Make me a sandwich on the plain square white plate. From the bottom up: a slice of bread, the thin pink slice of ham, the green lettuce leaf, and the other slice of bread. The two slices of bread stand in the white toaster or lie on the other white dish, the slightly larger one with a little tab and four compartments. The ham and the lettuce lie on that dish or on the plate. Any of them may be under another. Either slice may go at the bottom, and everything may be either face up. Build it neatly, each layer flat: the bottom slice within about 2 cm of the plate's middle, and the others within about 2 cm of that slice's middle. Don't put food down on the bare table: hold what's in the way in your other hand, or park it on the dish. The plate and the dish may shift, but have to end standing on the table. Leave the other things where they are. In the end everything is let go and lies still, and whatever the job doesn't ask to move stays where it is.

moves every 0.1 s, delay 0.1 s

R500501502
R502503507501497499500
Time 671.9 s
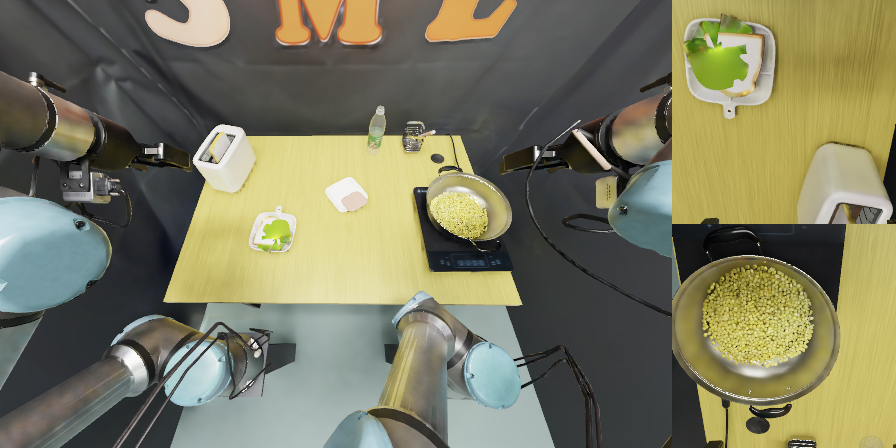C563 R592588325502588548400503499087 L410590329499588548400498501088

R504508514501494498500
R505514524502490496500
R506520534503485495500
R505527544504481493500
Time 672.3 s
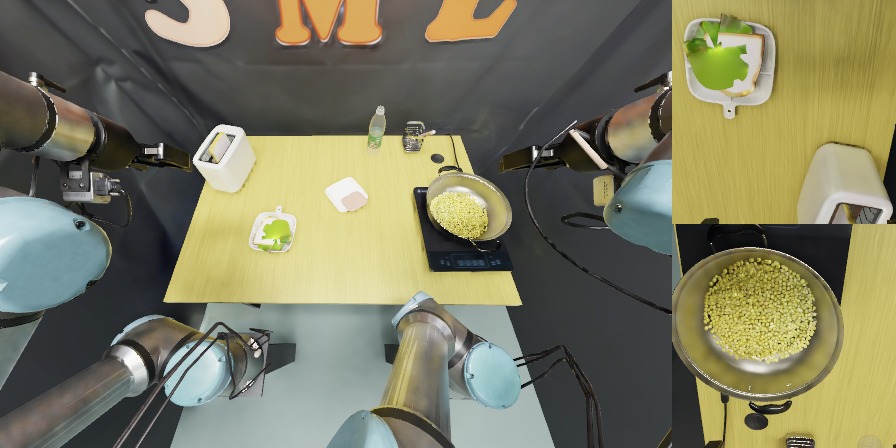C563 R593590328501587549400504495087 L410590329499588548400498501088

R504534553505476492500
R500542560506473490500
R495550566507469488500
R489557569508466487500
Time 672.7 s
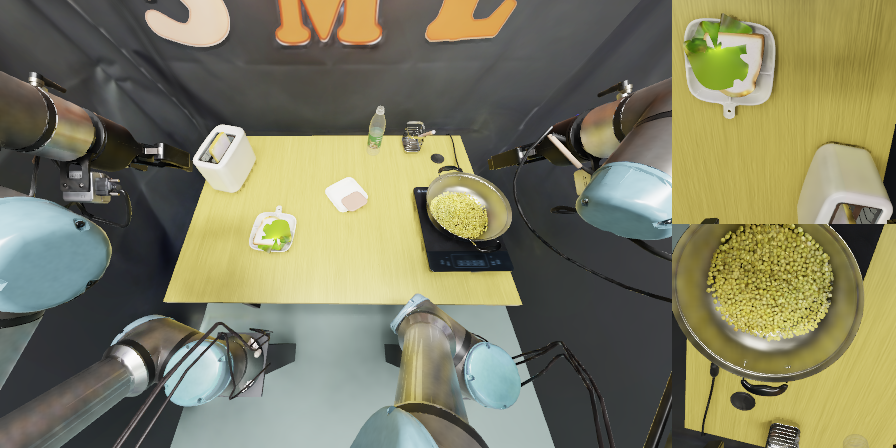C563 R594597340498585552403512477087 L410590329499588548400498501088

R481564570509464486500
R472570569510462485500
R462576565511460484500
R453580560512459483500
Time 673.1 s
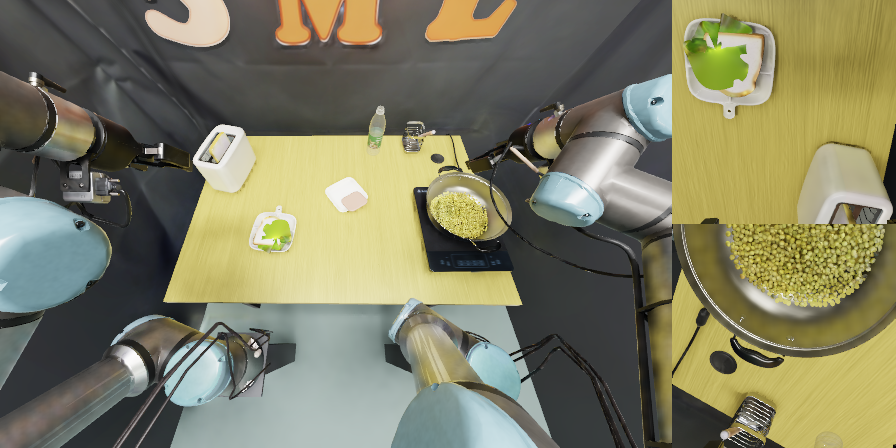C563 R591612357492582556416525452087 L410590329499588548400498501088

R444583552513458483500
R435585544514458483500
R428585534514457483500
R422583523515458483500
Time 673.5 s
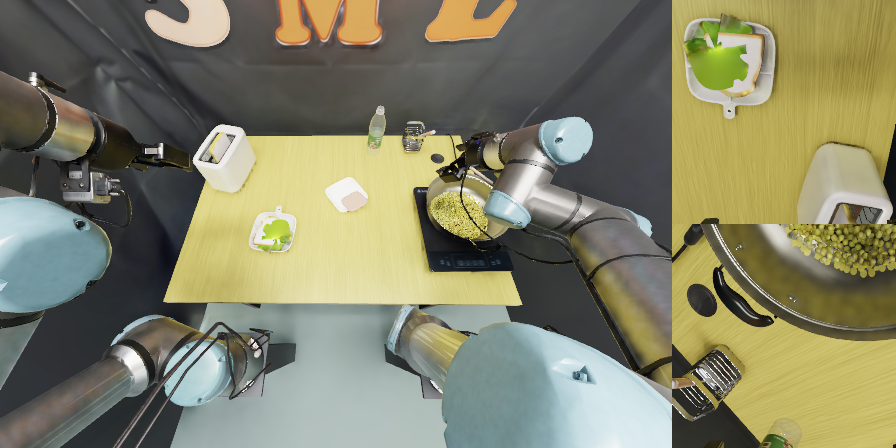C563 R579631370483578560441541430087 L410590329499588548400498501088

R418580512516458483500
R417577502517460483500
R416572492517461484500
R418566484517463484500
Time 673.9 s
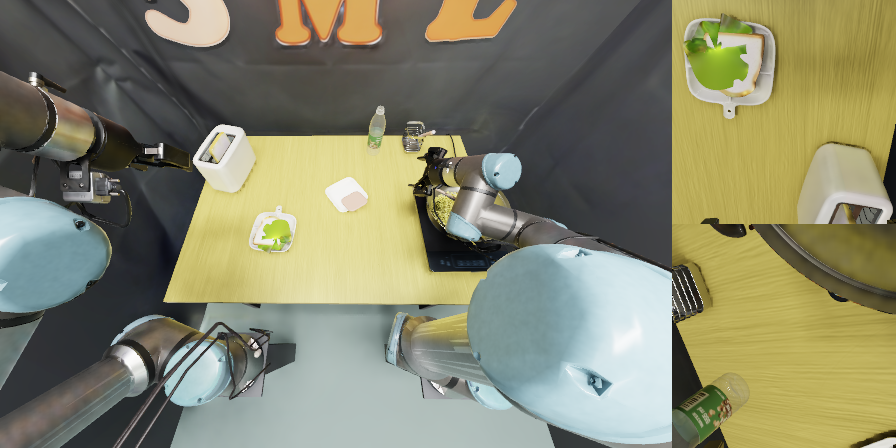C563 R560650375472573562475557422087 L410590329499588548400498501088

R421559477516465485500
R426552471516468486500
R432546468515470488500
R439539467514473489500
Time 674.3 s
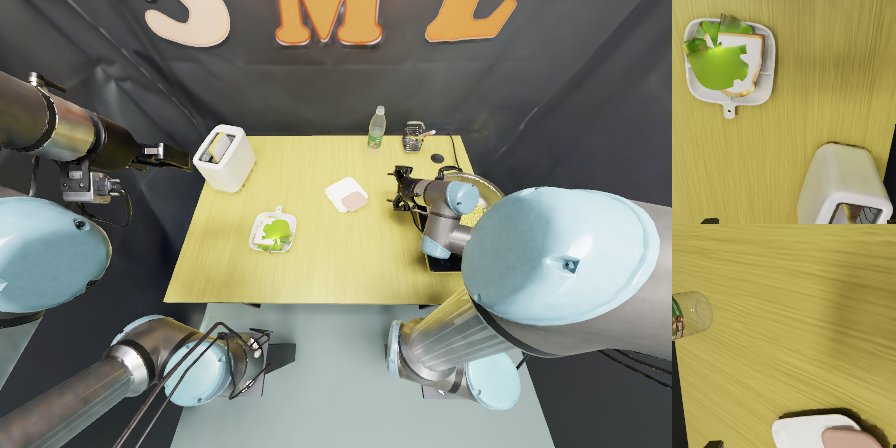C563 R541665370463569562505569427087 L410590329499588548400498501088

R447532468512477491500
R455526470510481493500
R464520475508485494500
R474514481506489496500
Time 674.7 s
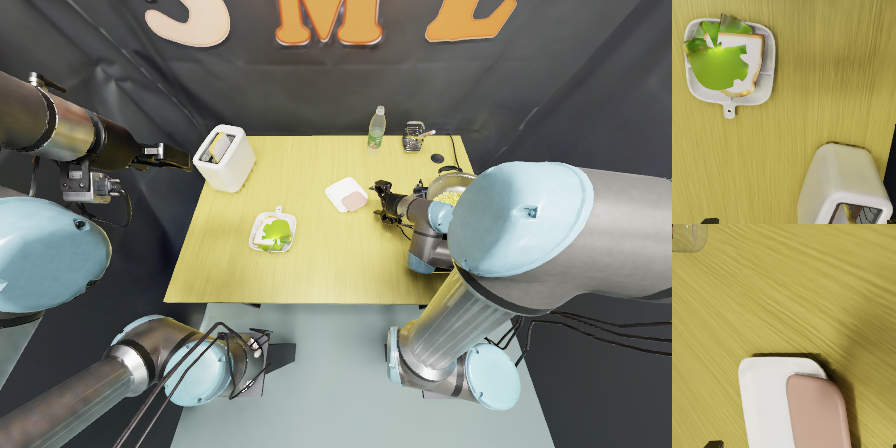C563 R528673363456565561524575438087 L410590329499588548400498501088

R484509488504493497500
R490505493502495498500
R495503496
R497502498
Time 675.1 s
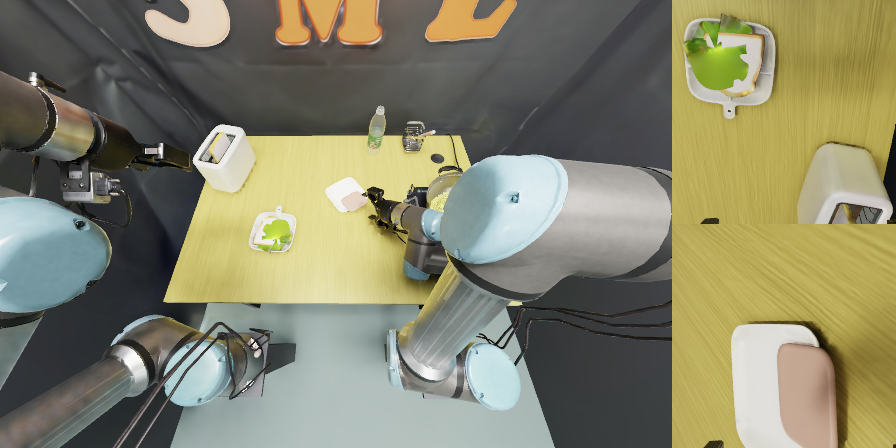C563 R523676359454564561531576443087 L410590329499588548400498501088

R498501498
R499501499
hold
hold
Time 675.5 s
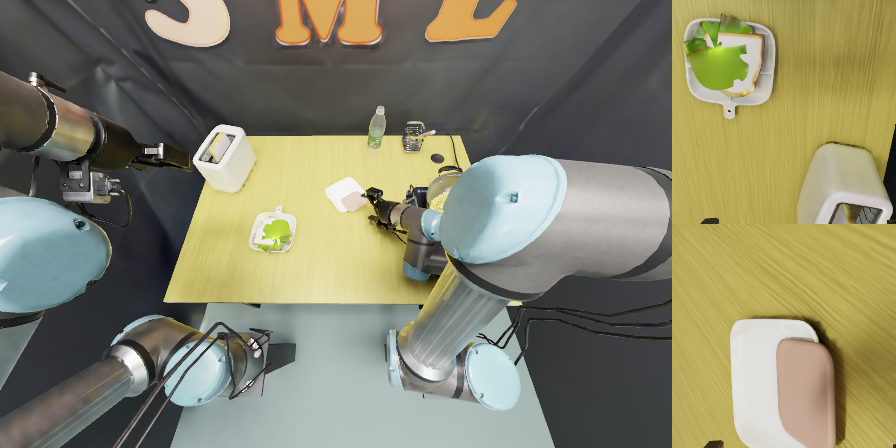C563 R523676359453565560532576444087 L410590329499588548400498501088

hold
hold
R500504502501502500460
R500508504501503499460
R499511505502504498460
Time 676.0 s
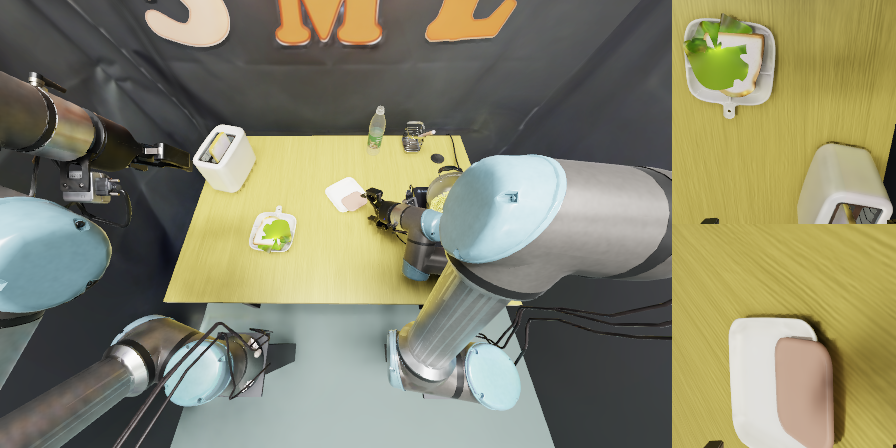C563 R522677359453565560532576443087 L410590329499588548400498501088

R499514507502504497490
R499515508502504497460
R498516509502504497464
R498516509502504497479
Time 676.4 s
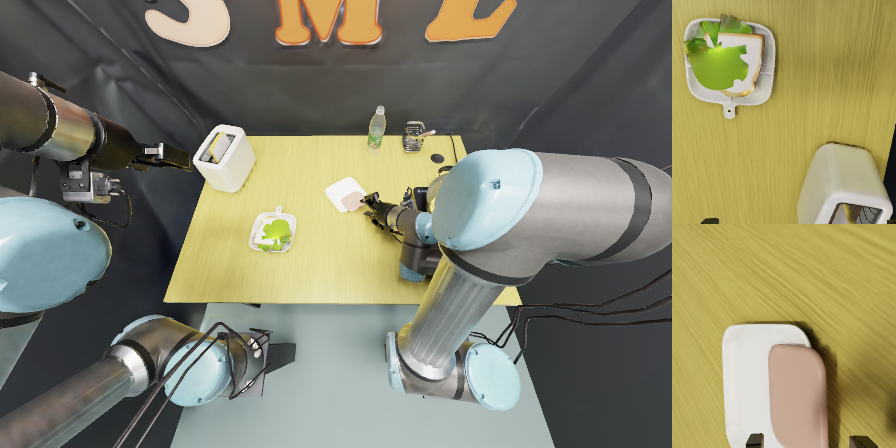C563 R522680360456565562532576443048 L410590329499588548400498501088

R497515509502504497480
R497515510502504497484
R496515510502505497494
R496514511502504497500
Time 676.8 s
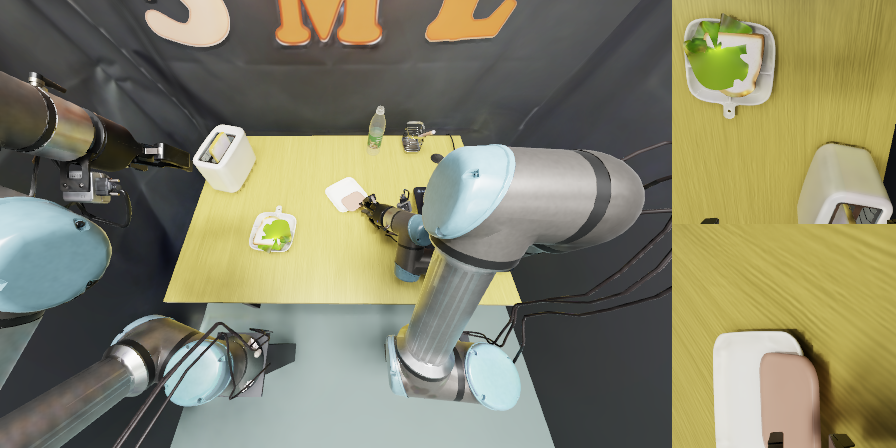C563 R521684362460565565532576443027 L410590329499588548400498501088

R495514512502503498500
R494513512
R494512512
R494511512
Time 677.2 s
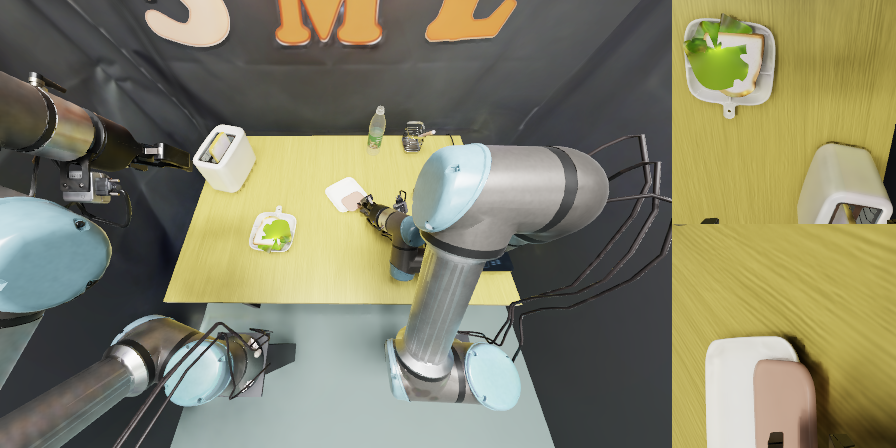C563 R520687365463565566532576444027 L410590329499588548400498501088

R495509511
R496507509
R497506508
R496505508
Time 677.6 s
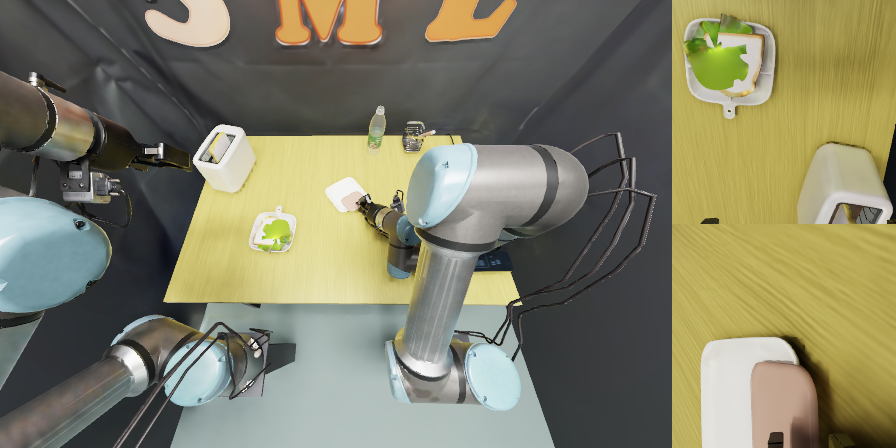C563 R519690367463565567532576444027 L410590329499588548400498501088

R496504509
R497503507500500500493
R498503504500500500493
R500500502500500500489
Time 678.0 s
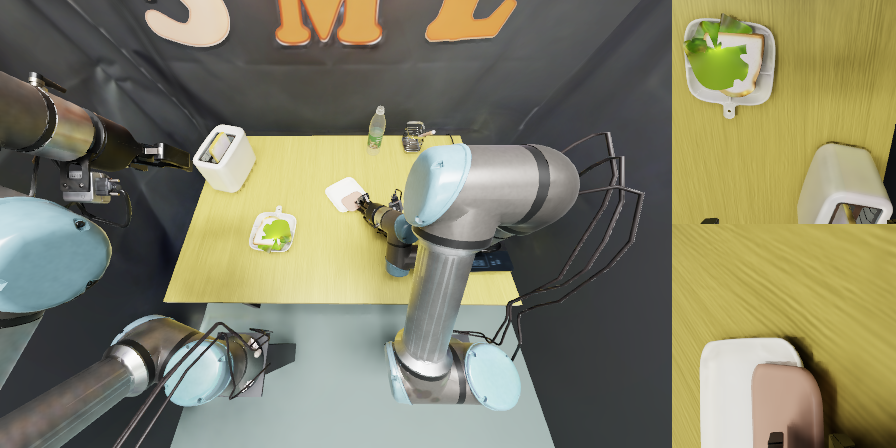C563 R518691369463564567532576444027 L410590329499588548400498501088

R500498501500500501489
R500495501501500501490
R500493501502500501493
R501491502502500501493
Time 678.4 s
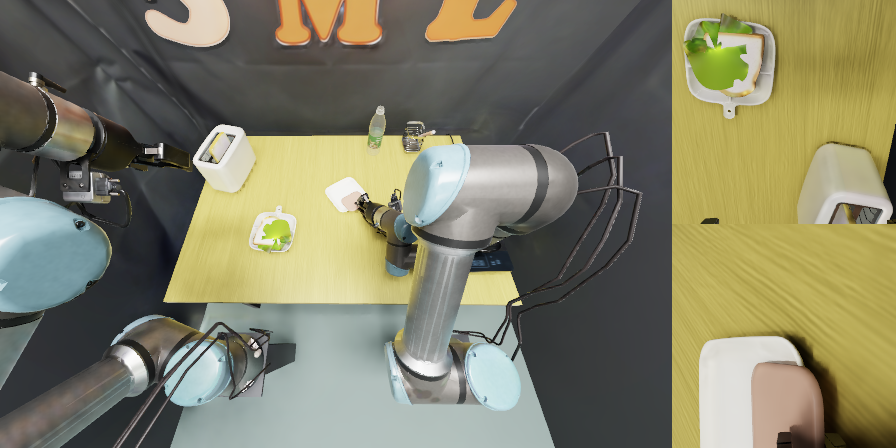C563 R517691369462564567532576444017 L410590329499588548400498501088

R501490502503500501495
R500489503503501501494
R500489503503501502500
R499489504503501502488
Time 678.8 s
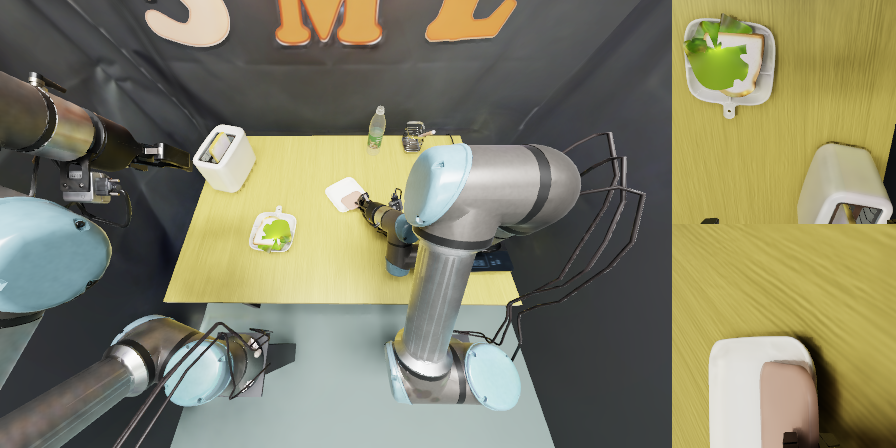C563 R517689369462563568531578445012 L410590329499588548400498501088

R499489504503500502489
R499489504503500502490
R499489505504500502491
R499489505504500502494
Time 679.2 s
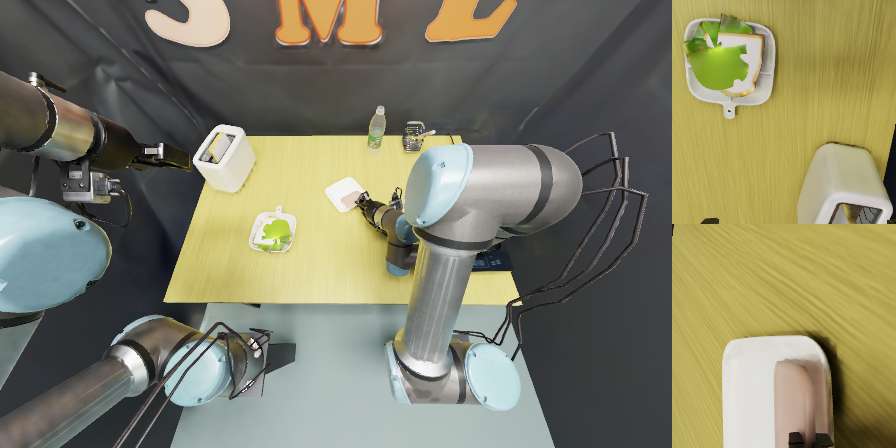C563 R517687370461561569530579447007 L410590329499588548400498501088

R499489506504500502495
R500487504503501501495
R501484501
R503481498
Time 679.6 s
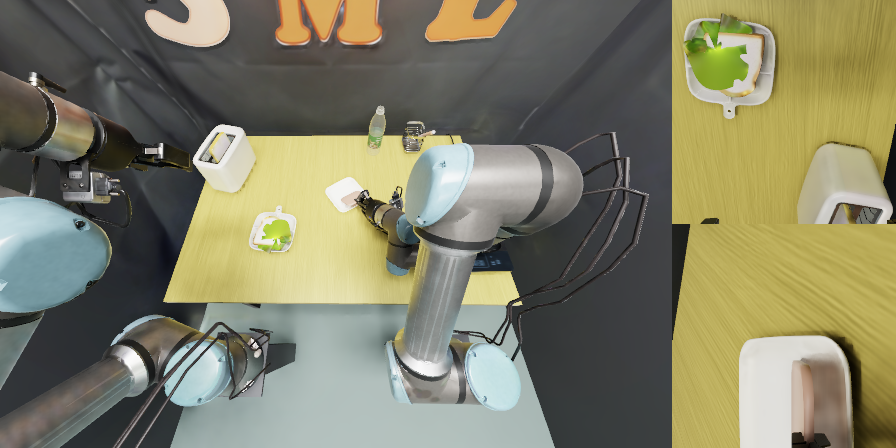C563 R516684371460558571529581449003 L410590329499588548400498501088

R504478495
R506478491
R507479490
R508480488
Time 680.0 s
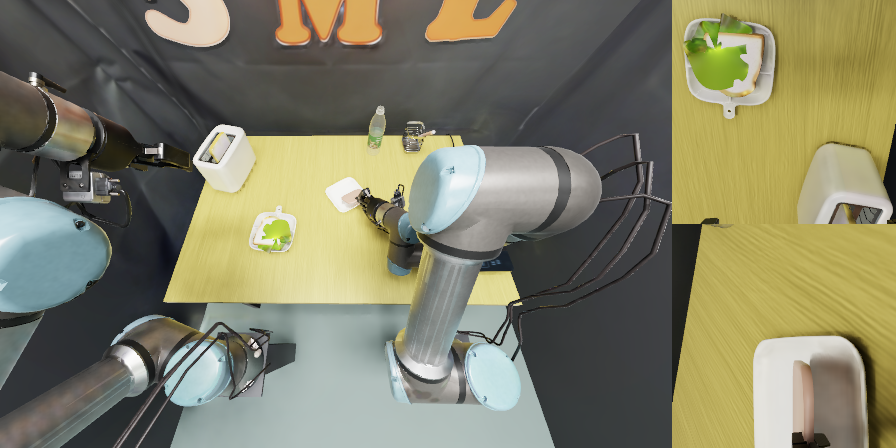C563 R517680370460558571529582450003 L410590329499588548400498501088

R509481487
R510482485
R510482484
R510483484
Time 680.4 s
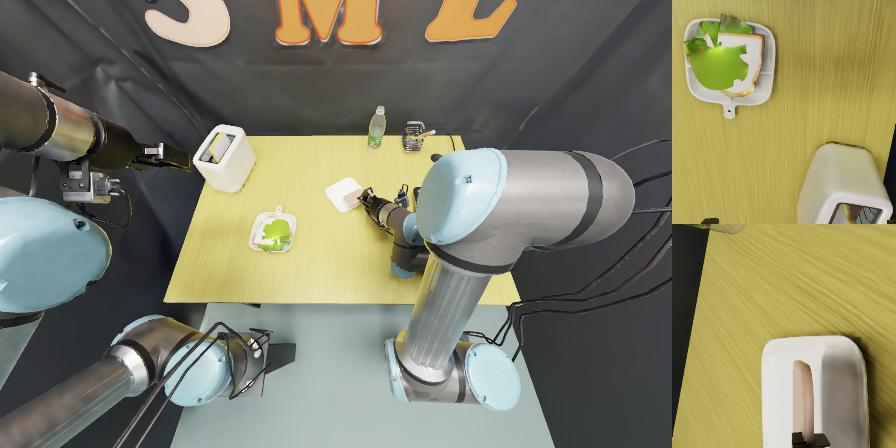C563 R519675366461558571529582450003 L410590329499588548400498501088

R510484483
R511485483
R511485483
R511486484
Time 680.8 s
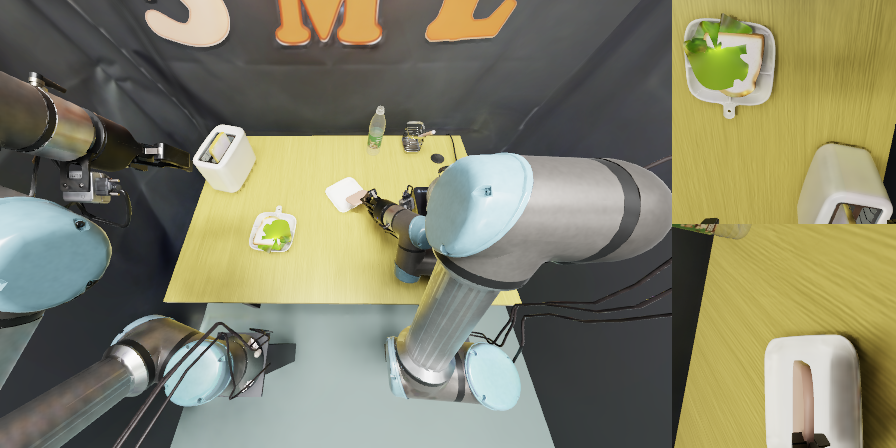C563 R521672362461558571529582450003 L410590329499588548400498501088

R510487485
R509489487
R508491488
R507492489
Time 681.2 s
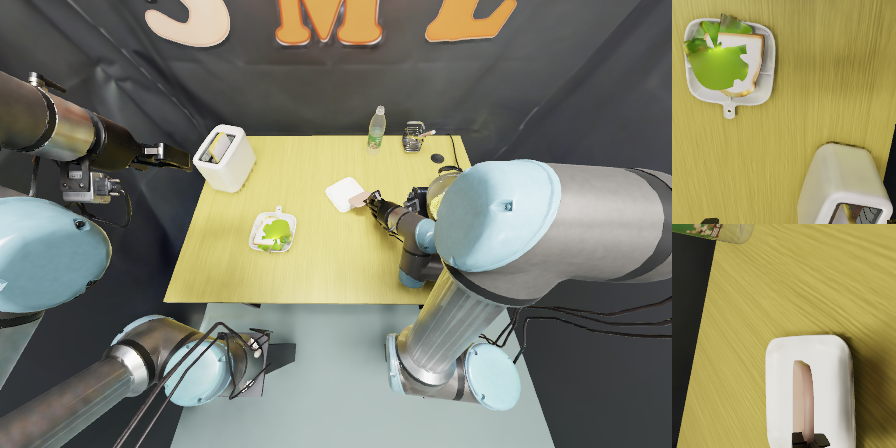C563 R523669359461558571529582450003 L410590329499588548400498501088

R507492489
R506493491
R506493491
R506494492
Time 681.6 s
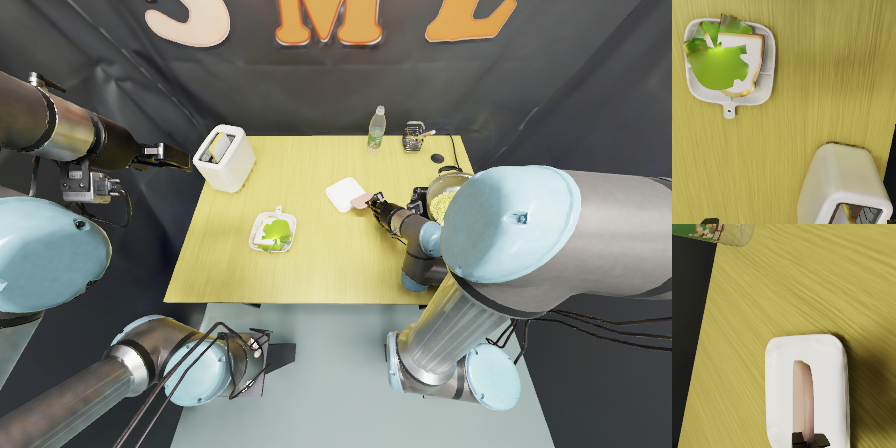C563 R525667356461558571529582450003 L410590329499588548400498501088

R505495493
R505495494
R504496494
R504496495
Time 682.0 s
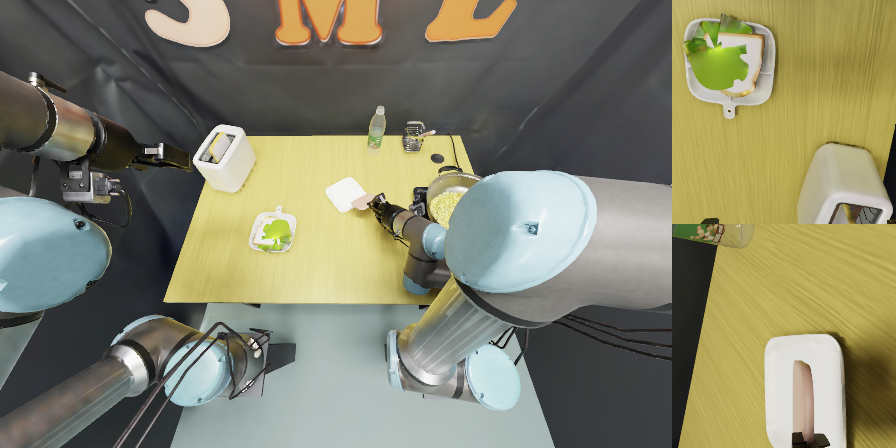C563 R526666354461558571529582450003 L410590329499588548400498501088

R504496496
R503497496
R503497497
R503497497
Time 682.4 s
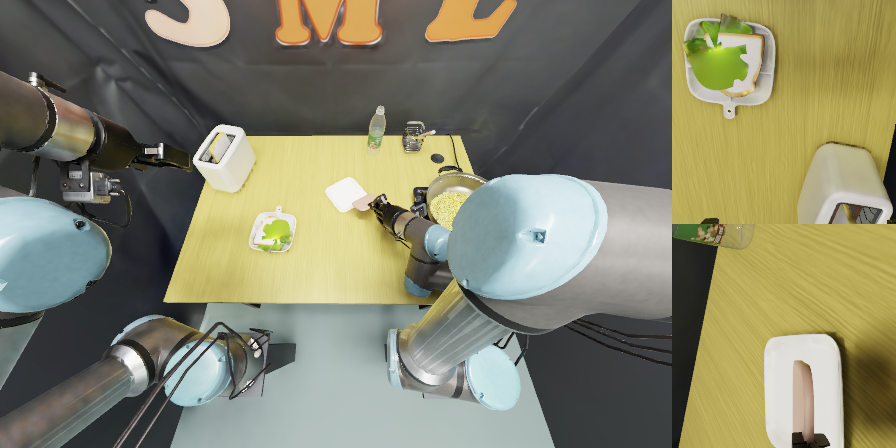C563 R526666353461558571529582450003 L410590329499588548400498501088

R503497497
R503497497
R503497497
R503497497
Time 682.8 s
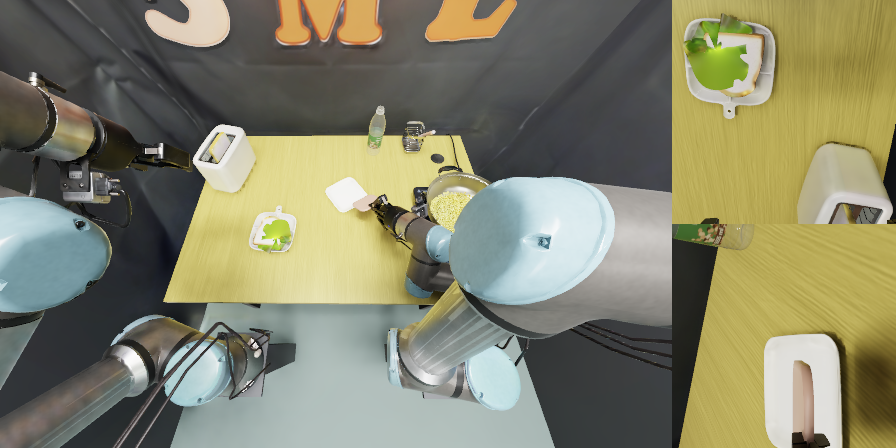C563 R527665352461558571529582450003 L410590329499588548400498501088

R503497497
R503497497
R503497497
R503497497
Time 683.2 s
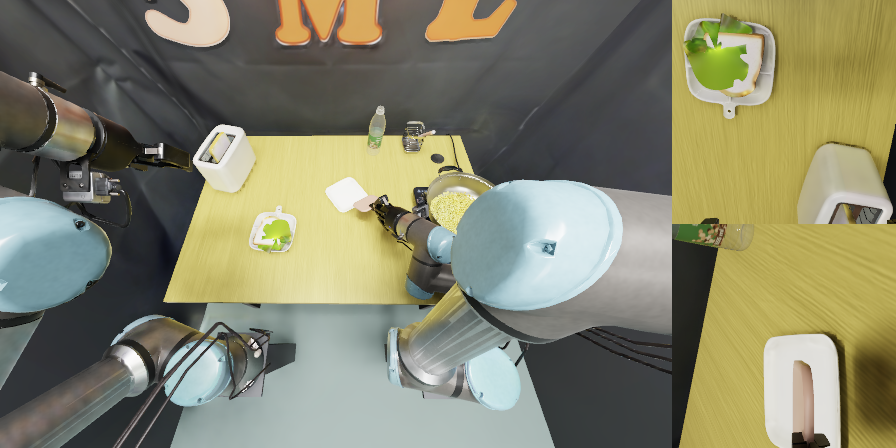C563 R527665351461558571529582450003 L410590329499588548400498501088

R502498497
R502498498
R502499499
hold
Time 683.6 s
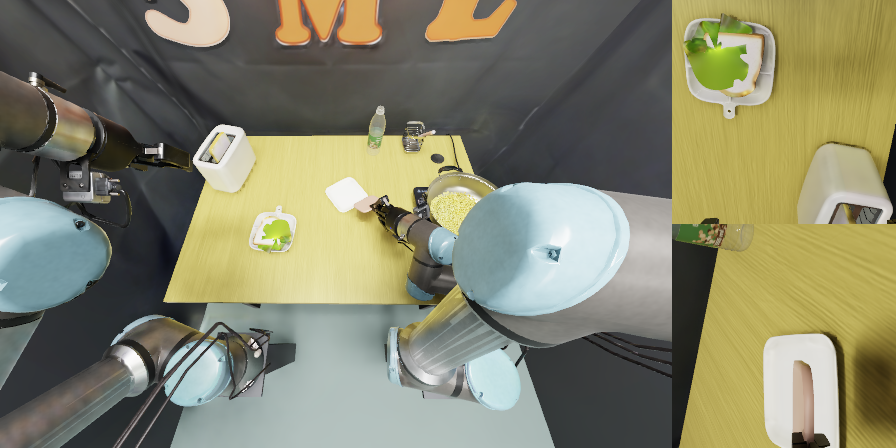C563 R528664350461558571529582450003 L410590329499588548400498501088

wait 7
L501500504
L502500515499501501500
L503501532497502501500
L504503554496504501500
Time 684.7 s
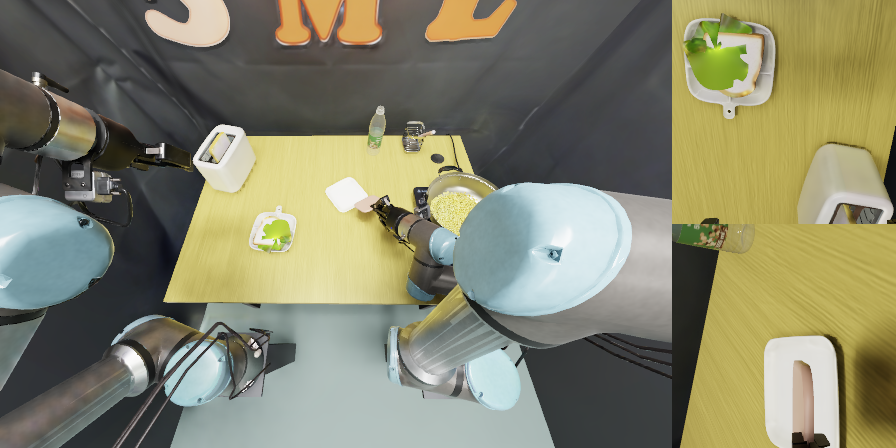C563 R528664350461558572528582450003 L411590330499588548400498502088

L503508576494506502500
L500518597493507502500
L493531614492508502500
L485546627491509501500
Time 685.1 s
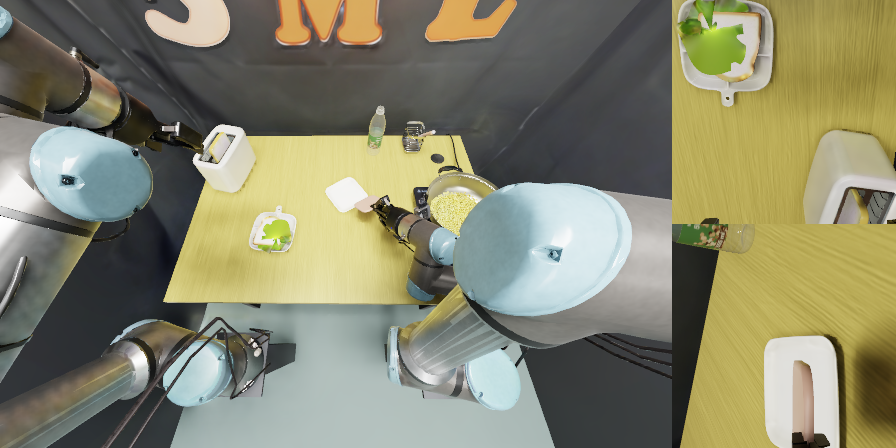C563 R528664350461558572528582450003 L412592346499590544400496506088

L485540601493507500500
L477553604494507500500
L470564604494507499500
L474554582496506499500
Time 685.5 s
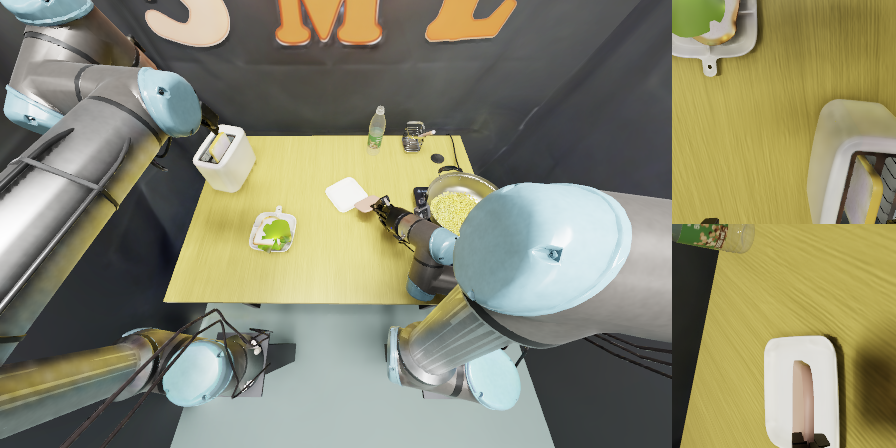C563 R528664350461558572528582450003 L409602373501593538401496513088

L467565585495506499500
L463572581496506498500
L459577578496506498500
L460574569496505498500
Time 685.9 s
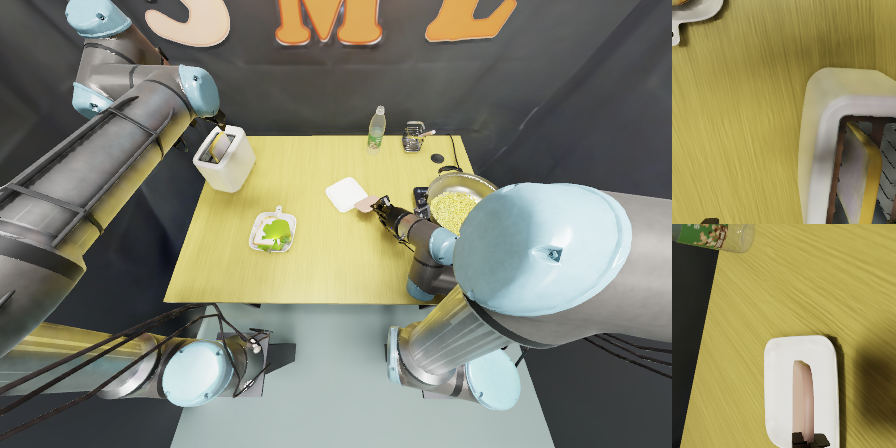C563 R528664350461558572528582450003 L401618394504594533402498518088

L467560552497504499500
L477541534498503499500
L486524520
L492512511
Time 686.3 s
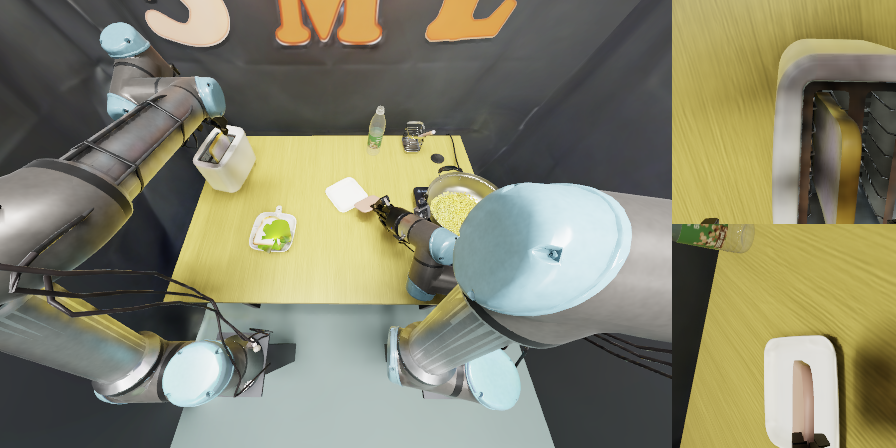C563 R528664350461558572528582450003 L394633407506595530402500522088

L496505506
L498502503
L499500502
hold
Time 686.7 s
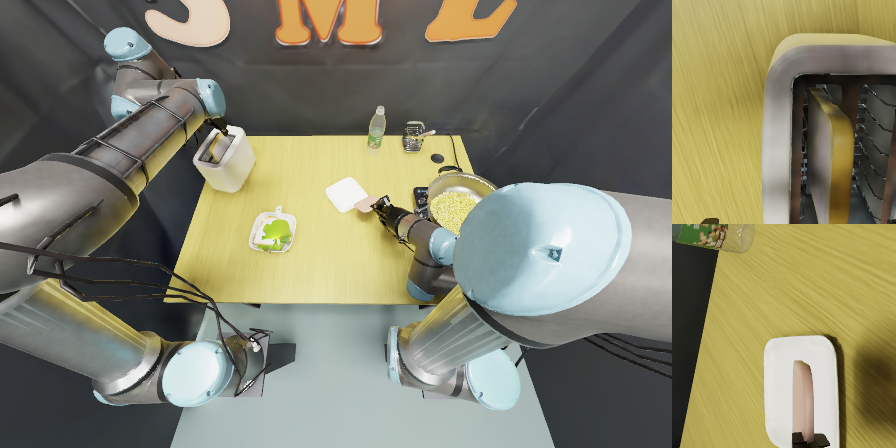C563 R528664350461558572528582450003 L392635409507595530403500522088

hold
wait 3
L498503501497500501469
L496506502494500502469
L495509503491500502469
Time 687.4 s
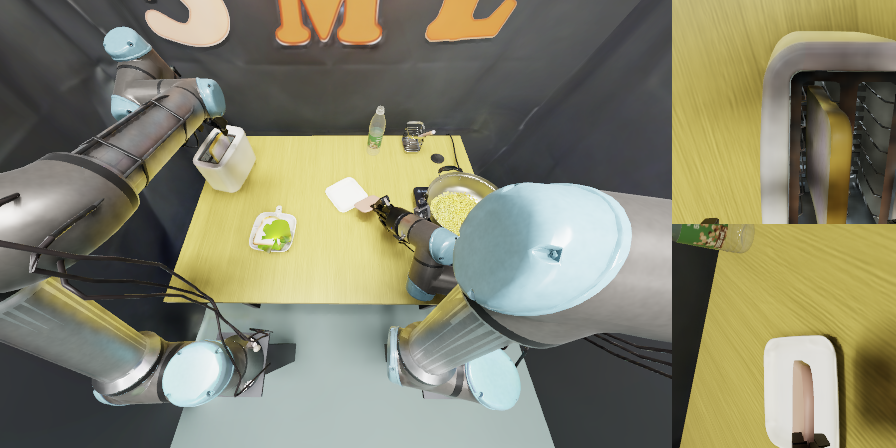C563 R528664350461558572528582450003 L392635410507595530403500522088

L494512503490500503490
L494513504489500503482
L493513504488500503500
L494514504488500503500
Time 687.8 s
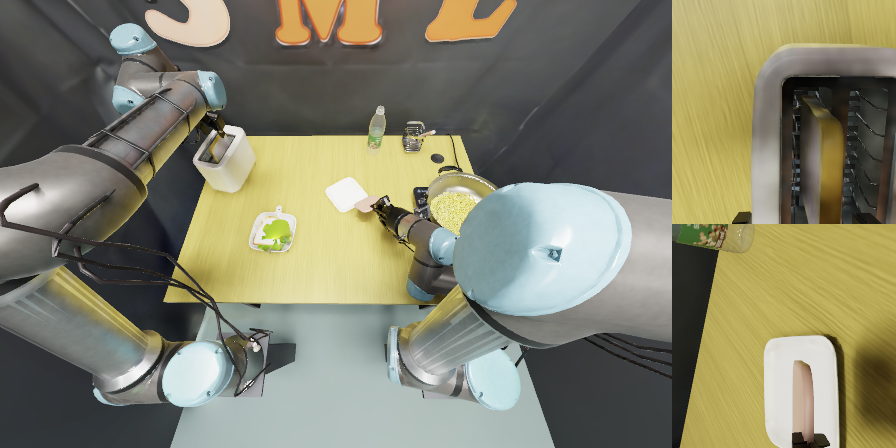C563 R528664350461558572528582450003 L390637410505597522402500522057

L494514503487500503500
L495514503487500503500
L495514503487500503500
L496514502488500502500
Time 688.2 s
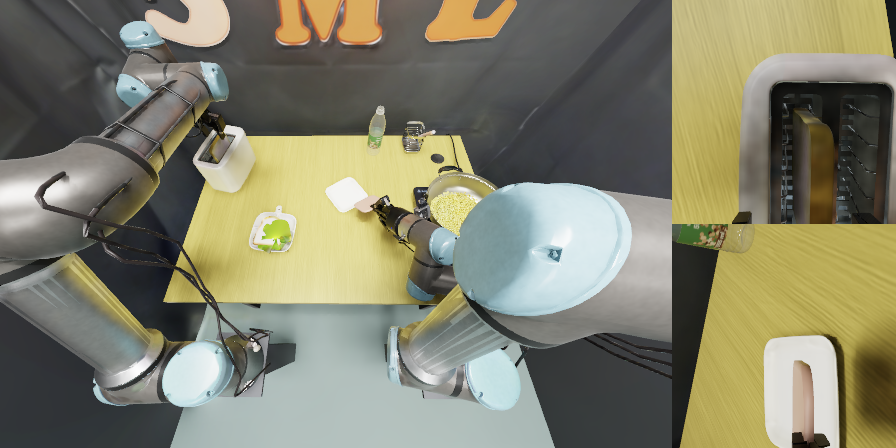C563 R528664350461558572528582450003 L389640411502599512402500522057

L497515502488500502500
L498517501491500502500
L499518500493501501500
L500519500496501501500
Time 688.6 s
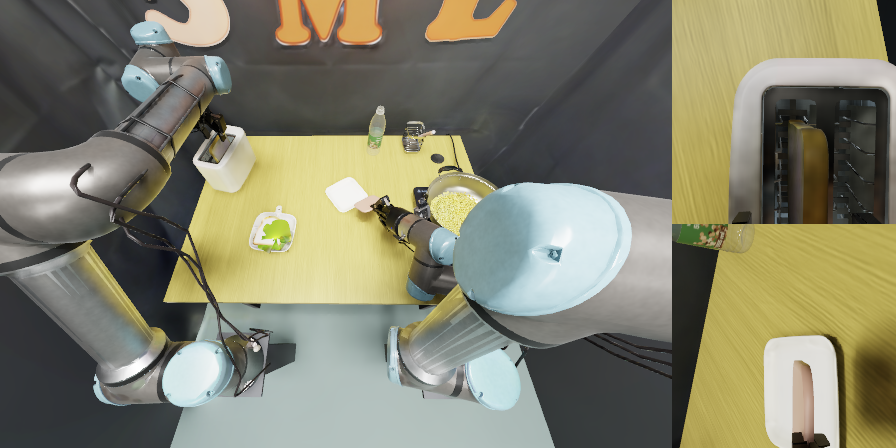C563 R528664350461558572528582450003 L388644412501600503402500522057

L501519500
L501516500
L501515499
L501512498499500500460
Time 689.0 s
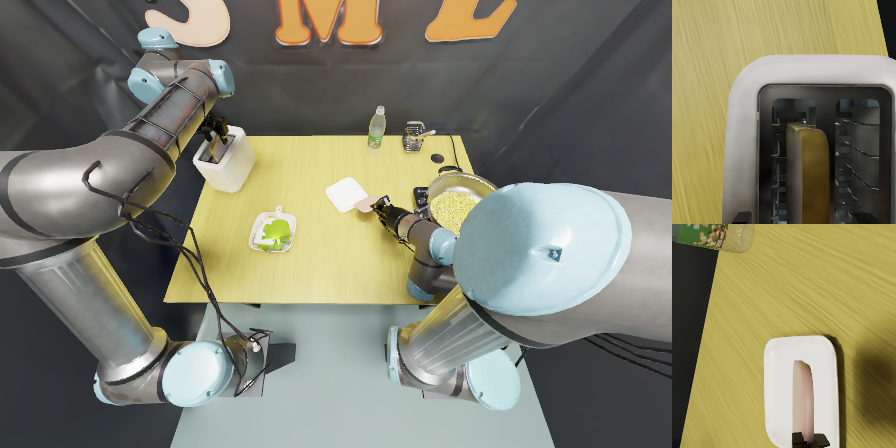C563 R528664350461558572528582450003 L387648412500600501403500522057

L501509498499500500460
L501506499499500500460
L501504499
L501504499499500500460
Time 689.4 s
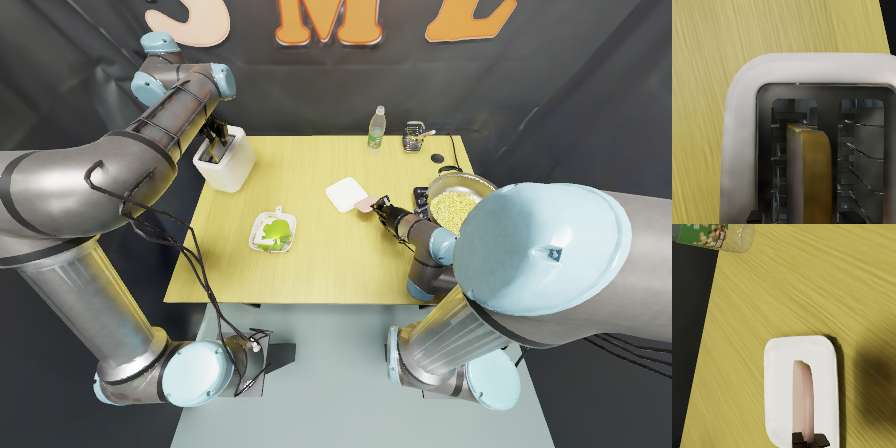C563 R528664350461558572528582450003 L387649412500600501403500523036

L501503499500500500472
L501502499500500500484
L501501499500500500484
L501500499500500500491
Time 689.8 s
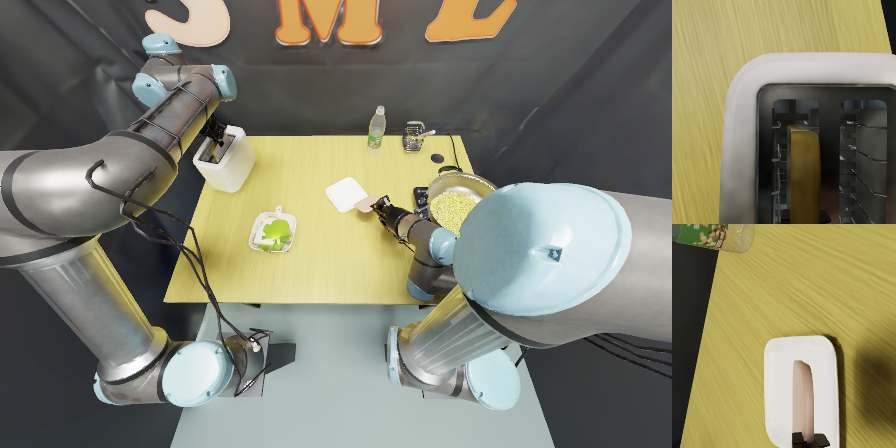C563 R528664350461558572528582450003 L388650412500600500403500522010

L500499499500500500491
L500498500500500500491
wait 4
L500493501
L500487501
L500482501
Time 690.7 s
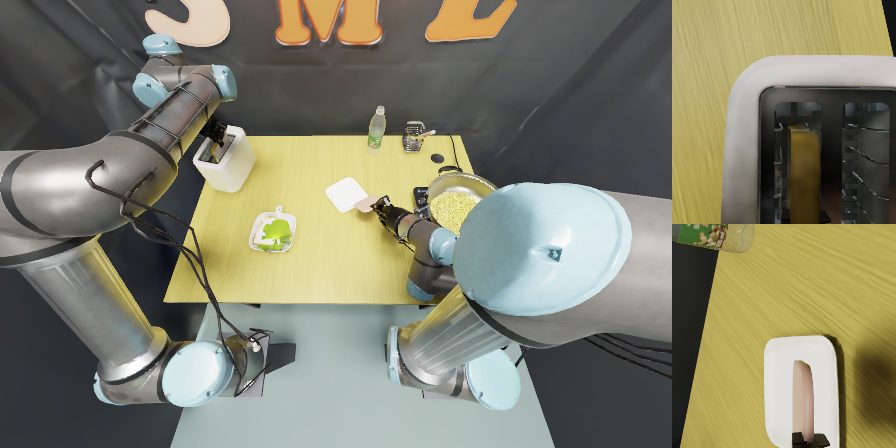C563 R528664350461558572528582450003 L388650412500600500403500522009

L500478501
L500482501
L500481501
L500480500
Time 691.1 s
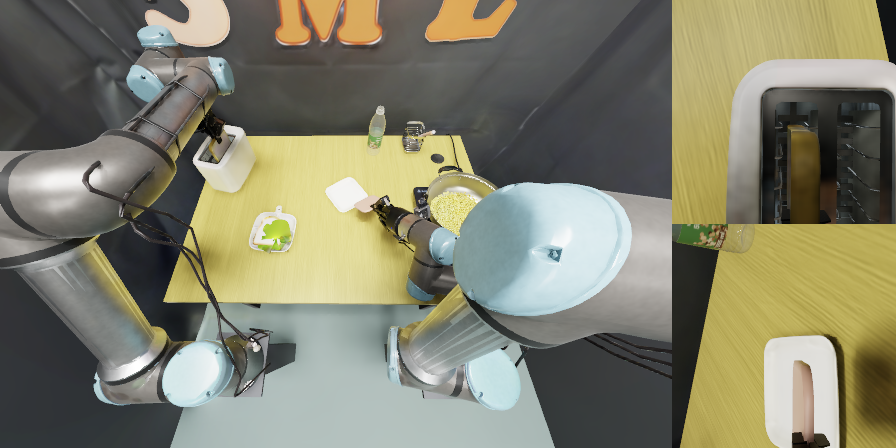C563 R528664350461558572528582450003 L388646412500600500403500522009

L500484500
L500482500
L500481500
L500484501
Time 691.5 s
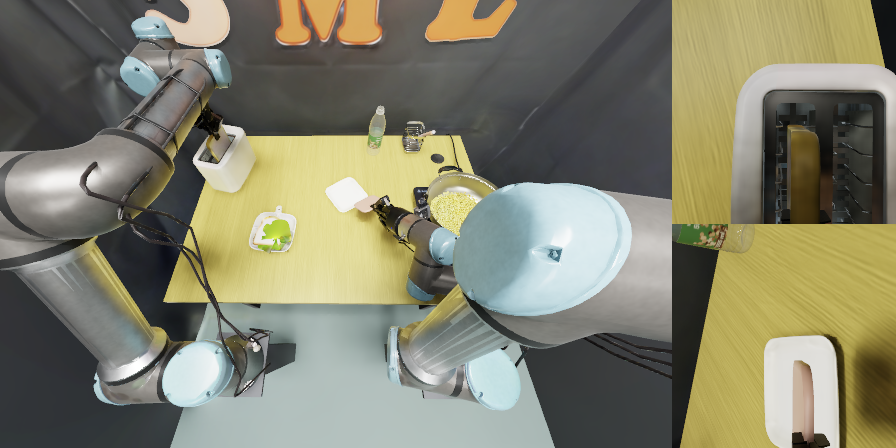C563 R528664350461558572528582450003 L388642412500600500403500522009

L500482501
L500481501
L500484501
L500482500
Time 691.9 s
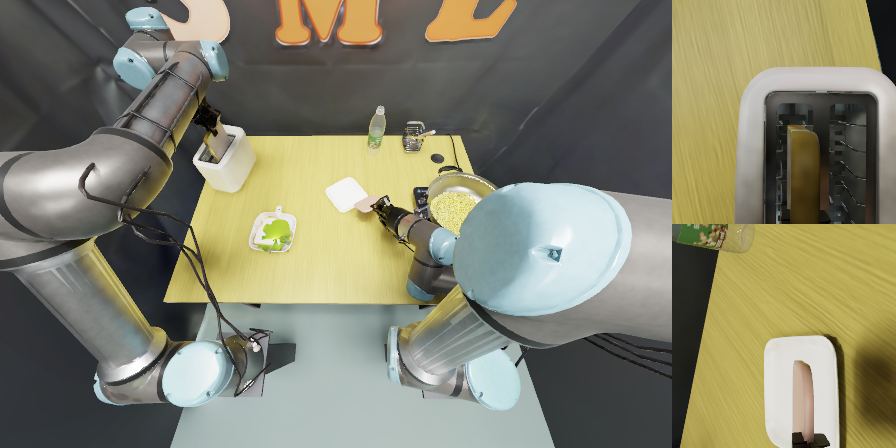C563 R528664350461558572528582450003 L388637412500600500403500522009

L500481500
L500484500
L500482500
L500481501
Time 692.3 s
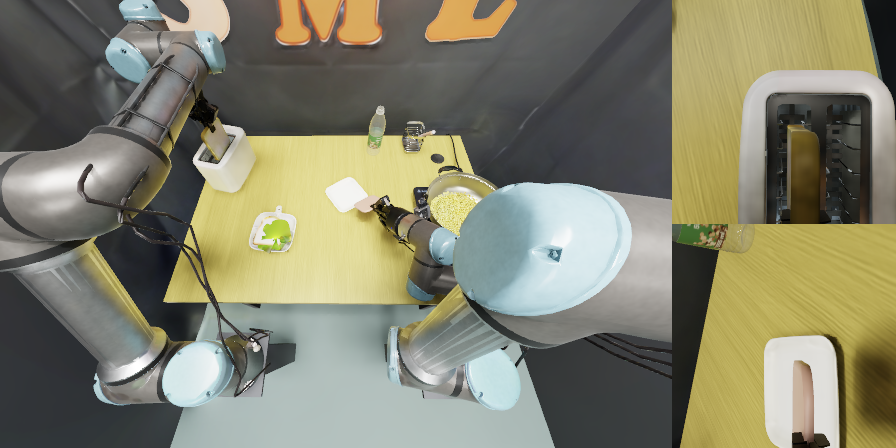C563 R528664350461558572528582450003 L388633412500600500403500522009

L500484501
L500482501
L500481501
L500485500
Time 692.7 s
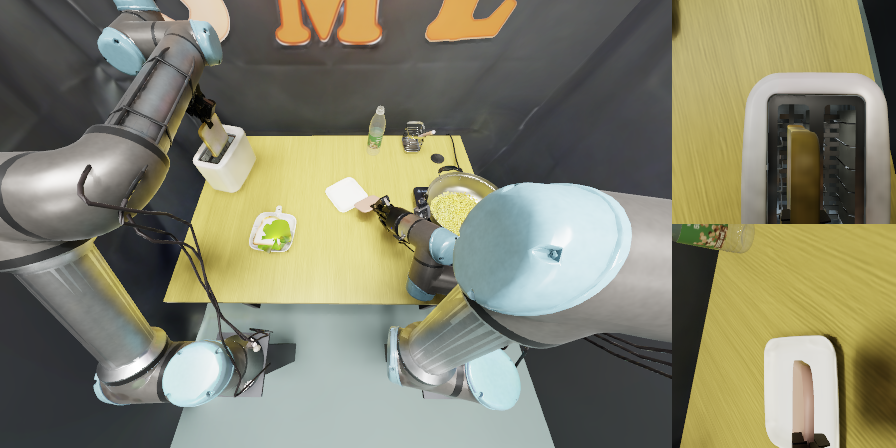C563 R528664350461558572528582450003 L388629412500600500403500522009

L502485500499502498491
L504485499497503496491
L508486499496505494491
L511488498495506493491
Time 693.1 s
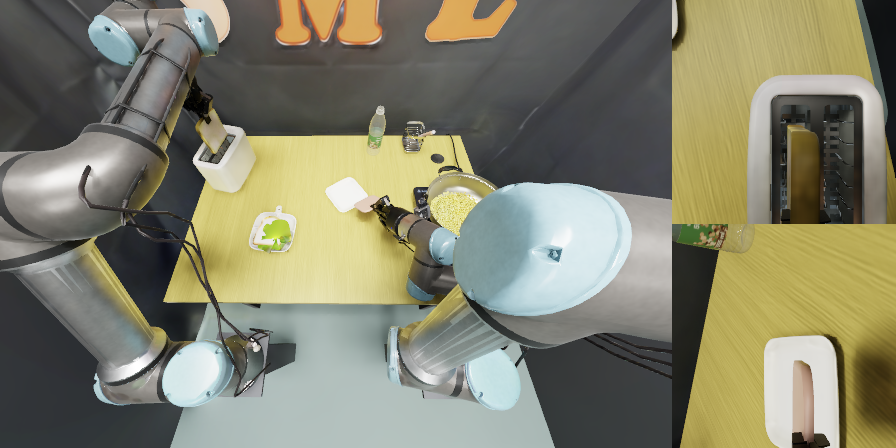C563 R528664350461558572528582450003 L388625412501600500403501524009

L512491498495506493491
L512494498496505494491
L511496498496505495491
L510498498497504496491
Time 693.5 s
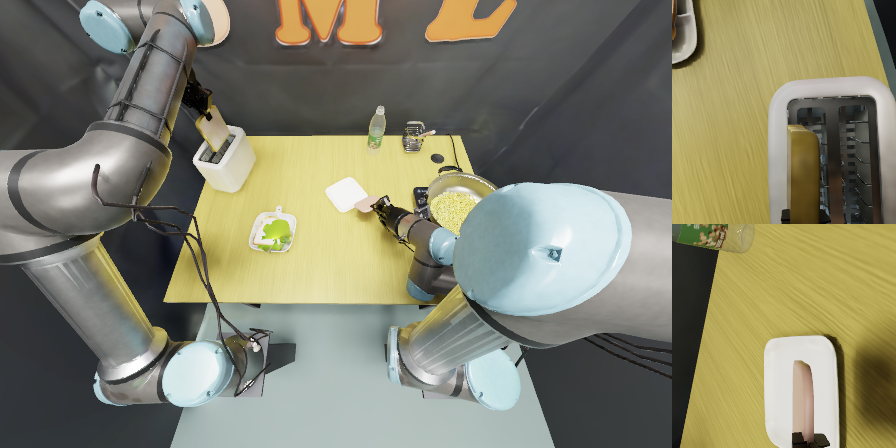C563 R528664350461558572528582450003 L391622411506600496404507528009

L509499498497503496491
L509500499498503496491
L508500499498503497491
L508500500498503497491
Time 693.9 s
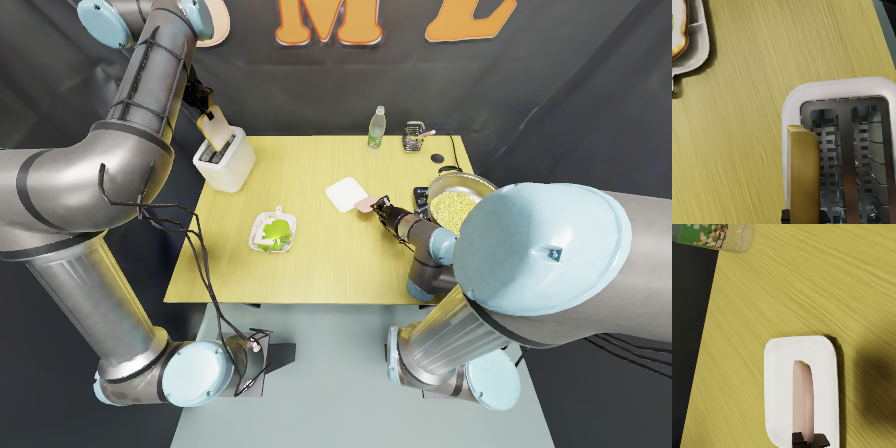C563 R528664350461558572528582450003 L394621410510599493405512531009

L507501500498502497491
L507501500498502498491
L505501500498502498491
L505501500
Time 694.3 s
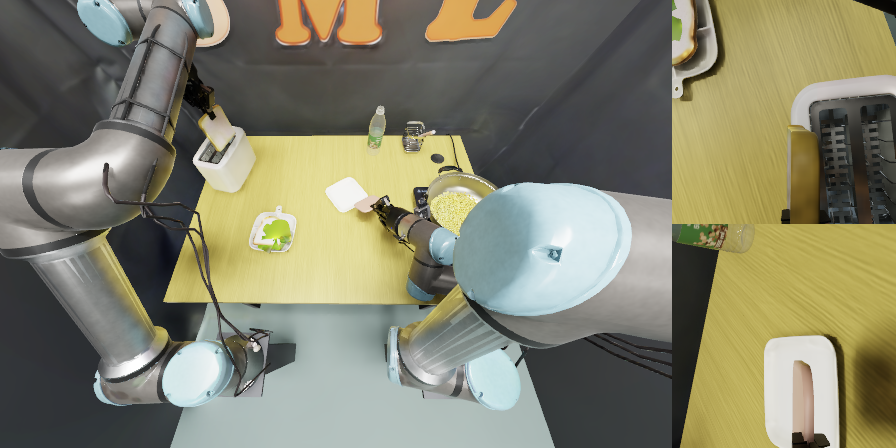C563 R528664350461558572528582450003 L395620410512599491406514532009

L505502500
L505502500499502498491
L505502500
L504502500
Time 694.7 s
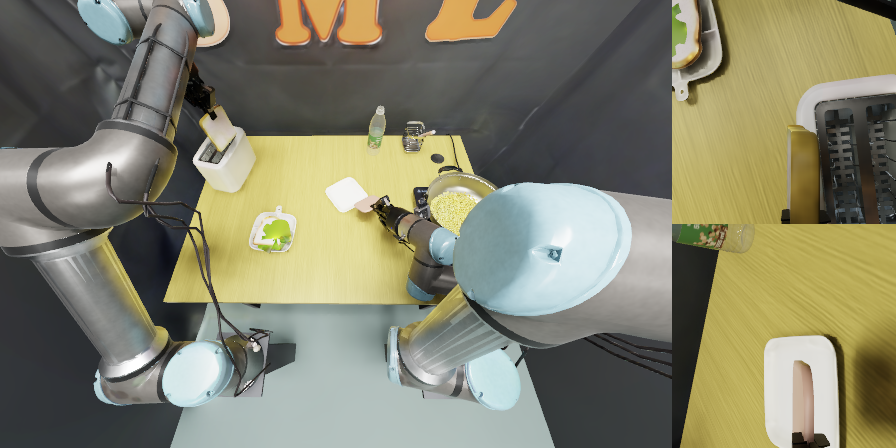C563 R528664350461558572528582450003 L396620410513599490407516533009

L504502500499502498491
L504502500
L505502500498502498491
L505502500
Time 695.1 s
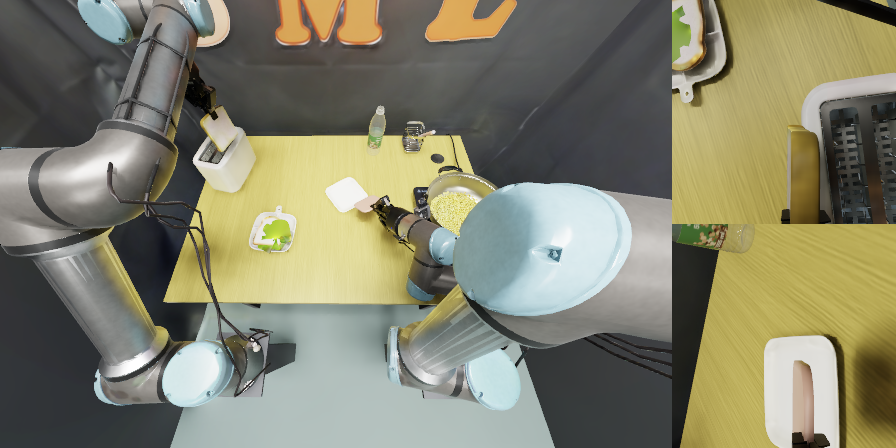C563 R528664350461558572528582450003 L397620410514598489408517534009

L505502500
L504502500
L503502501
L502502501
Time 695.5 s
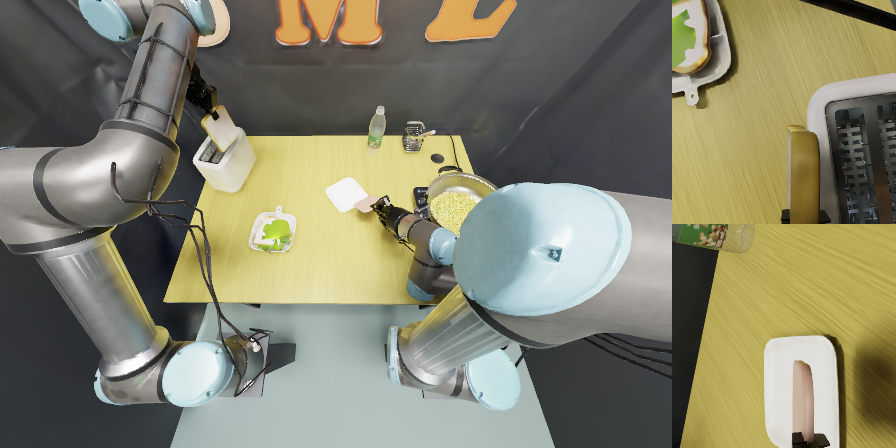C563 R528664350461558572528582450003 L398620409515598488408518535009

L501502501
L501502501
L500502501
hold
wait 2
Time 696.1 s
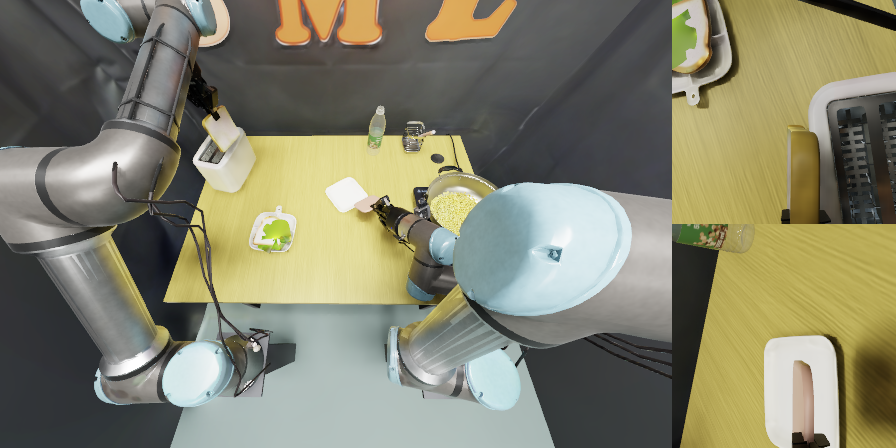C563 R528664350461558572528582450003 L399621410515598488408519535009

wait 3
L515508501498503497491
L557531503493511490491
L617563501486522480491
L610559500487521481491
L658582490482528473491
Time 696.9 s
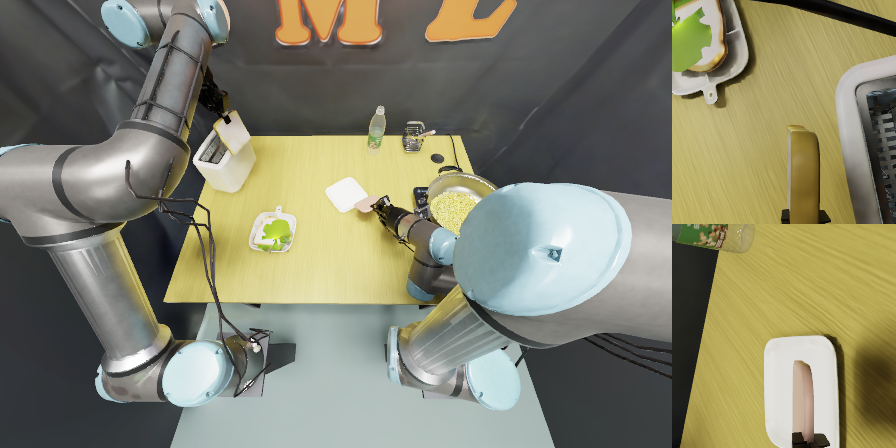C563 R528664350461558572528582450003 L410627410521596482413527541009

L624564489485521479491
L593549489488516485491
L628564475484520479491
L600550478487516484491
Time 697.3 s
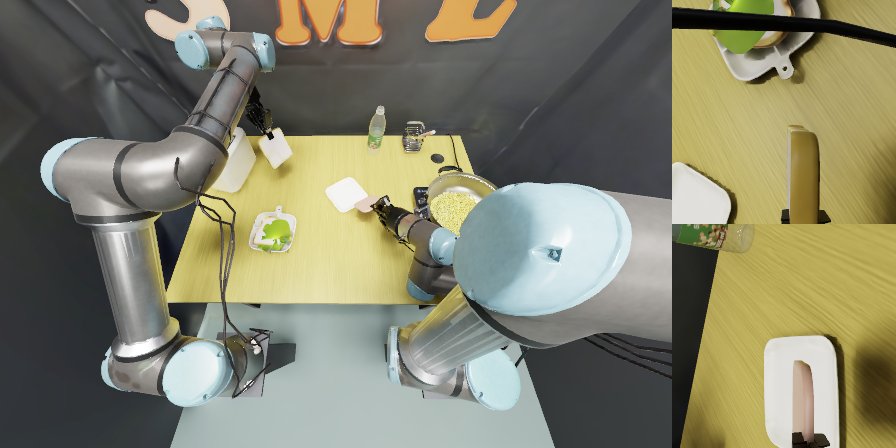C563 R528664350461558572528582450003 L441643409533588465429547552009

L645570461481521476491
L615556466485516481491
L639567451481518477491
L604550460485513482491
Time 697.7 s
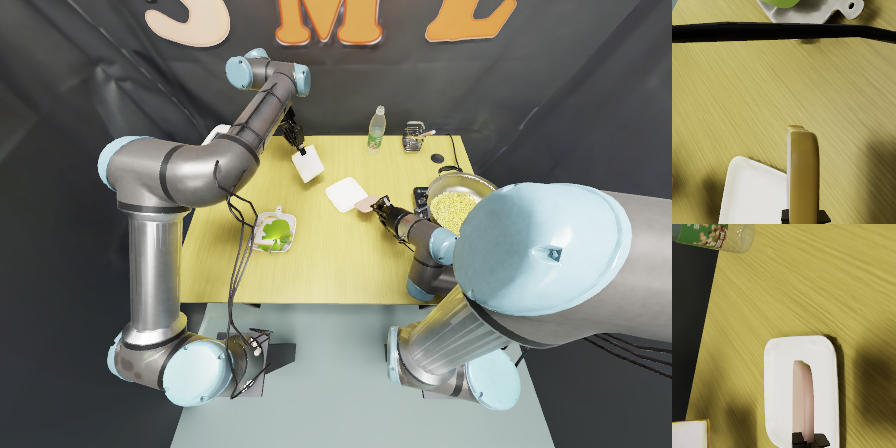C563 R528664350461558572528582450003 L470657402540576449446564555009

L610553453484513481491
L592545458486511485491
L567533468490508489491
L543522478493505493491
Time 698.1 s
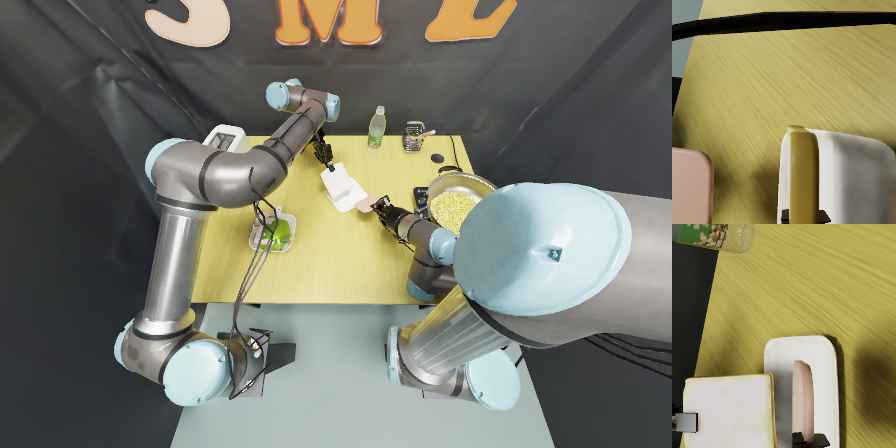C563 R528664350461558572528582450003 L496669392544563436463578551009

L523513487496502496491
L511507493498501498491
L505504495
L502503497
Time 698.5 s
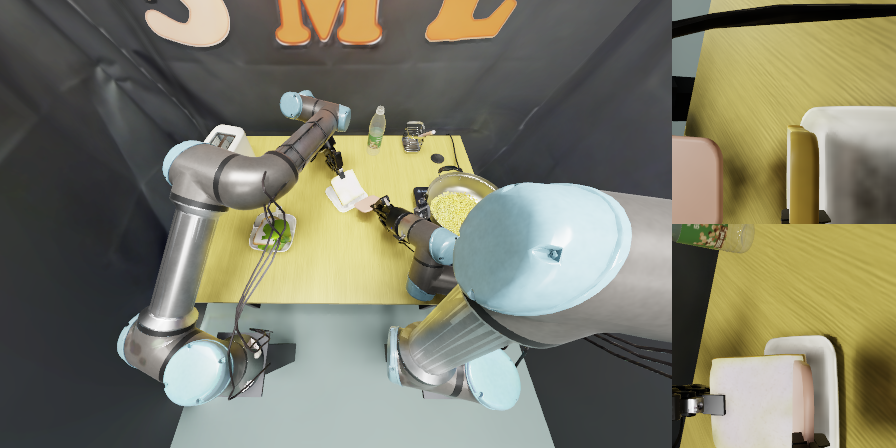C563 R528664350461558572528582450003 L504673388545558432468582549009

L501502498
hold
hold
hold
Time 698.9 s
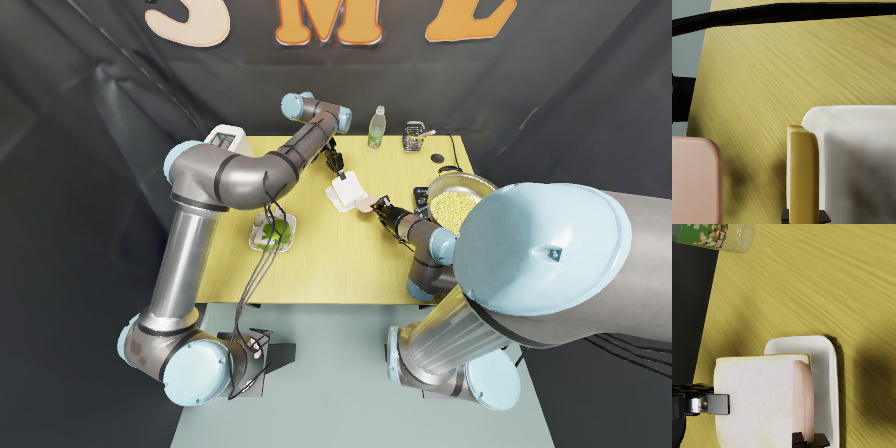C563 R528664350461558572528582450003 L505673387545557432469582548009

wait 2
L500503500
L501508500
L502512500
L503515500
L504516500
L504517500
L503515501502500502514
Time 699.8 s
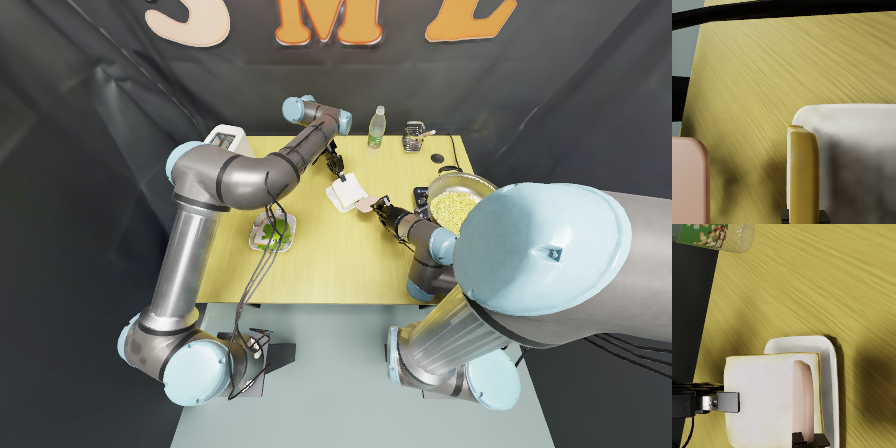C563 R528664350461558572528582450003 L505677387545558432469582548009

L501514501505500504513
L500513502508500506516
L498512503510500507516
L498511504511500507513
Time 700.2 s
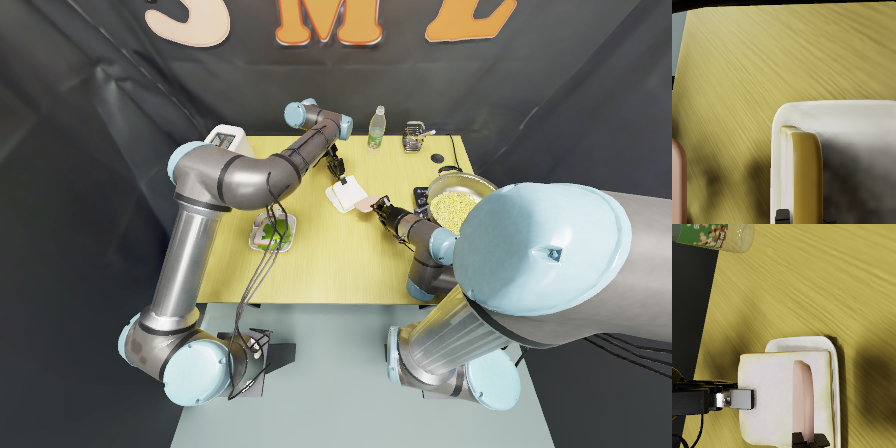C563 R528664350461558572528582450003 L506681388543561434466579551019

L498511505512500507506
L498511504512500507508
L499512504512500507508
L499512503512500507509
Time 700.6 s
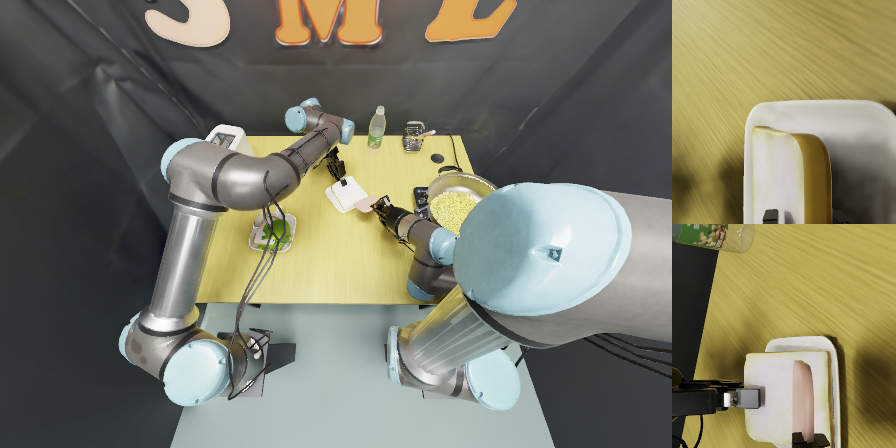C563 R528664350461558572528582450003 L505684389539569440462572558028

L499512502512500507509
L500513501512500507511
L501513501512500508510
L499507503509500506507
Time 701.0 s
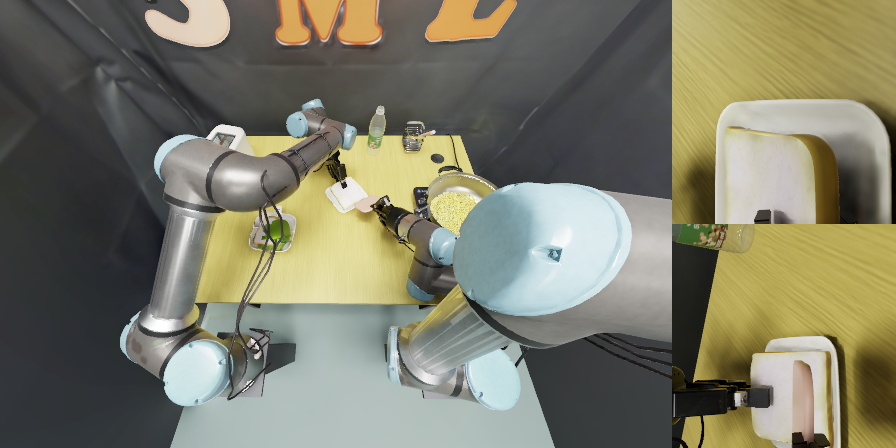C563 R528664350461558572528582450003 L505688389535577447458564564037

L497501506507500504506
L495496509504500502500
L493493511
L493491512
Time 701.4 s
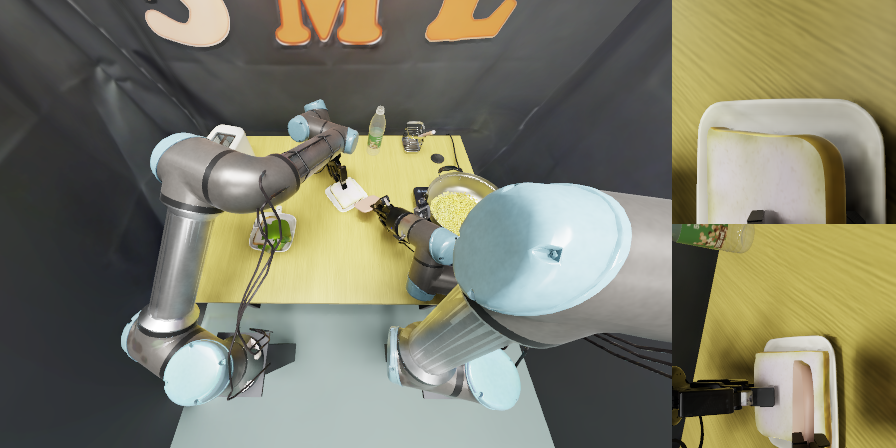C563 R528664350461558572528582450003 L504689390532581451455558568043

L492489514
L492488513
L492486513
L493482512
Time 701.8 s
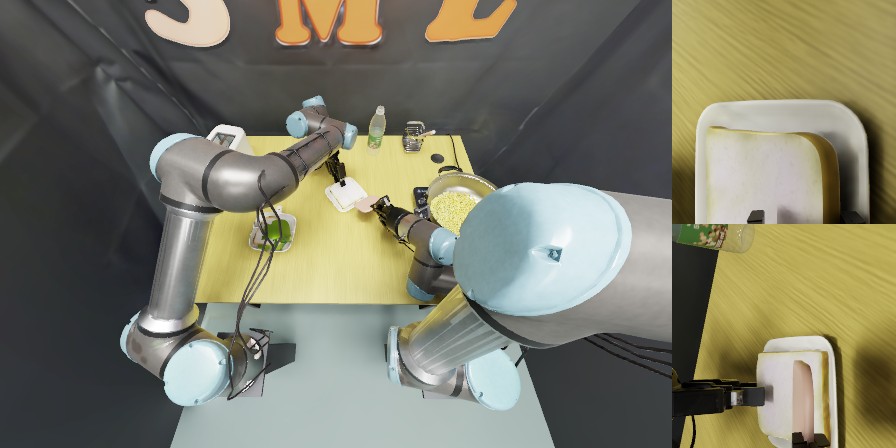C563 R528664350461558572528582450003 L502687392531582452455558568043

L494479511
L496482508
L497480507
L497479506
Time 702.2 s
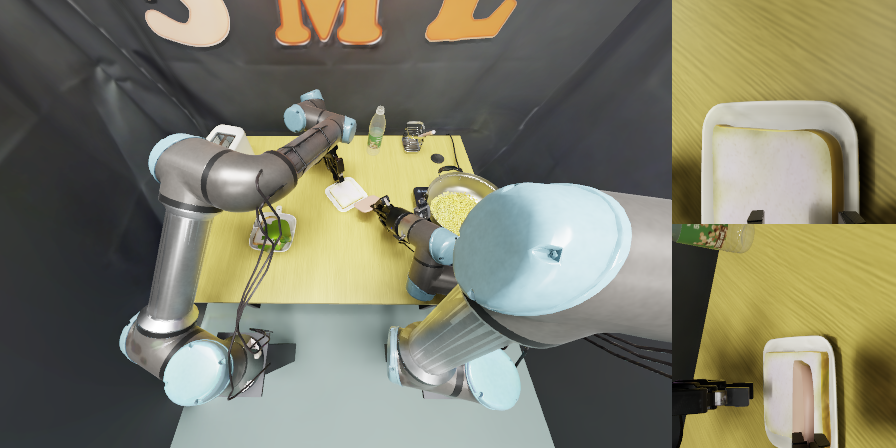C563 R528664350461558572528582450003 L501684394531582452455558568043

L498482505
L498486504
L499489503
L499492502
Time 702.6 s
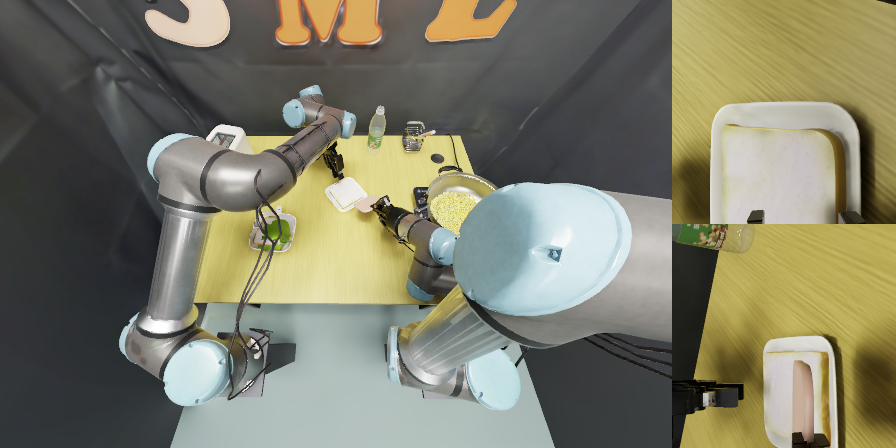C563 R528664350461558572528582450003 L501680395531582451455558568043

L500494502
L500495502
L500495502
L500497502
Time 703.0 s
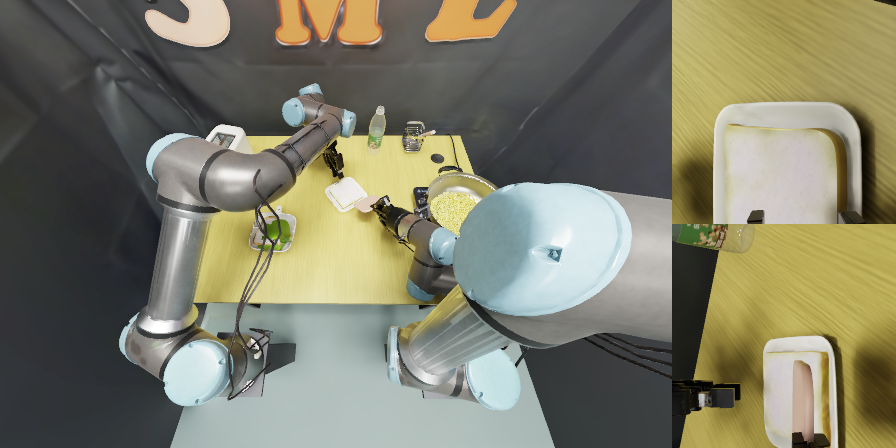C563 R528664350461558572528582450003 L501679396531582452455558568043

L500498501
hold
hold
hold
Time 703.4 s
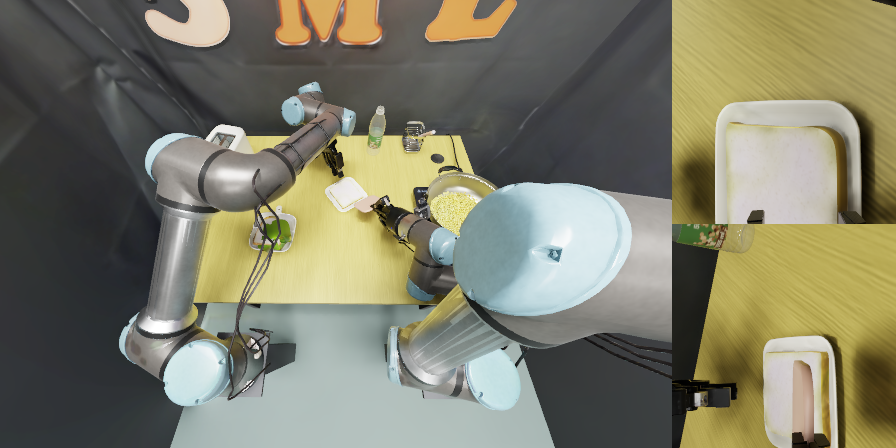C563 R528664350461558572528582450003 L501678396532582452455557569043

hold
L498502497500501500500
L494503491500505500500
L486506482500511501500
L477509470499519501500
L468510457497526501500
L460510446496533500500
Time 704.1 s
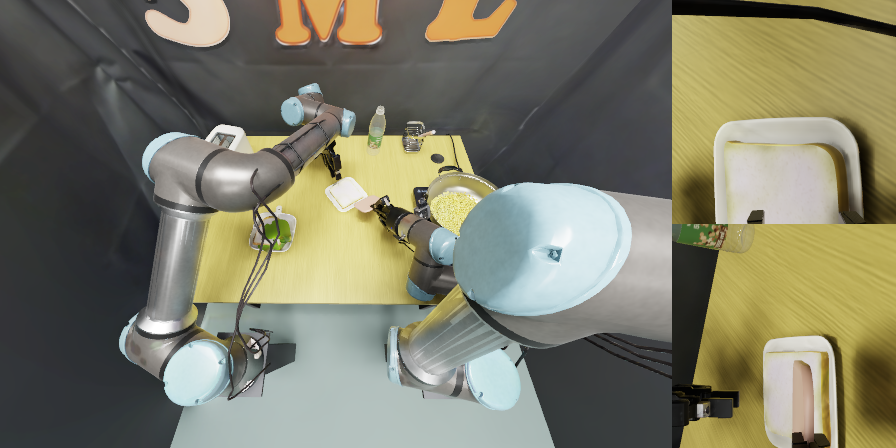C563 R528664350461558572528582450003 L498679393528582450461557572043

L452509437494539499500
L445506431492543497500
L440503427489546496500
L437499425486547494500
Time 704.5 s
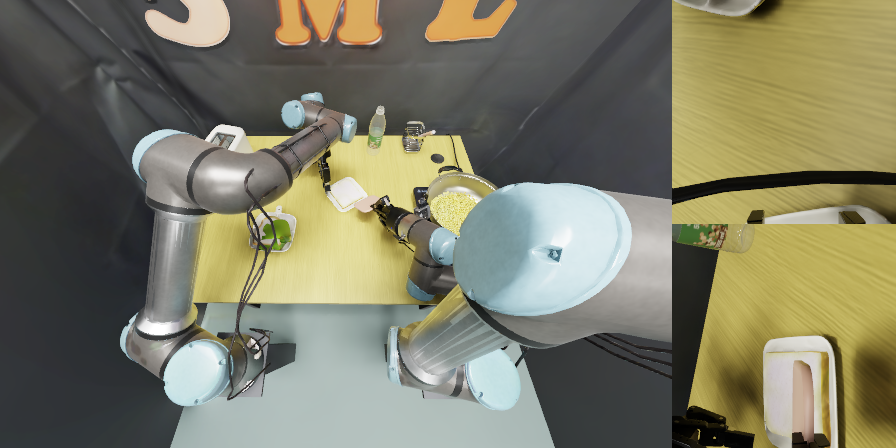C563 R528664350461558572528582450003 L487681379512580441484560578043

L436495427484546493500
L437491430482544492500
L441489437482541492500
L448488445482536492500
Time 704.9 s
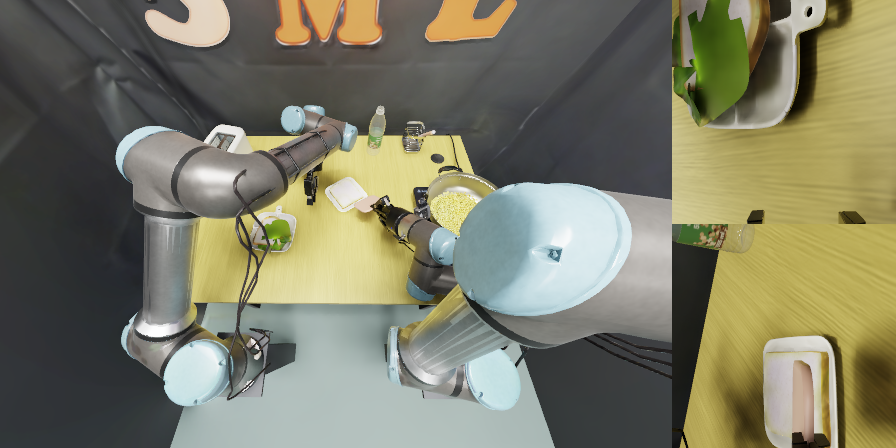C563 R528664350461558572528582450003 L472680362491572432516569571043

L457489455484529493500
L468491466488522495500
L479494478492514496500
L488497486495508498500
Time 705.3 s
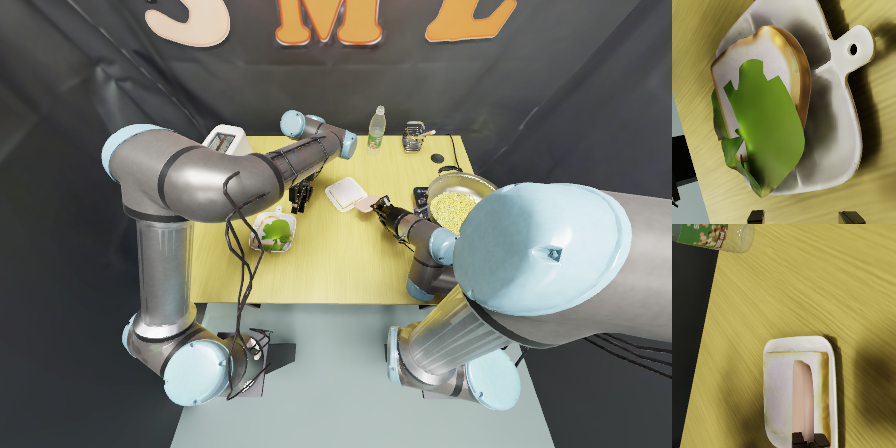C563 R528664350461558572528582450003 L461677351477564427537575554043

L493499492497504499500
L497500495
L498500497
L499500498
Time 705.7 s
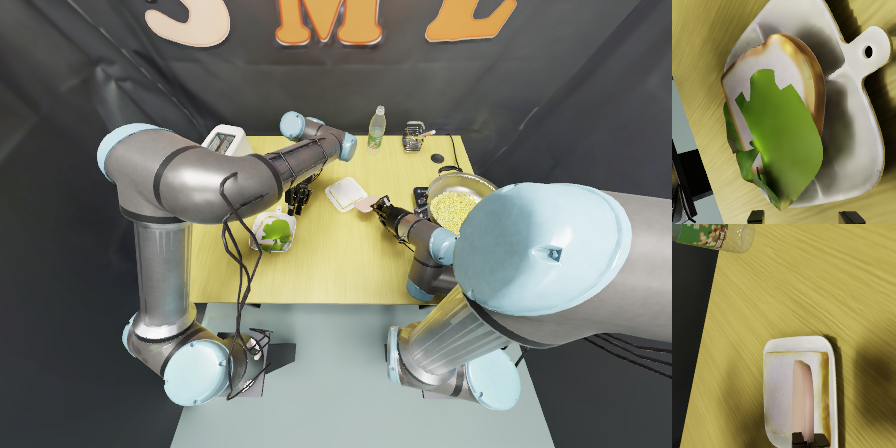C563 R528664350461558572528582450003 L459677349474562426541576550043

L500500498
hold
hold
hold
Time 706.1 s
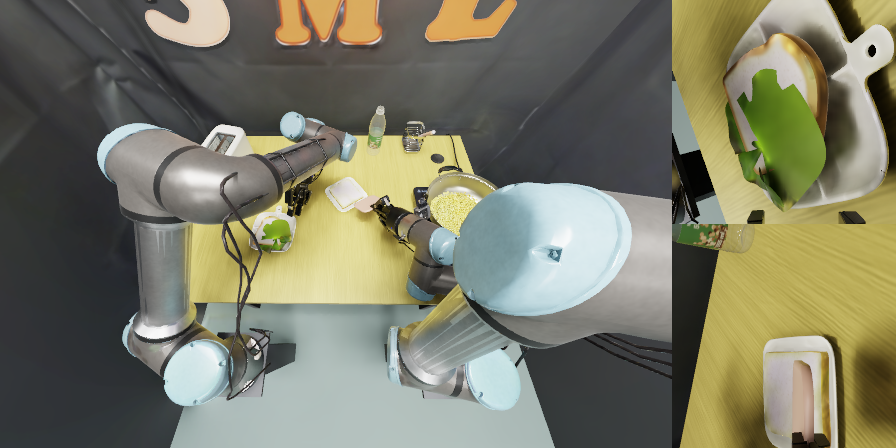C563 R528664350461558572528582450003 L459677348474562426541577550043

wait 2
R498502507
R491507526498503499497
R480515550498507499497
R463523572498511499497
R447529583499514500497
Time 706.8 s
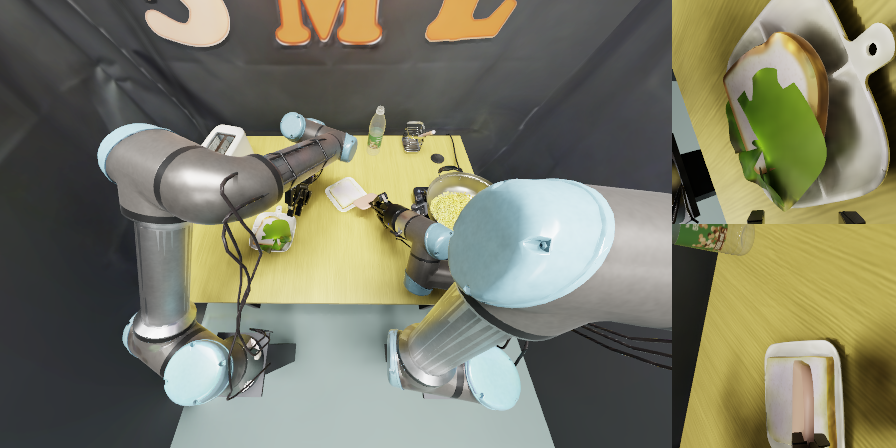C563 R526666356463559572528581448003 L459677348474562426541577550043

R436529581501515501497
R440525566502513501497
R454518544502509501497
R470511526501505501497
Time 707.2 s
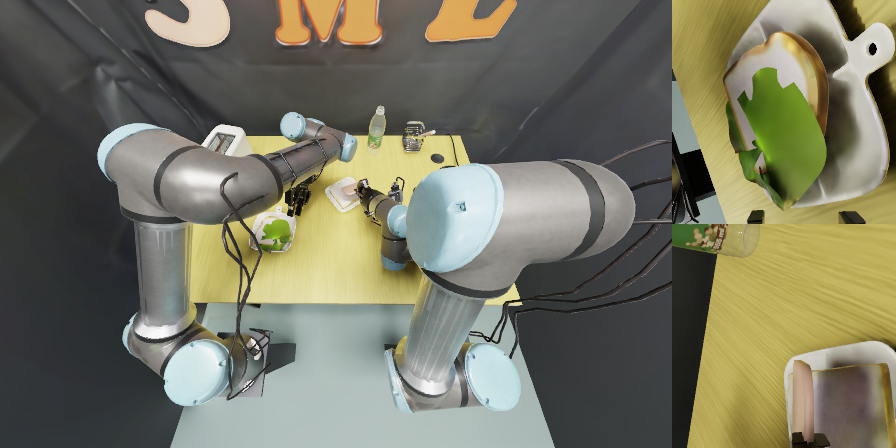C563 R514672375471559576522581445003 L459677348474562426541577550043

R483506513
R492503506
R496502503
R498502501
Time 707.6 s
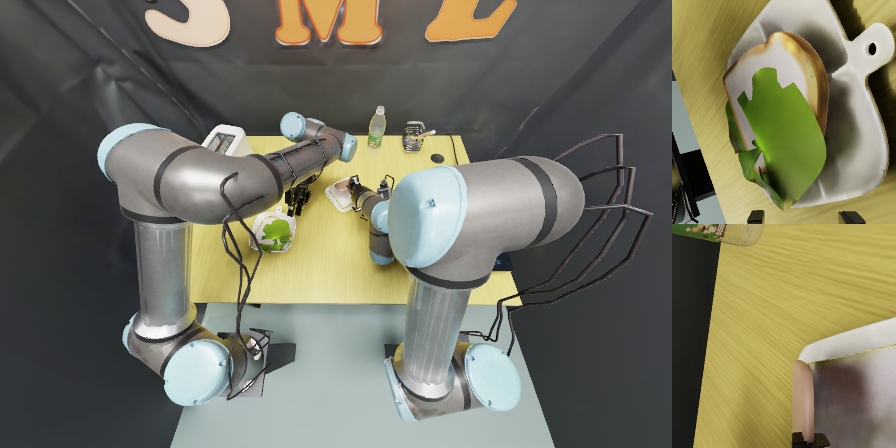C563 R509674379473558577520582445003 L459677348474562426541577550043

hold
hold
hold
hold
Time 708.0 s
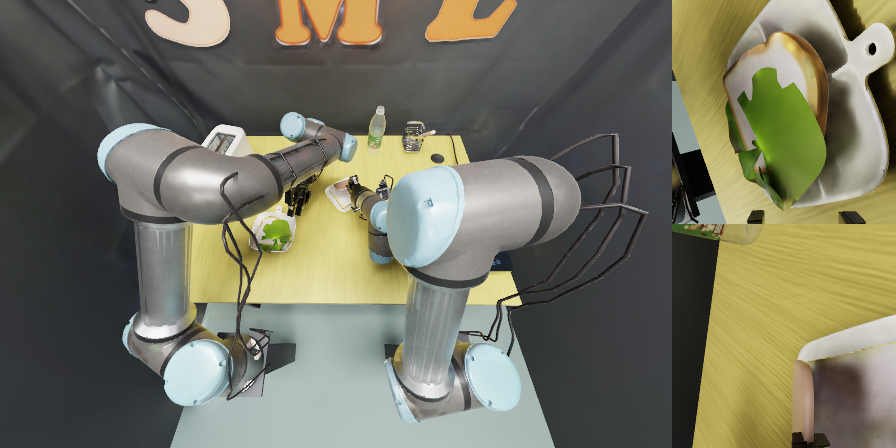C563 R508674380473558577519581445003 L459677348474562426541577550043

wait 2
R501503500
R500507500
R500512500
R500515501
R500516501
R499516502
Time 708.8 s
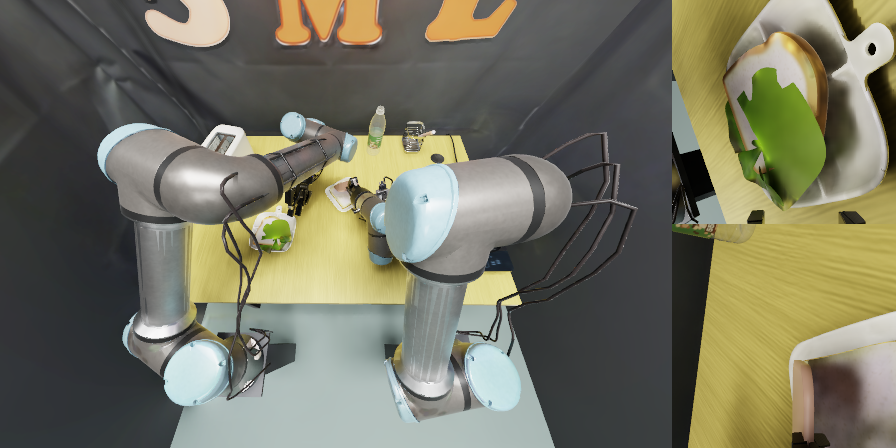C563 R508677379473558577519581445003 L459677348474562426541577550043

R499513501498500499514
R500510501495500498510
R500508499492500497513
R501508498489500496513
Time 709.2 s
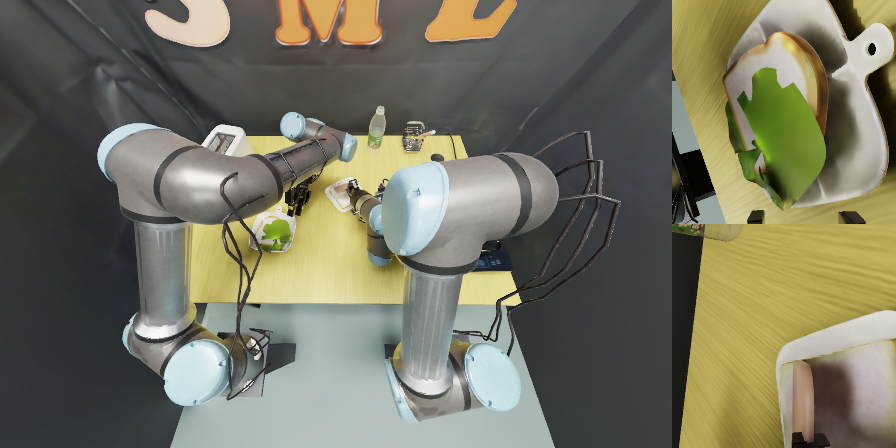C563 R508680380473560576520580444005 L459677348474562426541577550043

R501506498488500495511
R501506498488500495500
R500507498487500495507
R500507498487500495506
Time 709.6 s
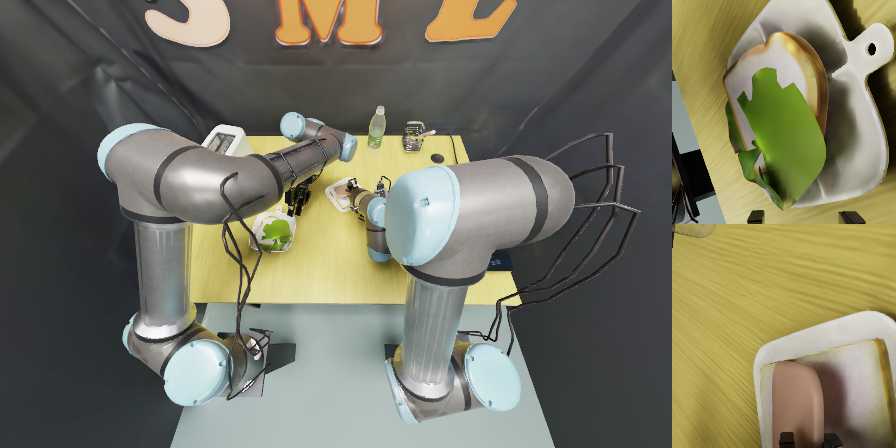C563 R508683379476568569523573436016 L459677348474562426541577550043

R500507498487500495508
R500507498488500495507
R500507499488500495510
R500508500488500495508
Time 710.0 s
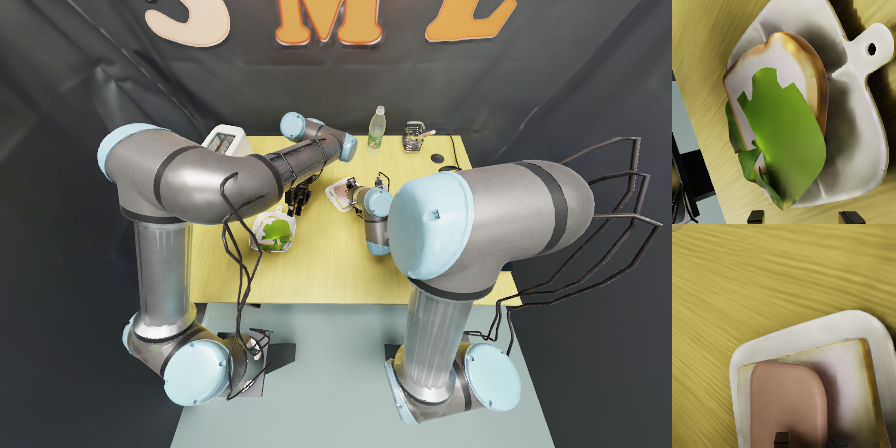C563 R508685378479576561525565428022 L459677348474562426541577550043

R501505497491500497506
R502503494494500498500
R503501491496500499500
R504499488
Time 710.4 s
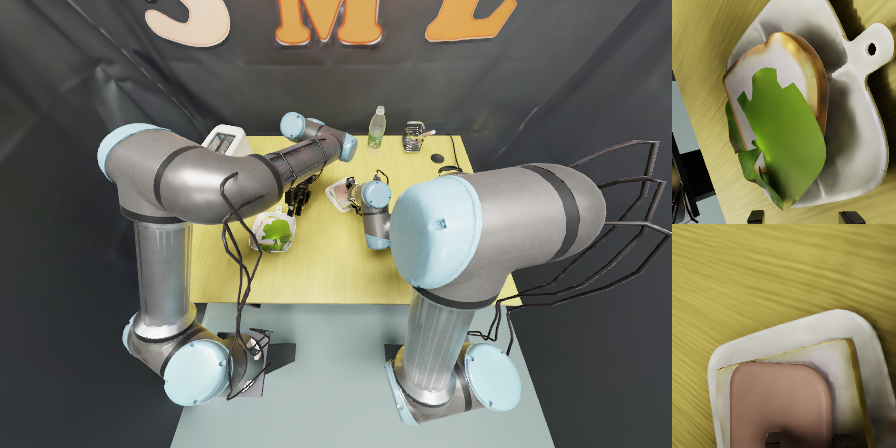C563 R509687378481581555527558423029 L459677348474562426541577550043

R505498487
R505496487
R505491488
R505487488
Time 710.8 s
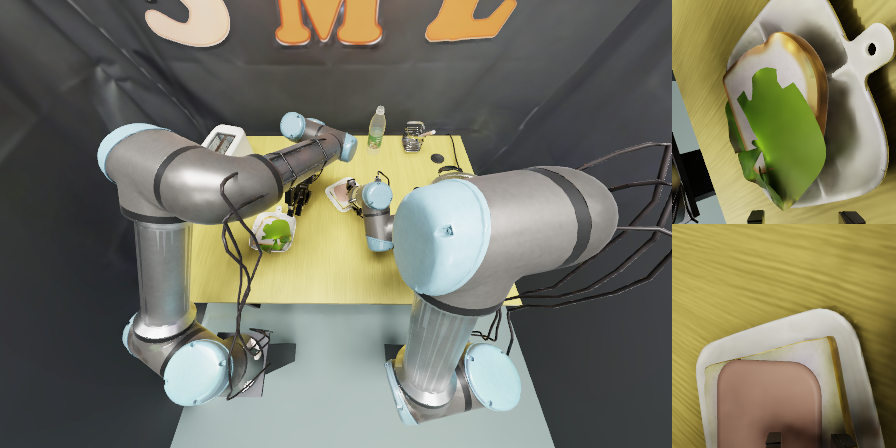C563 R509687375481582554527557422029 L459677348474562426541577550043

R504483489
R504480491
R503483493
R503481495
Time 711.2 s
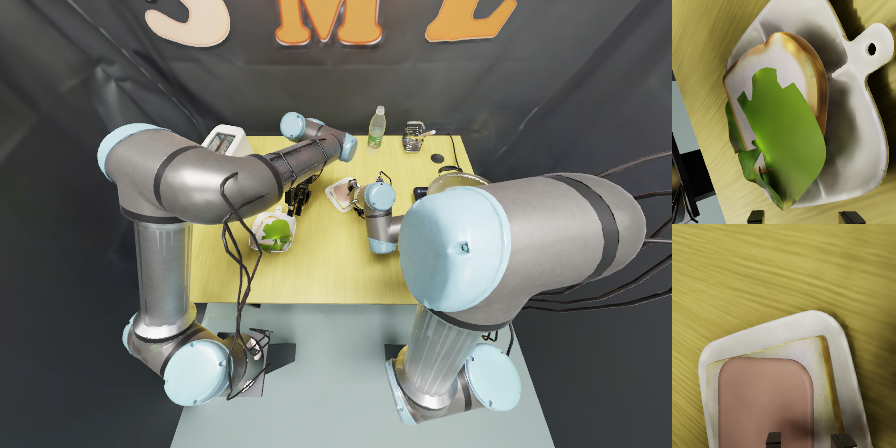C563 R510683372481582553527557422029 L459677348474562426541577550043

R502480496
R502483497
R501487498
R501492499
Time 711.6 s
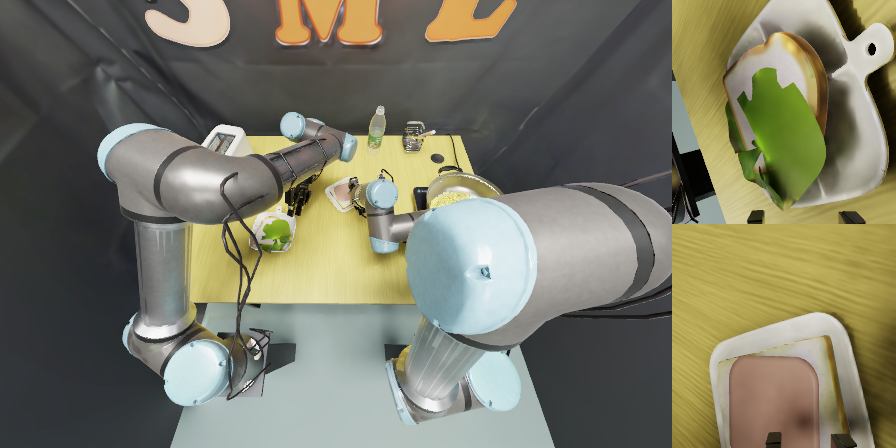C563 R511679371481582553527557422029 L459677348474562426541577550043

R501495499
R501497500
hold
hold
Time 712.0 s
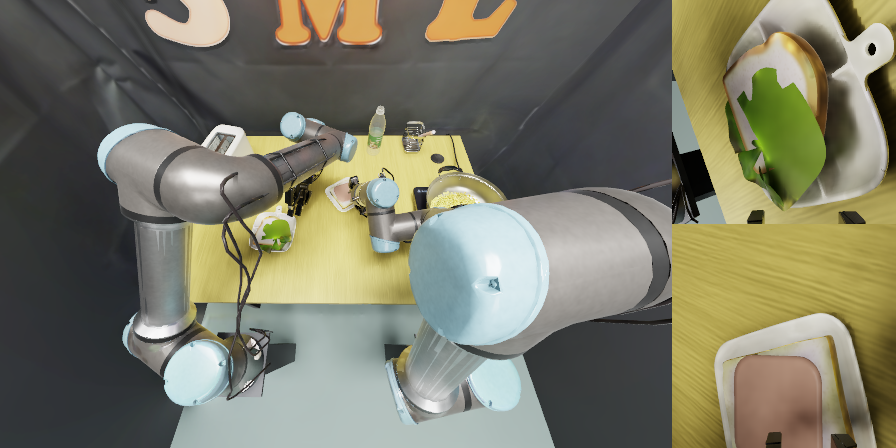C563 R511678371481582553527557422029 L459677348474562426541577550043

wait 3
R502497499
R511487495500498500500
R523473489500496500500
R536456480501494501500
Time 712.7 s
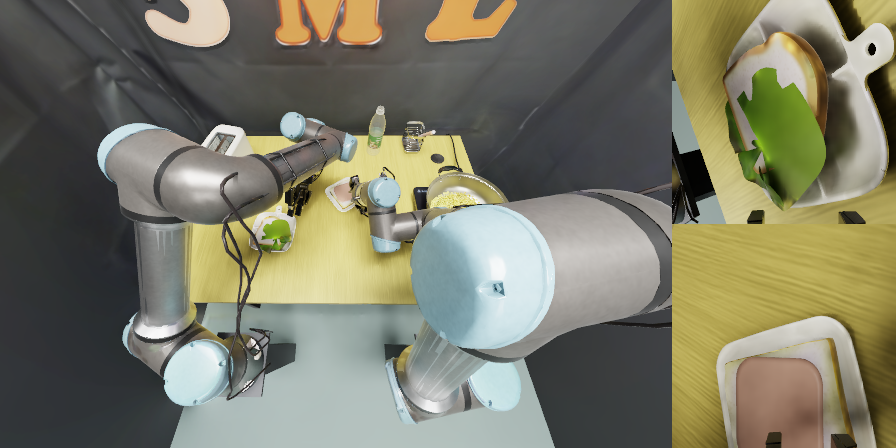C563 R512676370481582554528557422029 L459677348474562426541577550043

R547443469501492502500
R553434458502491502500
R555431447503490503500
R552434439505489503500
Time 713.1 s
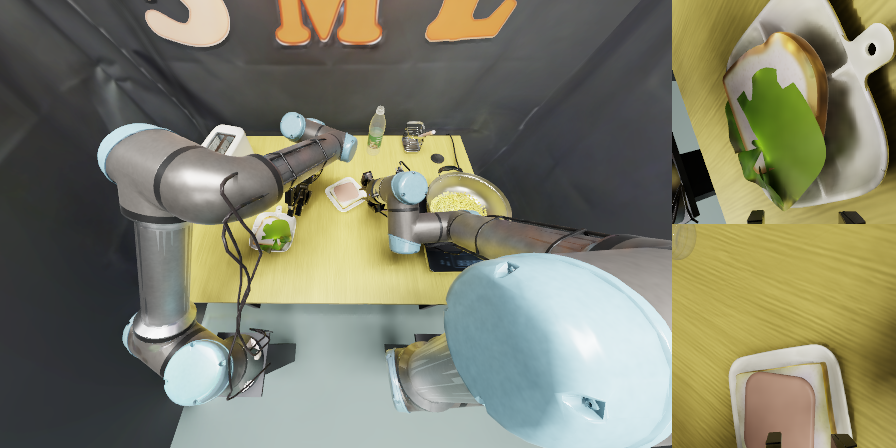C563 R522664364477582553532558425029 L459677348474562426541577550043

R546440435506489503500
R537450436507490503500
R528460441508491503500
R519471450507493502500
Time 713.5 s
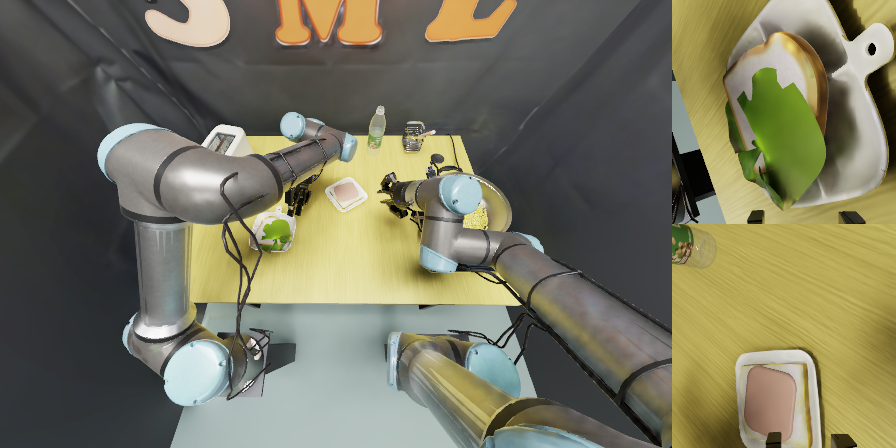C563 R534649349470579554537562430029 L459677348474562426541577550043

R512481462506495502500
R506489476504497501500
R503494486503498501500
R501498493
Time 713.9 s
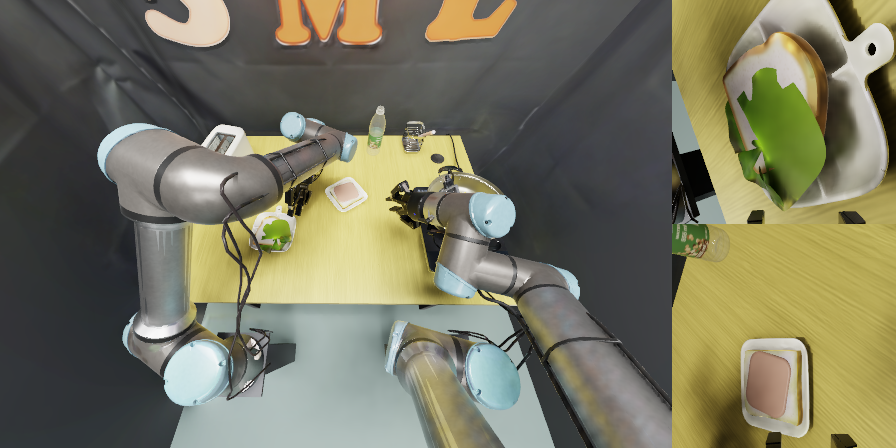C563 R538643339466575557539566436029 L459677348474562426541577550043

R501499496
hold
hold
hold
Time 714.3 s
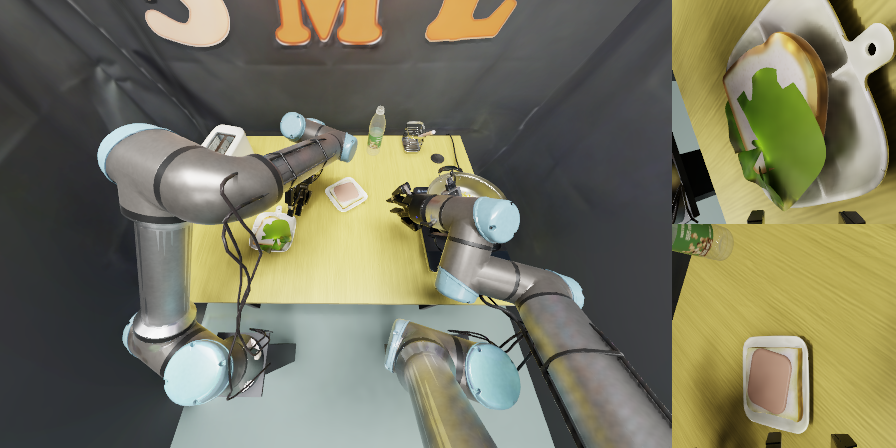C563 R538642338466574557539567437029 L459677348474562426541577550043

hold
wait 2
L495503500502504502492
L490506501503507504492
L486509500505510505492
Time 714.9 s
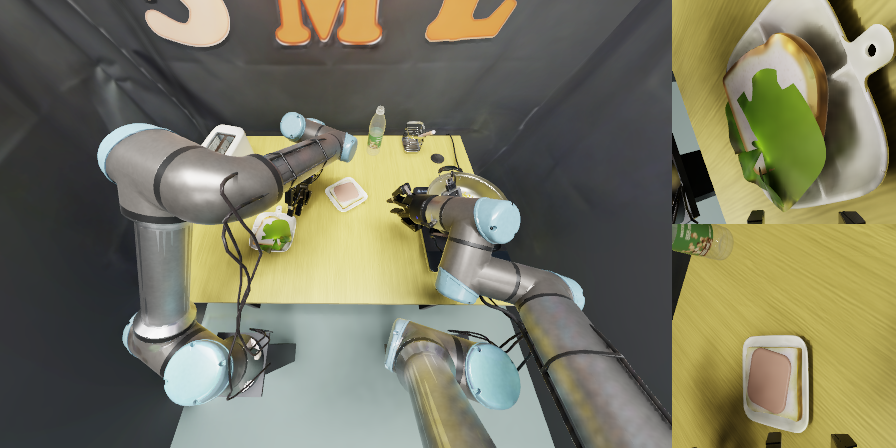C563 R538642338465574557539567437029 L458677348473562426541577550043

L485512500506512507490
L484513498506513507500
L484514497506514508500
L485515496506514508500
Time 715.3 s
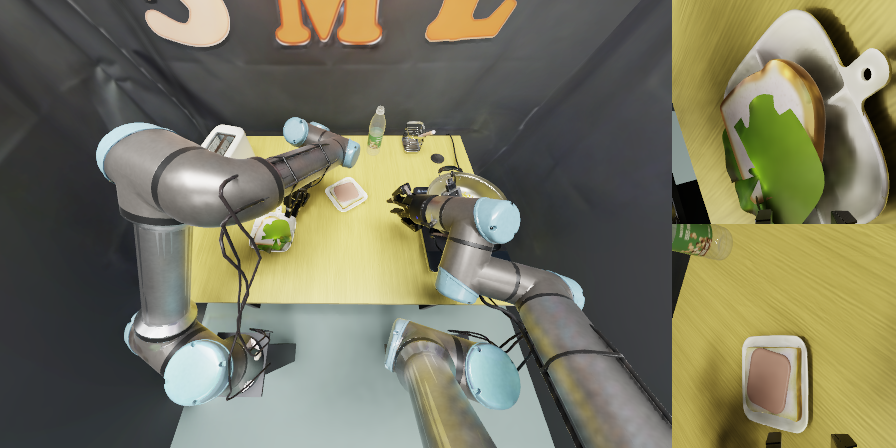C563 R538643338466574557539567437029 L455679348463564432541576549034

L486516494506514508500
L488516493505511506500
L489515491504507504500
L490514490502504502500
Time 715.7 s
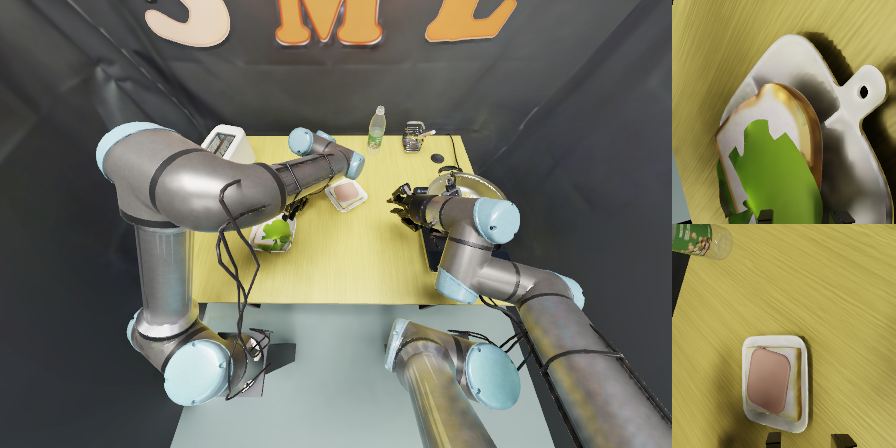C563 R538642338466574557539567437029 L451683347452564440542577548033

L491513490
L492511490
L493510491
L494508492
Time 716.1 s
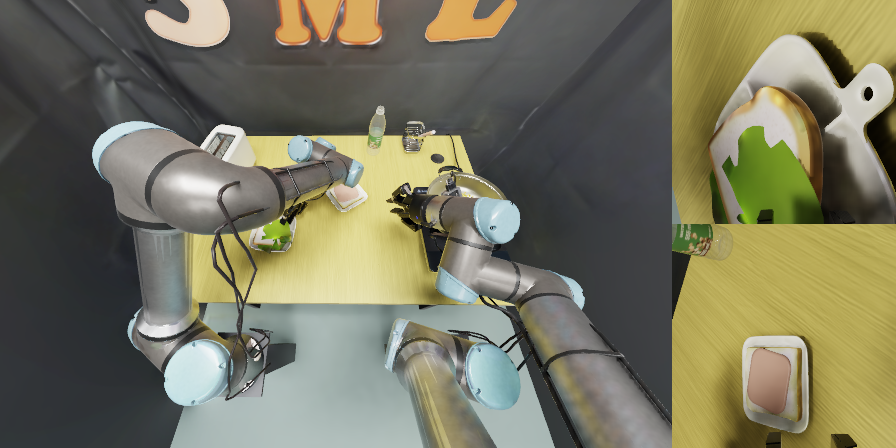C563 R538642338466574557539567437029 L449686345450564442542577549033

L495507493
L496504495
L497503496
L499503498500500500489
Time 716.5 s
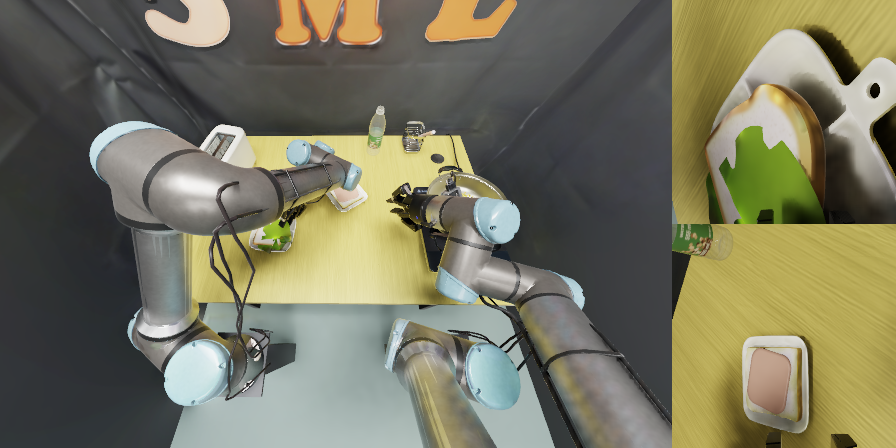C563 R538642338466574557539567437029 L448688343450564442542577548033

L500504500500500500489
L501498501500500500486
L501492501
L501486500499500501491
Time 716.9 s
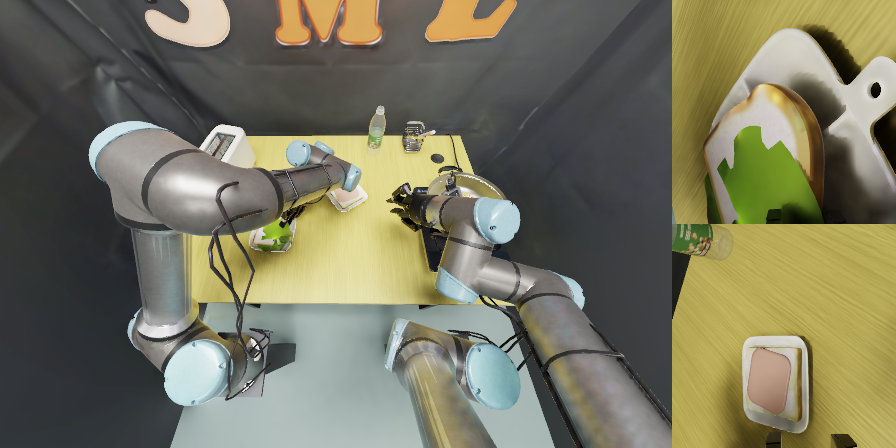C563 R538642338466574557539567437029 L448688343450564442542576549023

L501481501498500501493
L500478500498500502493
L499477499498500502494
L499476498498500502494
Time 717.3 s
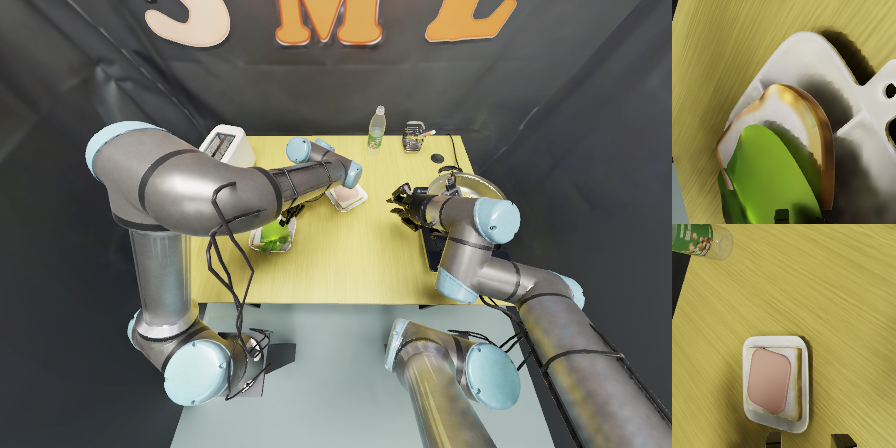C563 R538642338466574557539567437029 L448685343450563441542577548016

L498476497498500502495
L497477497498500502495
L496477496498501502495
L496477495498501502489
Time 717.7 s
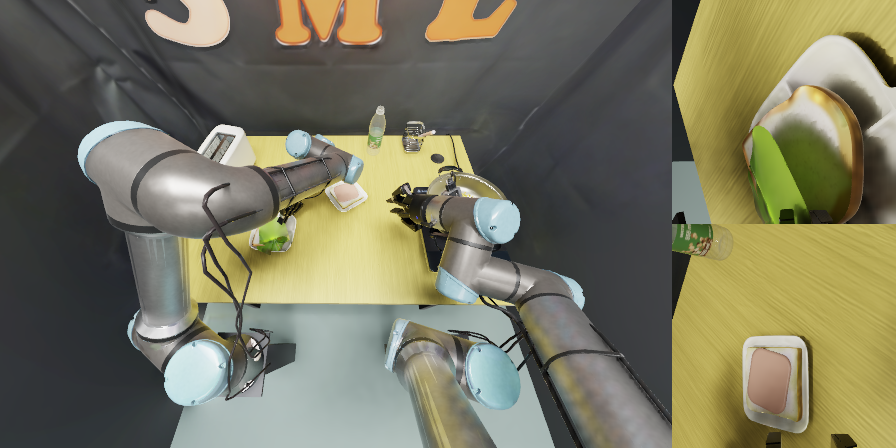C563 R538642338466574557539567437029 L447679342448561440540579546011

L495478494498500502490
L494478493498500502492
L494479492498500502492
L496478494498496502500
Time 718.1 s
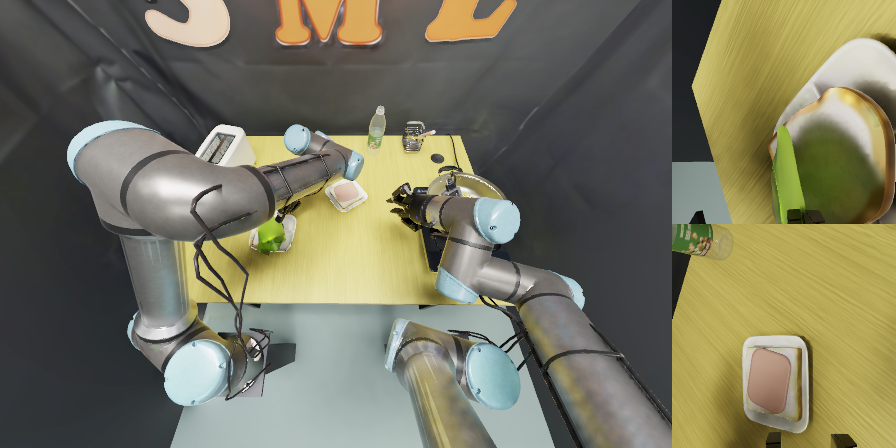C563 R538642338466574557539567437029 L445673341447559439539581544003

L498478496499492501500
L501478499499488501500
L503478501500486500497
L504478503500484500497
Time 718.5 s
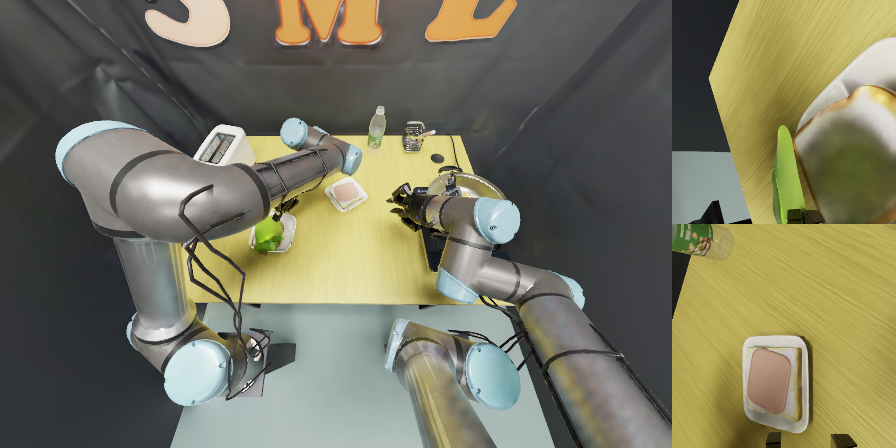C563 R538642338466574557539567437029 L445668339450557435536582545003

L505479504500484500497
L506479505500483500497
L507480506500483500497
L506485505500487500497
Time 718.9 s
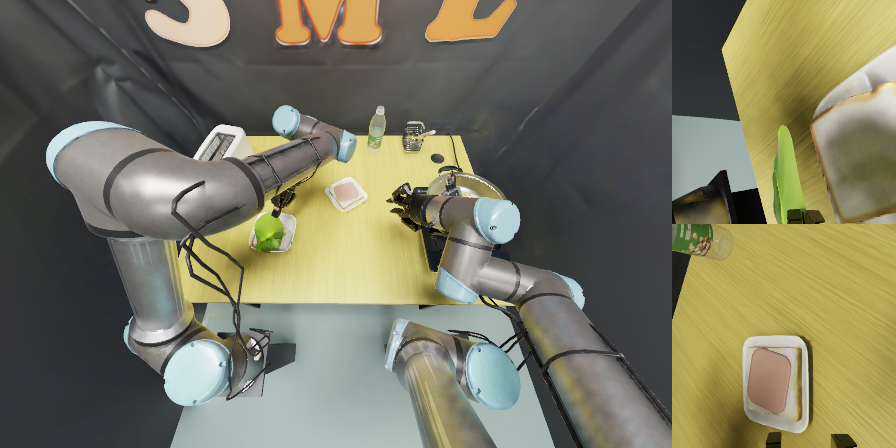C563 R538642338466574557539567437029 L446663340459558430529582550003

L505490503500491500497
L503495502500495500497
L502498501
hold
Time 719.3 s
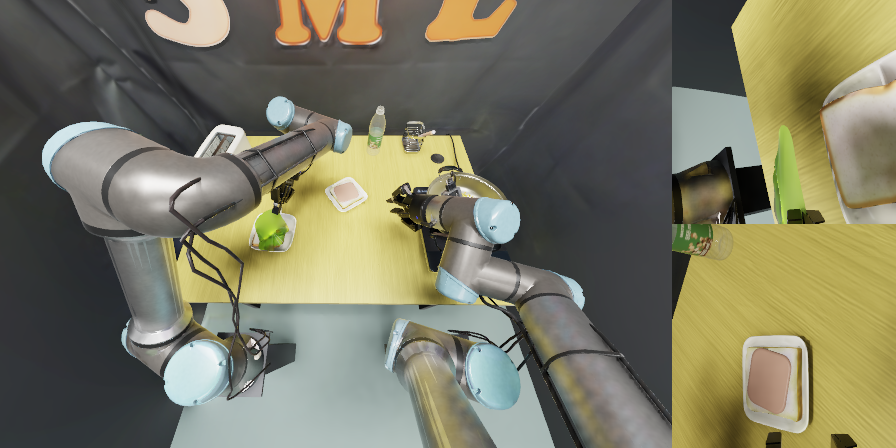C563 R538642338466574557539567437029 L447660341465558426525582552003

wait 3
L505502503500498500497
L518506511502491500497
L538511523505480500497
L560516539507467500497
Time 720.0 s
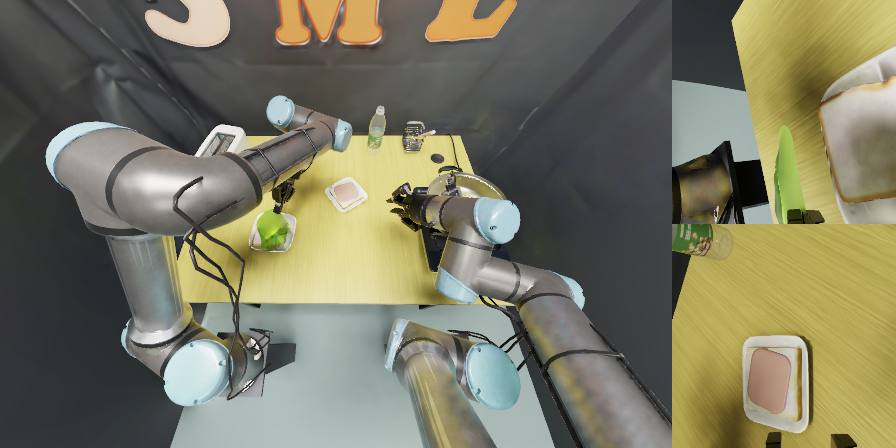C563 R538642338466574557539567437029 L449661342468558425523581553003

L581520557508455500497
L597521573507446500497
L606519588504440500497
L583513572502453499497
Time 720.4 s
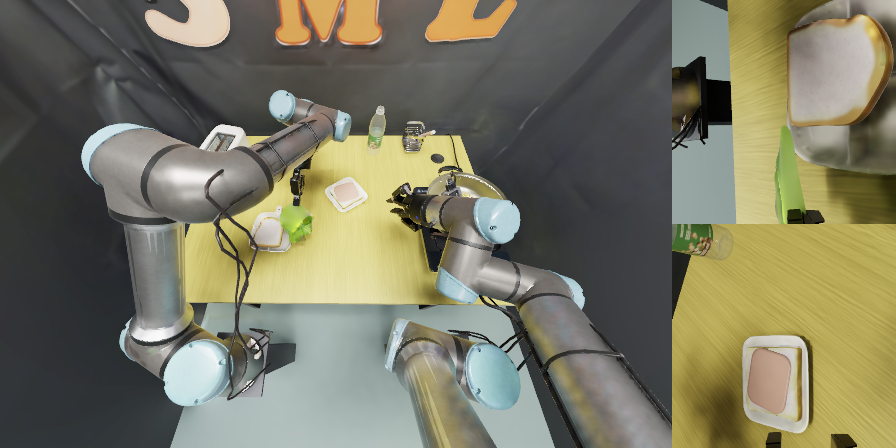C563 R538642338466574557539567437029 L466665354493563422503578563003

L581509578499453498497
L575504580497455497497
L571500582495455496497
L562497577494459495497
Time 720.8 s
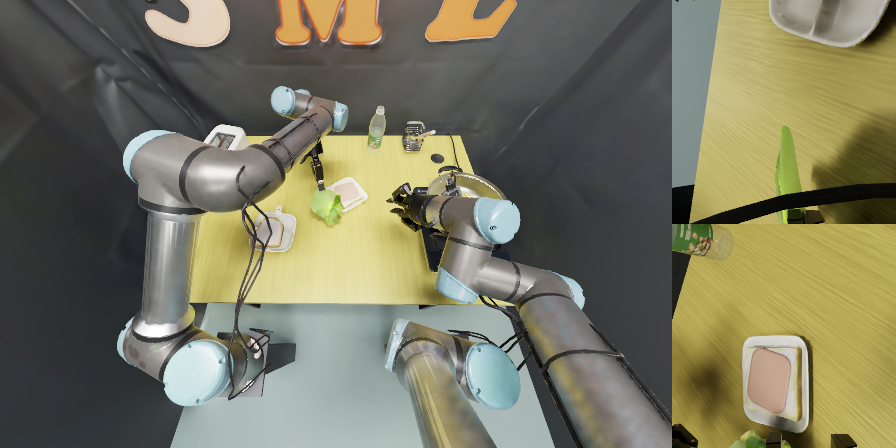C563 R538642338466574557539567437029 L487668373526563427478578559003

L547495561494468495497
L530496542495479496497
L517497525497488498497
L509498513498494499497
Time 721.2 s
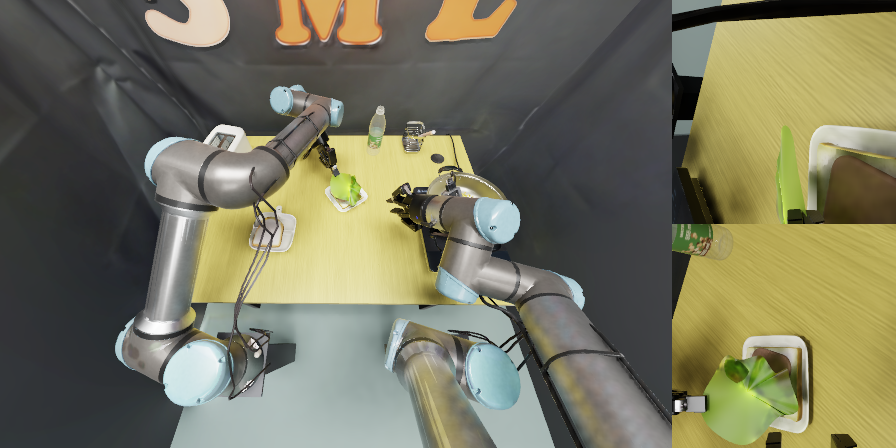C563 R538642338466574557539567437029 L499667388548558435466581547003

L504499506
L502500503
hold
hold
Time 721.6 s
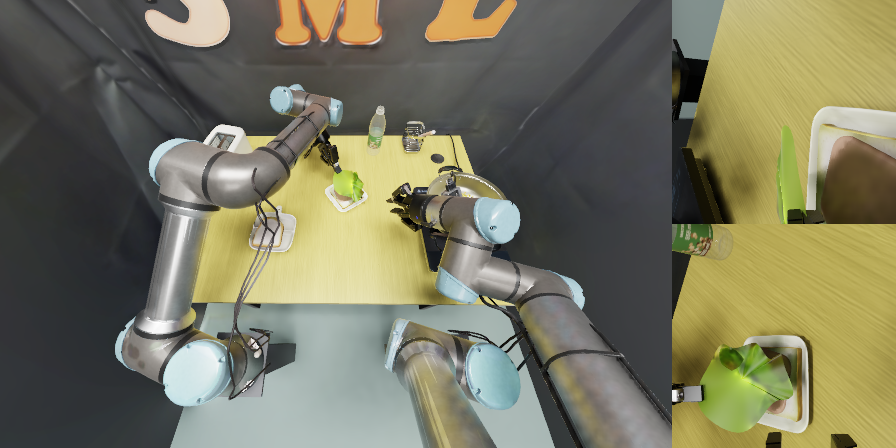C563 R538642338466574557539567437029 L501667391551557436464582545003

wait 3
L500504500
L500509501
L500513503
L500516504
L500518504
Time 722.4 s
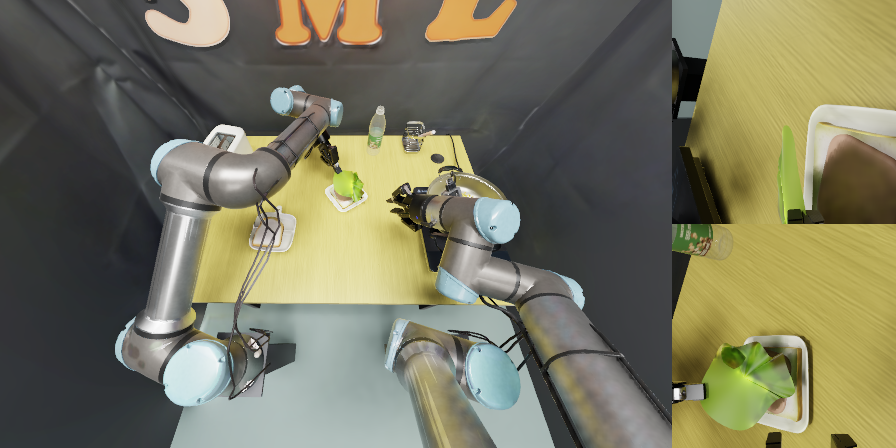C563 R538642338466574557539567437029 L501668391551557436464582545003

L500518505
L499517505503500502514
L498517506506500504511
L496518506508500506513
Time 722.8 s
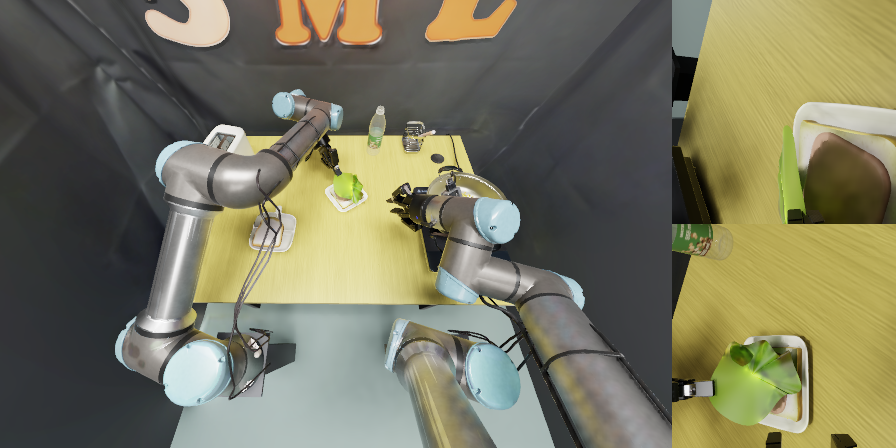C563 R538642338466574557539567437029 L501672393551558436464582545003

L495519505509500507513
L496518505511500508506
L496519505511500508500
L497520504511500509506
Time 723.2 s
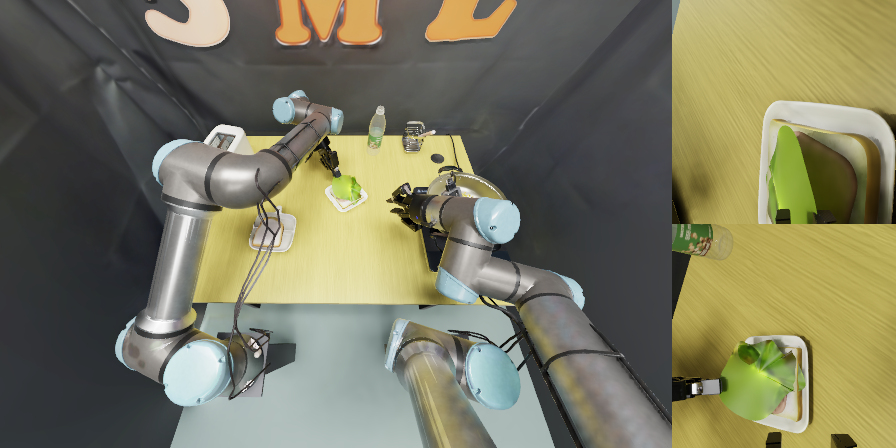C563 R538642338466574557539567437029 L500677394547565441460576551015

L498520504511500509506
L498521502511500509507
L499521502511500509506
L500521500511500509509
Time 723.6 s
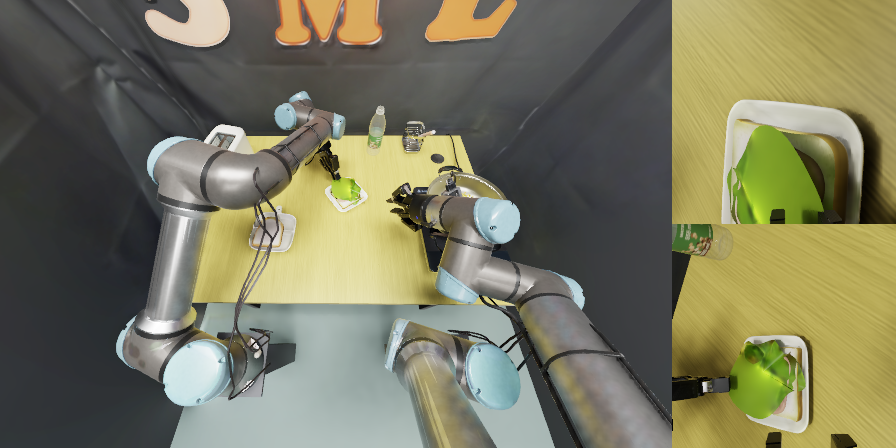C563 R538642338466574557539567437029 L499682395542573447454568557021

L500521499511501508508
L499516501508501506505
L497510503506501504500
L496506505503500502500
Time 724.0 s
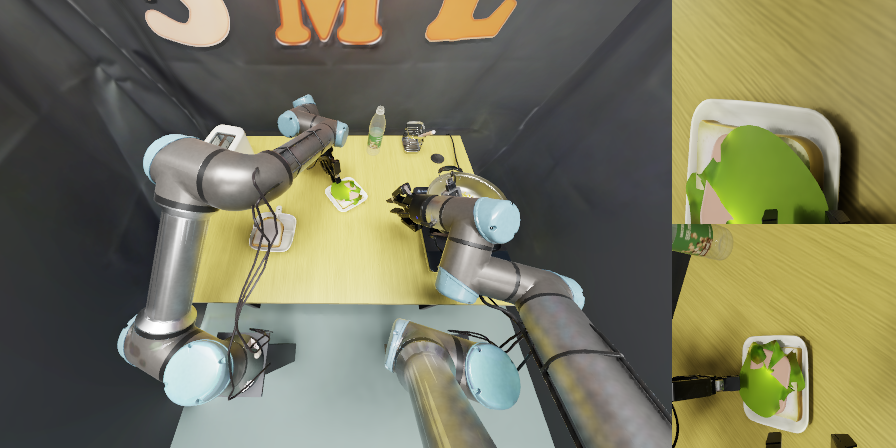C563 R538642338466574557539567437029 L499687396537580453450560563029

L495502507
L494499508
L493497509
L492493510
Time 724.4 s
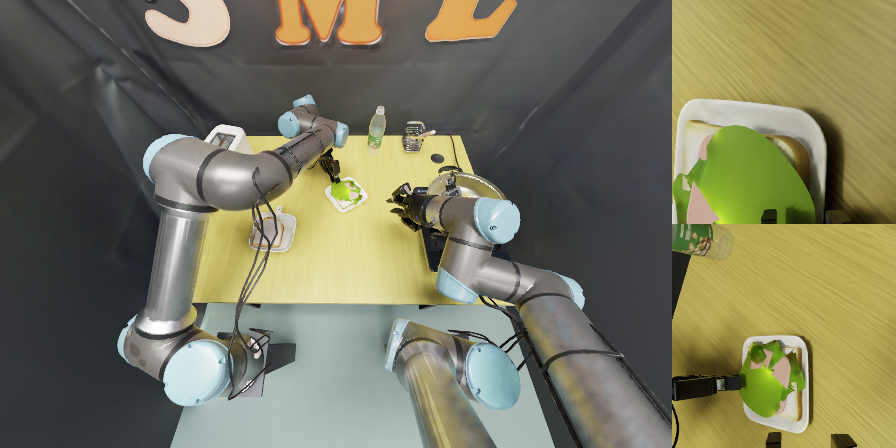C563 R538642338466574557539567437029 L498688397536582455450558564029

L492489510
L493484509
L493481508
L495484506
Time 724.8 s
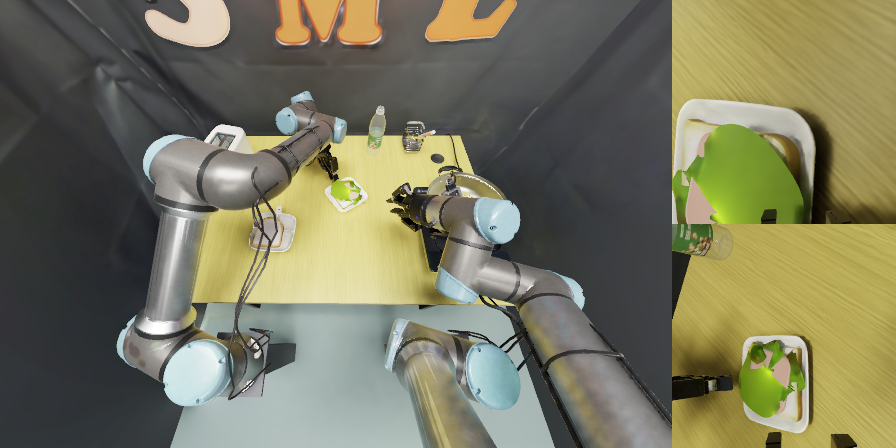C563 R538642338466574557539567437029 L496686399536582455449558564029

L496482505
L497480504
L498483503
L498487502
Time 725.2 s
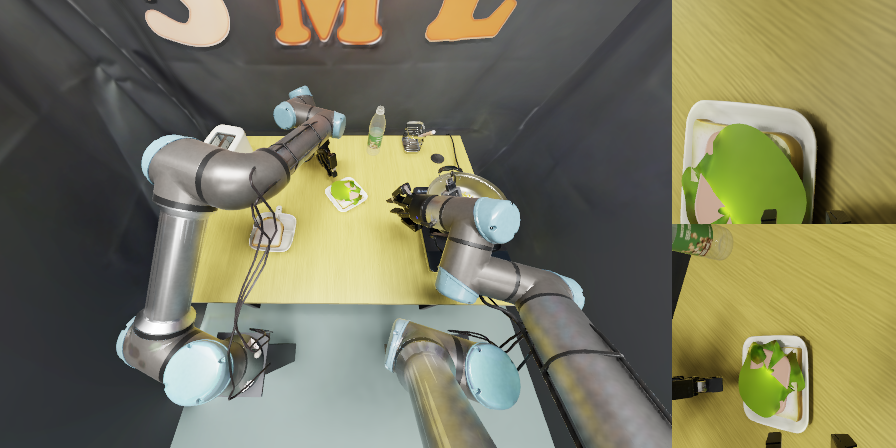C563 R538642338466574557539567437029 L495682401536581455449558564029

L499491502
L499494501
L500496501
L500496501
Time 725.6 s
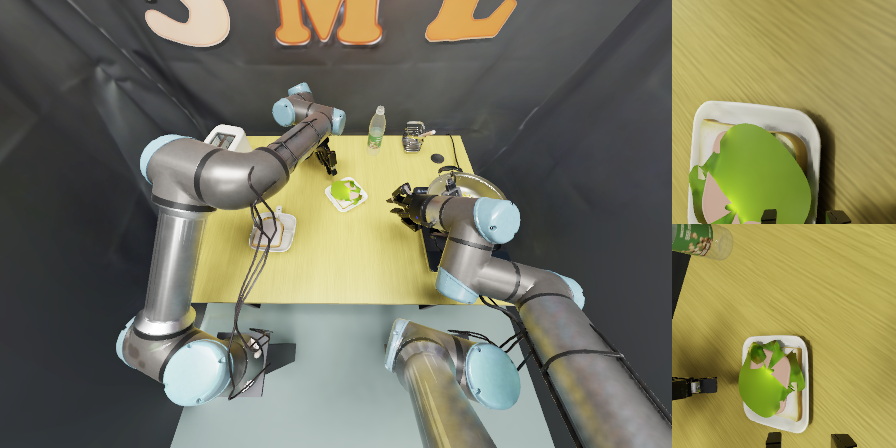C563 R538642338466574557539567437029 L494680401536581455449558564029

L500497501
L500498500
hold
hold
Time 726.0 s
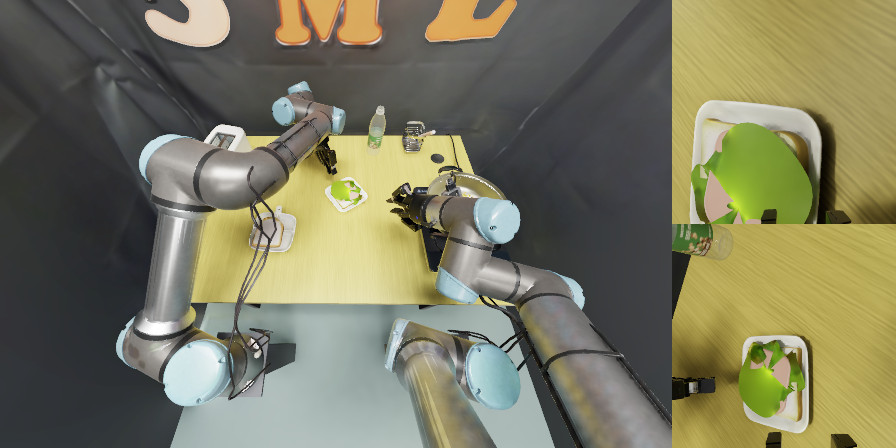C563 R538642338466574557539567437029 L494679401536582455449558564029

hold
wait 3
L499501498500501501500
L496501493501505500500
L491500486503510500500
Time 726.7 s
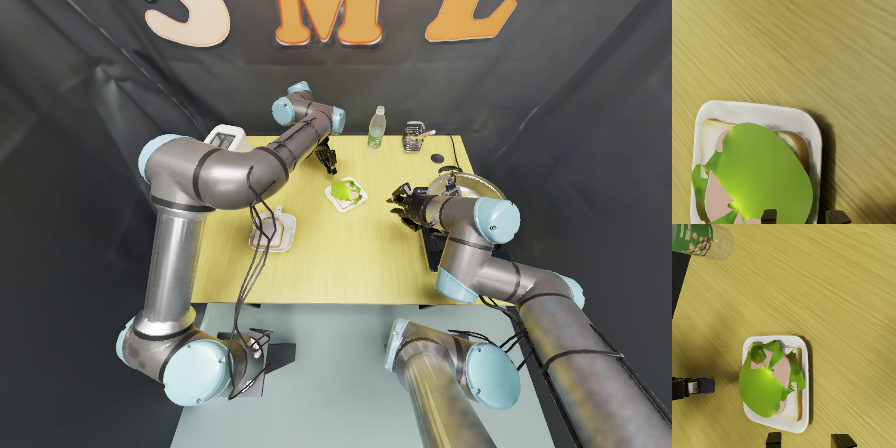C563 R538642338466574557539567437029 L494679401536582455450558564029

L486499476505517499500
L480498466506524498500
L473497457507531498500
L467496449507537497500
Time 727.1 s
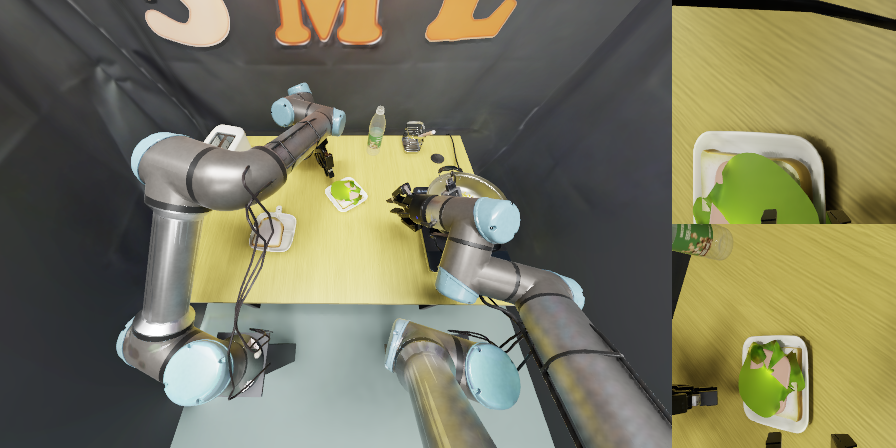C563 R538642338466574557539567437029 L491679396531583454458556572029

L460495442507542496500
L455494435506546495500
L450494431504549494500
L446494428502551494500
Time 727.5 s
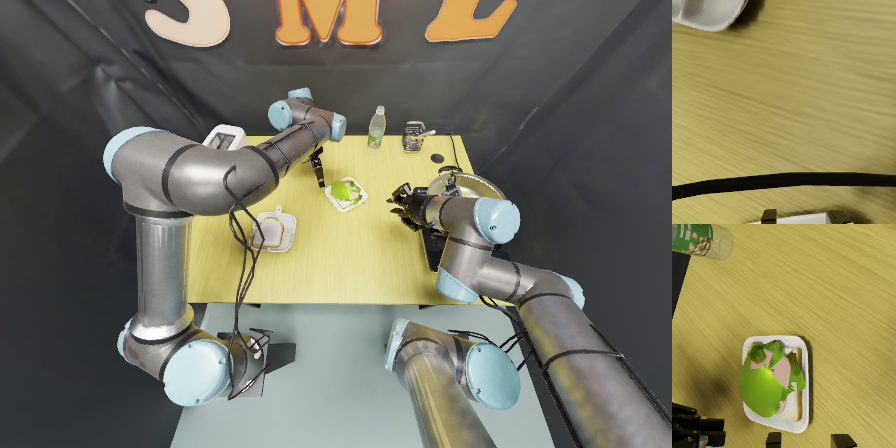C563 R538642338466574557539567437029 L482678383517585451486552585029

L444494427500552493500
L443494428499551493500
L443493431497549493500
L445494435496546494500
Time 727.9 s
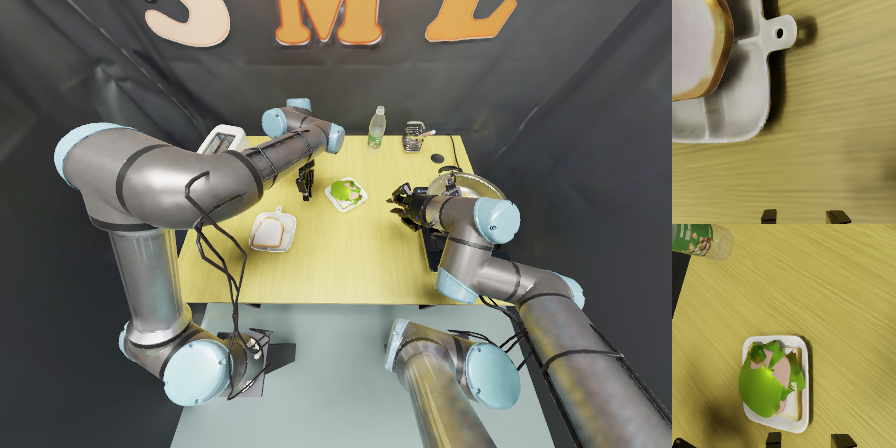C563 R538642338466574557539567437029 L469677365500585448525550583029

L449494442495542494500
L455495449494536495500
L463496459495530496500
L473497470496522497500
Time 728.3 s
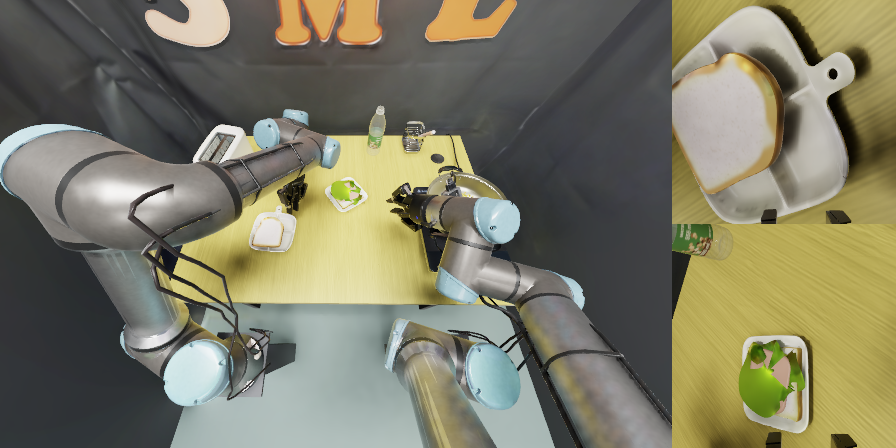C563 R538642338466574557539567437029 L456676351486584448555551567029

L483498481497514498500
L491499489498508499500
L496499494499504499500
L499499497
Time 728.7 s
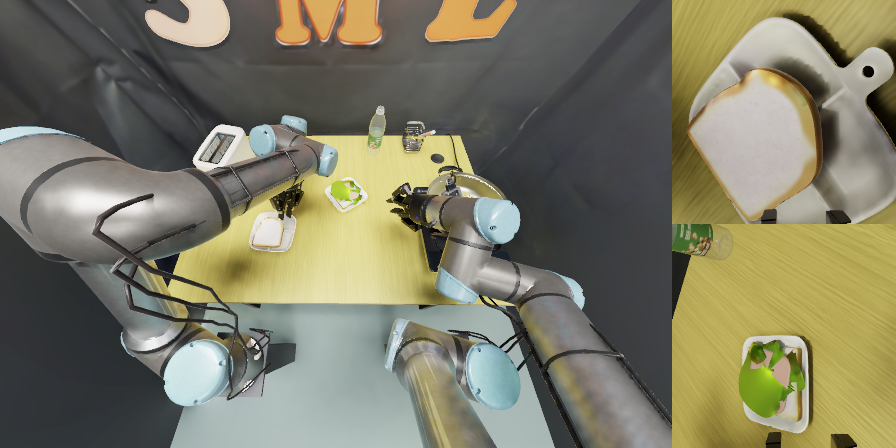C563 R538642338466574557539567437029 L451675345480583448564551557029

hold
hold
hold
hold
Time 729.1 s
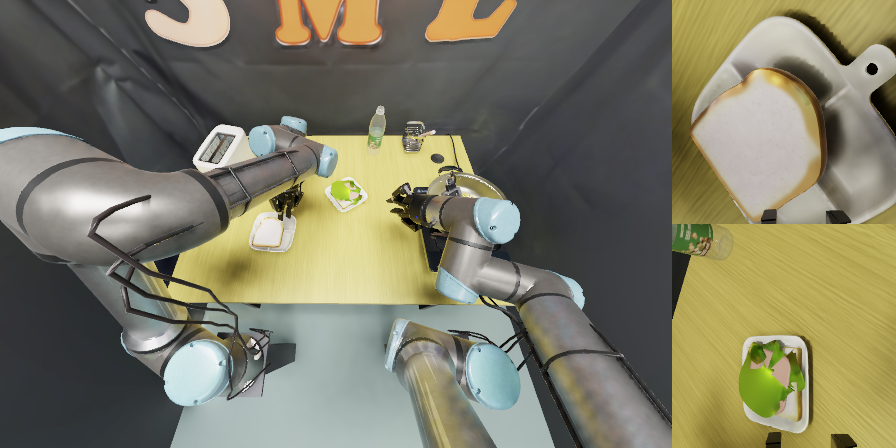C563 R538642338466574557539567437029 L451675345479583448565551556029

L499501497502507501516
L498502494504515501516
L497503491505522502516
L497504490506527502516
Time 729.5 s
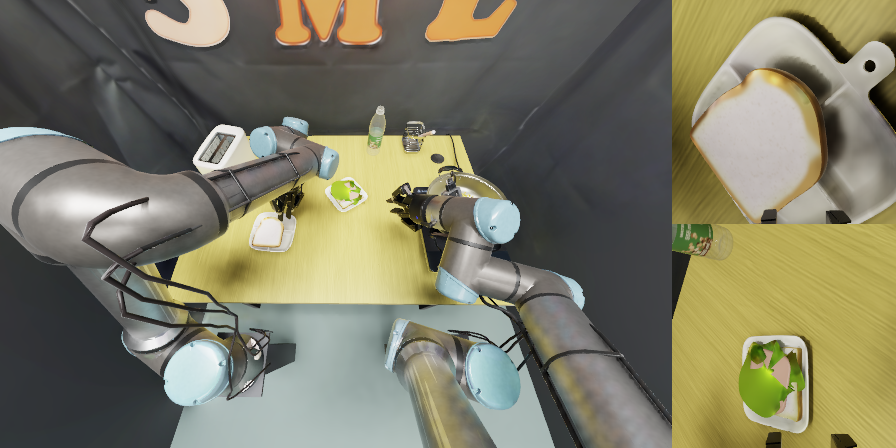C563 R538642338466574557539567437029 L451675344477583450568551553035

L497504489507529503500
L496505489507530503500
L496505489508531503500
L496505489508531503500
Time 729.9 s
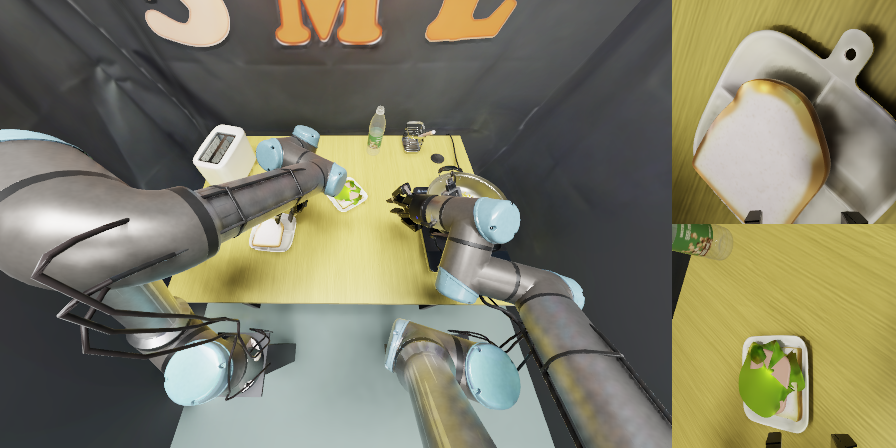C563 R538642338466574557539567437029 L450676341464585461578550538045

L496506489508531502500
L496506489508531502500
L496507490508531502500
L495508490508531503500
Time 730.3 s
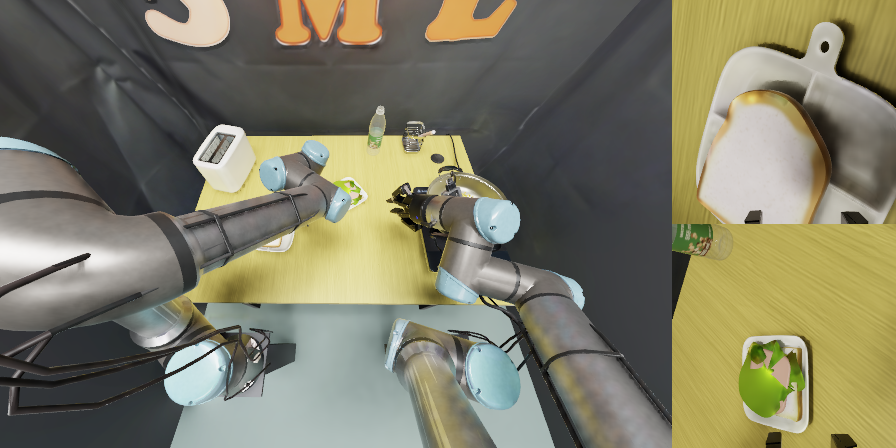C563 R538642338466574557539567437029 L449677338455586478584549520045

L495509492508531503500
L494510494508531503500
L493514496506524502500
L492516498504516501500
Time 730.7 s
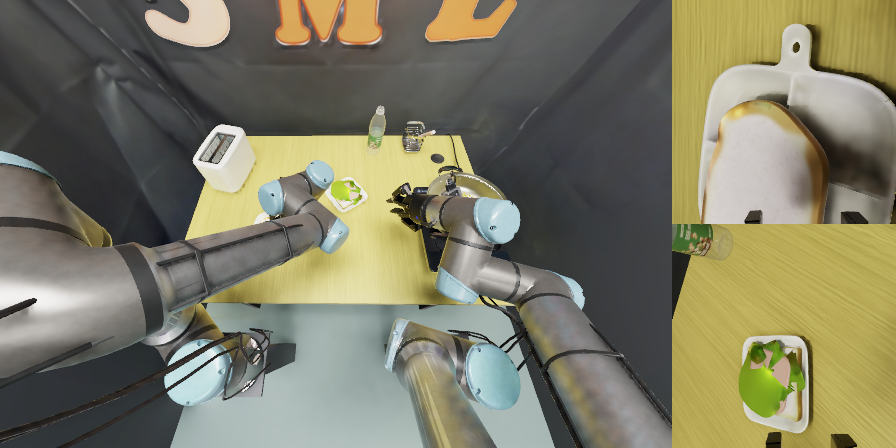C563 R538642338466574557539567437029 L447680336450586496586551501045

L491518500502509501500
L490519501501504500500
L490518501
L490518501
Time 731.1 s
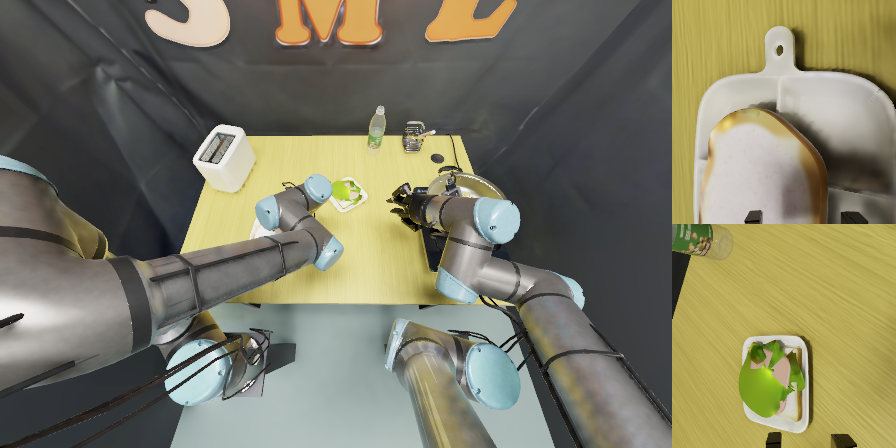C563 R538642338466574557539567437029 L446683336449586503586551494045

L490516501
L491514501
L493512501
L494509501
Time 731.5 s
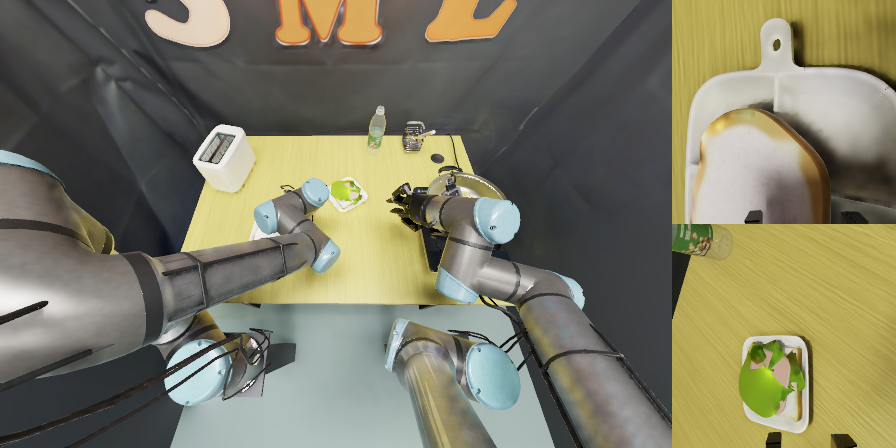C563 R538642338466574557539567437029 L444687336449586504586551493045

L494507500500500505500
L494506500500500509500
L490505501501500512500
L487504501501500515500
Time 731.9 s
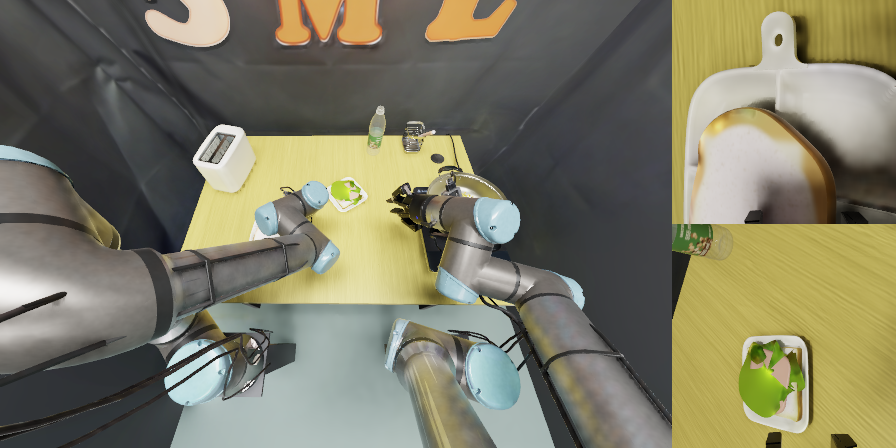C563 R538642338466574557539567437029 L442689336446584503584554493045

L490503503501500511500
L493503502501500508500
L497503502501500505495
L499503502501500502495
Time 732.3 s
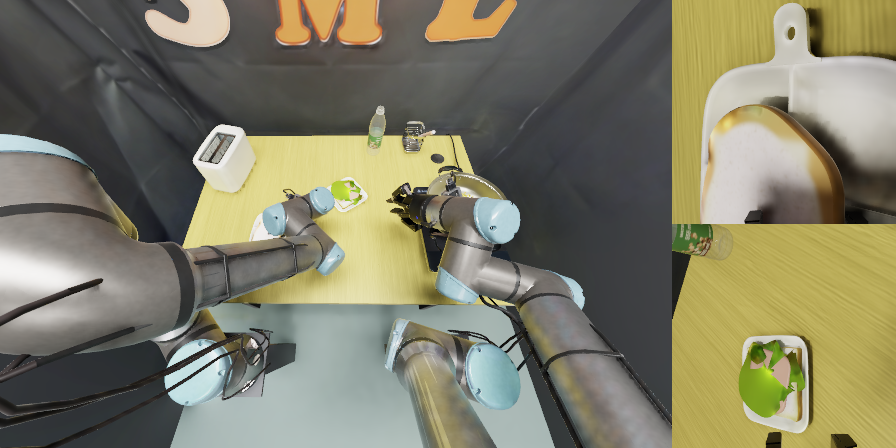C563 R538642338466574557539567437029 L439690336439579504579561493045

L501502502501500501460
L501501502500500500460
L502497502500500501460
L503493501500500503460
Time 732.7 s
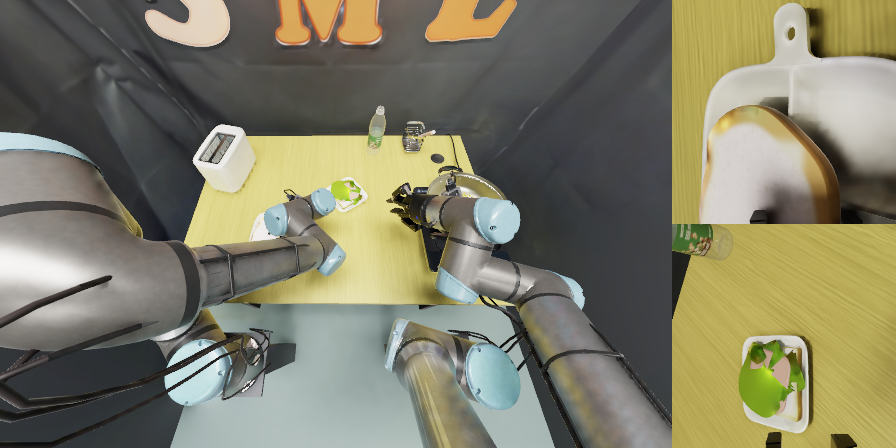C563 R538642338466574557539567437029 L439690336437578505578563494038

L503489501500500504465
L503486501501500506467
L502484501501500507469
L501483501501500508471
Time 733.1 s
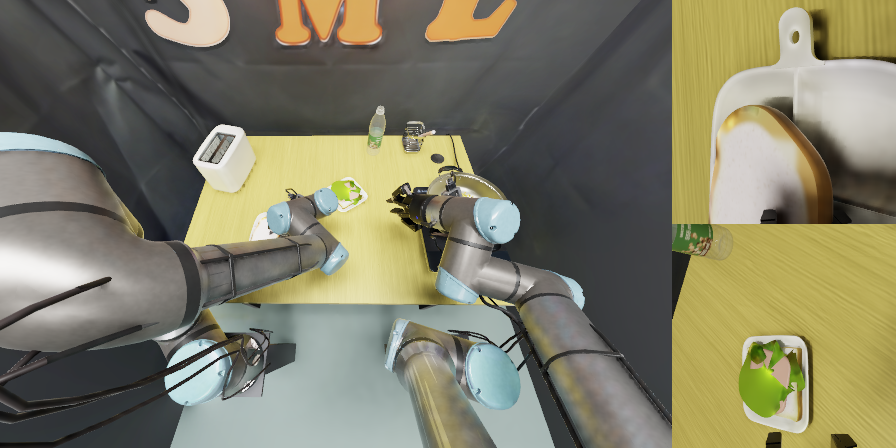C563 R538642338466574557539567437029 L439688336435576505575565493029

L500482501501499508473
L499482501501499509475
L498482501501499510476
L497482501501500510478
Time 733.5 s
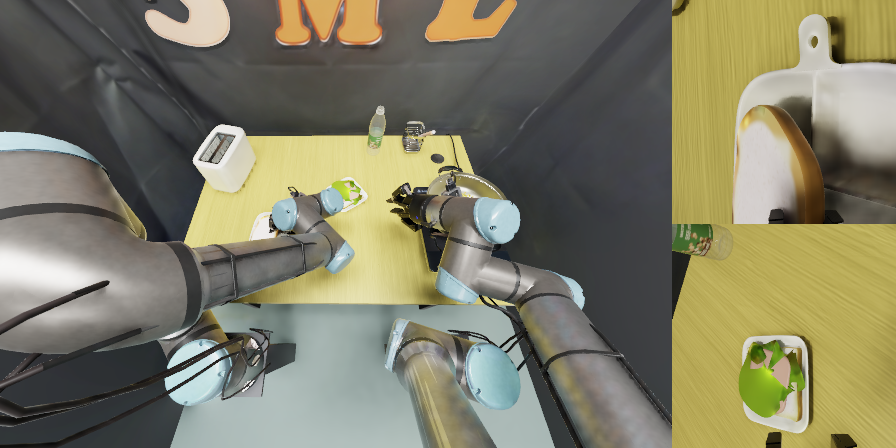C563 R538642338466574557539567437029 L439684336430571505571570494021

L496483501501500511481
L495483501501500511483
L494483502501500511485
L493484502501500511486
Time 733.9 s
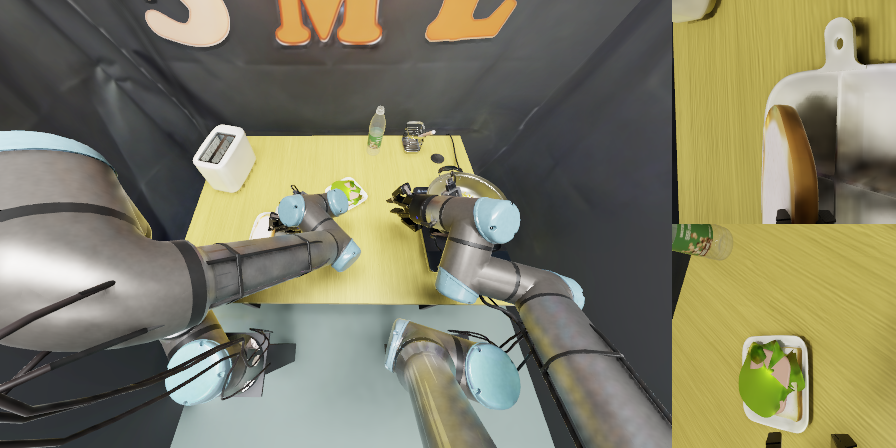C563 R538642338466574557539567437029 L438680336424564505564577495014

L495482502501500509488
L497481502501500506489
L500479503501500504490
L503478503501500502490
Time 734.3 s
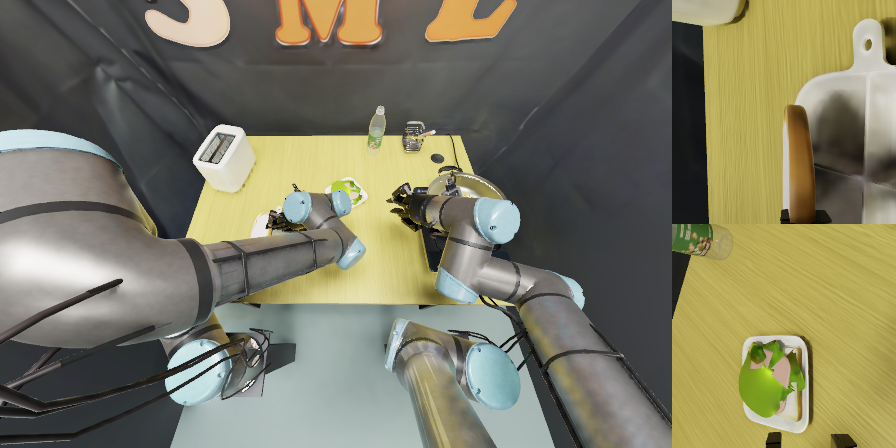C563 R538642338466574557539567437029 L436676336419558506558581495010

L505478505
L506478505
L507478506
L508478506
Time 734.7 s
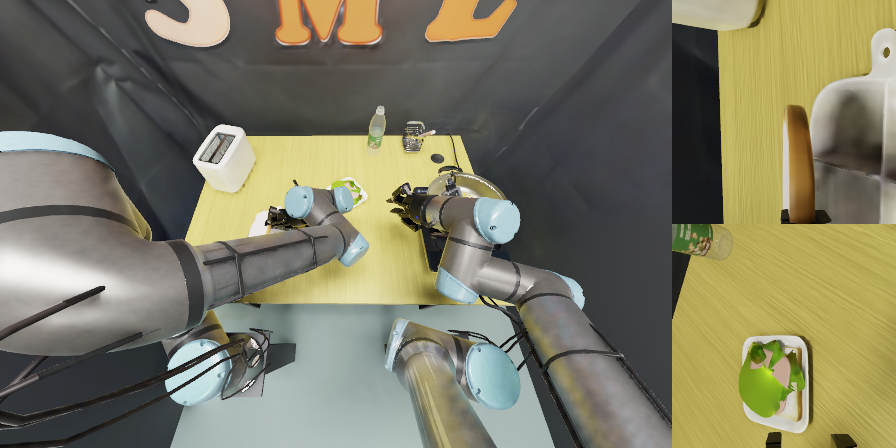C563 R538642338466574557539567437029 L437671337418557506557582495010

L508479507
L509479508
L507484506
L505489505
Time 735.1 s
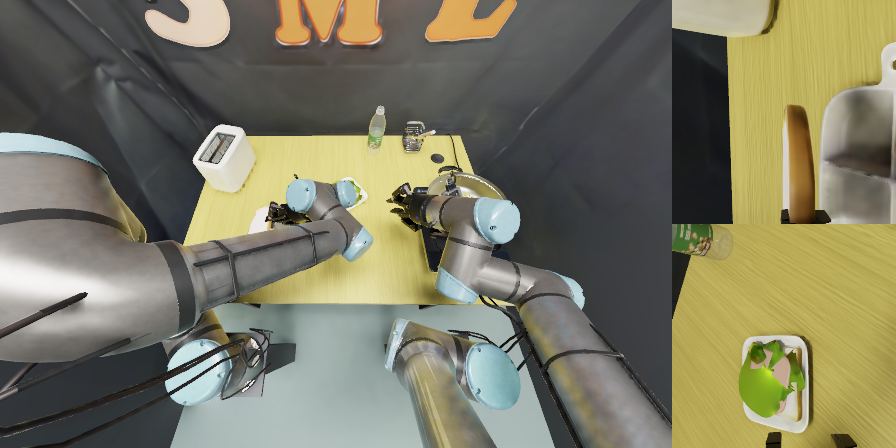C563 R538642338466574557539567437029 L439666338418557506557582495010

L503493503
L502496502
L502497502
L501498502
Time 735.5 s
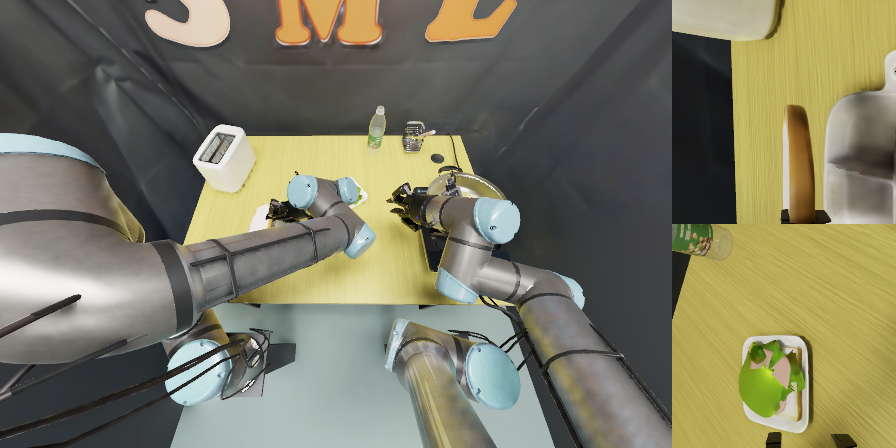C563 R538642338466574557539567437029 L440665339418557506557582495010

L501498501
hold
hold
hold
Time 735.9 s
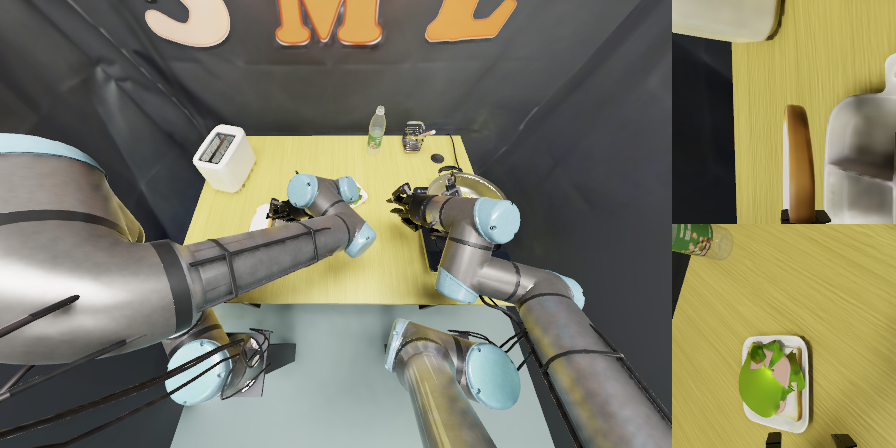C563 R538642338466574557539567437029 L440664339418557506557582496010

hold
L501501500500498499491
L506503500500494497491
L513505500502486495491
L523508500503477493491
L534510502504467490491
L545512504505458489491
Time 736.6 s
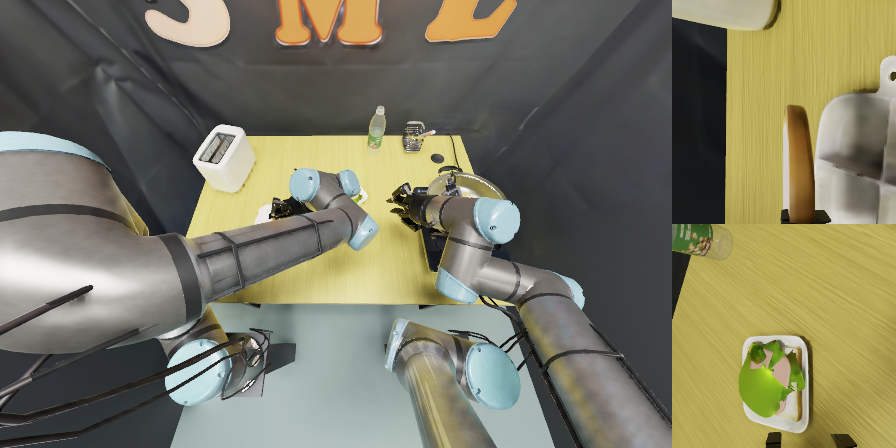C563 R538642338466574557539567437029 L443665339420560499560580503010

L556513508506449488491
L566513514506442488491
L576513521506435489491
L583511530504430490491
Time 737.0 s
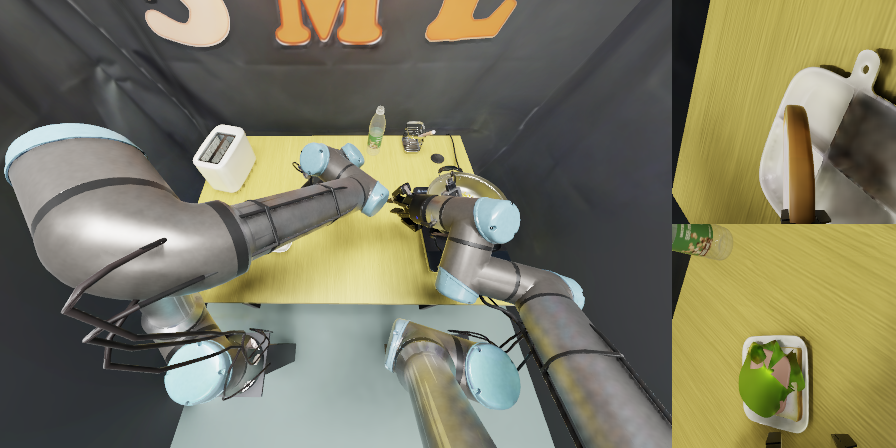C563 R538642338466574557539567437029 L456668341433569473561573531010

L588508540502426492491
L589504551499424494491
L587499561496424495491
L582495570492426497491
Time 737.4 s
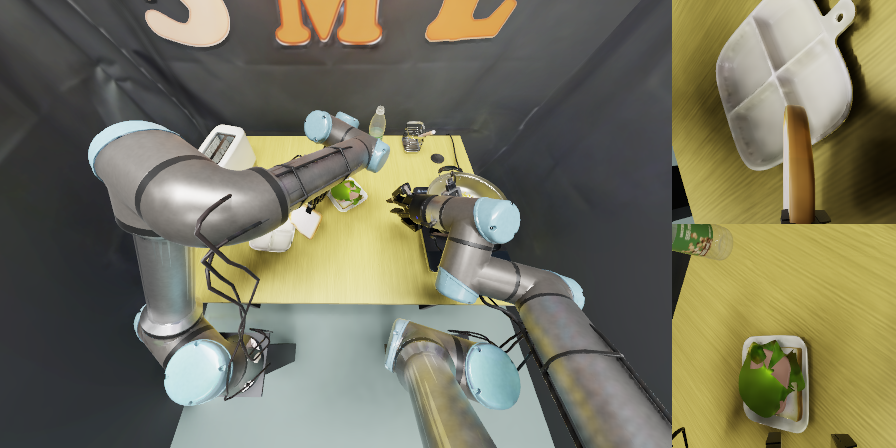C563 R538642338466574557539567437029 L477670349465574443537567564010

L575491577489429497491
L565488581487433498491
L555486581485439498491
L543485577485446498491
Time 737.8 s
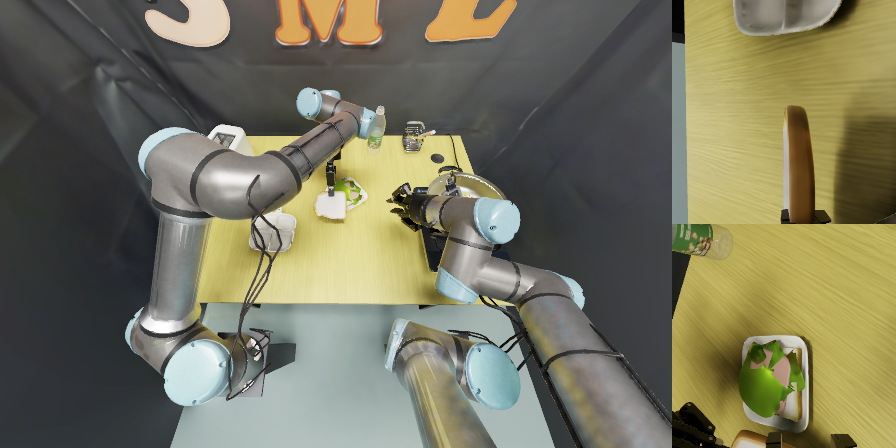C563 R538642338466574557539567437029 L495668367507570429497572570010

L533486569485454497491
L523488558487464497491
L515491543490474498491
L508495528493483499491
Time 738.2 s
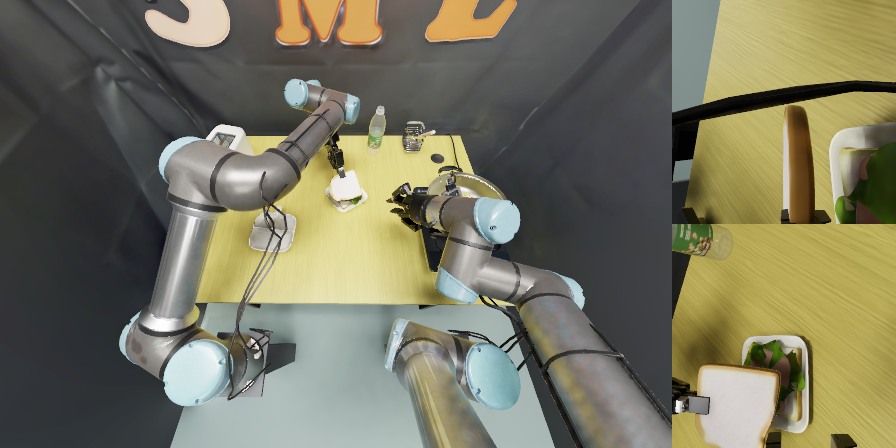C563 R538642338466574557539567437029 L504664384537561430473579555010

L504498516496491499491
L502500508498495500491
L501501504
L500502501
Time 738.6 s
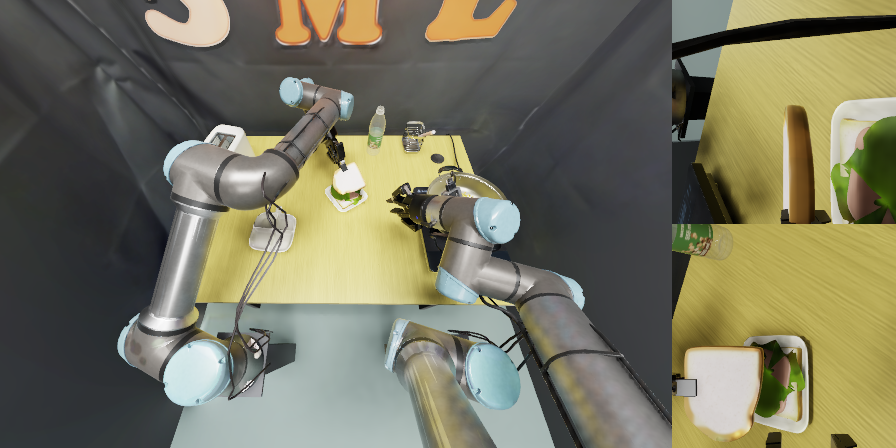C563 R538642338466574557539567437029 L506662389545558432469582548010

L500502501
L500502500
L500502500
hold
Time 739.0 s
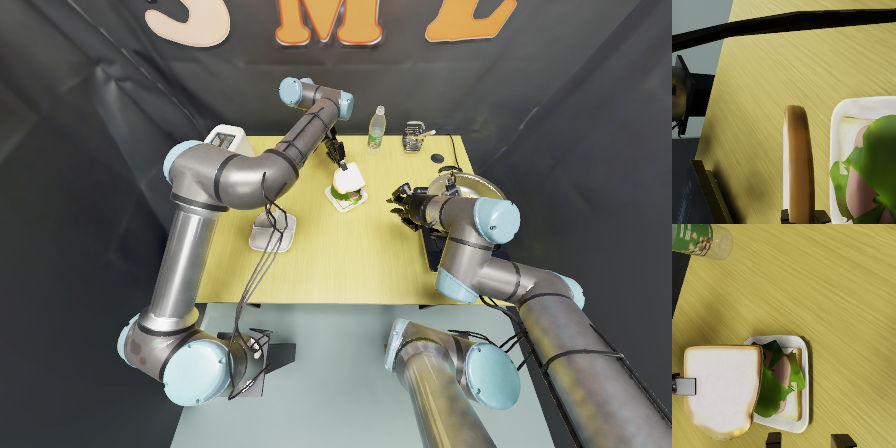C563 R538642338466574557539567437029 L506663390546558432468582548010

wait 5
L500505499
L501510500
L501515500
L501519500
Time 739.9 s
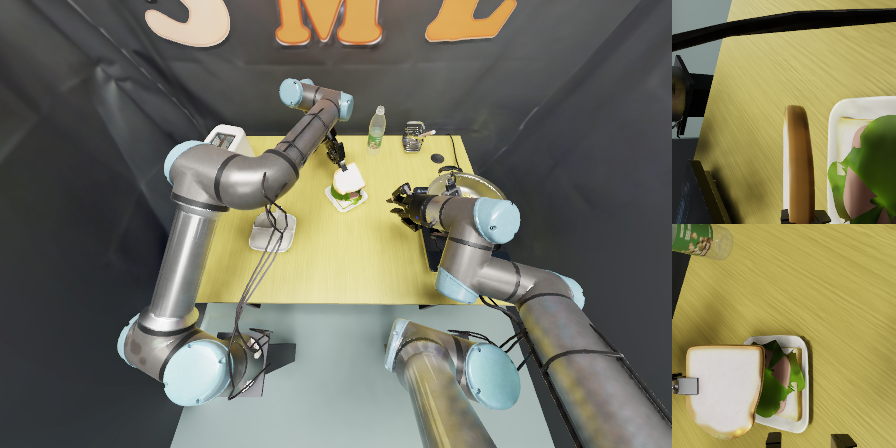C563 R538642338466574557539567437029 L506664390545558432468582548010

L502520500
L502521500
L502521501
L502522501
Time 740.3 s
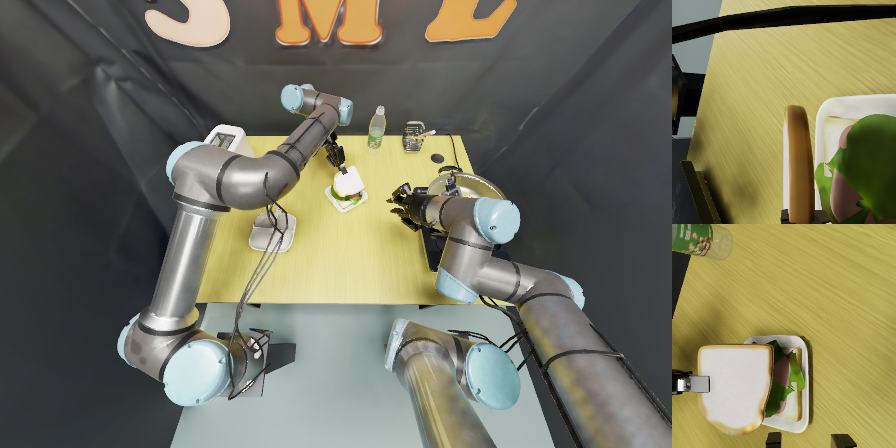C563 R538642338466574557539567437029 L506668390545558432468582548010

L502522501
L502522500
L502519501502500502514
L501515501505500503512
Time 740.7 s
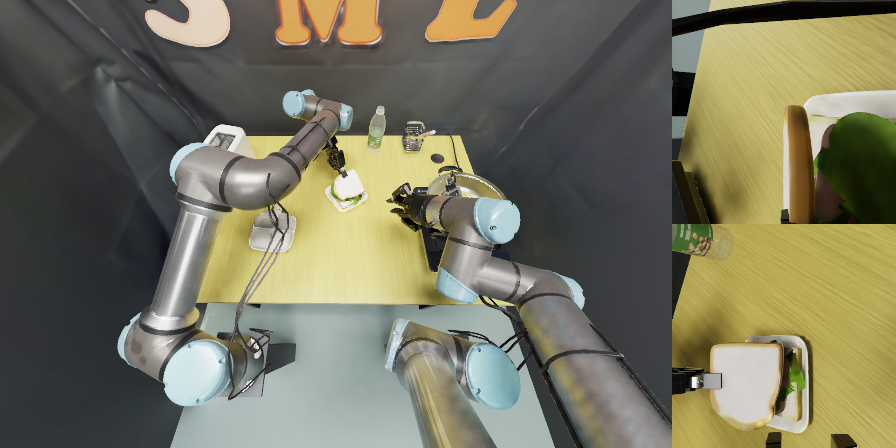C563 R538642338466574557539567437029 L506673390545558432468582548010

L500513502508500505515
L499511502510500506515
L499509503511500507511
L499510503512500508506
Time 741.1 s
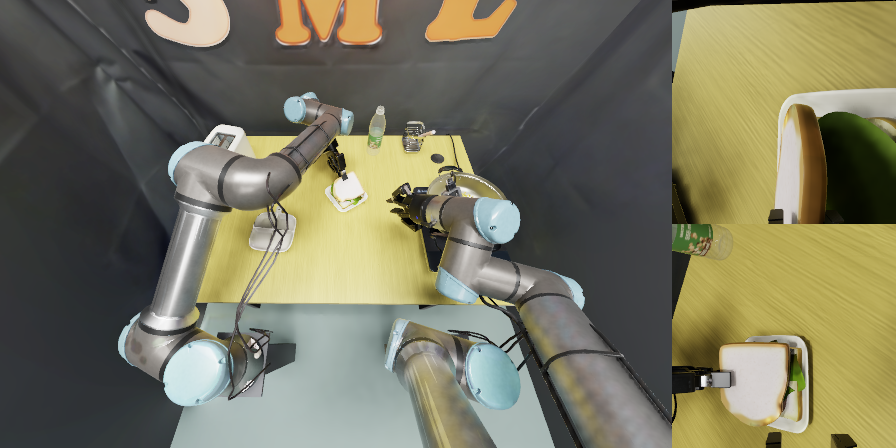C563 R538642338466574557539567437029 L506677390543563435465578552023

L499510503512500508507
L499511503512500508506
L500511502512500508508
L500511502512500507507
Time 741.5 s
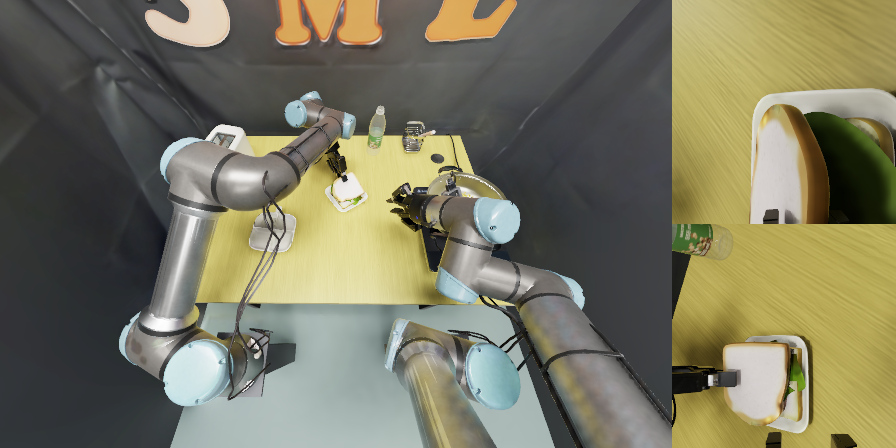C563 R538642338466574557539567437029 L506681391539571442460570559029

L501511501512500507510
L501511500512500507509
L499508503509500506506
L498505505506500504505
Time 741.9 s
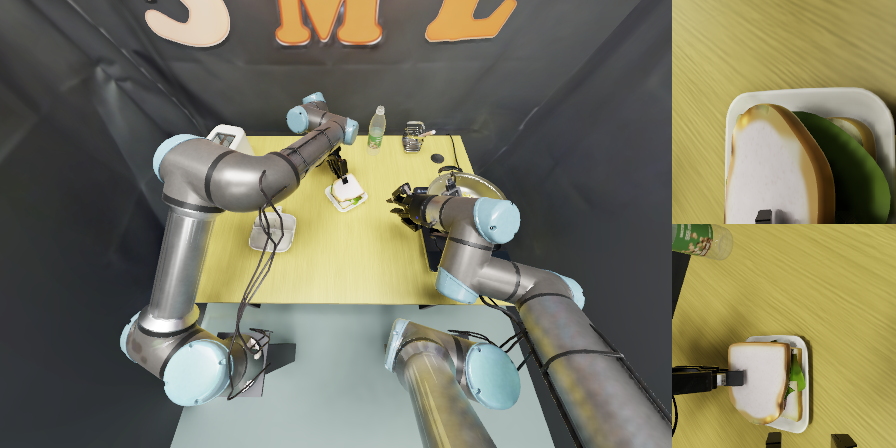C563 R538642338466574557539567437029 L505684392534579449456561566037

L496502508504500502500
L495500510
L494497510
L493495512
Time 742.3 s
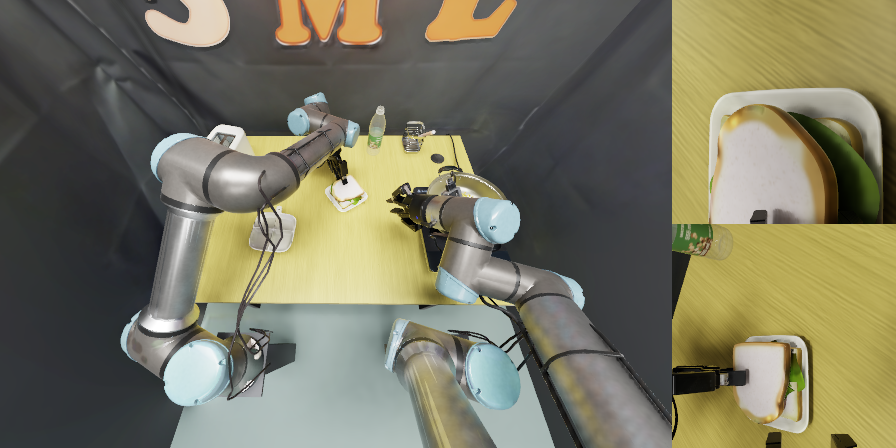C563 R538642338466574557539567437029 L505685393532582452455558568040

L493491512
L493488512
L494483511
L494480510
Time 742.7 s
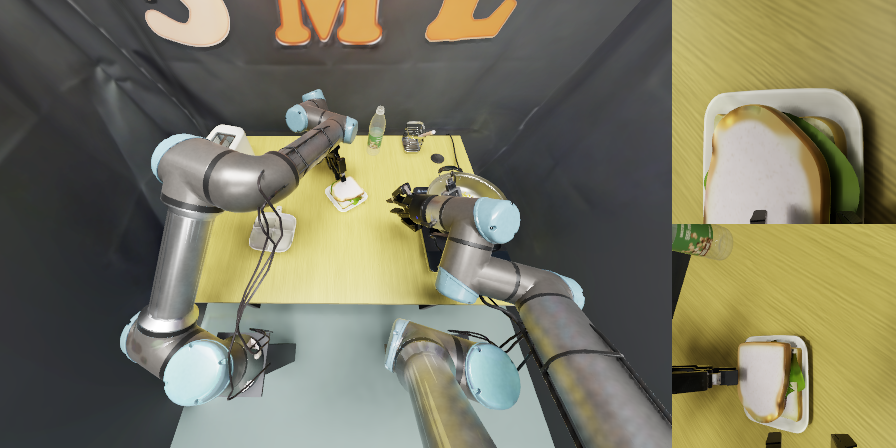C563 R538642338466574557539567437029 L503683395532582452455557568040

L496483507
L497481506
L497480505
L498483504
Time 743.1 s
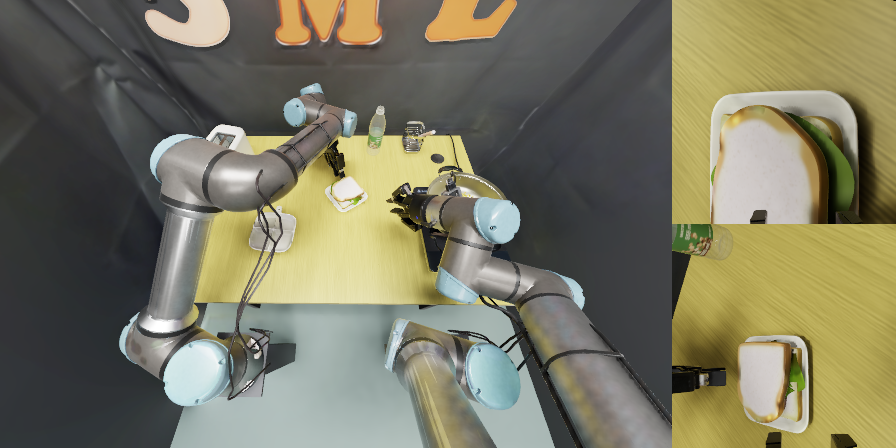C563 R538642338466574557539567437029 L502680397532582452455557568040

L499486503
L500490503
L500492502
L500495502
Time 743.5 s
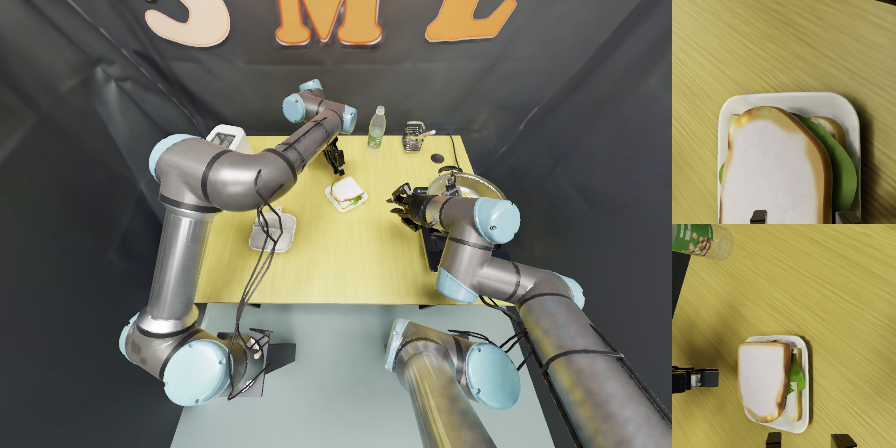C563 R538642338466574557539567437029 L501677398532582452455557568040

L500497501
hold
hold
hold
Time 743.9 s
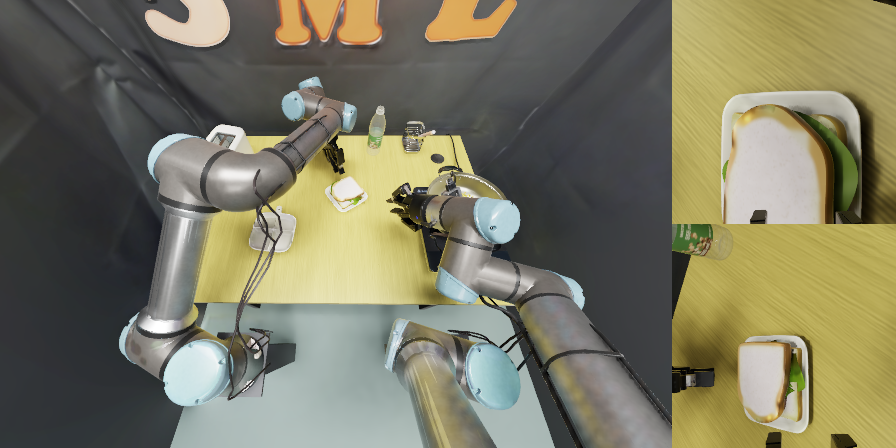C563 R538642338466574557539567437029 L501675398532582453455557569040

hold
hold
hold
L500502499
L500502499
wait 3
L479475496
L439427486
L419403479
L428412481
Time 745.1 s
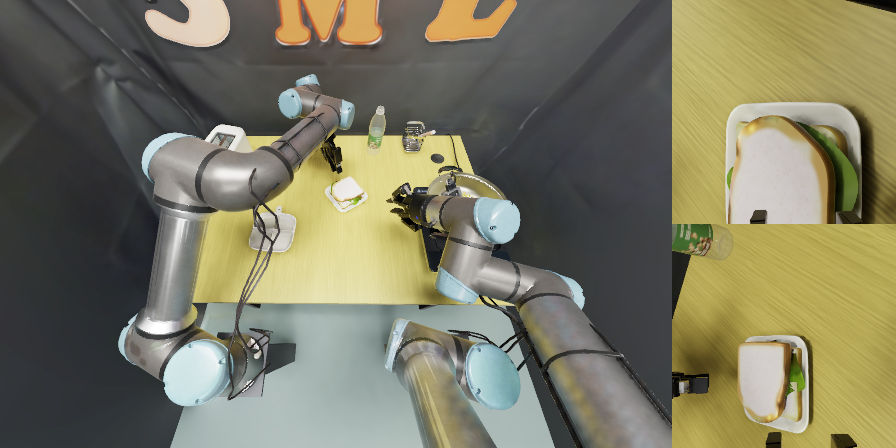C563 R538642338466574557539567437029 L497670397532582452455557568040

L448436484
L470463490
L484480494
L492490497
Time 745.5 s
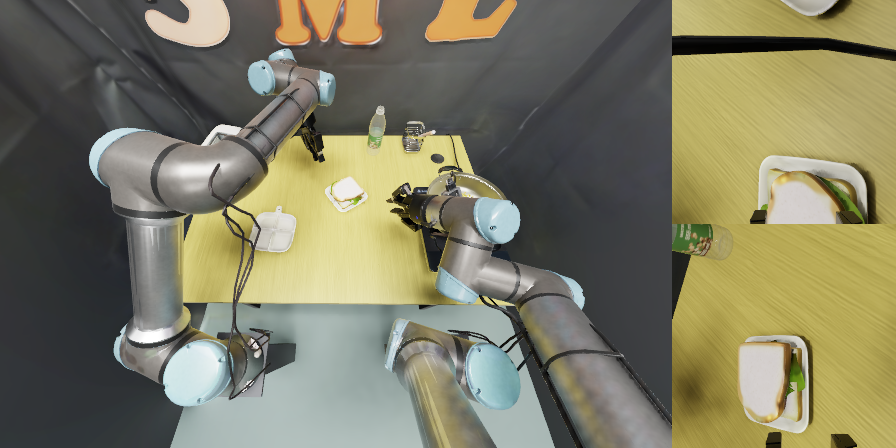C563 R538642338466574557539567437029 L483653393532582452455557568040

L496494499
L498497500
hold
hold
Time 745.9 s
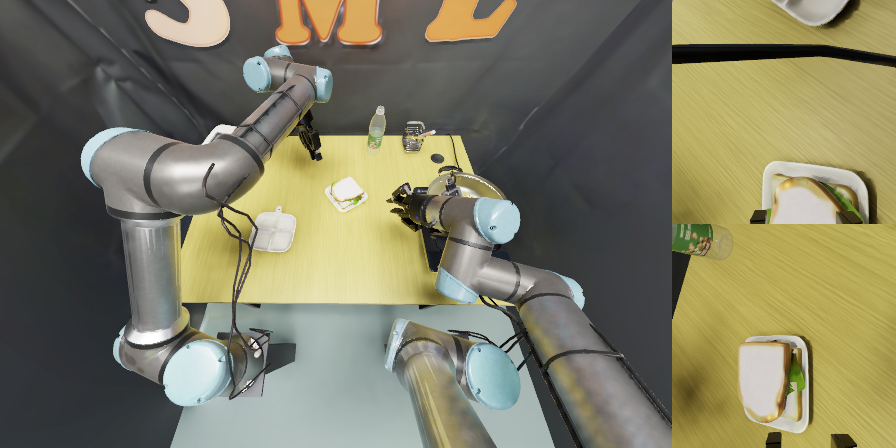C563 R538642338466574557539567437029 L481651393532582453455557568040

hold
hold
hold
hold
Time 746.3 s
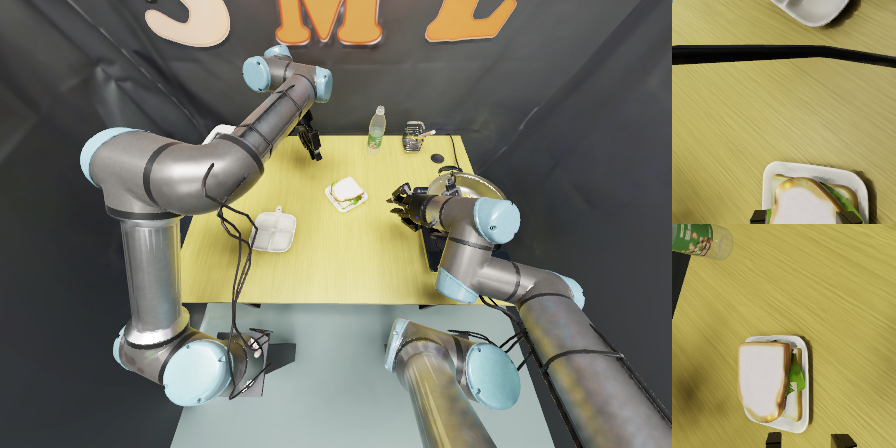C563 R538642338466574557539567437029 L481651393532582453455557568040

hold
hold
hold
hold
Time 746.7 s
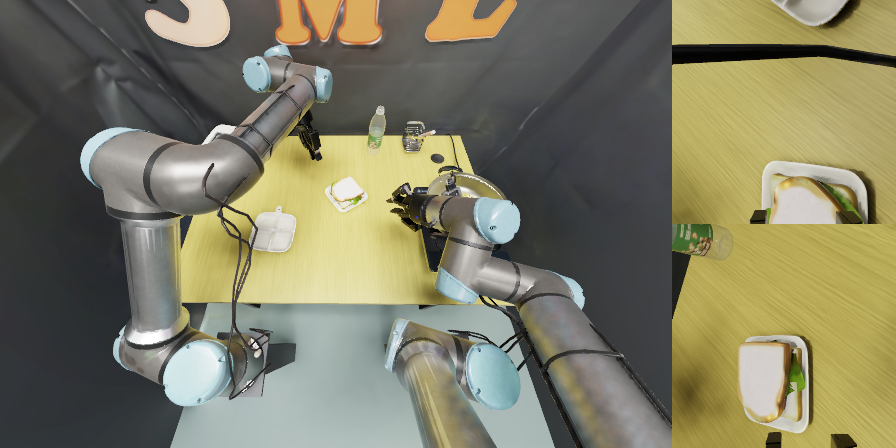C563 R538642338466574557539567437029 L481651393532582453455557569040

hold
hold
hold
hold
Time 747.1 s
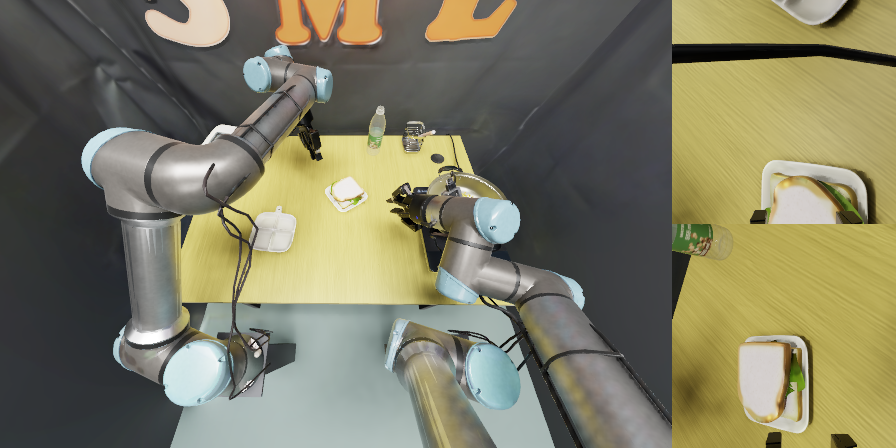C563 R538642338466574557539567437029 L481651393532582453455557569040

done
